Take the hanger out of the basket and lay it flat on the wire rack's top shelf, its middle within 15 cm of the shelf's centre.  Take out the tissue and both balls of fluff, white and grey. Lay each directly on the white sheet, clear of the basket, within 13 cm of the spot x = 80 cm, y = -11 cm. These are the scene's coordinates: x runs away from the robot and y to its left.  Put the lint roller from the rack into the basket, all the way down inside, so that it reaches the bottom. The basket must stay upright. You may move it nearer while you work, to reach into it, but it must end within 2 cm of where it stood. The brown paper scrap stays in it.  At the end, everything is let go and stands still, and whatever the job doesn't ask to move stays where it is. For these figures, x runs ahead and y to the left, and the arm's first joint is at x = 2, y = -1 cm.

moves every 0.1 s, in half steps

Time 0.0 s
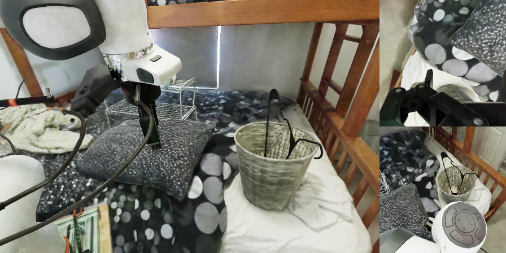C529 R474558350505598521481480596088e360501290

R523498519500496496460
R547496539499490492460
R569496556499486488460
R563496553497486492469
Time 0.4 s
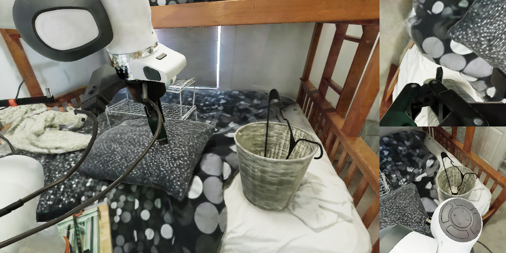C529 R478558354508597522478481596061e363499291

R572494558497486492479
R578490561497484490488
R587486568497482488500
R572488558497486490500
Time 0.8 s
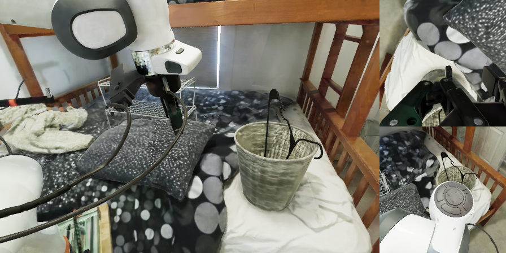C529 R487558362512597522471482594044e371493294

R576488559497484490500
R580488561497484490500
R589488566497482488500
R575490553495486491500
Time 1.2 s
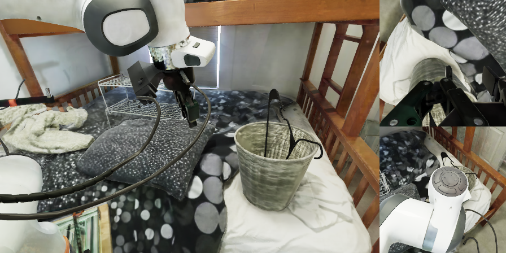C529 R496557369515596523465484592044e380489298

R578490557495484489500
R582490558494484487500
R589488566494482485500
R573490555495484489500
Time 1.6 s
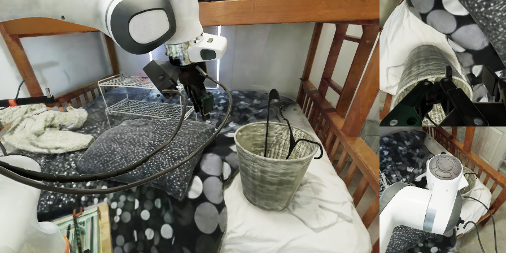C529 R505556377519596522458487590044e389486302

R578490557495484489500
R582490560497484488500
R591488567496482486500
R578490557497486488500
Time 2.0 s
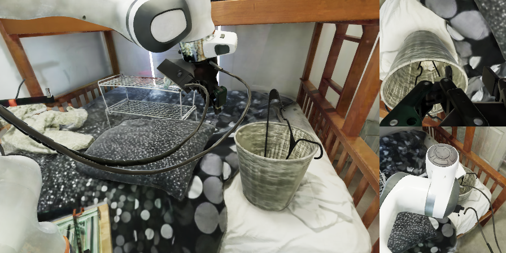C529 R515556384522595523452490587044e397484307

R580490559497484488500
R584490562496484486500
R591488569496482484500
R576490559497486488500
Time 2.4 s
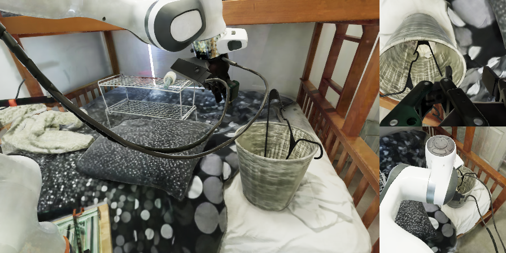C529 R524555391526594524446493584044e406484312

R578492561497484488500
R582490562496484486500
R591486569496482484500
R578488559496486486500
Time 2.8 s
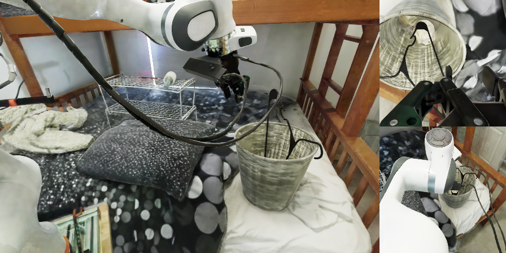C529 R533554399529592525441497581044e415484316

R580492563497484488500
R584492564496484486500
R593490571496482484500
R580492561496484486500
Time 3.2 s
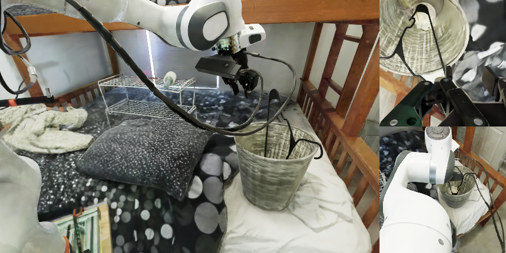C529 R542554406532591526436501577044e423486321

R582496562496484486500
R587498566496484486500
R593498571498482484500
R578498561498484486500
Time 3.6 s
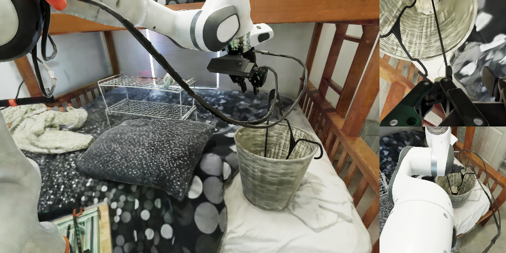C529 R552555414535590527431505573044e432490326

R580510563498484484500
R582518562498482482500
R585524566498480482500
R574520557498484484500
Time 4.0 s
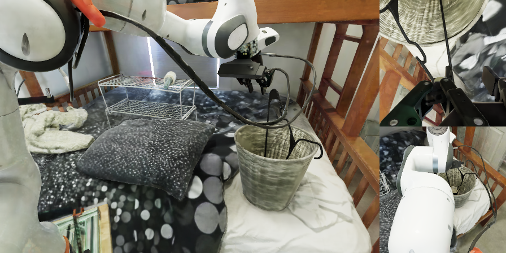C529 R560558421538588529427510567044e439494330

R564526549498486486500
R555528540499488488500
R546526533499488488500
R540524529497488488500
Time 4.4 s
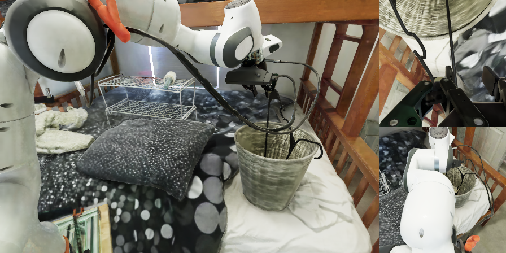C529 R566564425540586531424513564044e445498334

R533518526497490490500
R529512525499492490500
R527508521499492492500
R526508519499492492500
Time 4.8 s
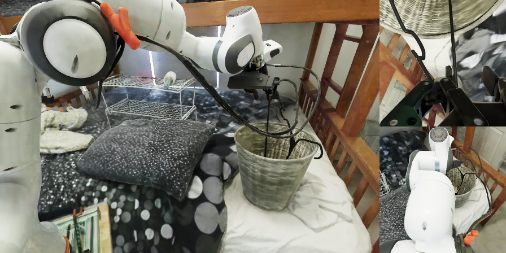C529 R568567427541586531423515562044e447500335

R526508519499492492500
R526508519499494492500
R524504517499494492500
R520500516499494492500
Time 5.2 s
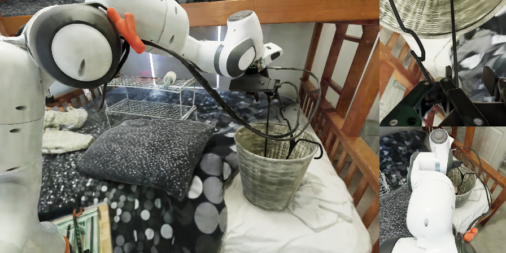C529 R570569427542585531422516561044e449501336

R518494514499496494500
R516492512499496494500
R516492512499496494500
R516492512499496494500
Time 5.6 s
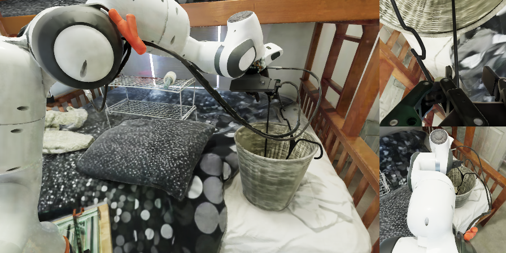C529 R570569428542585532422517560044e449501336

R513494510
R509498507
R506500503
hold
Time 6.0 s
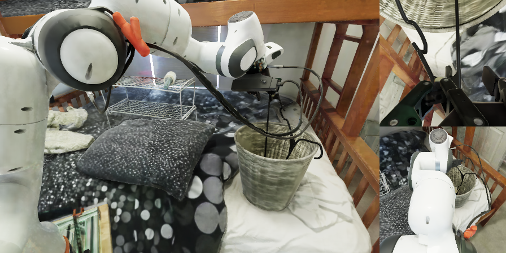C529 R572569429544584532421518559044e450502337

hold
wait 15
R513508510
R525516519
R535522526
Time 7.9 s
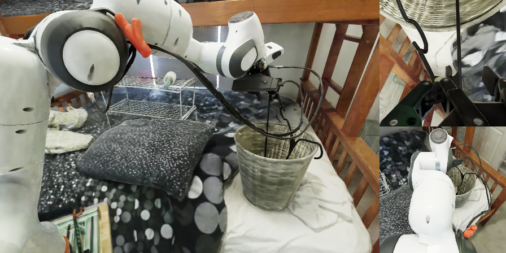C529 R573569429544584532421518559044e451503337

R538524528
R536530528
R529530525
R525526523
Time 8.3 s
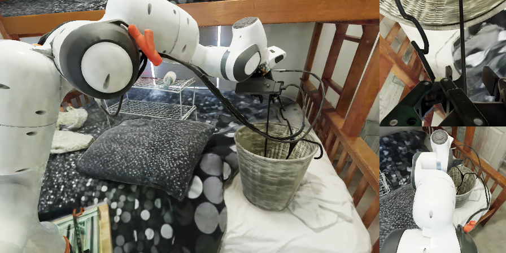C529 R576573432543584532421518559044e454506339

R523522521
R523520519
R522520517
R522520517
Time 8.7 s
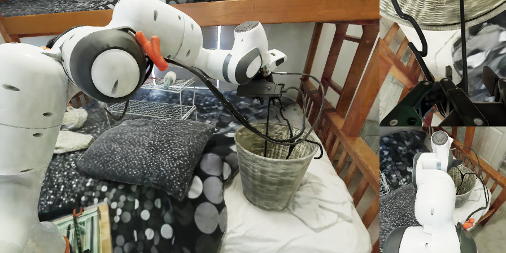C529 R577575433543584532421518559044e456508340

R518516516
R516512514498500500460
R514508512498500500460
R513504510498500500460
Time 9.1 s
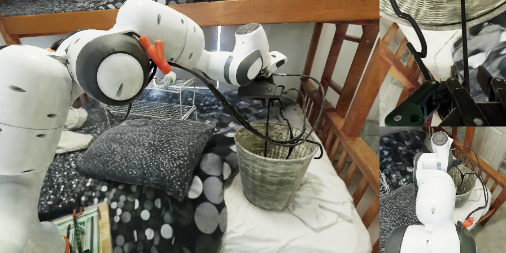C529 R578577434543584532421518559027e457510341

R511504509498500500469
R509506507498500500478
R507506505498500500488
R504506503498502500492
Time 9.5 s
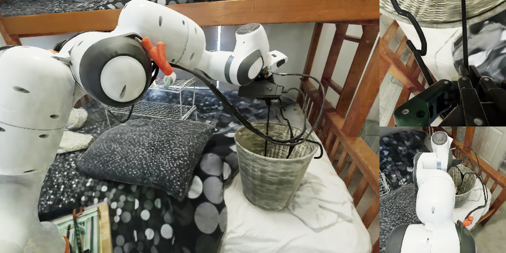C529 R579576435543584532421518559008e458511342

R504506501498502500492
R504506500500502500492
R502504498
R501504496
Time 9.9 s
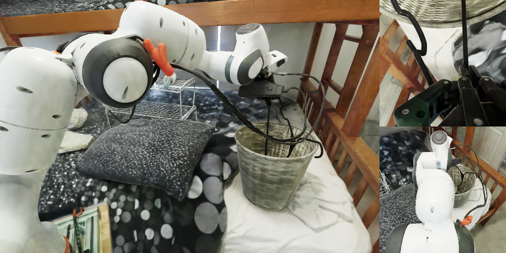C529 R579577435544584532421519558008e458511342

R501504496
R500504496
R500504496
R500504496
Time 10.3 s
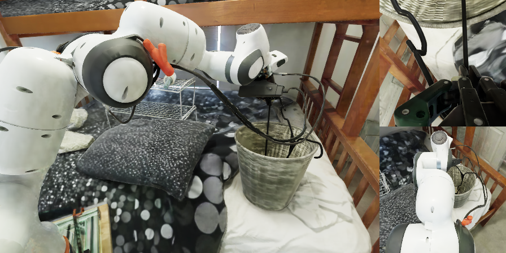C529 R580577435544584532421518559008e458511342

R500504496
R498504498
R498504498
R498504498
R498504498
R498504498
R499456488
R498408480498498500492
R485362474496494497492
R470324471493488493492
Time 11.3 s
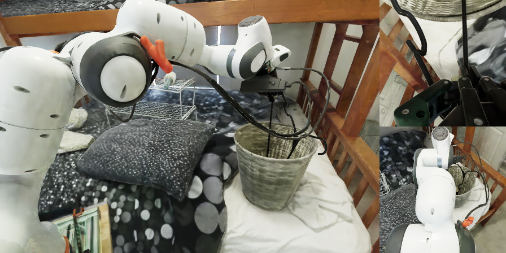C529 R581569433545584531422519559008e457510341

R465354476493488495492
R441360477487478490492
R421368479482470486492
R399376482475462479492
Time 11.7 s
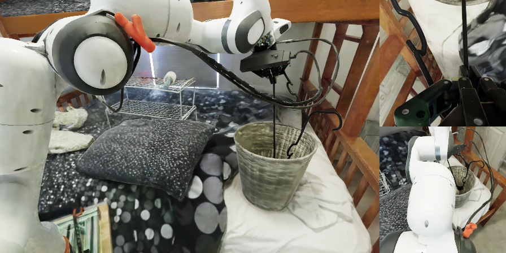C529 R577549431548582531419528552008e451503338

R379384483473458477492
R369404480471456475492
R366422476469456476492
R388448475475464481492
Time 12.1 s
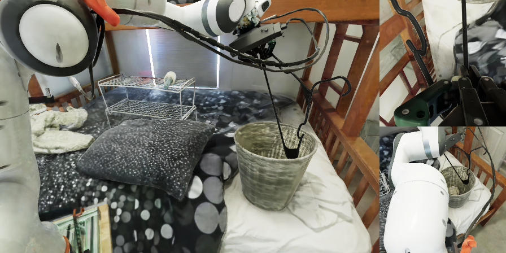C529 R564536430552580530415543532008e440495333

R390458475475464481492
R390462477475460477492
R411470483481468480492
R405470483481464478492
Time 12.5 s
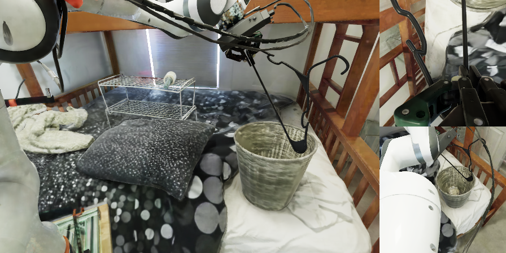C529 R553532429554579529416552514008e431490328

R399470482479460474492
R389472481474454471492
R379476481474452469492
R373482479474452467492
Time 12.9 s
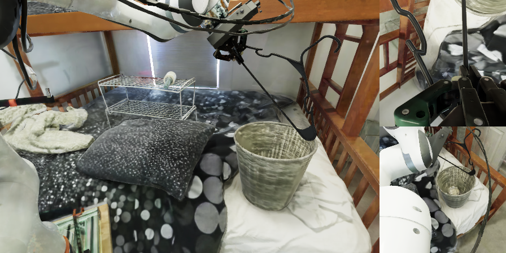C529 R541530428557576531422562492008e422486323

R372486477474452467492
R374494475472450467492
R376498475472450469492
R378502477474450469492
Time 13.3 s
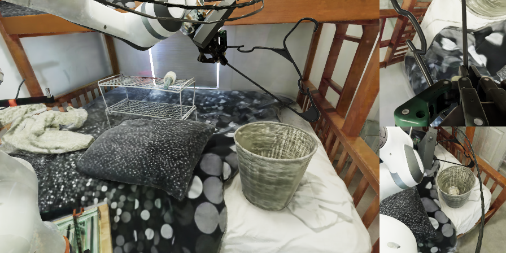C529 R527531427560573534435569467008e410484317

R380504476474450469492
R382508478474450467492
R384510478474450467492
R386512478476450469492
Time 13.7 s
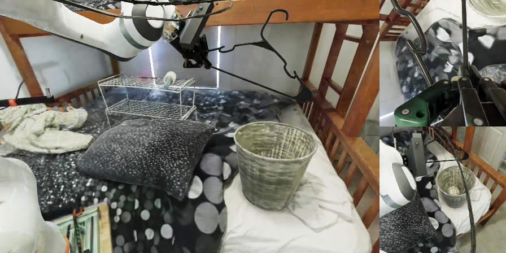C529 R513533427561570539455570444008e401484310

R388514477476450469492
R391514479476450469492
R393514481476450469492
R395516485476450469492
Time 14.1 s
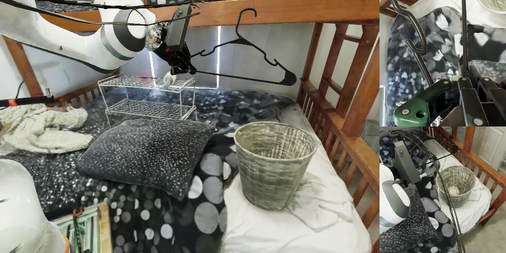C529 R499537427560567544479566428008e395485303

R398516488476450469492
R400518490478450468492
R403518494478450468492
R405518498478450470492
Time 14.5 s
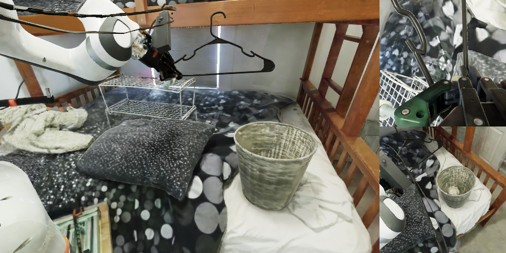C529 R486541428557565549505557418008e392486297

R407518499478450470492
R410518505478450468492
R412518509478450468492
R415518514478450468492
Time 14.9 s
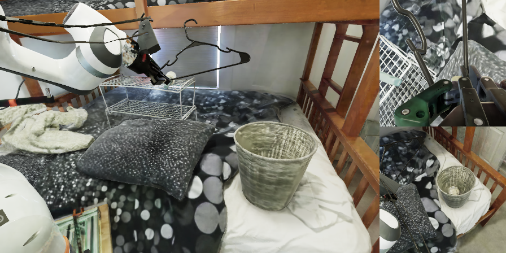C529 R474546431554565554531544416008e392486293

R416516518478450468492
R421516526478452468492
R423516532478452468492
R427516543478452468492
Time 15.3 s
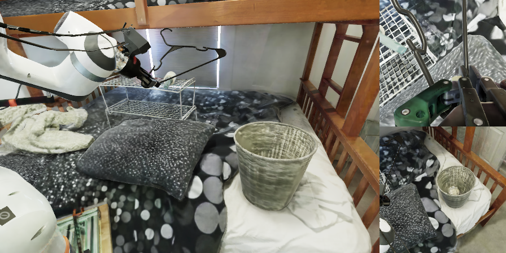C529 R463549435550564558555528421008e393486293

R428518555478452468492
R432520569476452469492
R437516580476452469492
R445514593476454471492
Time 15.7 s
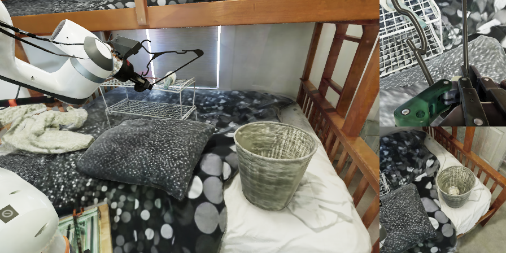C529 R454554442547565560574509433008e396485297

R450512603476456471492
R462508585483466478492
R469510588483468478492
R471512590481468476492
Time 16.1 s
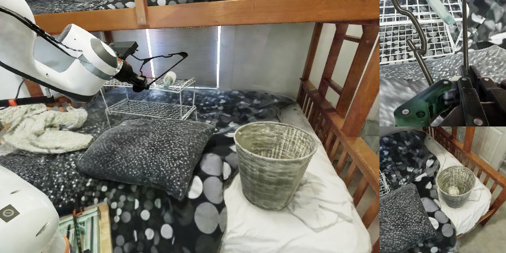C529 R449557453543566562585494447008e401484307

R474508584483470478492
R477514591481472478492
R479518595481472476492
R480520597481474476492
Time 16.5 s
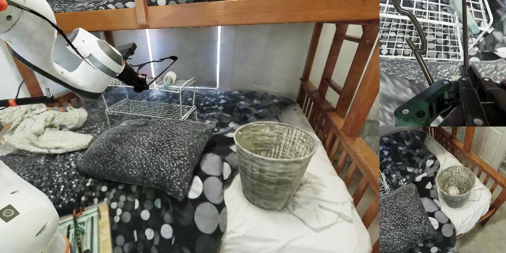C529 R446561464542567561590481460008e406484318

R482526601479474478492
R484530603479474478492
R486532602479476478492
R488524584486480484492
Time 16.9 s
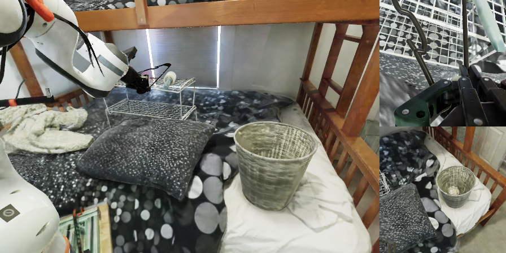C529 R445568476541569559591469473008e412487330

R487520576486482486492
R490516566488484487492
R491510558490486487492
R488506550493488489492
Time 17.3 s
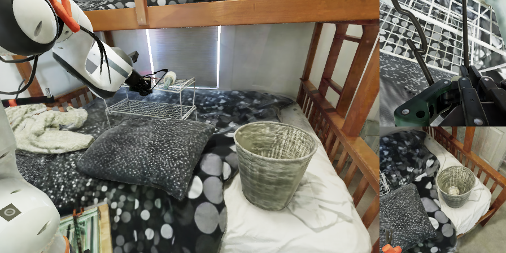C529 R445573484541571558591463481008e416490339

R489502544493490491492
R488498538495492491492
R488494534495492493492
R488492530495494493492
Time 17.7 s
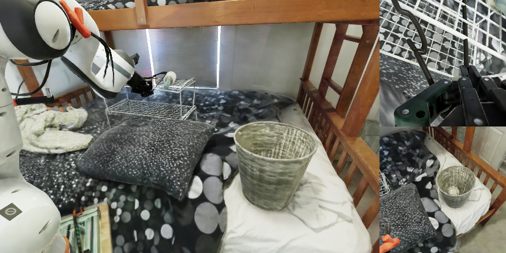C529 R445576488541571557590460485008e418492343

R487492528495494493492
R487494526495494493492
R487494522495494495492
R486494518498494496518
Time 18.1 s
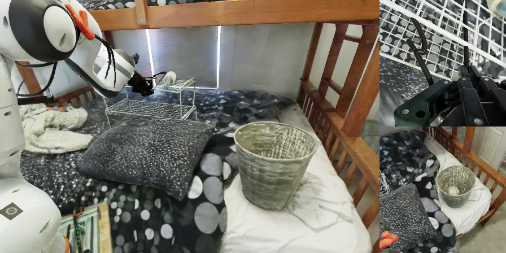C529 R446576491542571557590458486008e419493345

R487494512498496496518
R485494510498496498518
R485490508498496498509
R485486508
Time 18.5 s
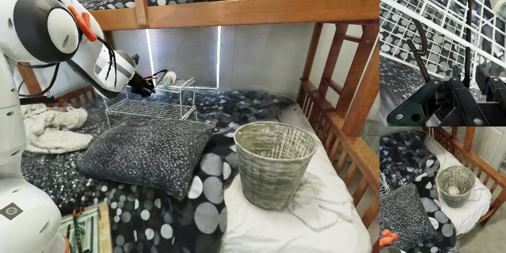C529 R445577492542571557589457488027e419494346

R489486505
R492490503
R498496500
hold
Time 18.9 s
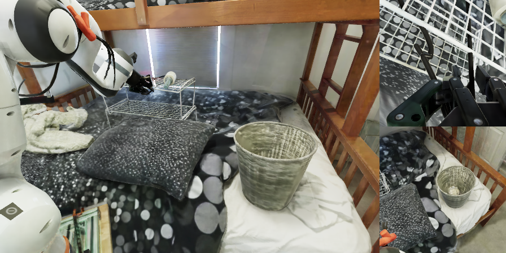C529 R444575493542571557589456489027e419494346

R501502496
R501502496
hold
hold
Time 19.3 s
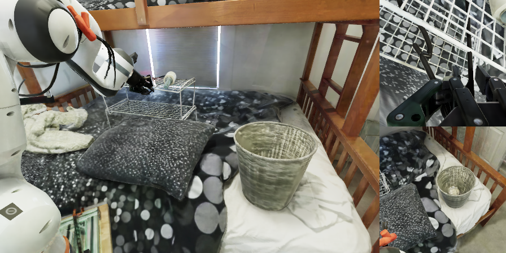C529 R444575492542571556589456489027e419494346

hold
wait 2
R482468470
R465434442500502500500
R470406407502510502500
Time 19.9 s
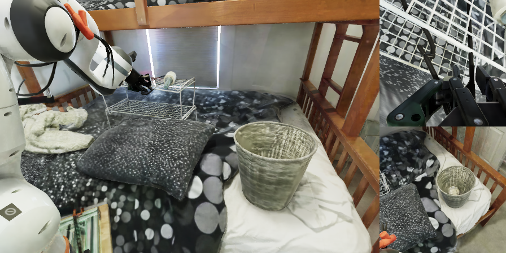C529 R441572491540572557590459489027e418492343

R485386375504518501500
R498412387502516498500
R521434389504522498500
R535454395504526500500
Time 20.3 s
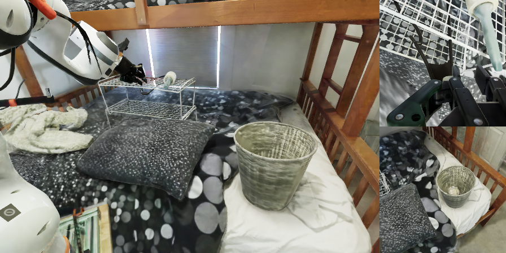C529 R440559479544571555589459481027e410486330

R546464398504530503500
R539472421506526503500
R547472422509530505500
R555474421511536505500
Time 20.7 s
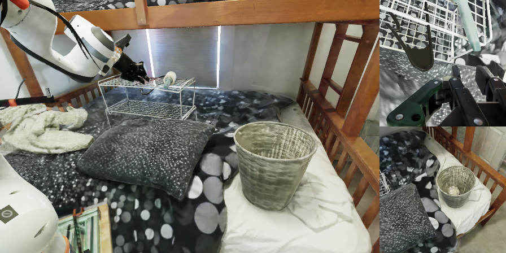C529 R446555469549571550587461470027e406485322

R561476422511538505500
R571476419511542505526
R575478418513544506526
R566480429513540504523
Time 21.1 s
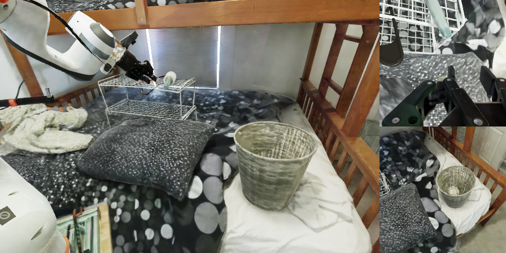C529 R456552460556571543581464454043e404484318

R570484431513542504514
R574488432513544504505
R565490442513540504500
R571492441513542504500
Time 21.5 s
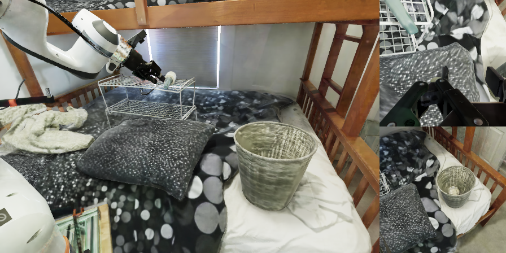C529 R465552453561571535572468439052e403484316

R577494440513544504500
R566492450512538503500
R573492451512542503500
R579492452512544503500
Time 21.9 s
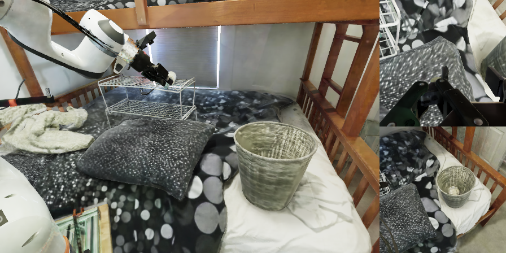C529 R475553446565572525560472426052e404484316

R570490461512540503500
R578492466512540503500
R585498467513544504500
R574500477510538503500
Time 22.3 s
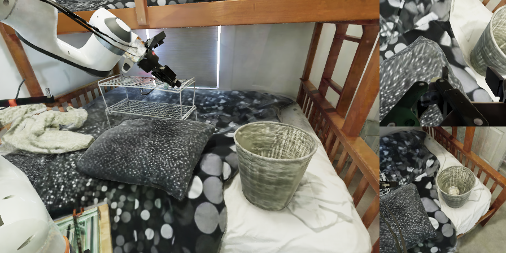C529 R485553439567573515546475415052e405484317

R580504476513540504500
R586506475513544506500
R576504481511540505500
R582506478511542507500
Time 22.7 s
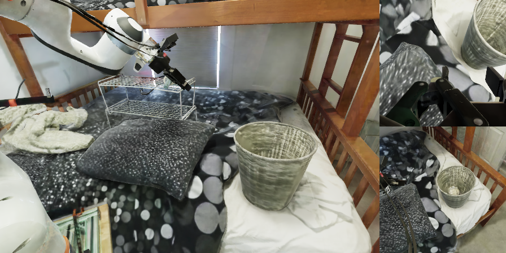C529 R495555434566575505531479407052e409484321

R584510478513544508500
R572508483513538506500
R580510480513540506500
R584514476513544508500
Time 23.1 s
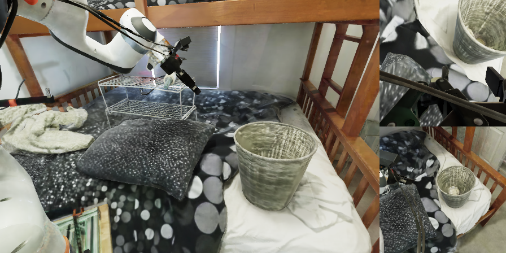C529 R505558429563577497515484403052e414485325

R572510479511540507500
R578514478511542509500
R582518478513544508500
R572514481511538509500
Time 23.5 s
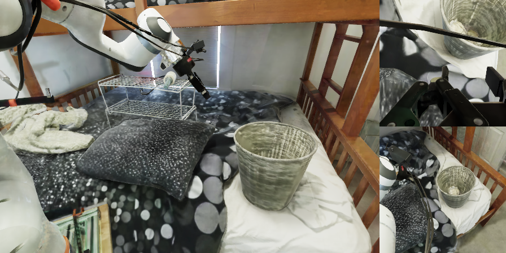C529 R515562424558581489498487401052e420487328

R578518478511540509500
R582520476513544510500
R570516479511540507500
R576520477513542508500
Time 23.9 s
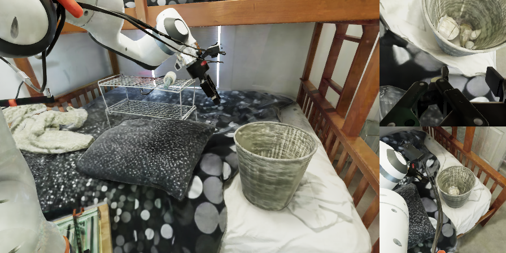C529 R524566420550585483482491402052e426489332

R579526474513544510500
R568520480511538509500
R573526475511540509500
R575530473513542510500
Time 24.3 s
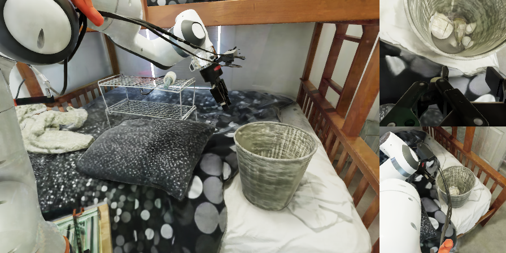C529 R532571415540589480467494406052e433492335

R566524478511538509500
R571530471511540509500
R573534469513544510500
R561528474511538509500
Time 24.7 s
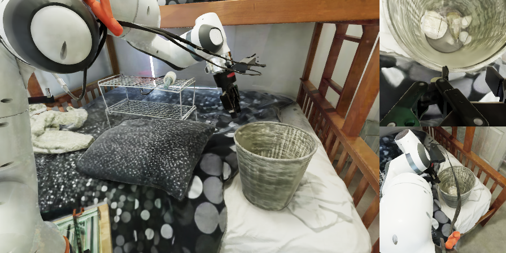C529 R540577410530593479452496413052e440496337

R565534470511540509500
R567540468511542511500
R557534473511538509500
R561540468511540511500
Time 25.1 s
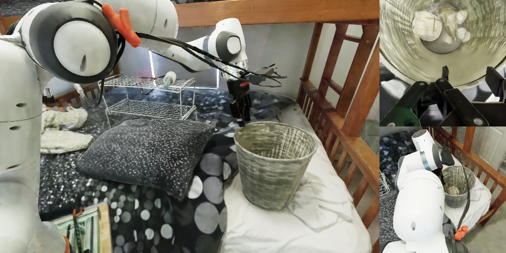C529 R547584405520596481439497421052e446500338

R560546464513542510500
R553538471511536509500
R554546465511538509500
R552552463511540511500
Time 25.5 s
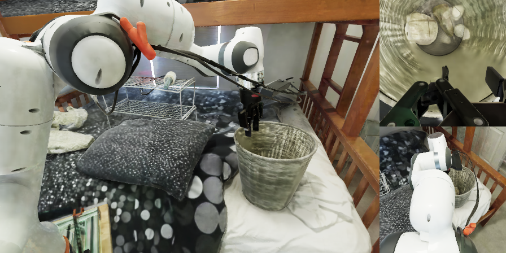C529 R553592400509598485427496431052e452504338

R547544470509536509500
R538526479508574499500
R529508490506612487500
R518494500504644481500
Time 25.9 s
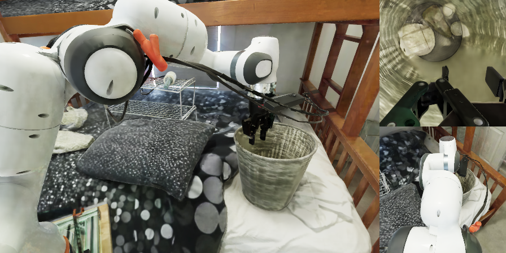C529 R556598396502599489408498461052e457508338

R514488502503658477500
R512486503501664476500
R514488498501662476500
R516488496500624480500
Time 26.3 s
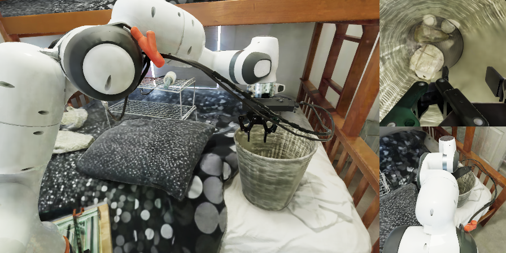C529 R556598397502599489406506535052e455508340

R515488494500626480500
R517488494500636480500
R517488494501654476500
R517488494501662476500
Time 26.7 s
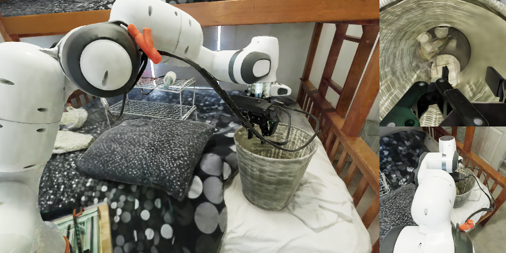C529 R556597398502599489448510585052e454508342

R515488494501666476500
R515490494501664476500
R515492492500622480500
R515492492498624480500
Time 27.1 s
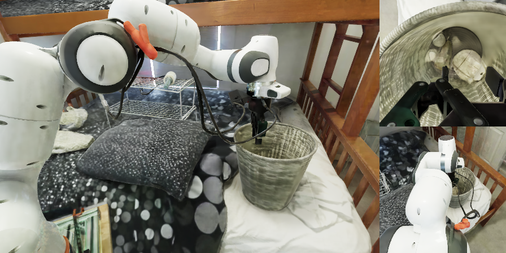C529 R556597398502599490518510598052e453508344

R515492492500636480500
R515492490499654478500
R515492490501664478500
R523514477503630488500
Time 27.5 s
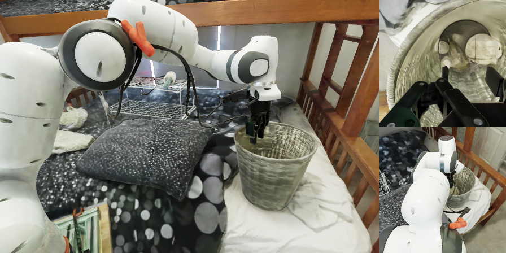C529 R556597398502599490577505564052e452509346

R530532466504594498500
R537544457505564505500
R536534463502540504500
R534528468502530502500
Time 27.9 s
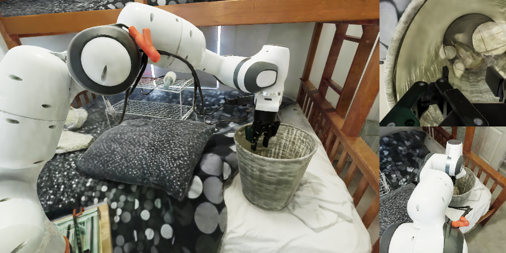C529 R558604394496600494592506538052e455511346

R529520476500526502500
R528516480502524502500
R528514480500522502500
R526512481500518500500
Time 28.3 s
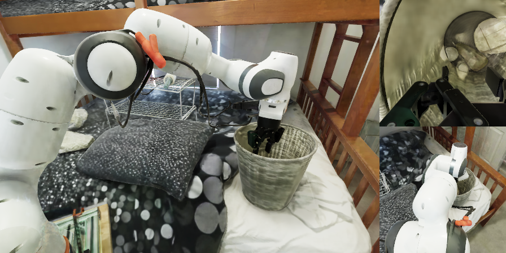C529 R560608391493600498595507531052e457513346

R526508481500518500500
R522508483500516500500
R524506483500516500500
R524506483498516500500
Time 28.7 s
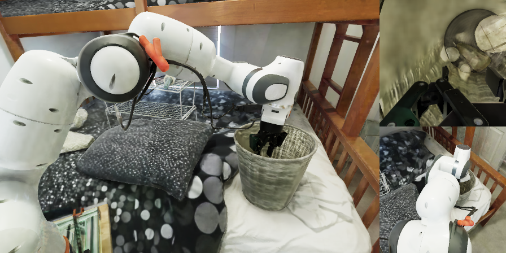C529 R561610390491600500596509528052e459514345

R523502487498514498500
R519498490496512499500
R517494492496510497500
R515492494496510497500
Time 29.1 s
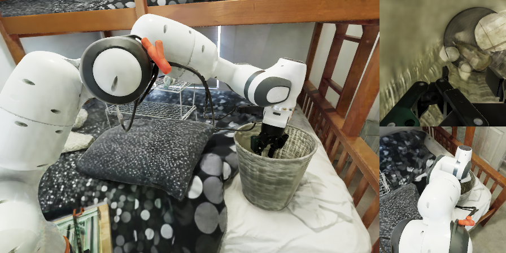C529 R561612389490600501596509526052e460515345

R515492494496510497500
R515492494496510497500
R515494492496508497500
R511496491496504499500
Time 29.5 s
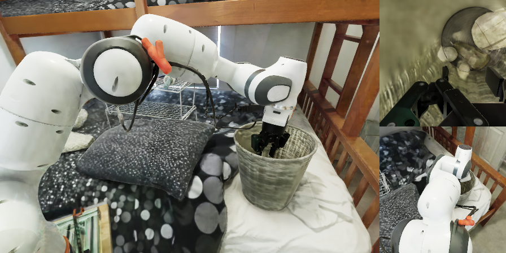C529 R563611389491600501597508522052e460515345

R507498489
R503500492
R499500494
R500500496
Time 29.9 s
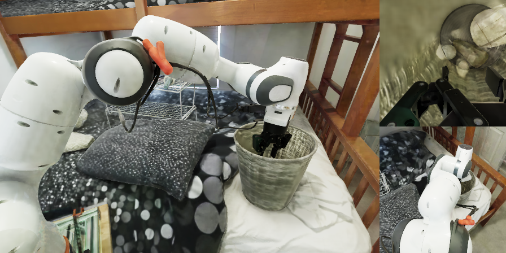C529 R564611389492600500597508521052e460516345

hold
hold
hold
hold
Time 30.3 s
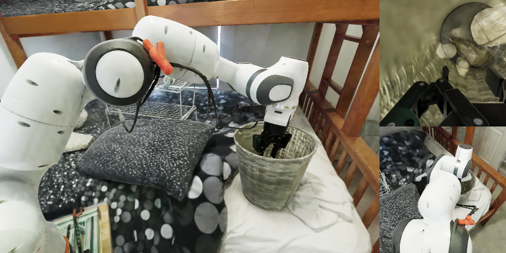C529 R564611388491600499597508522052e460516345

hold
hold
R501528496496512502500
R503558490493526507500
R507570489493528507500
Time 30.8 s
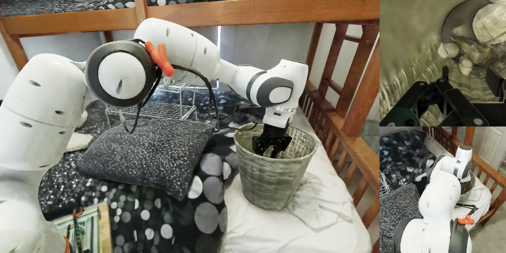C529 R563614387490599497598511515052e461518346

R511588489491534509500
R513594490491540509500
R512576497495534507500
R510578499495538507500
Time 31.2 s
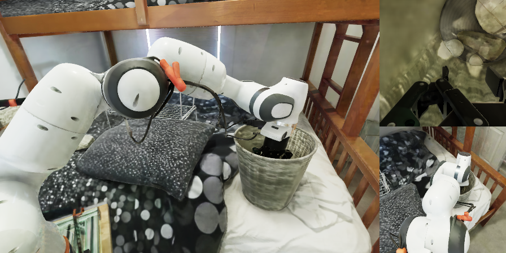C529 R564627384485599492599514497052e466525349

R506580501495544507500
R504558503499536506500
R502562504497538506500
R498566502495544505500
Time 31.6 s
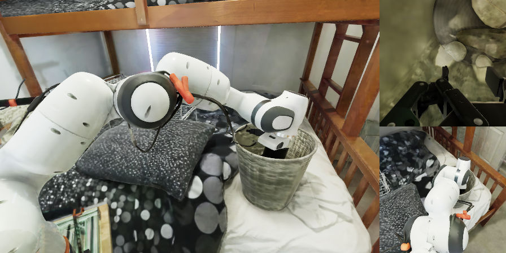C529 R563637382481598490596516478052e469533350

R494574503493550505500
R492580503492554503500
R495560505496540502500
R497550506496534500500
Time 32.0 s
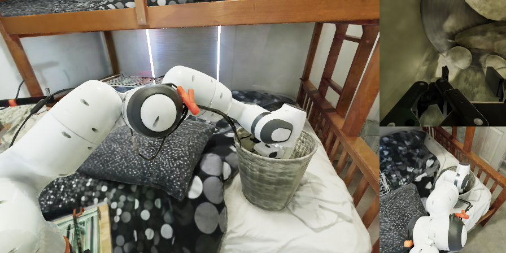C529 R561648381477597488588516456052e471539352

R497542508496532500500
R497540510496534499500
R495540511498532498500
R497532510500524500500
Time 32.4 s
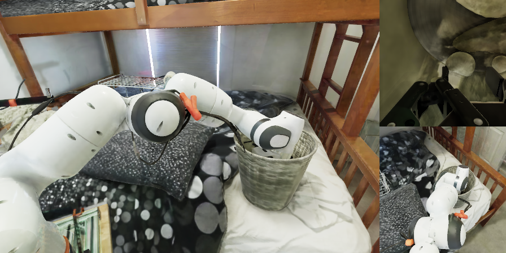C529 R560654381475596487581513443052e472543353

R499526510500522500500
R503522510500520498500
R501520510500518498500
R499520510502518500500
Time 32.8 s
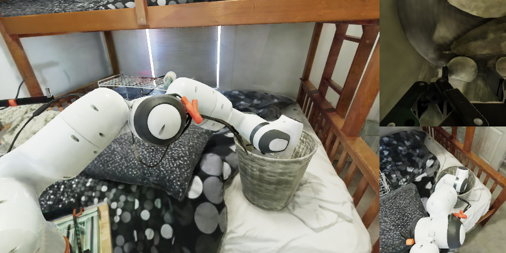C529 R559657380474596486576511436052e472545353

R499520510502518500500
R501520510502518500500
R501516510502514500500
R503510510504510500500
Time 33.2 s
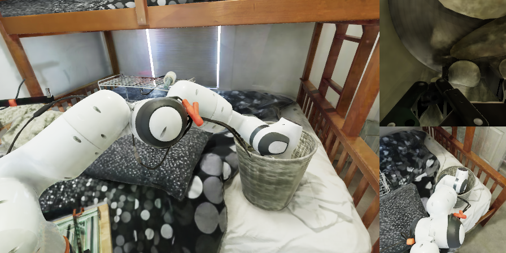C529 R559659380474595486572510431052e472547353

R503508510504506500500
R503508510506504499500
R501508510506504499500
R501508510506504499500
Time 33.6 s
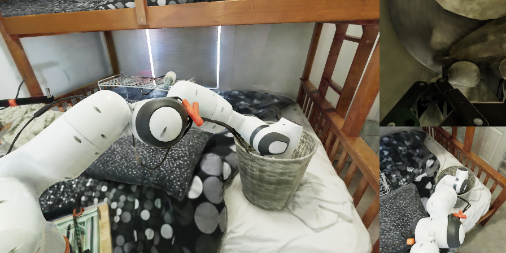C529 R559659381473596487571510430052e472547353

R501508508
R501508508
R501508506
R500508504
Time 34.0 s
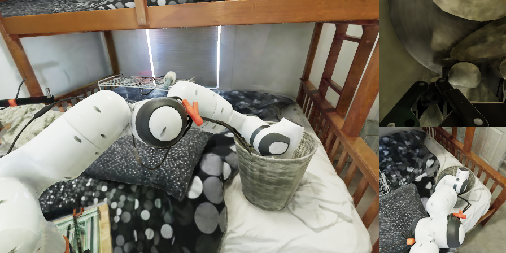C529 R559659381473596489570511429052e472547353

R500508504
R500508504502498500460
R500508504502498500460
R500508504502498500460
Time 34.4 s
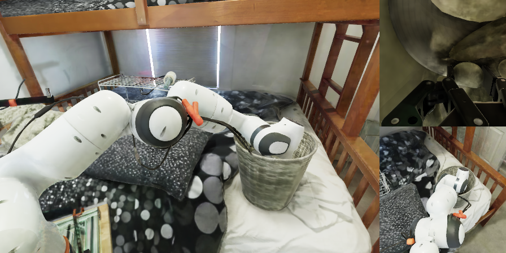C529 R559659381473596489569511429037e472547353

R499510504500498500460
R496510502500498500466
R496510502500498500466
R496510502500498500466
R496510502
R496510502
R496510502
R496510502
R496510502
R496510502
R498510502
R498510502
R498510502
R496510502
R496510502
R498510502
R498482514510486501490
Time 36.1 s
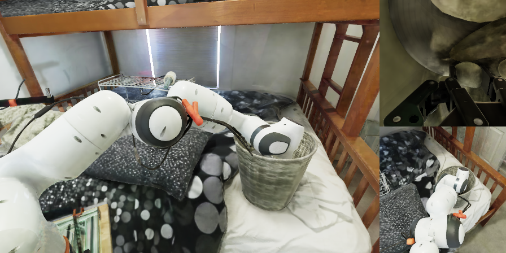C529 R559659381473596489570511429034e472547353

R499456526522472499490
R502418536530462496490
R507382537535458492490
R508346529537458489490
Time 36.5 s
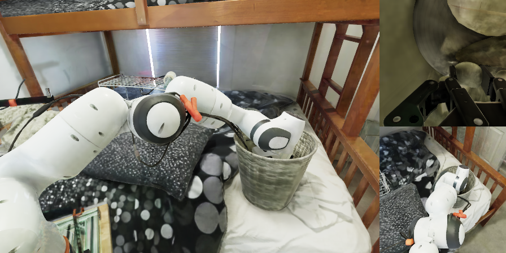C529 R562652386477597495581516444034e471543353

R505324522537460487490
R501316508533462488490
R500316498531466486490
R501322488527468487490
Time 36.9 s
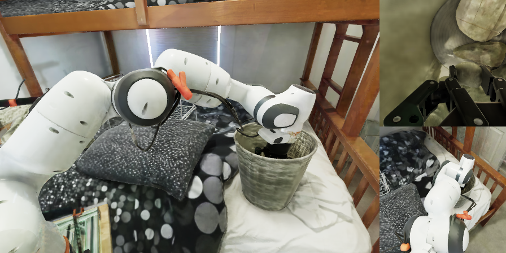C529 R567628390485599506591516461034e468529349

R502328482525470487490
R507334471523472489490
R508338465521472489490
R512342452519472492490
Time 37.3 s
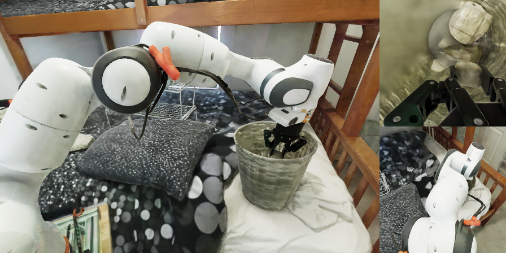C529 R573605387492599515596511474034e465519343

R519342445519472492490
R532350434519472492490
R545358426521472489490
R549392421519472492490
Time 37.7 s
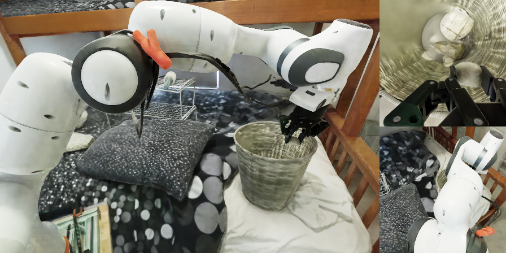C529 R579585378496597523599507487034e465515335

R549422419519474492490
R549446423517476494490
R538468445511482495490
R540494449511480495490
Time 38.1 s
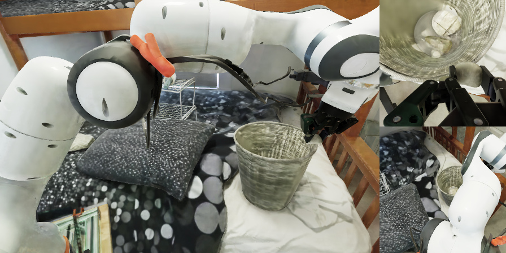C529 R587578367498595530600503496034e470517328

R542514447511480495490
R547526440513478494490
R536518447512482497490
R531532454512484497490
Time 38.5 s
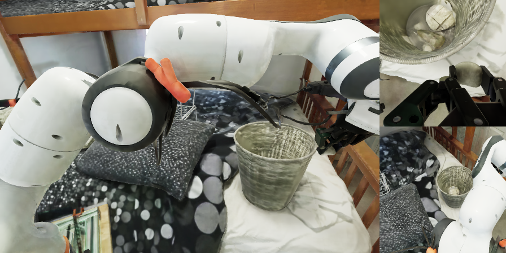C529 R593583359498593535600501505034e475523324

R526542463510482497490
R524556467512482497490
R519542475510486497490
R518550480509488495490
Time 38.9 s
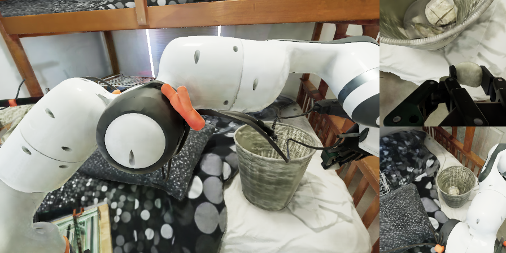C529 R595594355495592539599501512034e479530321

R516554486509488493490
R517564490509488493490
R513550492507490493490
R509558493507490495490
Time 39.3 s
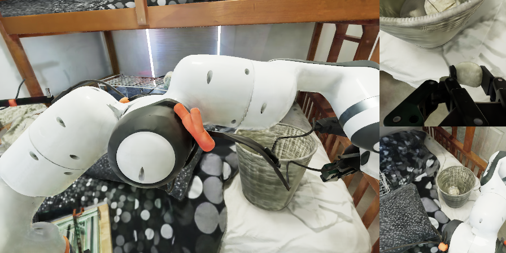C529 R597604354494590542599499517034e481535320

R505562495507490495490
R504570500507490493490
R504554498505494493490
R502558500505494495490
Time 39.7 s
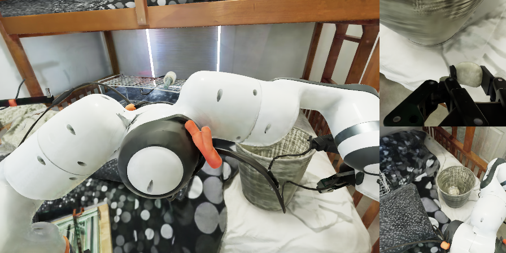C529 R597616355493590544598497521034e483539320

R498560502505492495490
R499570504507492495490
R500554502505494495490
R500560502505494495490
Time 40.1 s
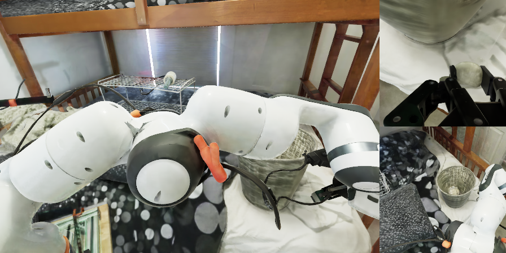C529 R597628356492589545597497524034e484544320

R500562504505494495490
R501570506505492495490
R500552504505494495490
R504556503505494493490
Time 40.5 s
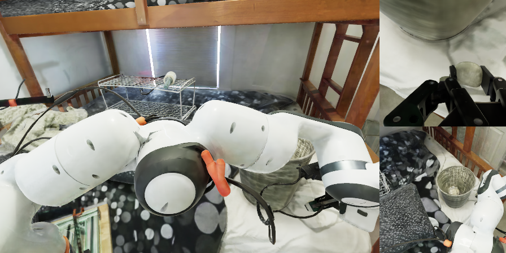C529 R595640357490588547596496527034e486549320

R507558505505494493490
R509564505505492493490
R511552505503494494490
R515546504503494494490
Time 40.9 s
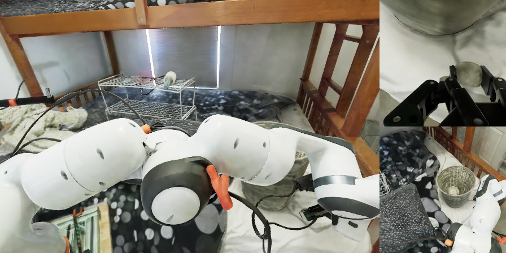C529 R594651358489587547595496530034e487555320

R516536502503496492490
R516528502503496492490
R516522502503496494490
R516516502503496494490
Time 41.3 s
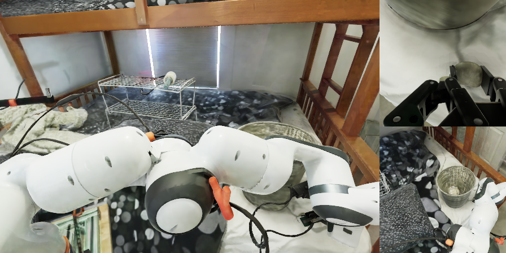C529 R593659359489587547595495531034e487561320

R518510500503498494490
R516506498503498494490
R516502498503498494490
R518502498503498494490
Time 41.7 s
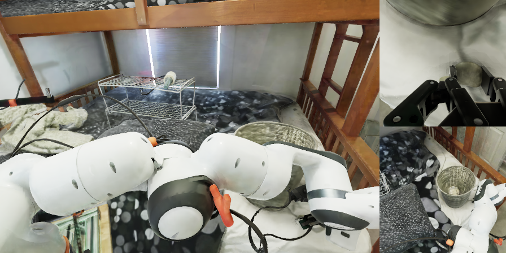C529 R593662359489587548595495532034e487564320

R518502500503498494490
R518498498503498494490
R516494498503498494515
R514492498501498496515
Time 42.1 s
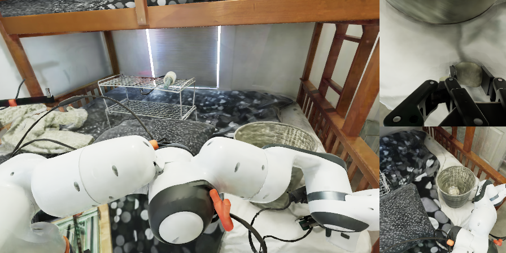C529 R594663359489587548594494532037e487566320

R514492496501498496515
R512492497501498496509
R512488497
R509486495
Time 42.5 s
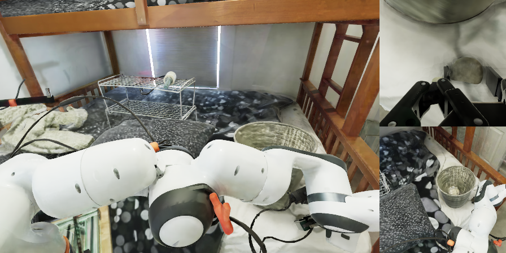C529 R595663360490586549594492532049e487568319

R507488493
R501494494
R498500496
R496502500
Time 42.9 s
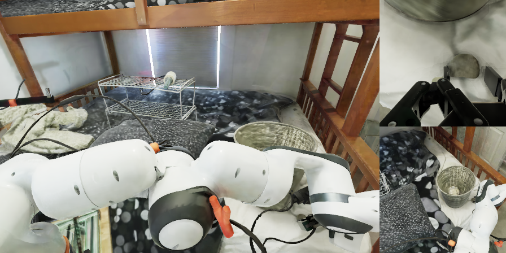C529 R596662359491587549594491533049e487568319

R496500500
hold
hold
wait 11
R499456478
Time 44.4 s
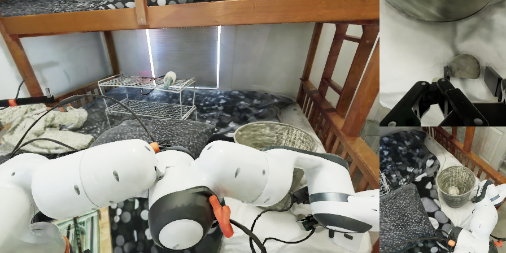C529 R596662359491587549594491533049e487567318

R503414457
R495370444498504500500
R484342437498506500500
R467330446498508502500
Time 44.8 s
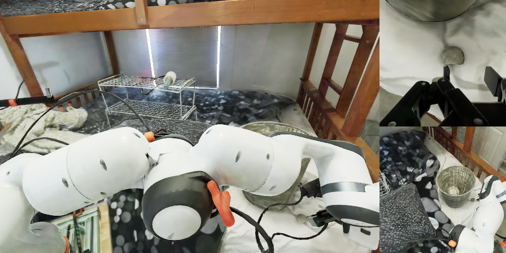C529 R599646353494587548594489531049e487556317

R449330458496508502500
R434336472494512503500
R425342481492514503500
R420348492490516503485
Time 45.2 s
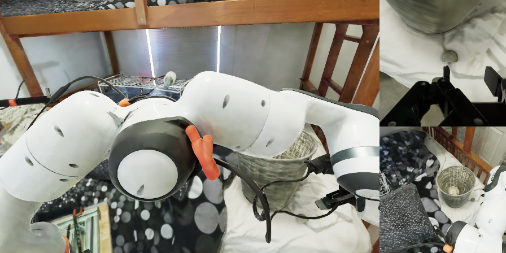C529 R595620349497588547596489527048e480533317

R419350498488518501485
R418354508486522498488
R419356516483524496500
R420366534479530494500
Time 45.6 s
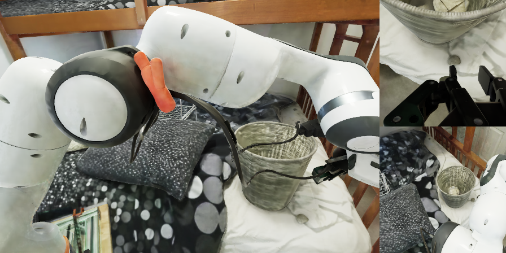C529 R587597351501591541598491519034e468514320

R417372548475534493500
R425406564473536491500
R432438571473536491500
R444466565475532493500
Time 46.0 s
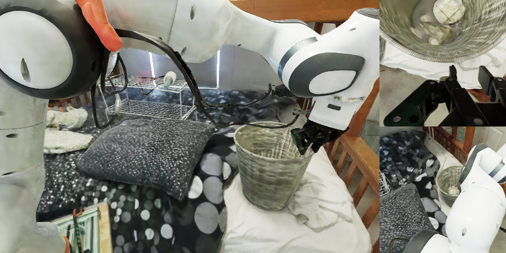C529 R577581361508596526599490505034e455501325

R455504564475532493500
R467528562471534491500
R480534549477528491500
R487552546477528493500
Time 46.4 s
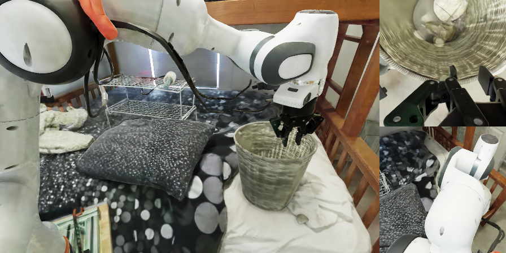C529 R571583371512599510599489492034e449499330

R495566541477528493500
R504574534477526493500
R512588531477526493500
R518598528477524493500
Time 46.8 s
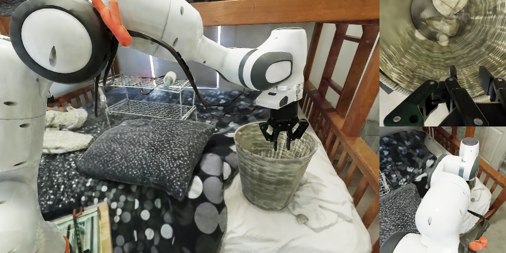C529 R568592376513599496597486481034e450502336

R523600521479524493500
R528580519483518492500
R532568516487516492500
R534556512489512493500
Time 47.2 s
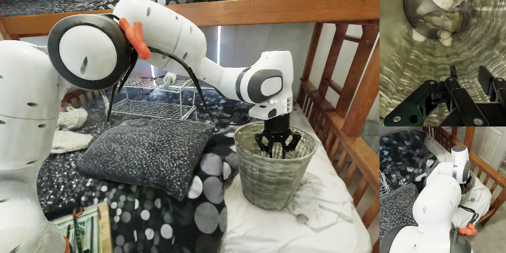C529 R568605377513598485595484473034e453507342

R533550510491510493500
R531544510491508493500
R528540511491508495500
R526534513493506495500
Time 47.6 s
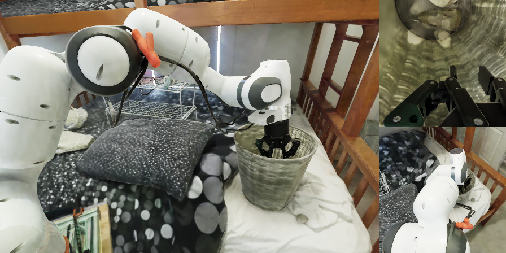C529 R570611377513597480593481469034e456511345

R522528513493504495500
R519526510496504497500
R519524510496504497500
R517524508496504497500
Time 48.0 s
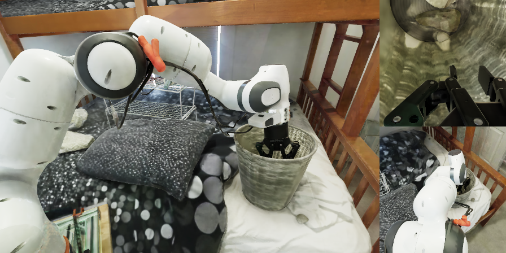C529 R571614377513597478592480467034e457513347

R517520508496502497500
R515514508
R513510510
R513506508
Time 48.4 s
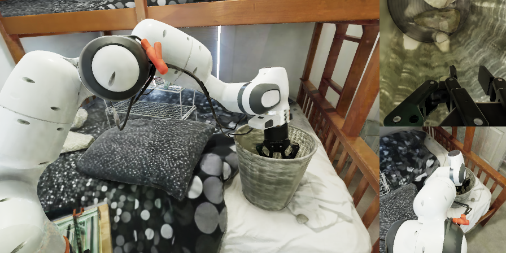C529 R571616378513596477592479466034e458515348

R513504508
R511504507
R507504505
R504504503
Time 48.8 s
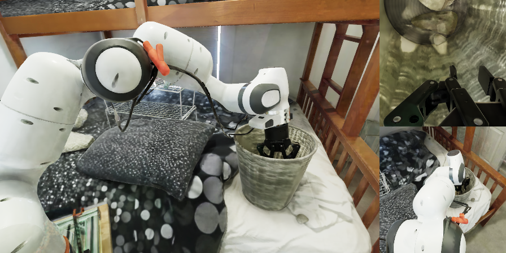C529 R573616378514596476592478467034e458516349

hold
hold
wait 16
R502528504500492504500
R509558507503484506500
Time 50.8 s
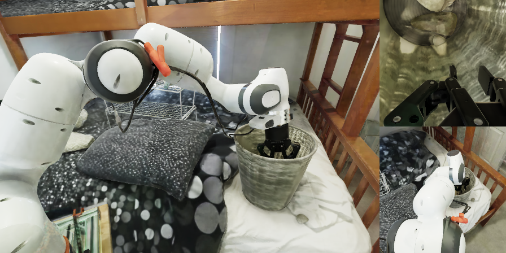C529 R573617379514596476592478467034e459517349

R517586510503474508500
R521584509503476506500
R527592509503470510500
R529596510506464513500
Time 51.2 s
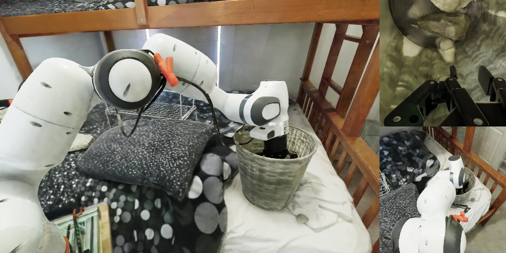C529 R572628378510597477596485477034e462521350

R530586514506466513500
R527592509504462520500
R521598506503460524500
R512590501501462528500
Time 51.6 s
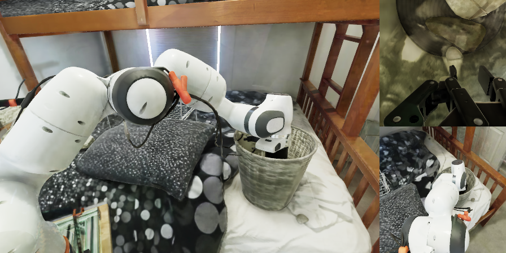C529 R572640378503598479600495493034e467529349

R510580499501468526500
R510568497499472524500
R510558497499476522500
R510550499498478518500
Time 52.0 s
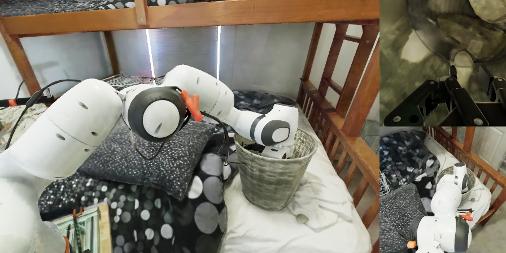C529 R571648376493597477600508504034e472538348

R510546499500482516500
R512544497498482514500
R511544495498484514500
R513542492494480515500
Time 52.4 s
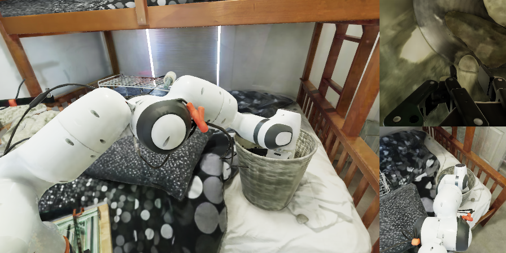C529 R569653375487596474598516510034e475545348

R515540492492478517500
R509534495494492513500
R506528499495508507500
R504524501500518498500
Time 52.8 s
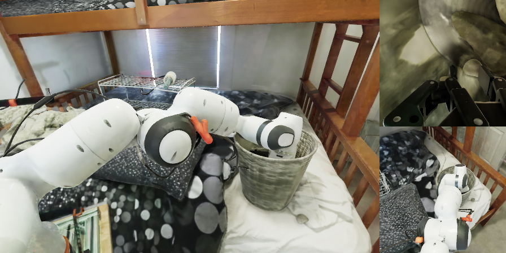C529 R568656374481594471597523512034e477553348

R500520504503526494500
R497518506507528493500
R495518509509530491500
R491516505507532491500
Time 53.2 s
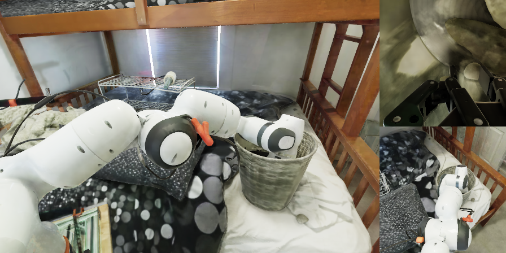C529 R568657375480595475598521499034e477553348

R486512502503532492500
R480508500499534492500
R478508501497534492500
R476508503493536493500
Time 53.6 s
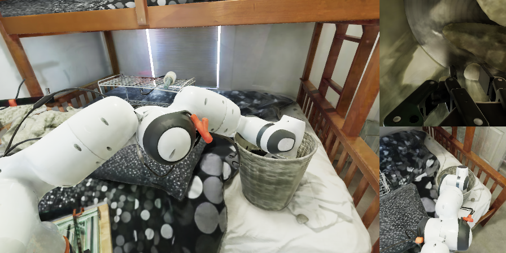C529 R566657376478595478597518483034e477550348

R476508503491536495500
R476508503491538495500
R476508503490538497500
R474506501492536499500
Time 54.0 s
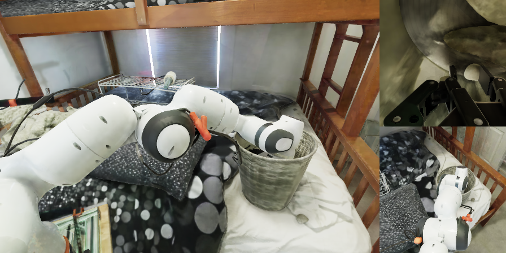C529 R563658377476595479592516465034e476550348

R474506503494534501500
R476506503496532500500
R474506503496530500500
R478506501496522500500
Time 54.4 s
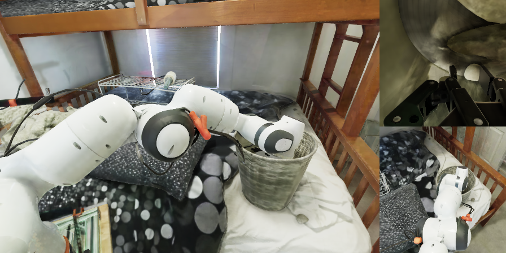C529 R561658379473595482586515451034e476549349

R488504497500510500500
R497504494502498498500
R501508494504490498500
R505514495508484497500
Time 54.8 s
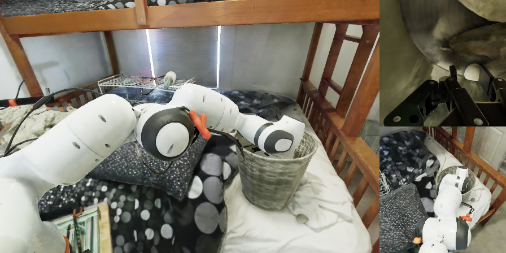C529 R560658379472595483585516450034e476549349

R505514495506484497500
R505514495506488497500
R505512495503492496500
R505512495503494496500
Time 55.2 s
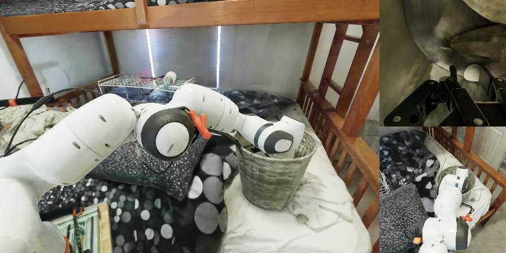C529 R561658379473595483587517454034e476549349

R505512495503496496500
R503512496503496496500
R501510496
R500508496
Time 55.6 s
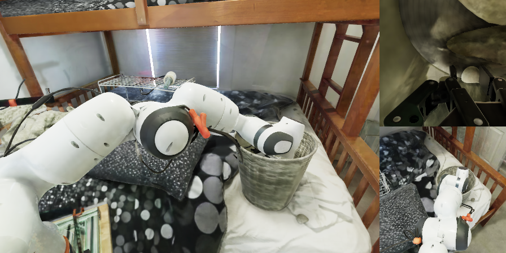C529 R562659378475595484588515455034e476548348

R496506499
R496506499
R496506499
R496506500
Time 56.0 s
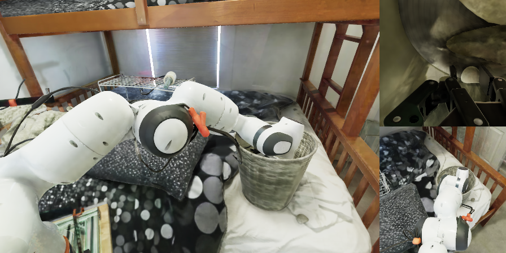C529 R562659378476596484588515456034e475547348

R496506500
R498500500498498500500
R500494500
R504490500498496498500
R506484499498494496500
R508484497498490496500
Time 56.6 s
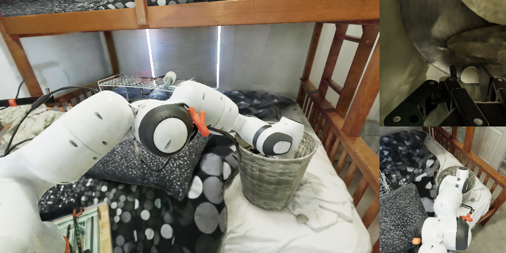C529 R562659378476596484589515457034e475546348

R509486493498488496500
R513488488496486497500
R514488486496486497500
R514492486494488497500
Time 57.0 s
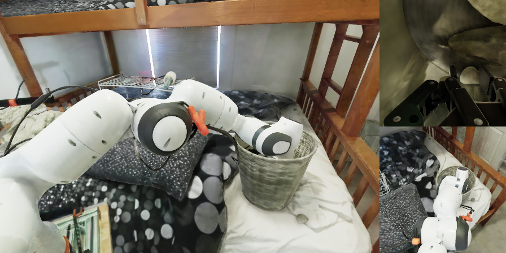C529 R562659378477596484591516462034e475545349

R515496488494490499500
R513498490494492499500
R513502490492492501500
R513502490492494499487
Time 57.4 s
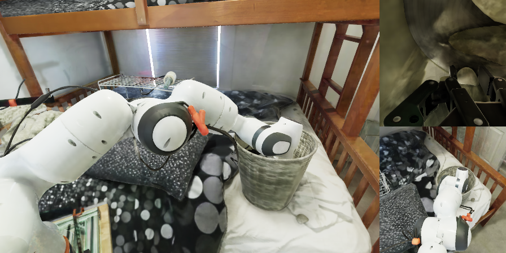C529 R562659378477596483592516465033e475545349

R513502492492494499487
R513502492494496499489
R511502495494496501500
R511502495494498501500
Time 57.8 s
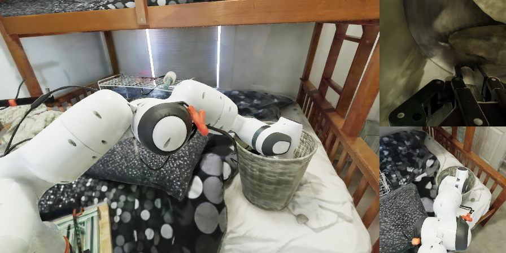C529 R562659377477596482593516466022e475545349

R511502495494498499500
R511502495494498499500
R512502497
R512502497
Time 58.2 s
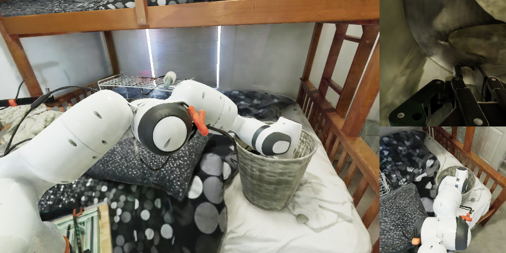C529 R562659377477596481593515467022e475546349

R512502499
R512496499494504499500
R512488499492506499500
R512490499492506497500
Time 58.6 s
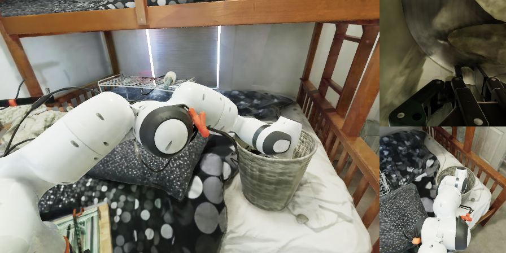C529 R562659377477595479593515466022e475547349

R512490499494506497500
R513490504495514495500
R515492510497520490500
R518494514501526488500
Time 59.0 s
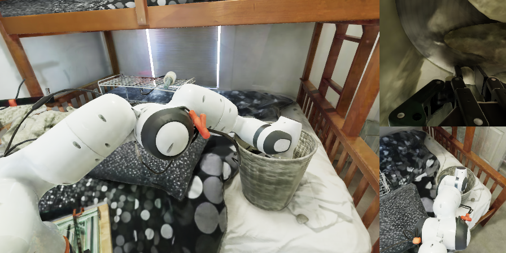C529 R563659376477595478591513461022e475549349

R518494518504528485500
R521494524508528483500
R522494528514528482500
R515494526514522486516
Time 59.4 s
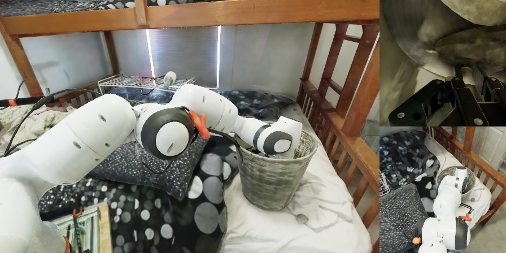C529 R565659377479596480587509452023e476549349

R509494521513516488516
R504492518511510493514
R500500500500500500505
hold
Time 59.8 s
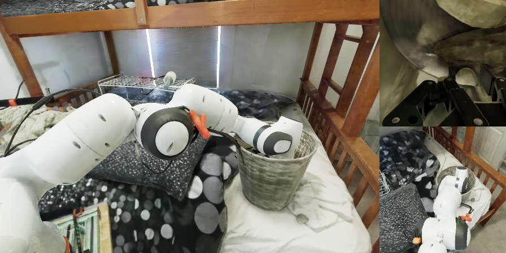C529 R565659378480596481587508451038e475549349

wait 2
R498492500500492502500
R498484500500484504500
R498484498505470507500
R498484500511458509500
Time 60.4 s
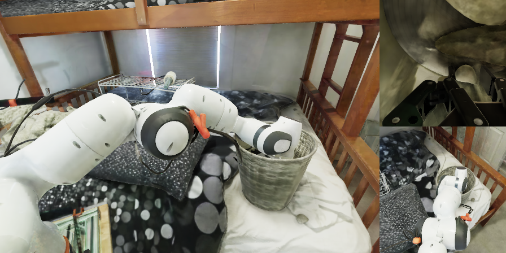C529 R565659377480595478591510459038e475549349

R499484504515452510500
R497486506518448512500
R497488508518448514500
R495490511516446514500
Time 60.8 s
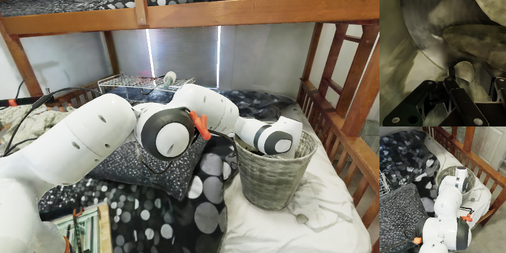C529 R565659376480595477597517484038e476549348

R494494513514460512500
R494498515511472511500
R494502513509480509500
R493506511509484509500
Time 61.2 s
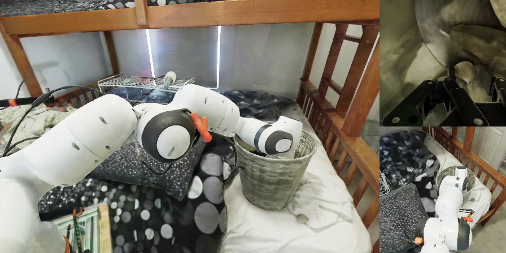C529 R565658376479595477598521499038e476549348

R493506511509488507500
R495506509507494505500
R495506509506496503500
R495506509504498503500
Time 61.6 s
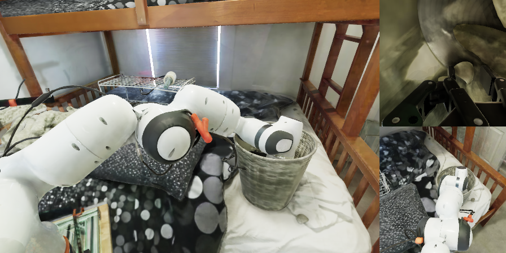C529 R565658376479595478598522502038e476549347

R495506509504498503500
R495506509504498503500
R495506509504498503500
R495506509504498503500
R495506509504498503463
R495506509504498503463
R493506509504498503466
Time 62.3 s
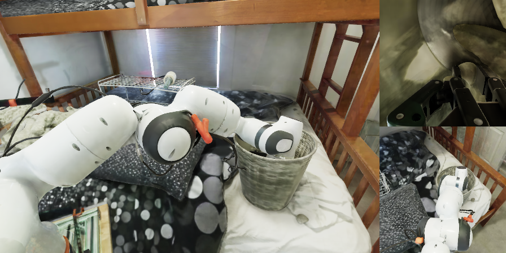C529 R565659376479595478598522503022e477549347

R493506509504498503475
R493506509504500503482
R493506509504500501482
R493506509504500501482
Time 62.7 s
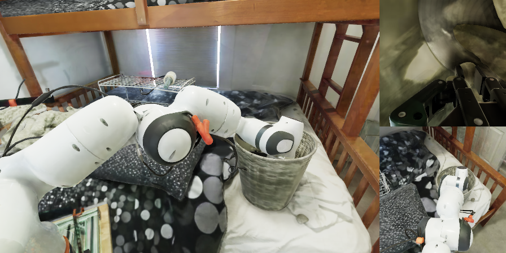C529 R565659376479595478597523503019e477549347

R493506509
R493506509
R493506509
R493506509
R493506509
R493506509
R493504509
R493506509
R493506509
R493504509
R493506509
R493506509
R502462532512504499490
R513420553519506494490
R516374565527508489490
R520330564530512484490
R514352547527510487490
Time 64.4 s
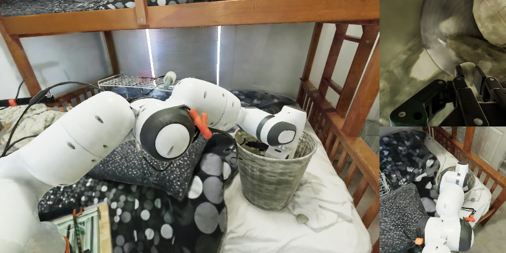C529 R569647383482597486598518504019e476544346

R506344532525512487490
R500344520525512487490
R504332516526514485490
R507318511526516485490
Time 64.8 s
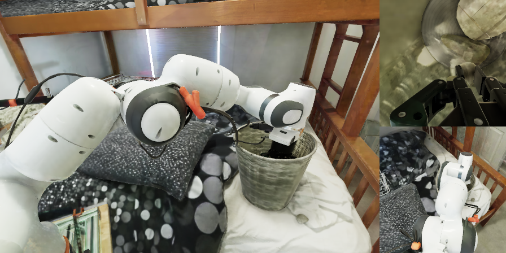C529 R573628386488599495599512502019e473533343

R499358508521514489490
R500358502521514491490
R504358498521514491490
R517344490523518491490
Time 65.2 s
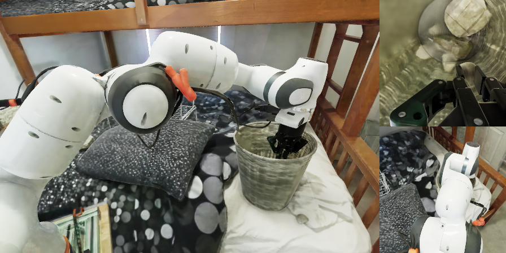C529 R577609386495600503600505498019e470524340

R524328483523520491490
R541324471525522493490
R554328463525526493490
R563366458525526493490
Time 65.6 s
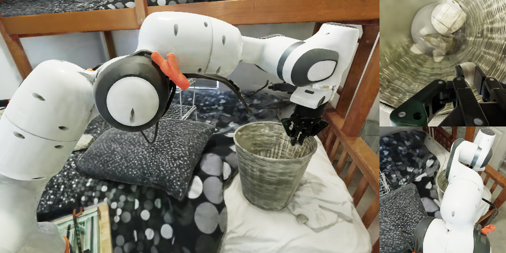C529 R584588379500599512600501490019e470520334

R569402457525524493490
R572432459523524493490
R558456477520518496490
R558482479518518496490
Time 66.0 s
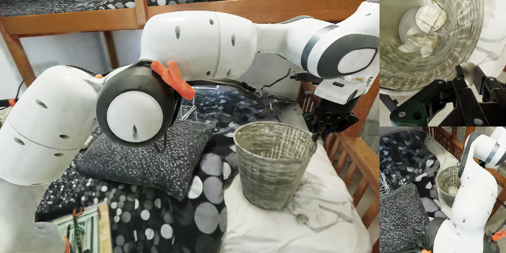C529 R593580370504598520598499482019e474524329

R560498479519518494490
R567506474521520493490
R558500481519518494490
R560510483519518492490
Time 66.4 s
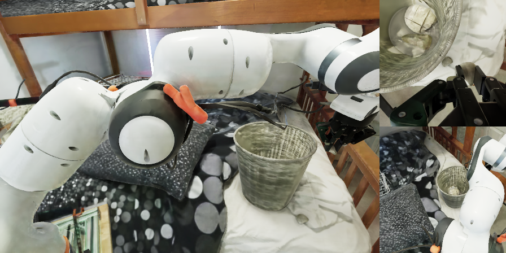C529 R600585363505597525597501476019e478530325

R559522487519518490490
R561536487521518489490
R550526494519516492490
R543534493517514492490
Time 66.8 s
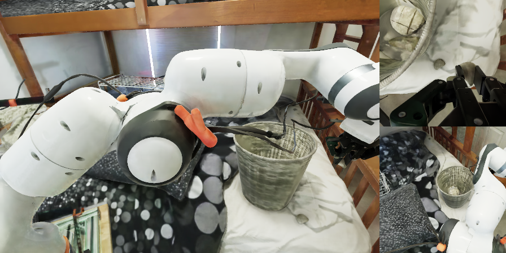C529 R606594359508595530595501470019e481536323

R542538495517514492490
R542546497517512490490
R534536500515510492490
R530542498515510492490
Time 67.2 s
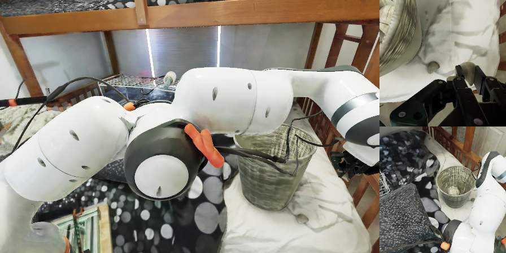C529 R610605356511594533594502466019e483540321

R528546499515510492490
R528554499515510490490
R522540501513508492490
R520544502511508493490
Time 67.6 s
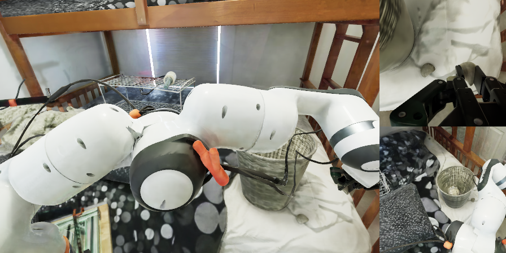C529 R612617354512592536593502463019e485545320

R521548504513510492490
R523556503513510490490
R521544504511510491490
R519548504511508491490
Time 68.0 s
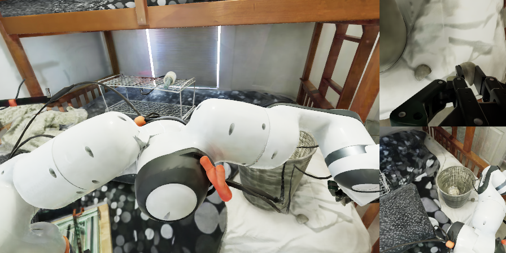C529 R614629353514591539592502461019e486549319

R517550506511508491490
R517556506511510491490
R517542504509508493490
R517546504509508493490
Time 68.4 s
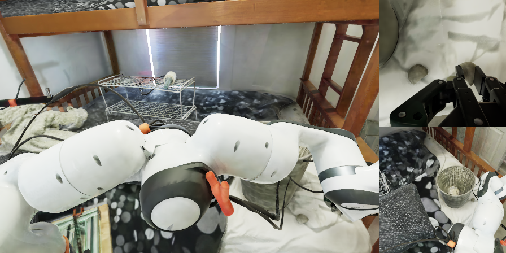C529 R614641352515590541591503459019e487555318

R517550506511510491490
R521554507511510489490
R521544509509510489490
R521538509509508491490
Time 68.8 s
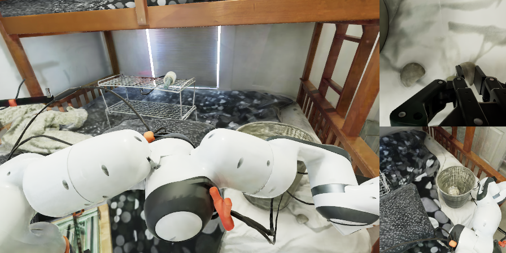C529 R613653352517589542590503457019e487560318

R521526509507508491490
R525516509509508489490
R527508509507508489490
R528502511507506489490
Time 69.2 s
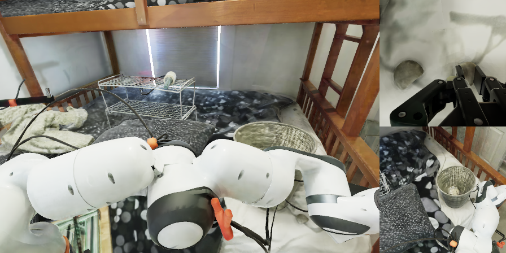C529 R613660352518588543590503456019e487565318

R528496511507506489490
R528492511507506489490
R527490509507506489490
R527490509505506491490
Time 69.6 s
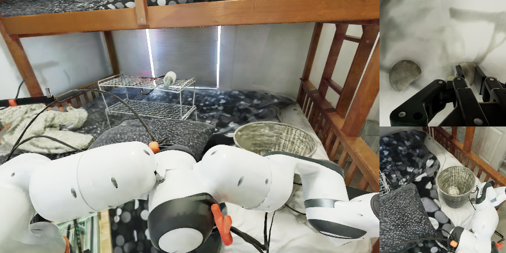C529 R613663352519588544589503455019e487568318

R525494509505506491490
R523494509505506491490
R521494509505506491515
R519494508505506493515
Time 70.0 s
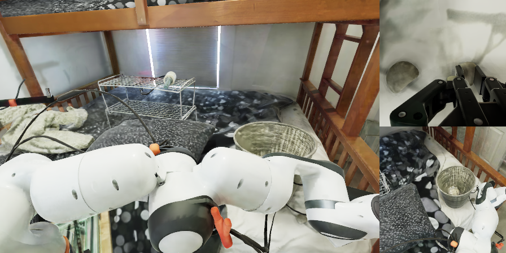C529 R614663352520587545589503455022e487569317

R519494508503506494515
R519490510503506492508
R519488510503504492500
R515488508503504494500
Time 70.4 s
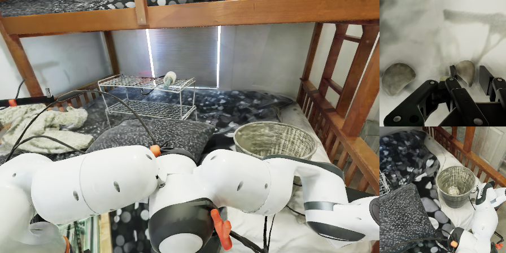C529 R615664352522586545589502454034e487570317

R511488509
R507490507
R505490505
R502492502
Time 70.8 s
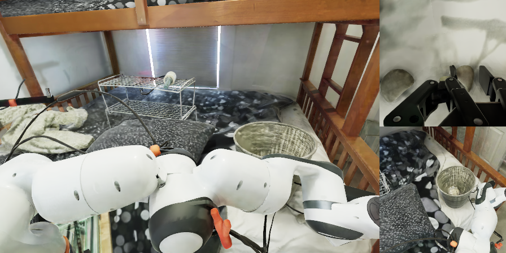C529 R616663353524586546588501453034e487570318

R500494498
R500496496
R498498496
R498498496
R498498496
R498498496
R498498496
R498498496
R498498496
hold
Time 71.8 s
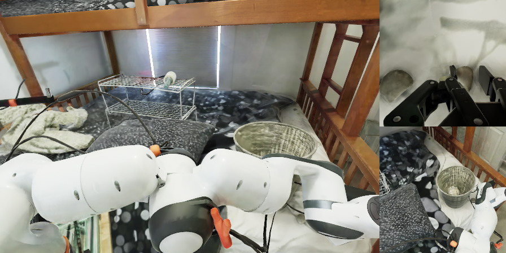C529 R617663353524586546588500453034e487570318

hold
hold
R496500500
R496502500
R496502500
R496502500
R496502500
R496502500
R496500500
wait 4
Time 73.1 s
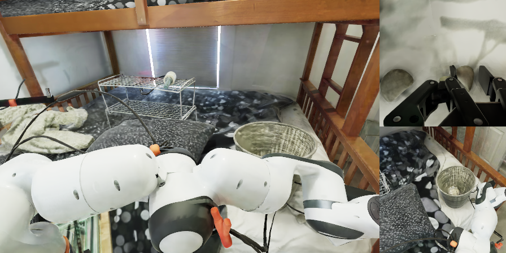C529 R616662353524586546588500453034e487570318

hold
hold
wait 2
R487460479
R475418459498498500500
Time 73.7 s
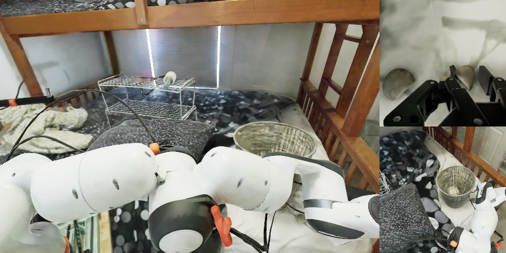C529 R616661352523586546588501453034e487566317

R461376444494494499500
R446350438490490499500
R427344448486486498500
R411350461484480498500
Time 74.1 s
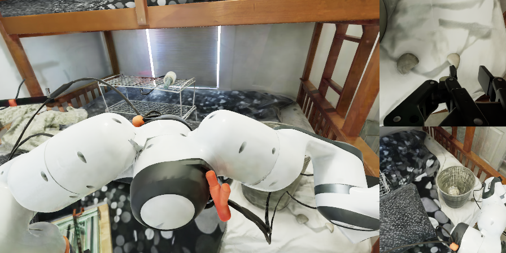C529 R613640344523587544590497457034e485544315

R394358475480476498500
R385366482476472499500
R378372493471468497521
R375374503469464496521
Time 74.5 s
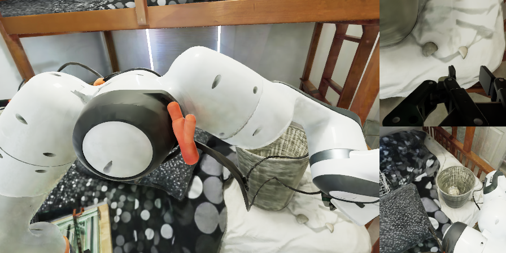C529 R600619341520590539595492470041e474521316

R373378514467462494518
R374380522467460494509
R373388532469458492500
R374392538469456490500
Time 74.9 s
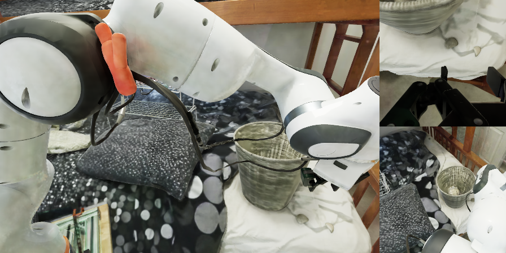C529 R583601345516594530599487489055e459504318

R373402550470454488500
R374410558470452488500
R388428560474456487500
R404442558476460489500
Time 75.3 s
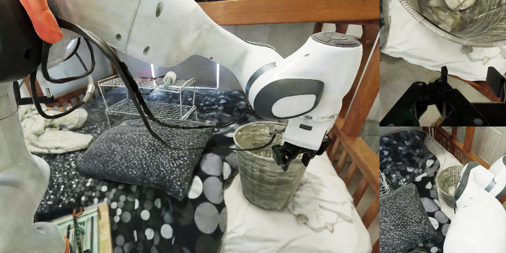C529 R565588354514596523598483512055e443493318

R418454554478464489500
R445468541483472490500
R451474546485472490500
R452476552485472490500
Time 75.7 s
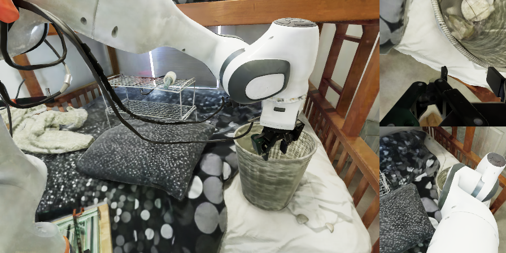C529 R554584360513597519595482526055e433489318

R451474560482470488500
R460474555485472490500
R466474553487474490500
R473476546489478489500
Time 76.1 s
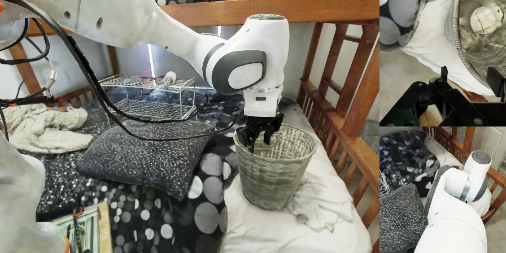C529 R545582368513598516591482538055e428487318

R479480539489480489500
R484482536489482489500
R490482533491484491500
R496482531491486491500
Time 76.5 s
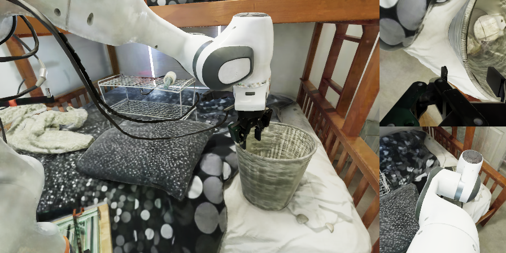C529 R540581372514598514588482544055e425486317

R501484526493488491500
R501484526493488491500
R503484526493488491500
R503482526493488491500
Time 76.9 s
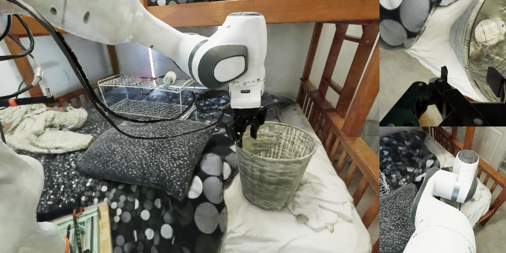C529 R538581374514598513586482547055e423486317

R507482523493490491500
R511484521493492491500
R512486517495492493500
R516486514495494493500
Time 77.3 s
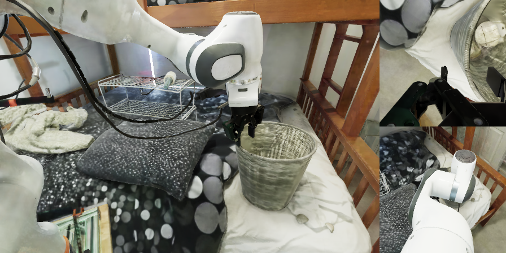C529 R537580375514598513585482549055e423486317

R516486514495494493500
R518486514495494493500
R516486516497496492500
R516488514497498494500
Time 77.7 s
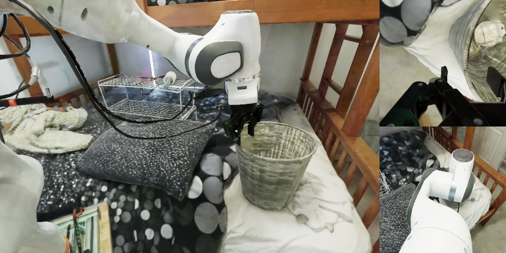C529 R537579375515598511583481552055e422486317

R515492510
R513496506
R511502505
R508506503
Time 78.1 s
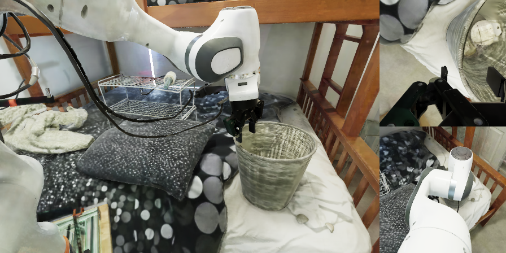C529 R538578376517598511583480552055e422486317

R506508503
R506506503
R504504503
R504502503
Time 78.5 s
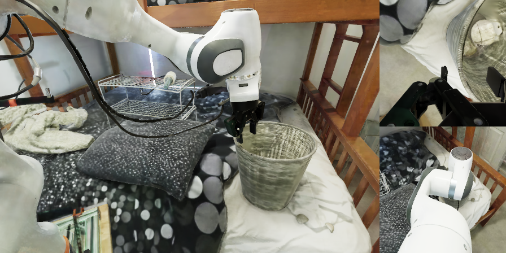C529 R539579376517598510583480551055e423486318

hold
hold
hold
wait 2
R504528501
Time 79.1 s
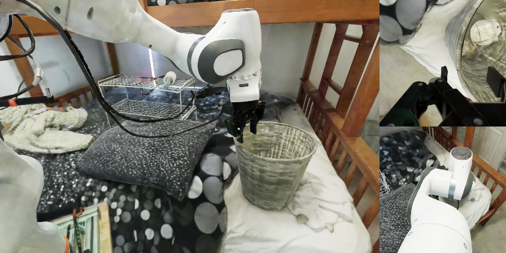C529 R539579377517598510583480551055e424486318

R508554503500498500500
R510572503
R506566501
R504560501
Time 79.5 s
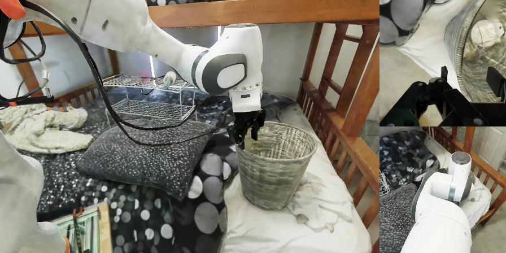C529 R542587378517598510583480551055e428487320

R502550500
R500542500
R498538498
R496534497
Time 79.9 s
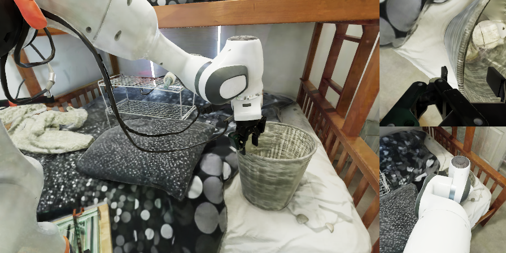C529 R543593378517598511583480551055e431488321

R496530497
R496526497
R496524497
R496524497
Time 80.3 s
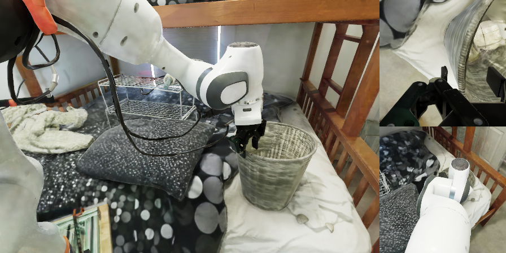C529 R544596379517598511583480552055e433489322

R493522495
R493516495500498500460
R491512493500498500460
R491506493500498500460
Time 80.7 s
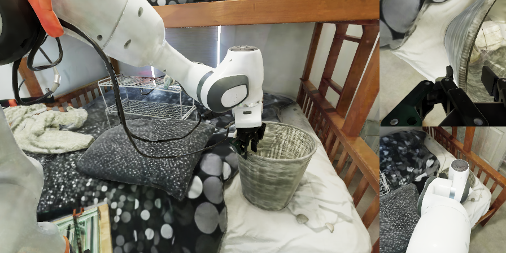C529 R544598379517598511583480552037e434490323

R491504493500498500460
R491504493500498500468
R491504493500498500478
R491504493500498500487
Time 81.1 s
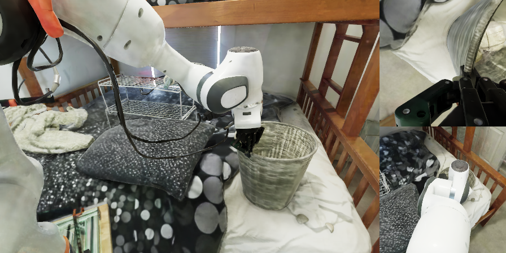C529 R543598379516598510583481552006e434490323

R493500495502498498494
R495500495502498500494
R495500495502498500494
R498500496
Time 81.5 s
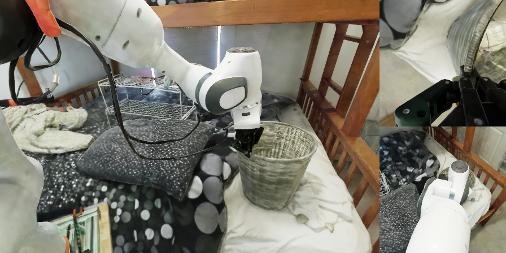C529 R543598379517598511583480552006e433489322

R498498496
hold
hold
hold
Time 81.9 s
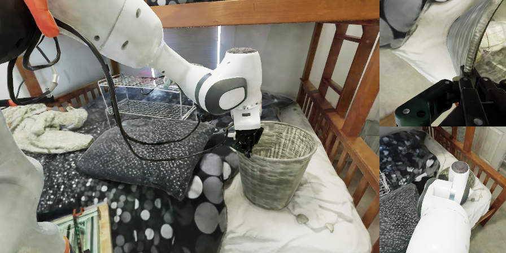C529 R543598378517598511583480553006e433489322

hold
hold
hold
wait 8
R502472498498496500494
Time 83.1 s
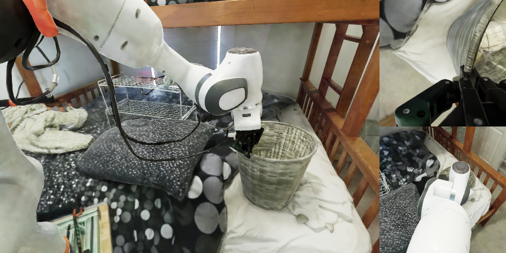C529 R543598378517598511583480552006e433489322

R503446496498492500494
R518444482500476500494
R537444471502462498494
R556456465501454496494
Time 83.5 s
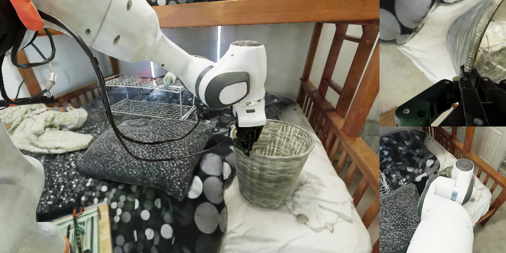C529 R542594375513598513577482561006e431488321

R566468462501450494494
R570478465501448494494
R575486473501446496494
R578492480501448496494
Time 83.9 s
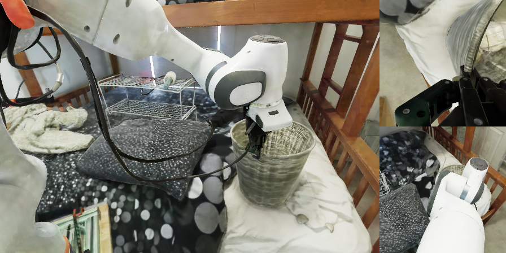C529 R547592368510598516559481579006e433489319

R579494488500452496494
R576496493500460496494
R563496500500474498494
R557494503502478498494
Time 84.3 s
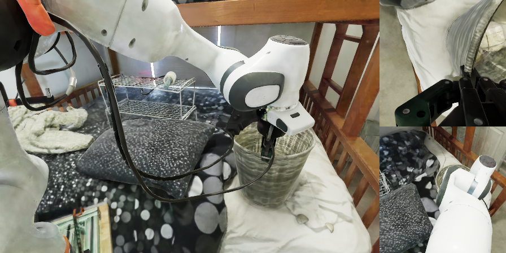C529 R552592366507598518543481588006e438491320

R553494504502480498494
R553494502502480498494
R554494499502482498494
R554496499502482498494
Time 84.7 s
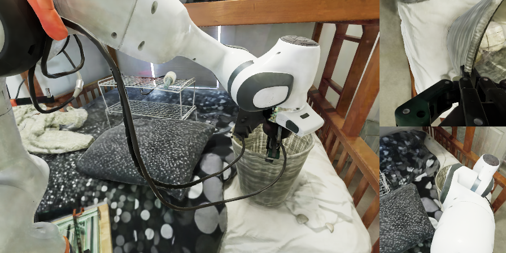C529 R555593365506598519535480592006e441492320

R552496500502482498494
R547496502502486498494
R541494505502492498494
R537494506
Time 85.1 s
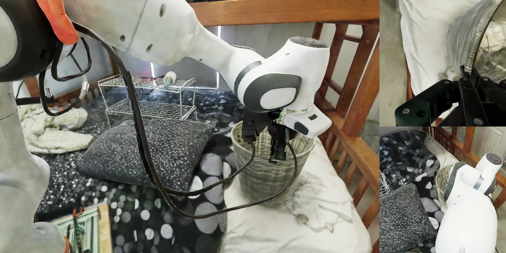C529 R557593364505598519530480593006e444493320

R533492506
R531492506
R531492506
R529492507
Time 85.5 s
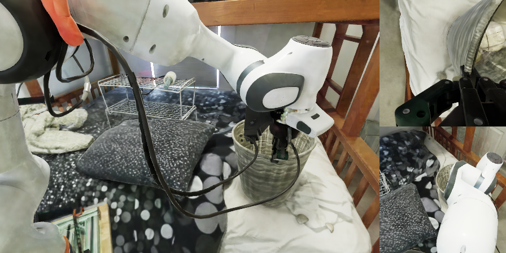C529 R559593365505598520529480594006e445494321

R523494503
R514496502
R504498501
hold
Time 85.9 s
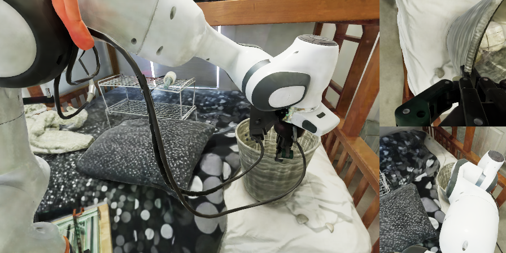C529 R562592365505598520529479594006e447495321

R496498500
R494498501
R496498500
R496498500
R496498500
R496498500
R496498500
R496498500
R496498500
R496498500
R496498500
R496498499
R496498499
R496500499
R496500499
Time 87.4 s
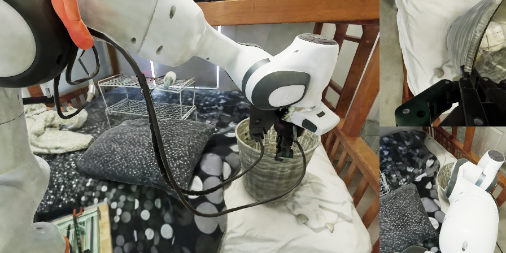C529 R562592365505598520528479594006e447495321

R496514499
R496526499
R496536499
R502542500
R508534501500500496529
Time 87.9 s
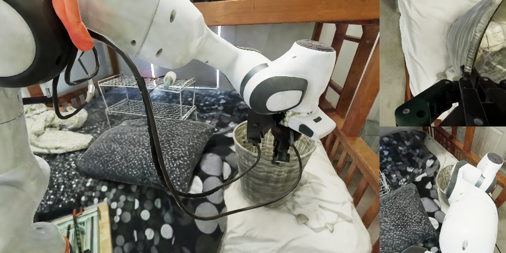C529 R559595364503598520529480594007e446495321

R515524504499500494529
R517518504499500494527
R513518504500500496518
R510522503500500498508
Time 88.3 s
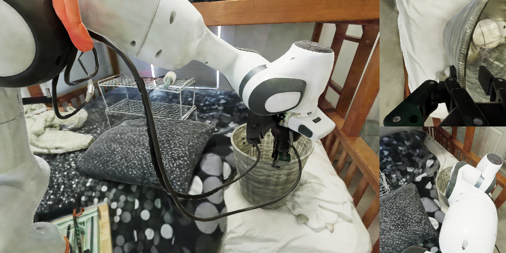C529 R560595365505598520529479593035e446495321

R510522501
R508524499
R508522499
R506518499
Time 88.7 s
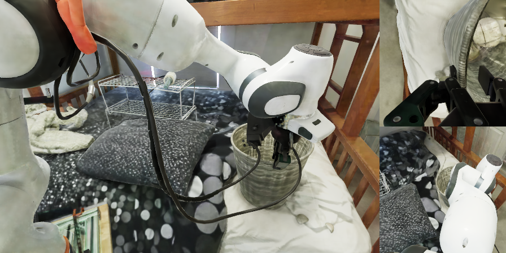C529 R561597365505598520529479593034e447496321

R504510500
R502504500
hold
R499460492
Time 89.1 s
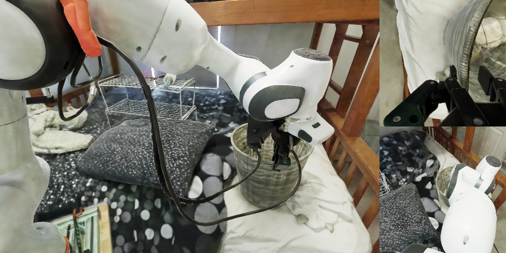C529 R561598365505598520529479594034e448496321

R498426486
R493394479
R486374469
R482400470
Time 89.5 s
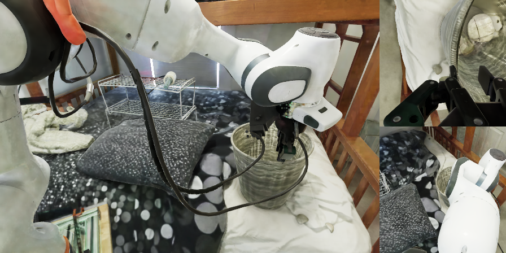C529 R562587365507597521528478593034e445494320

R483436474
R483472480497500504500
R486492484495500507500
R492498487495500505500
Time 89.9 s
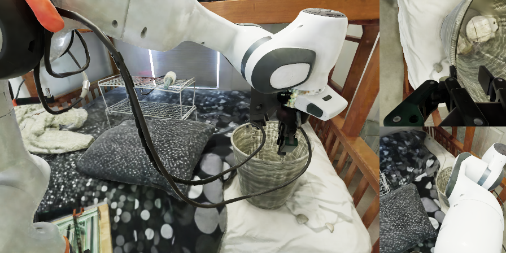C529 R560581363506598521528478593034e442493319

R497496488
R501494492
R501496496
hold
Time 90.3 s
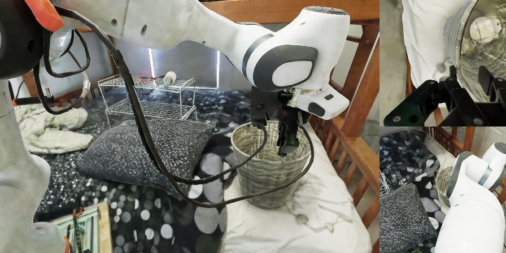C529 R560581361505598519528480594034e442493319

hold
hold
hold
hold
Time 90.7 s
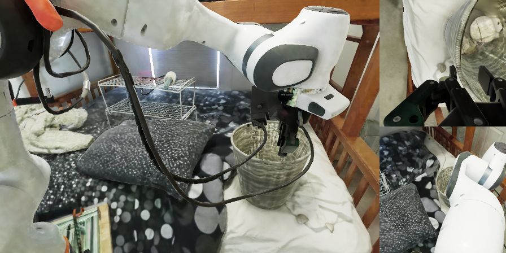C529 R560581361505598519528480594034e442493319

R510490529499514506500
R519480556497526510500
R521482558497524510500
R529504573496530513500
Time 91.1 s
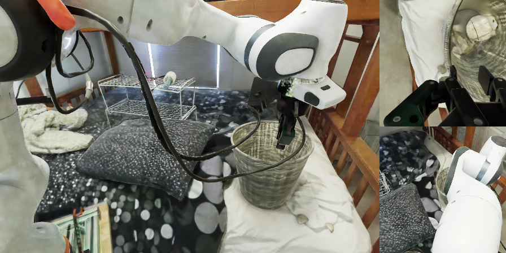C529 R561577366503598517539483590034e444494321

R534526580496536515500
R532534567496530513500
R535550568496530513500
R535560568496534513500
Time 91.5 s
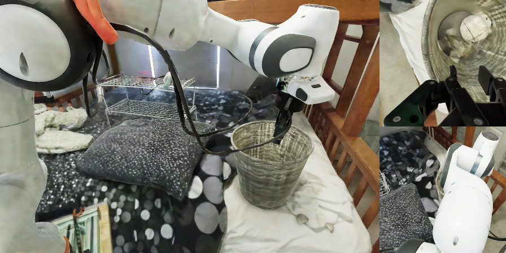C529 R563581375500599515555488583034e451499325

R532558561497532510500
R529568559497532510500
R527578557497532510500
R525582555497532510500
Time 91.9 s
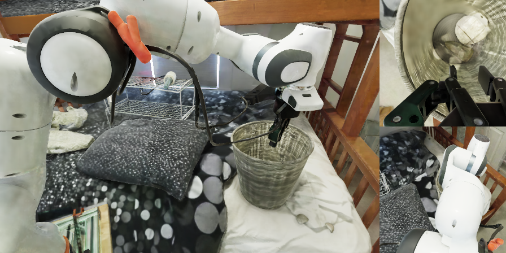C529 R565590383496599514569493572034e457505330

R524590551497534508540
R524594549499534506540
R524594547499532506540
R525576541500526502540
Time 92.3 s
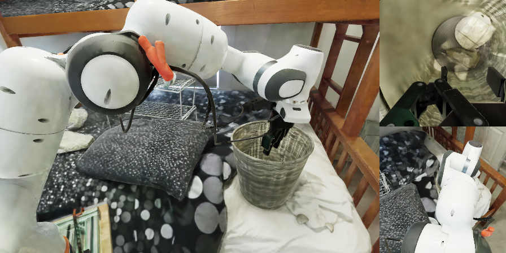C529 R566603388492599511580499560060e462511334

R525568539502522500533
R524558535504520500523
R522552534504518500515
R520546532506516499506
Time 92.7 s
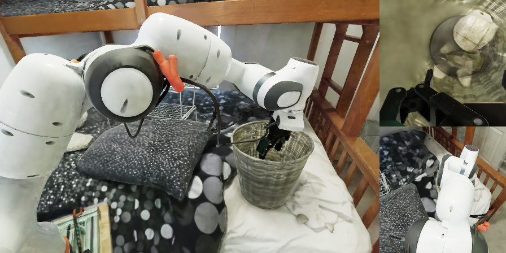C529 R567611391491599510585502553088e465516336

R520540530506514497500
R520536530508512497500
R518532528508510497500
R516528528508510497500
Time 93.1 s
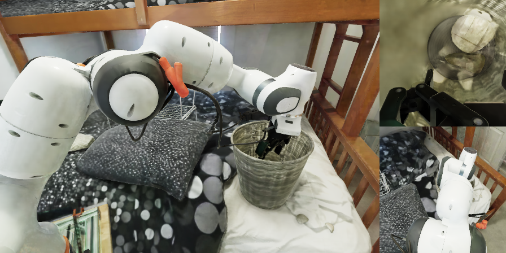C529 R567615392491599510587503548088e466518338

R516528528508508497500
R516528528508508497500
R515524526508508497500
R515520524508506497500
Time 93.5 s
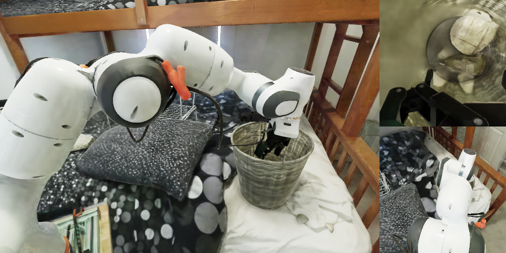C529 R567618393491599510589503546088e467519338

R515514522508504497500
R515510520508502497500
R515510520508502497500
R513510521506502497500
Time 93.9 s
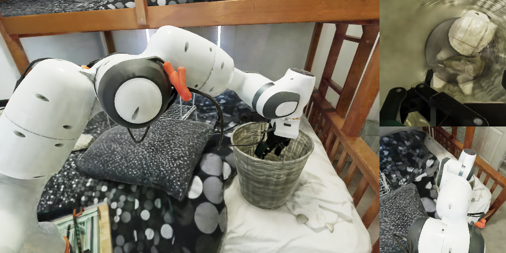C529 R568618394492599512589502545088e467520339

R512510517
R509508511
R505504505
R502502500
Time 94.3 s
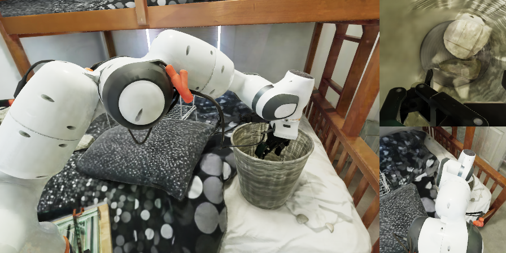C529 R569620396493599513590501544088e468521340

R502498498
R500496498
hold
hold
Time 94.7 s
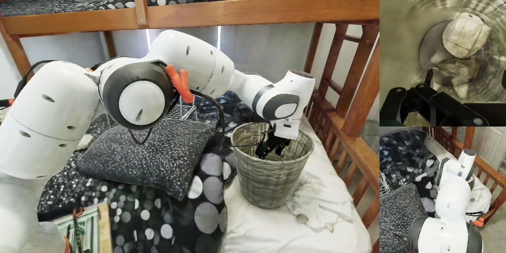C529 R570619396493599513590500544088e468521340

R496500499
R496500499
R496500499
R496500499
R496500499
R496500499
R496500499
R496500499
R496500499
R496500499
R496500499
R496500499
R496530502500502502500
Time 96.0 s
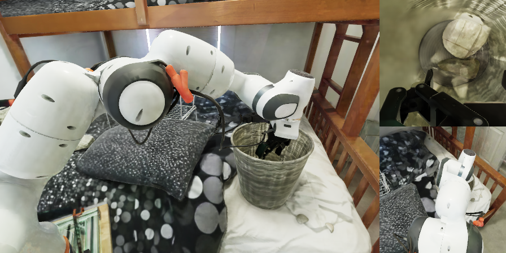C529 R569619396493599513589500545088e468522340

R497560506502502504500
R497582512
R506600517502502502500
R515606520504502500500
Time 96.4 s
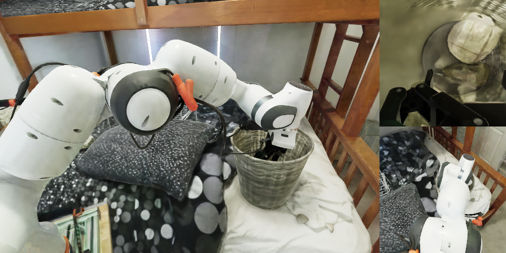C529 R567630396489599513590504544088e470526341

R519602526506502499500
R528598529510502497500
R534590530509502495500
R535574526509500495500
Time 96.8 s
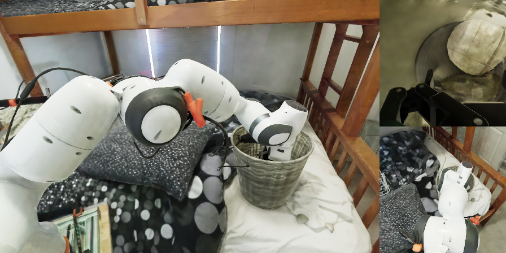C529 R567645397488598515590504544088e473533343

R533560524509500495500
R531548522509500495500
R529540521509500495500
R526536519508498497500
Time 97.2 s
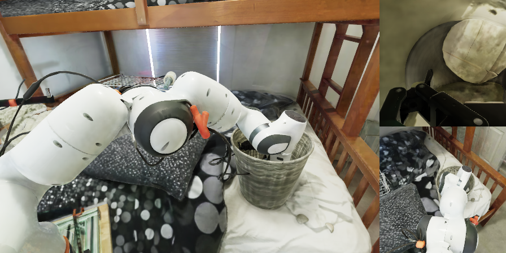C529 R568652399488598517590503544088e476539343

R524526517508498497500
R524522517508498497500
R520520516506500497500
R520518516506500497500
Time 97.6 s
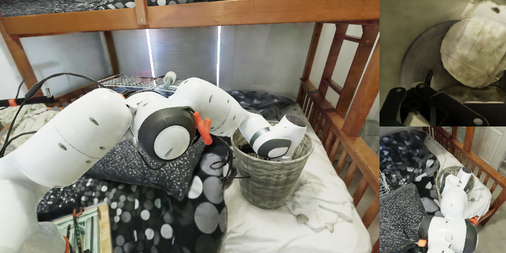C529 R569656399488598518589503545088e477542343

R518520516506500497500
R516520516506498497500
R516522514506498497500
R518516514506500497500
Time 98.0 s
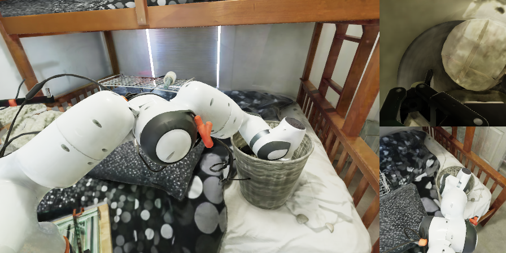C529 R569658400487598518589503546088e477544343

R518512514506500497500
R520506514506500497500
R518508512506500497500
R516506512506500497500
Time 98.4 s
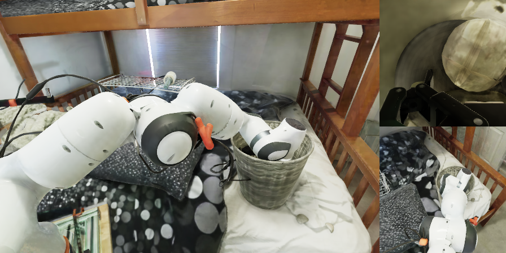C529 R569658400487597518588503547088e478545343

R514506512
R513506510
R511506507
R507504505
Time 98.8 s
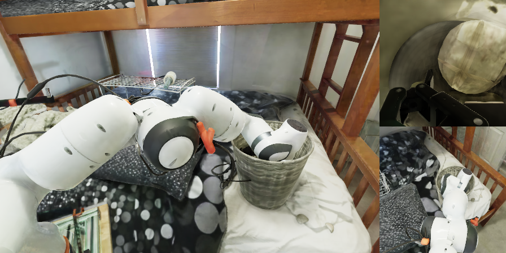C529 R571659401488597520589501546088e478547343

R504502503
hold
hold
hold
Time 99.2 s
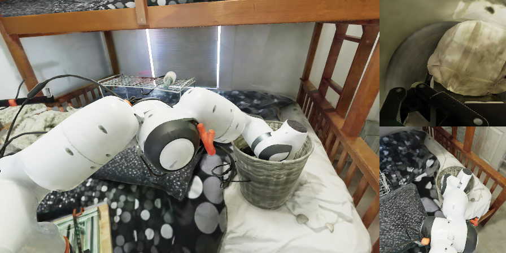C529 R571660402488597521589501546088e478547343

R498498498
R498498498
R498498498
R498498498
R498498498
R498498498
R498498498
R498498498
R498498498
R498498498
R498498496
R498498496
R498498496
R498498496
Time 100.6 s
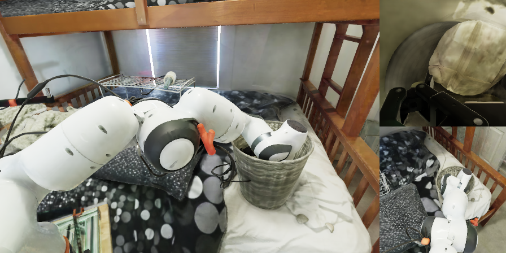C529 R571660402488597521589501546088e478547343

R498498496
R498498496
R498498496
R498498496
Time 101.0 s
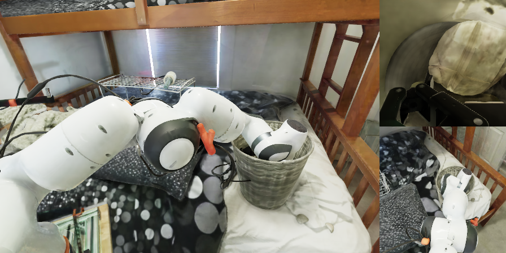C529 R571659402488597521589501546088e478547343

R498500496
hold
hold
hold
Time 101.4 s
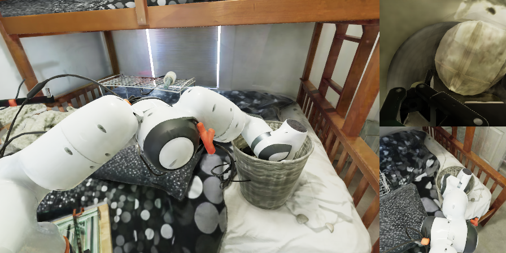C529 R571659401488597521588501547088e478547343

hold
hold
R502500500500502500460
R502500500500502500460
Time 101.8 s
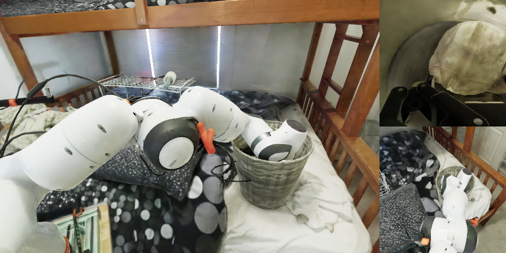C529 R571659401489597521589500547080e478547343

R502500500500502500460
R496504499498500502460
R494508499498500502460
R494510499498500502460
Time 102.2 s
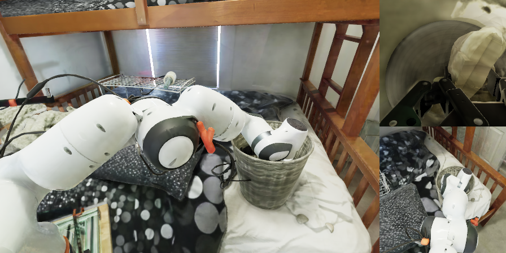C529 R572658401489597521589500546041e478546343

R494508499498500502460
R496506500498500502464
R498504502500502502472
R498504502500502502477
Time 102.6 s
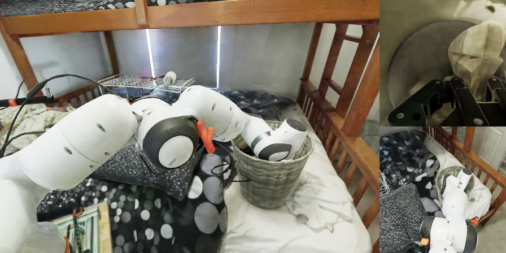C529 R571659401489597520589500546024e478546343

R498504502500500502477
R498504502500500502477
R498504502
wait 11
R489464477486504504490
R478424454474508505490
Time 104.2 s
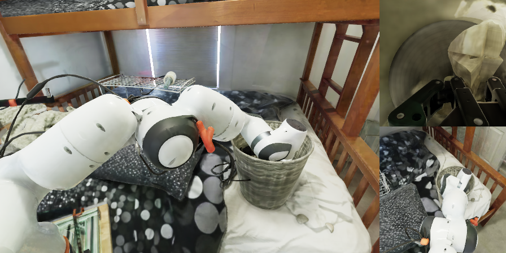C529 R570658400488598518589503545024e478545343

R475378445470512506490
R480340448474516503490
R483362464486514500490
R486356467494516501490
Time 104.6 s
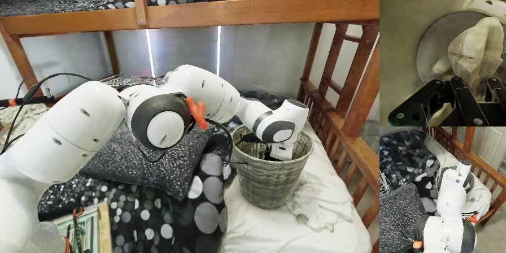C529 R569642395487599507592510538024e474536344

R486356467500516500490
R492344467504518500490
R498330468508520499490
R502322469514522498490
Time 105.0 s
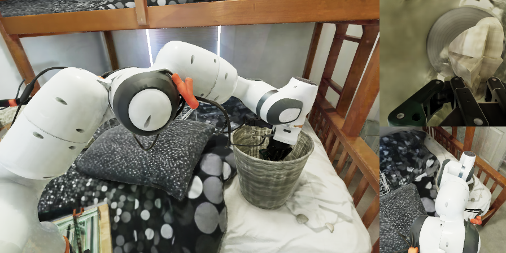C529 R569622391488599507595509530023e470525341

R507320471518522500490
R514324470522524499490
R522330469524524499490
R540338465528526499490
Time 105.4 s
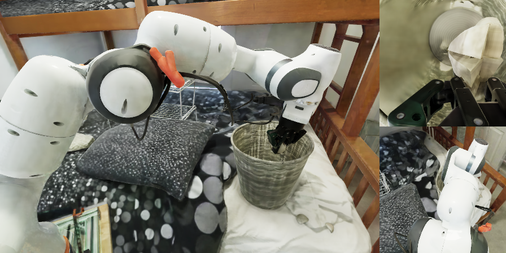C529 R572598385490598515598507519023e466517335

R554344461530526498490
R579362450534530498490
R595378440538532497490
R602416441536530498490
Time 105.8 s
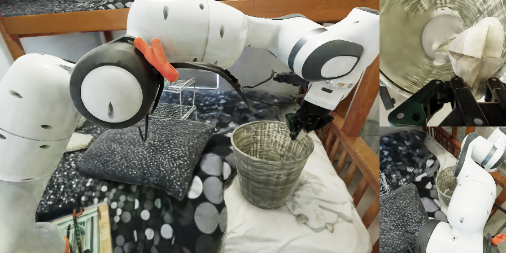C529 R581580376494596529600505504023e468516329

R604450445534528498490
R603476453532526496490
R584488476526518497490
R578504480526516497490
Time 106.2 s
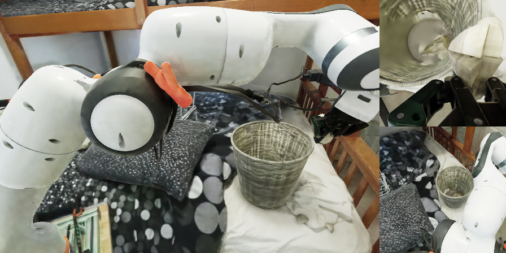C529 R592578366498592540600505492023e474522323

R576512481528518497490
R581520474530522496490
R572512477526518495490
R572522479525518493490
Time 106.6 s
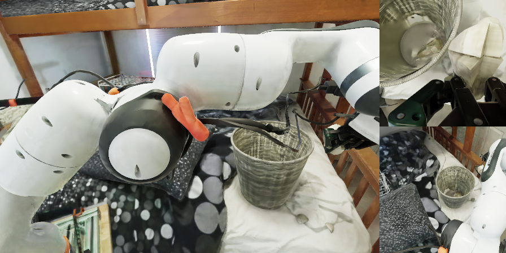C529 R599585362499588547598509485023e479530319

R571534487525518491490
R571546491527520491490
R562532494523516491490
R556540497521516493490
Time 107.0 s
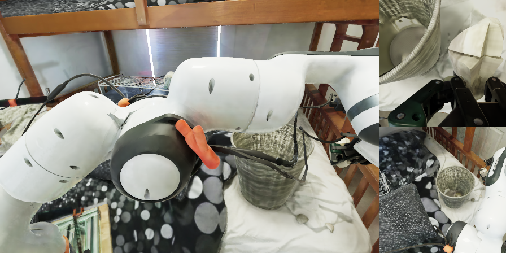C529 R604595359502585553597511479023e482536317

R550544500519514494490
R553554504521516493490
R549538502519514494490
R545544505517512494490
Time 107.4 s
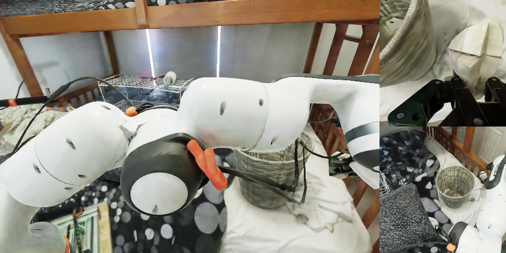C529 R606606360503582556596514475023e484542316

R541548507517512494490
R541556509517512494490
R539540509515512492490
R537544510515512492490
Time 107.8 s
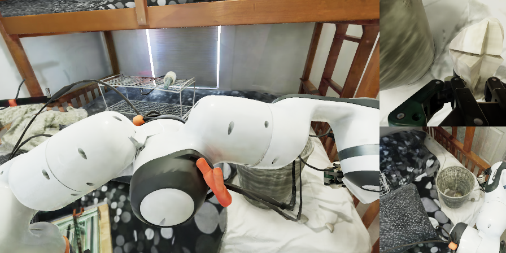C529 R607618361503581559594517472023e486548316

R537546510515510490490
R534556512515510492490
R533542510513510490490
R531548510513510490490
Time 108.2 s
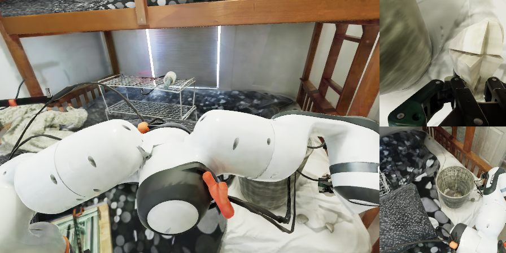C529 R607629363503580560593520469023e487553316

R530550512513508488490
R528560515513508490490
R528544511511508489490
R528550511511508489490
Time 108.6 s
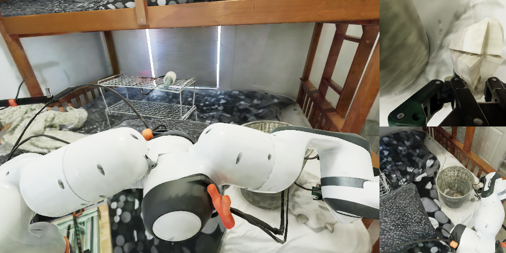C529 R606641365504579562592522467023e487558317

R528552513508508487490
R524558515509510489490
R526546513508508487490
R526542511508508487490
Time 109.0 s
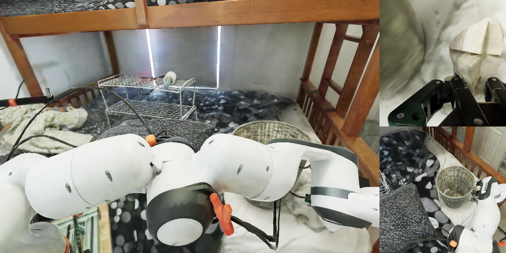C529 R605652367505578562591522465023e487563318

R527532507506508487490
R529524505506508487490
R531516504506508487490
R531510504508506487490
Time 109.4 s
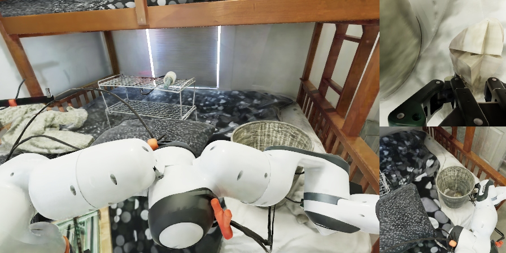C529 R604659368506579562591522464023e487566319

R532504502508506487490
R532500502508506487490
R536498502508506487490
R536498502506506487490
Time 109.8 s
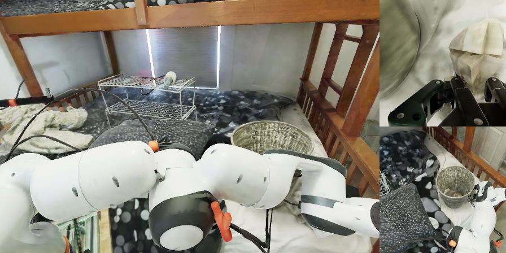C529 R603662368506578562590522464023e487568319

R536500502506506487490
R534500500506506487490
R532500500506506487537
R530500498506506487537
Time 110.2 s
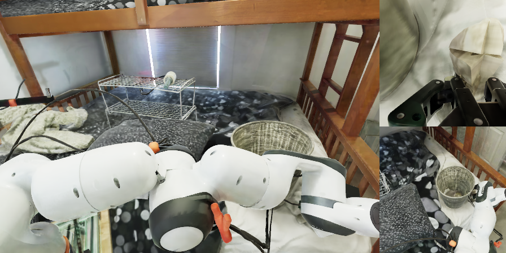C529 R604662369506578562591522464028e487569319

R530500498506506487536
R530502496504506487528
R529502492505506489519
R523502493503506492509
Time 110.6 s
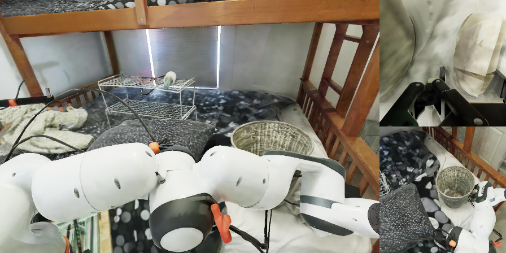C529 R606662369510577563591519462060e487570319

R517502494503504494500
R511500495
R507500495
R506500497
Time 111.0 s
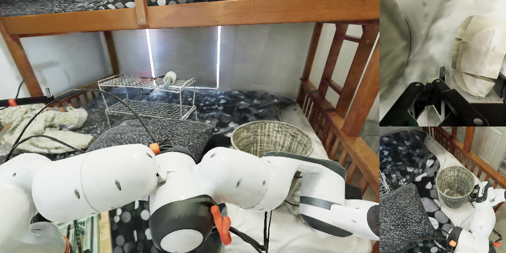C529 R607662369512577563591518462059e487570319

R504500498
R504500498
R504500498
R504500498
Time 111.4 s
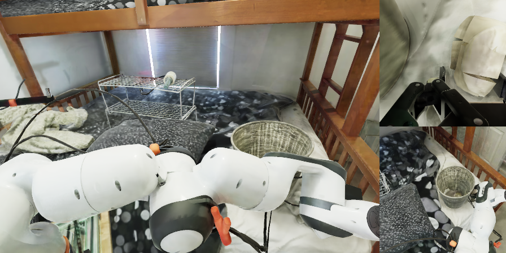C529 R607662369512576564590518461059e487570319

hold
hold
hold
hold
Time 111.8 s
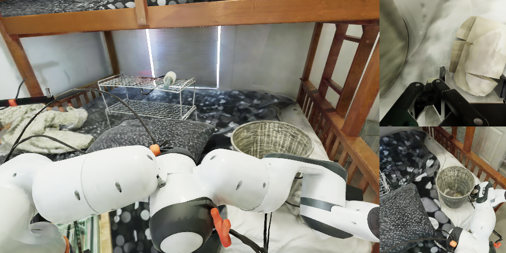C529 R608662368513576564590518461059e487571319

hold
hold
R492464469
R487428439
R475392414498498500500
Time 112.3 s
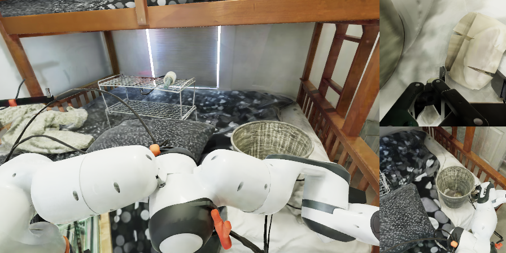C529 R609661364514576563590516460059e487568317

R462356404498496500500
R457372433498494502500
R437364443494490503500
R419364449490486503500
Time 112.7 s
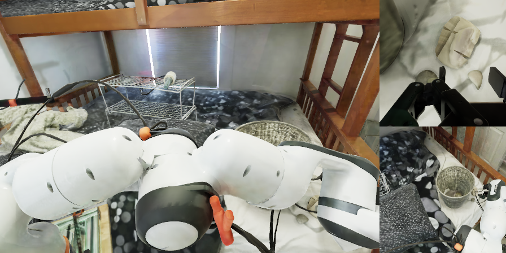C529 R610645352517576563591512461059e487552312

R403354447486482500500
R410382457486484504500
R399374452484482502500
R384372456477478497500
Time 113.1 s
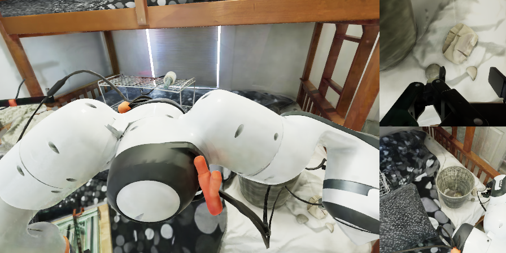C529 R605630347517579559594506466059e482535311

R395400465480480498500
R385386468477478495500
R376382475472472489485
R391408481475478493485
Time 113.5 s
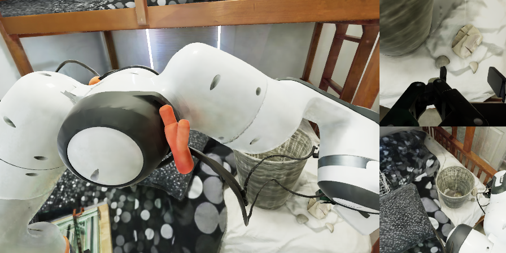C529 R597616344515583554597497476052e474520312

R383398486472476487487
R376398493470472484500
R367392498467468478500
R385416496474476485500
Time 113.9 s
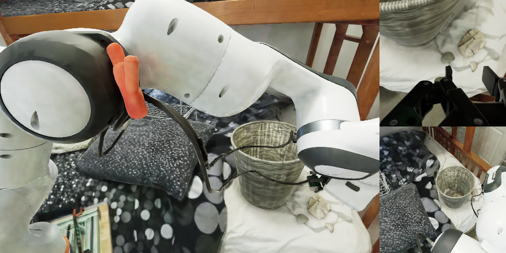C529 R587603346517587546599486491044e463507315

R379418501474474483500
R375422501474470481500
R370422510471466477500
R364418521471462473500
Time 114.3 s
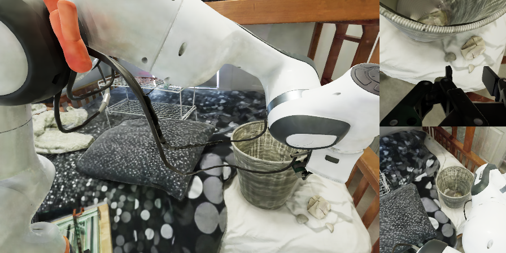C529 R577593350521590539596474508044e451497316

R364422529473462473500
R365430531475464475500
R383448518479470480500
R387454518481470480500
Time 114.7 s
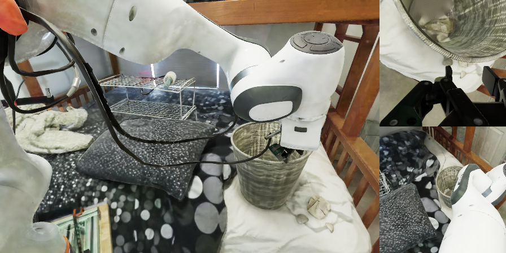C529 R566583358526590534589464527044e437490317

R392458519481468480500
R403466514484474482500
R400466522484472482500
R397464529481468480500
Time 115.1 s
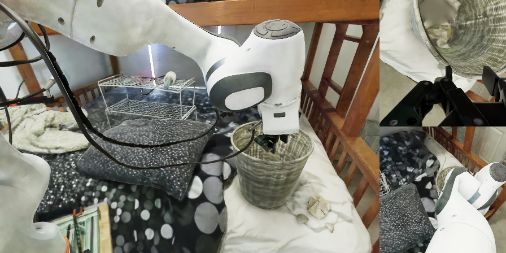C529 R557578364530590532580458542044e427487316

R406470522484472482500
R404470526483470480500
R403470528485466480500
R412476519486472482500
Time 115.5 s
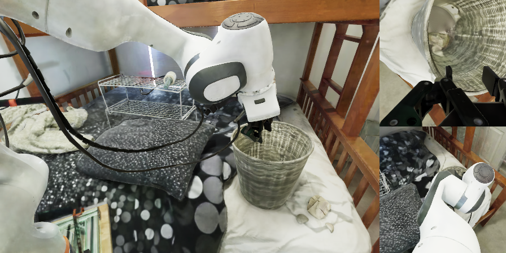C529 R549574373534588532568453556044e419485315

R408476525486468482500
R407476530485466480500
R416482520488470481500
R415482527488468481500
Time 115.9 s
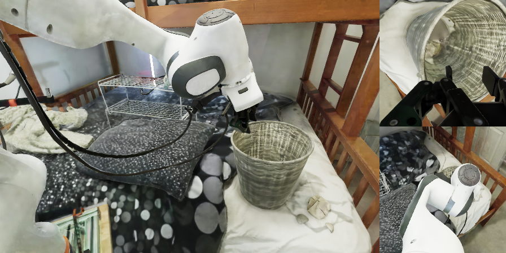C529 R541570381537586534554450568044e413484314

R411482529485466480500
R422484520488470483500
R419484526488468481500
R417484530488464481500
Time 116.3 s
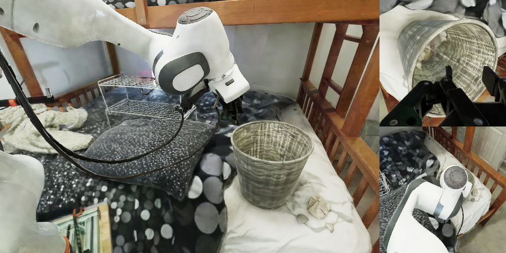C529 R534567390539584537538449577044e408484313

R426488521490470483500
R423488528490468483500
R421488532490464481500
R430492523490470483500
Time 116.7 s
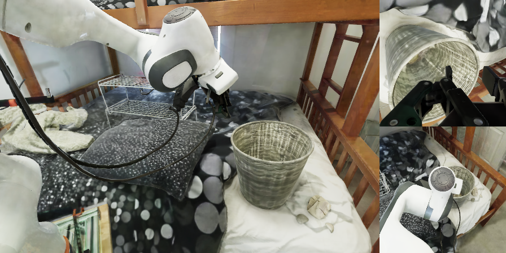C529 R527564398539582541520449584044e405484312

R427490529490466483500
R425490533490464483500
R434492522490468485500
R431492529492466485500
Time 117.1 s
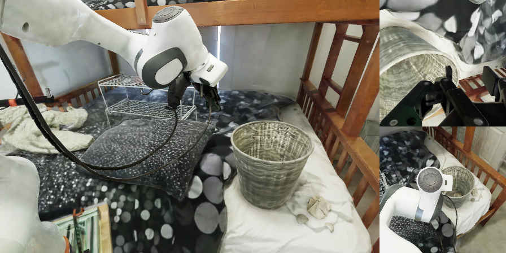C529 R520562407538581545501451587044e404484311

R430492535492462483500
R436494524492470487500
R433494530492466487500
R434492536492462485500
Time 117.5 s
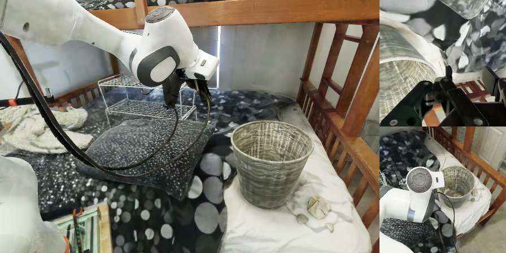C529 R513561416536580548482455588044e404484311

R443492529495468489500
R442490537495466489500
R443488545494462487500
R452488536495468489500
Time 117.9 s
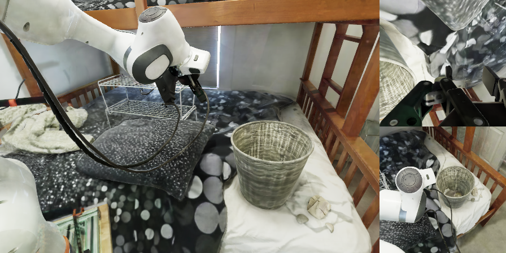C529 R506560424533579552464460584044e404484311

R451490546495466489500
R452492552493462489500
R459496543493468491500
R456496552491464491500
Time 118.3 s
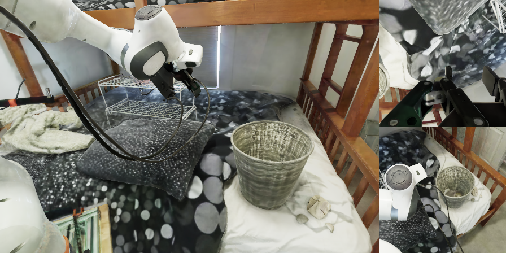C529 R500558433529578555448465578044e406484312

R452496556491460491500
R457496546491466493500
R454496550489464493500
R450496554487460494500
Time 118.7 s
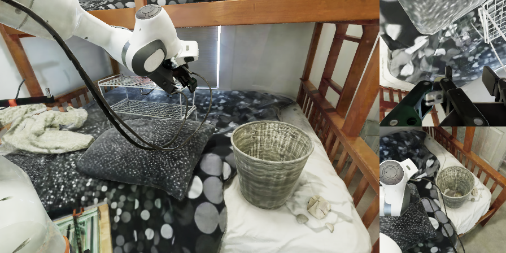C529 R494557443525578557433471569044e409484316

R455496544489466493500
R452494550489462493500
R450496554487460492500
R455496546487464494500
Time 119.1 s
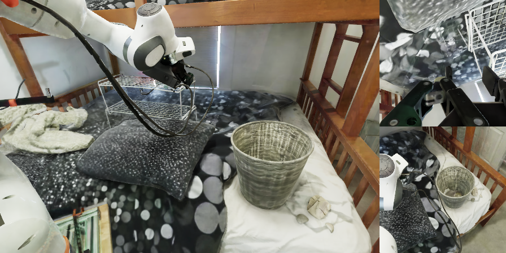C529 R488557452518579558421477557044e412484320

R454494552487462492500
R452494556485460490500
R459494545487466492500
R458494551485464490500
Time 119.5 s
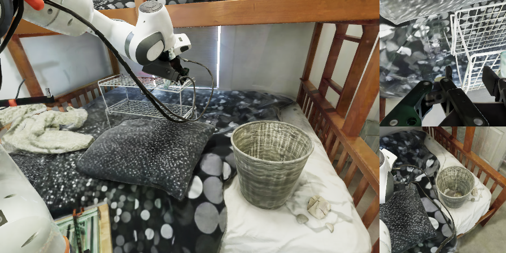C529 R482556462512581558411482543044e415486325

R456494556484460488500
R461496545484464488500
R460494549484464488500
R463496547484464486500
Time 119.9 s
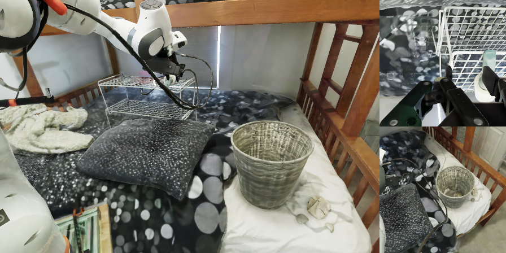C529 R476555472507582556405489528044e419488331

R465494545484466488500
R475494527487474490500
R478494521487478492500
R482494514487480492500
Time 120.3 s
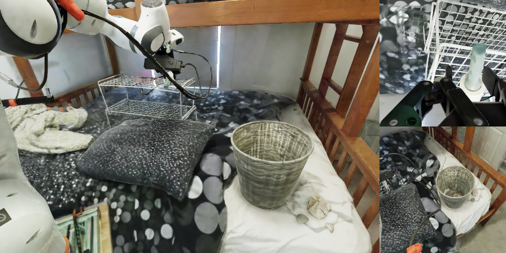C529 R472555480503584554402493516044e421490336

R481494512489482491500
R483492508489484491500
R484494504489486493500
R486494500489486493500
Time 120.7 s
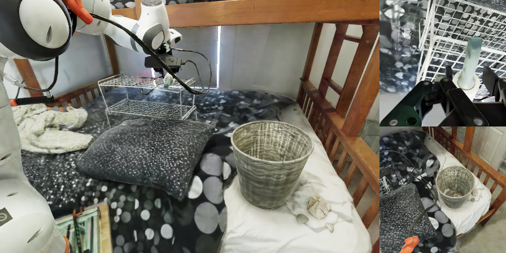C529 R470555484502585553401496510044e423491339

R486494500489486493500
R488494497489486493500
R488494497489488493500
R491494491491492493500
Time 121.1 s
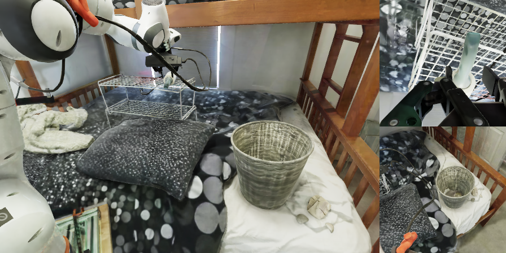C529 R469555486500585552400497505044e424492342

R492494487491494495500
R494494483491496495500
R496494480491496495500
R495494478491496495500
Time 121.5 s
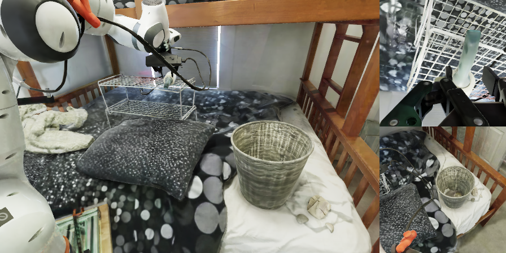C529 R468555487500585552400498504044e424493342

R493494479492496497500
R494492481494498497500
R496492482
R498494484
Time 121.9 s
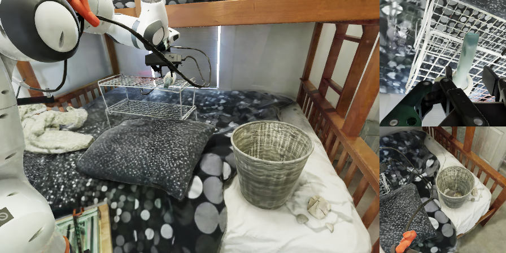C529 R468554486501587550400500502044e424493342

R499496488
R499498490
R501502492
R501506494
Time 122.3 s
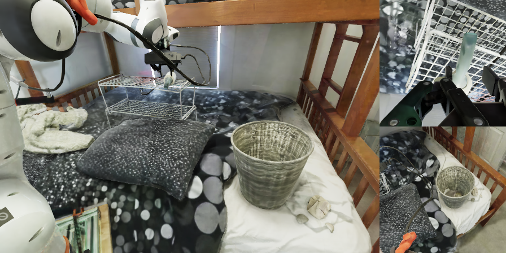C529 R468553485501587549400500502044e424492341

R501506494
R500504496
hold
hold
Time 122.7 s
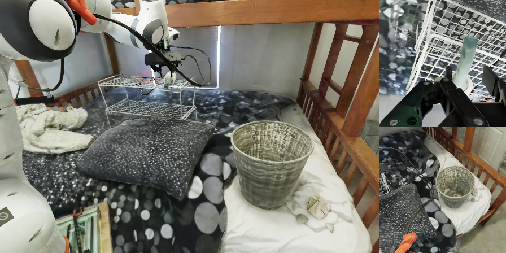C529 R468554484501587549400500502044e423492341

hold
hold
hold
hold
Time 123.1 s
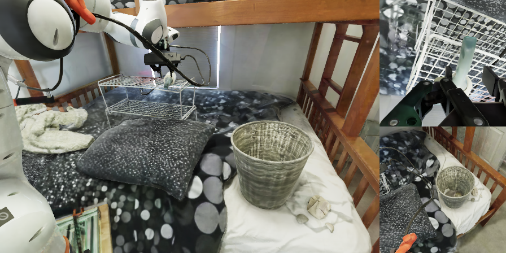C529 R468554484501587549400500503044e423492341

hold
R495522525
R489540544500504500500
R485554558
R491550556
R499548555
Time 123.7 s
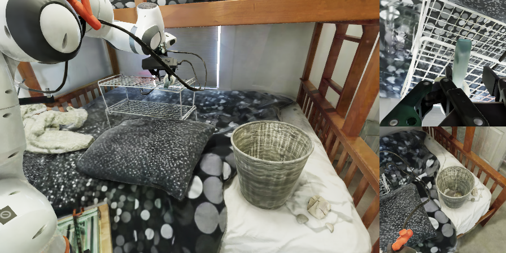C529 R464560488502588548400500504044e424494344

R508540549
R514532547
R514528545
R511524543
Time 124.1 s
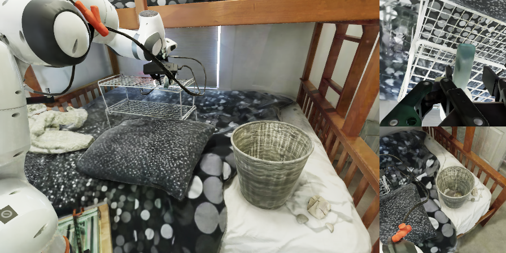C529 R464566491502588548400500505044e425496347

R511520541
R509518539
R511516539
R511516537
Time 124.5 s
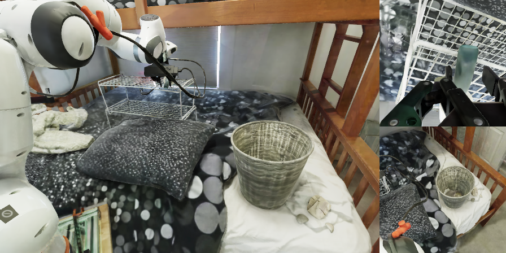C529 R464569493502588548400500505044e426497349

R510514535
R510510533502502500460
R510506529502502500460
R509502527502502500460
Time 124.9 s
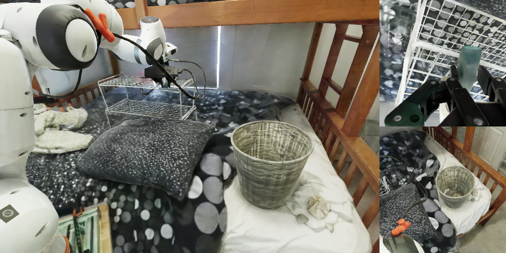C529 R464570494502588548400500505027e427498351

R511502525502500500468
R511502525502500500478
R511502525502500500480
R509500523502500500480
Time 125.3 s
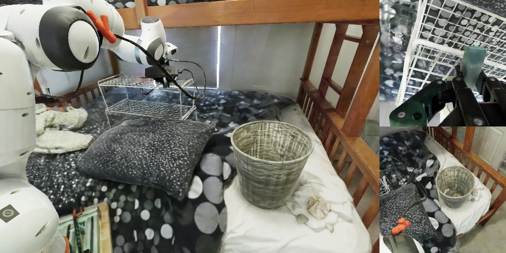C529 R465570495503588548400500505020e427499351

R506500517502500500480
R503500512
R500498504
hold
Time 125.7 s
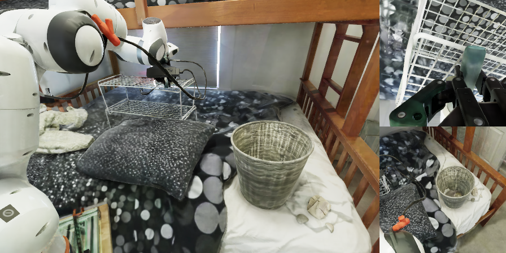C529 R466571497503587549400500505020e428500353

R500498496
R499498494
R499498494
R499498494
R499498494
R499498494
R499498494
R499498494
R499498494
R499498494
R499498494
R497498494
R497500494
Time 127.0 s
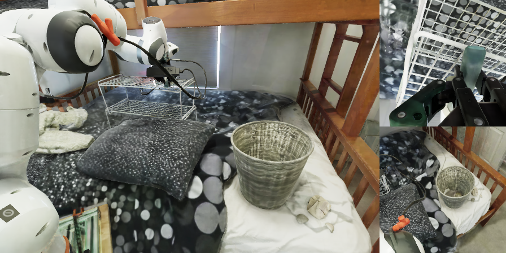C529 R466570498503587549400500505020e428500353

R497502494
R498504496
R498502496
hold
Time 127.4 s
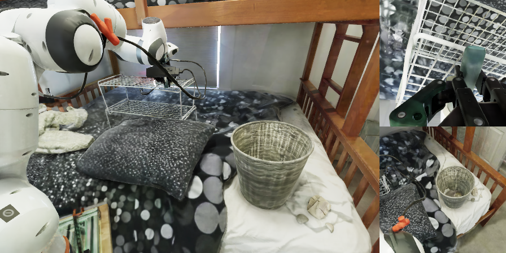C529 R465570497503587549400500505020e428500353

hold
hold
hold
R504458481
R505416461498502500490
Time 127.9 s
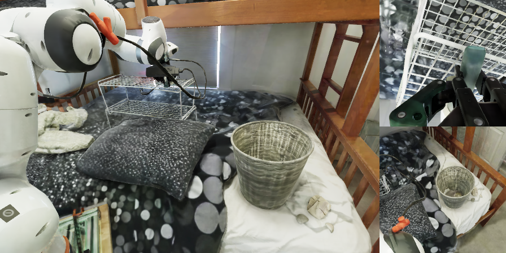C529 R466568496503587549400501505020e427499351

R521390427494504503490
R536382399490506503490
R543404392489506505490
R542432398489506505490
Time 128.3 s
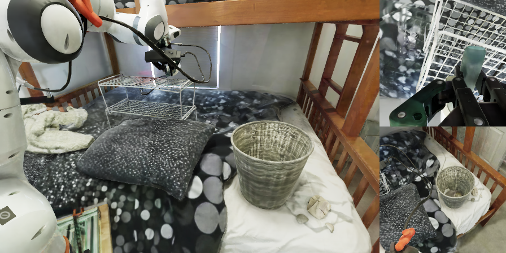C529 R472552484506589545401502510020e424493343

R537456409489504507490
R522480437491500507490
R523486441493498507490
R527486438491498507490
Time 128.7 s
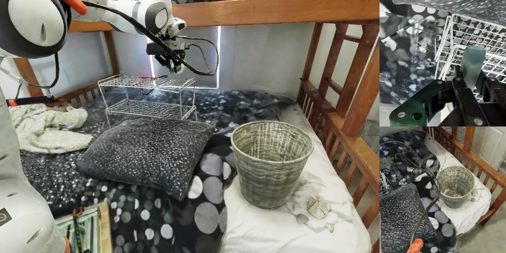C529 R478547473507591541401501515020e423490337

R534480429491500507490
R527480442493498507490
R529480440493498507490
R530482436491498507490
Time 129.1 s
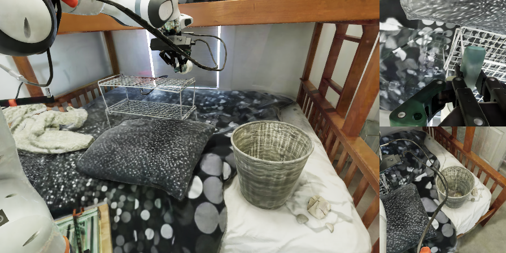C529 R485544463508593536402501518020e422489334

R536484429491498507490
R527486444493496505490
R531486444493496505490
R533488440493498507490
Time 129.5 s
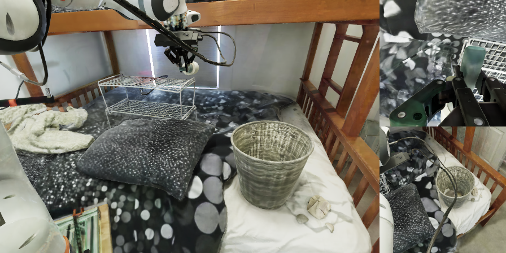C529 R491542453508595531402501521020e422488331

R540488433491498507490
R534488446493496507490
R536488445493496507490
R538488445491498507490
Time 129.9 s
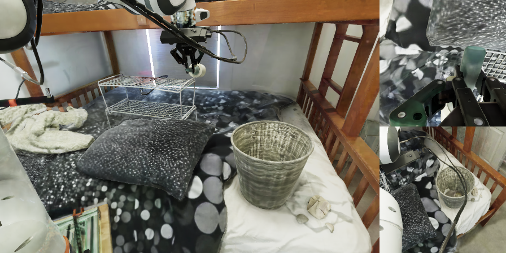C529 R498541442508596526403501524020e422487328

R543488438489498507490
R537488453493496505490
R543488452490496503490
R546490448490498503490
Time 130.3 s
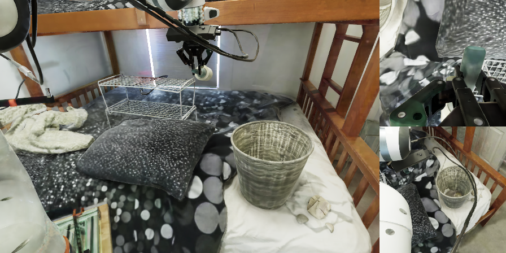C529 R504540433506598521404500527020e422487327

R555490439488498503490
R547490452490496503490
R550492450488496503490
R554494449488498503490
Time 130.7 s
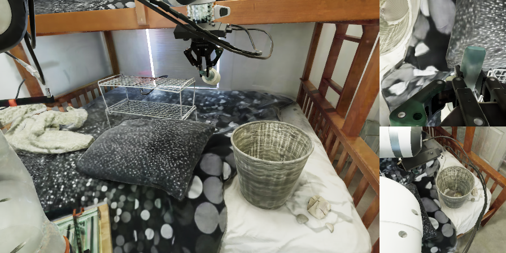C529 R511540422506599516405500530020e424487326

R561498442486498504490
R553498459488496503490
R557502459488496503490
R561506458487496506490
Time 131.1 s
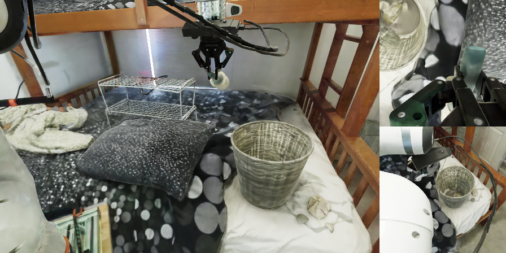C529 R517540412505599510406501533020e425488326

R568510449485498506490
R562508462489496505490
R564512462489496505490
R566514460487496506490
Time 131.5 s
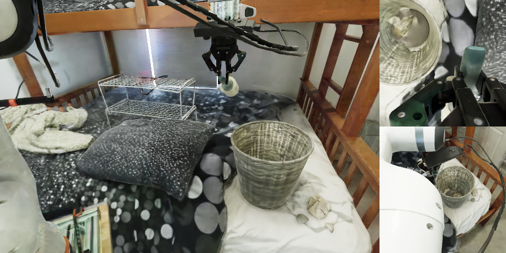C529 R525542403503600504407502536020e429489327

R571518451485496506490
R562514464489496505490
R564520464489496505490
R566524464487496506490
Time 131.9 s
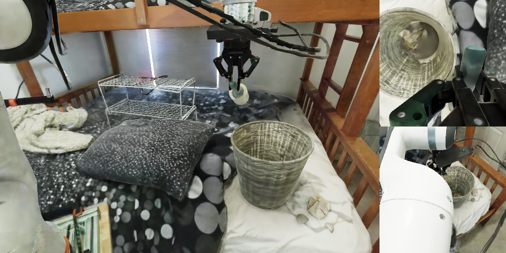C529 R532545395502600498408502538020e433491328

R571530455485496506490
R561526468487496506490
R563534470487496508490
R565542470487494508490
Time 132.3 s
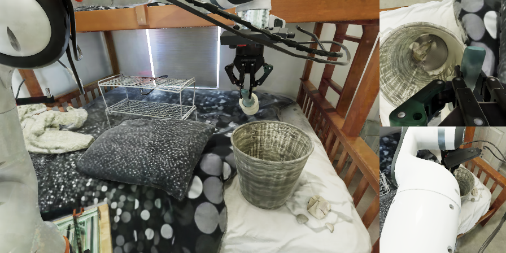C529 R539550387500600491409503541020e438493330

R570550465485494510490
R559544475487494508490
R558554481489494509490
R557562487489494509490
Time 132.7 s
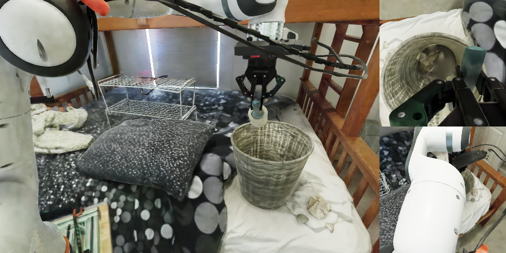C529 R546557381497599485409503542020e444497332

R559572485487492510490
R551560490489492509490
R548568496489492509490
R545574503491492509490
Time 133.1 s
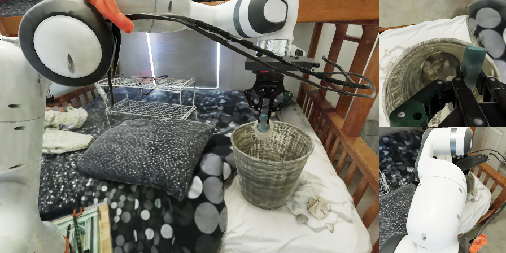C529 R551567377494598480409503542020e450502335

R545582503491490509490
R541568505493490509490
R541574507493490507490
R542580511495490507490
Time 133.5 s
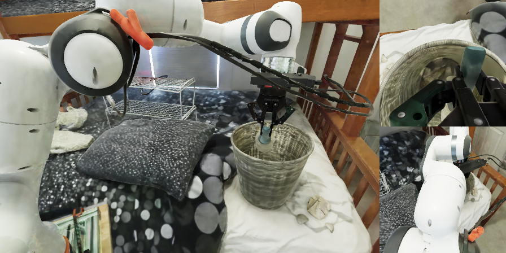C529 R554578376490596475409501541020e455507338

R542590513495490507490
R540576515497490504490
R542584517498490502490
R540588517500490502490
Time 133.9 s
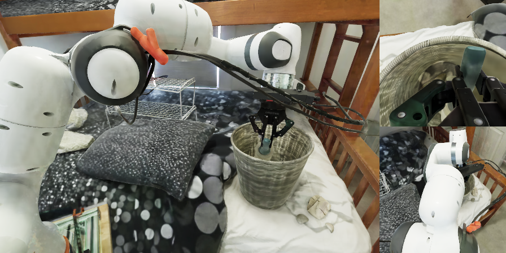C529 R556589376487595472408500540020e459512340

R540596517500490502490
R536580516500490502490
R534586514502490502490
R532590514504490500490
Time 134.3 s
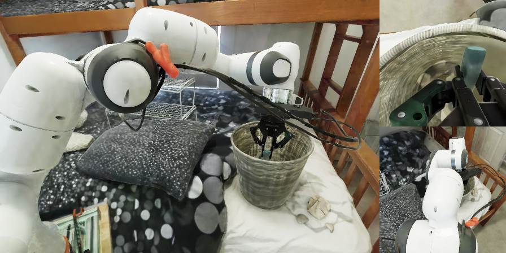C529 R558601377487595470408499539020e462516342

R530596514504490500490
R526584511504492500490
R519580508506492499490
R517570506506492497490
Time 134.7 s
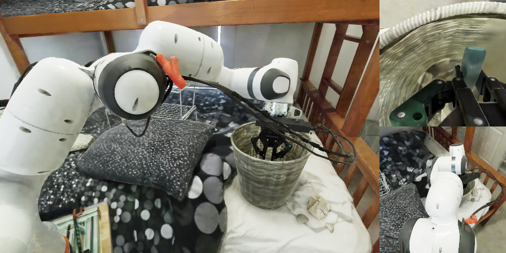C529 R560612377488595471408500538020e465520343

R515562504508494497490
R511554505506494497490
R511548505506494497490
R509542507506494499490
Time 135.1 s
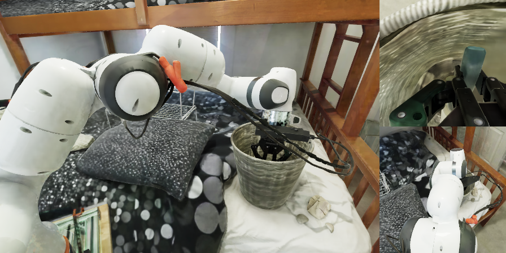C529 R561618377490595472407501538020e465520343

R509538507506494499490
R509536507504496500490
R509536509506496499490
R509538509506496499490
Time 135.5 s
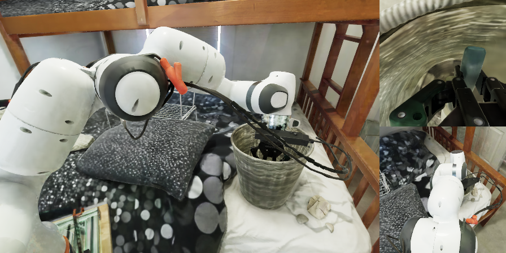C529 R561621376490596473407501537020e465520343

R509534509504496500490
R509528509504496500490
R509522511504496500490
R509520511504496500490
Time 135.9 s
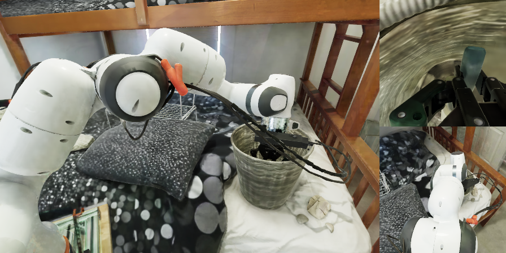C529 R561622376491596473407502537020e465520343

R509518511
R507518511
R507518511
R505516509
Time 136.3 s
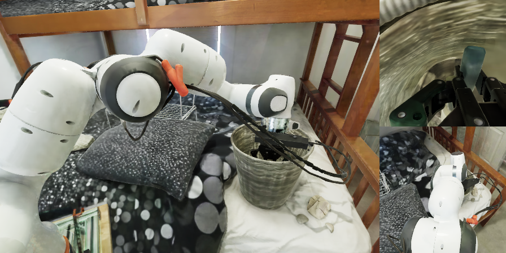C529 R562623377491596474407502537020e466520343

R505514507
R503510506
R503508506
R503506506
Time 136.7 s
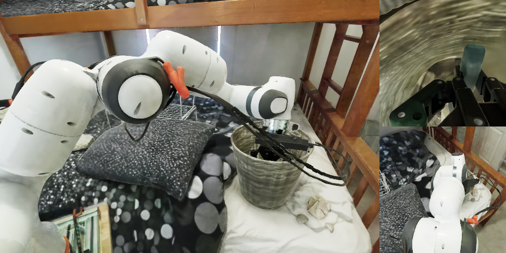C529 R562624377491596474407501536020e466521343

R503502506
R502500504
R502498502
R502496500
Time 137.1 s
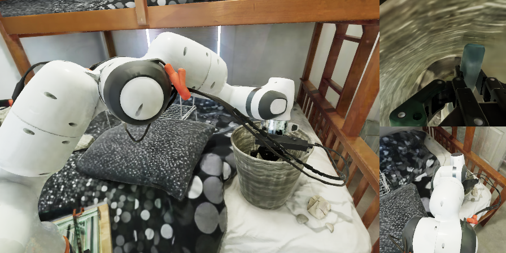C529 R562625378491596474406501535020e466522343

R502494500
R502494498
R500494498
R500494498
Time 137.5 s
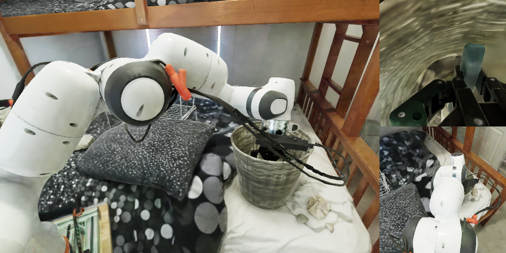C529 R563625378492596474407501535020e467522343

R498494498
R498494498
R496496499
R496496499
R496498497
R496498497
R496498499500500502525
R496498499500500500525
R496496499500500500525
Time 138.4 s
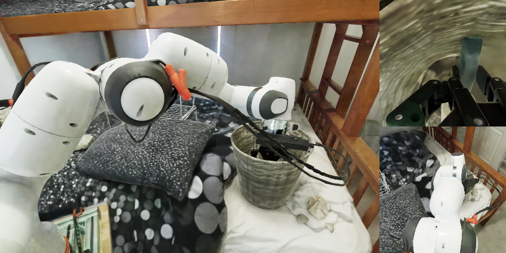C529 R563625378492596474407501536033e467522343

R496498499500500500517
R496498499500500500508
R496498499
R496498499
R496498499
R496498499
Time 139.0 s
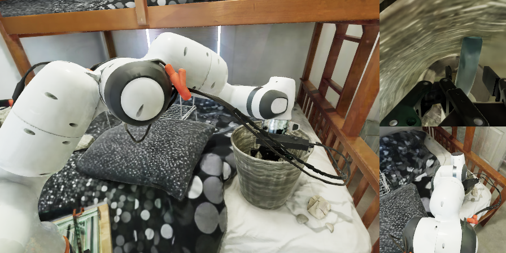C529 R563624378492596474407501536045e466522343

R496500499
R496500499
R496502499
R497454504
R499404510
R494360519
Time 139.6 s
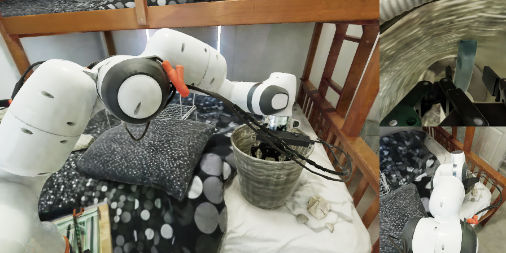C529 R562619377491596474407501536045e465520342

R491334527
R482330530
R478338531
R485344524
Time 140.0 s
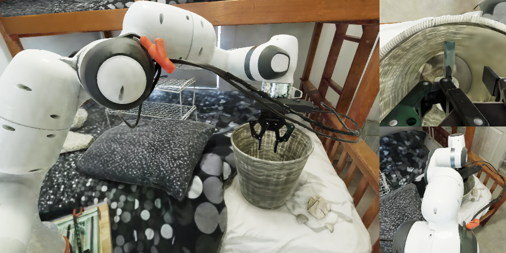C529 R558593380491596474407501536045e460513341

R496348519
R506398513
R513446510
R515488510
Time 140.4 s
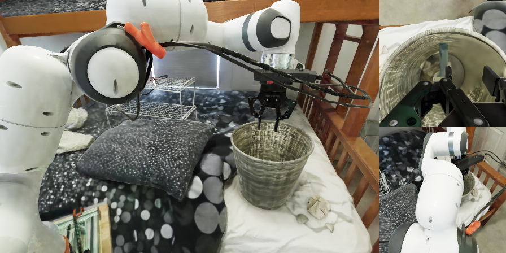C529 R556575381491596475407501536045e458511340

R517510510
R517512510
R518510512
R515502510
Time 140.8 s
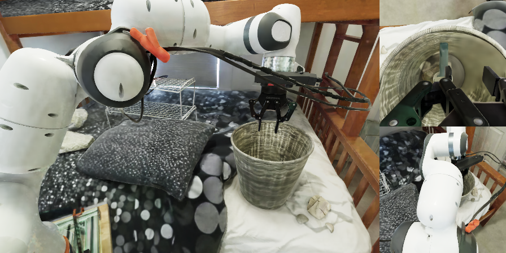C529 R557578382491596474407501536045e460512341

R511494507
R506488503
R502488502
R500492498
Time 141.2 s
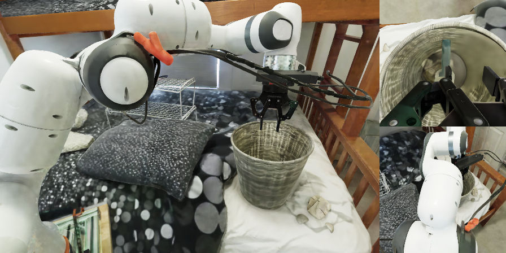C529 R559576383492596474407501536045e461514342

R498498498
R498504498
R498504496
R498504496
R498504496
R498504496
R498502498
R498502498
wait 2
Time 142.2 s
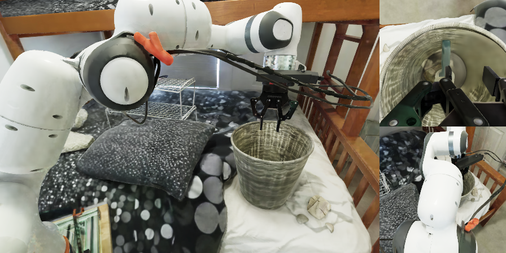C529 R559577382491596474407501536045e461514342

hold
hold
hold
hold
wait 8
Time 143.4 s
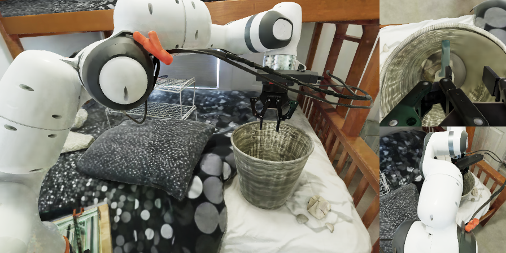C529 R558576382491596474407501536045e461514342

hold
hold
hold
hold
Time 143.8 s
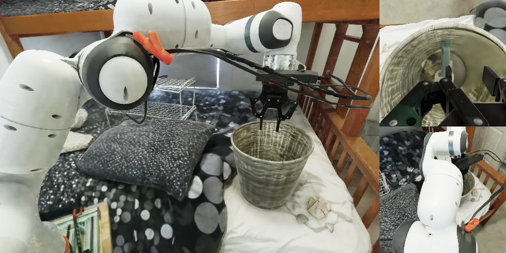C529 R558576382491596474407501536045e460514342

done
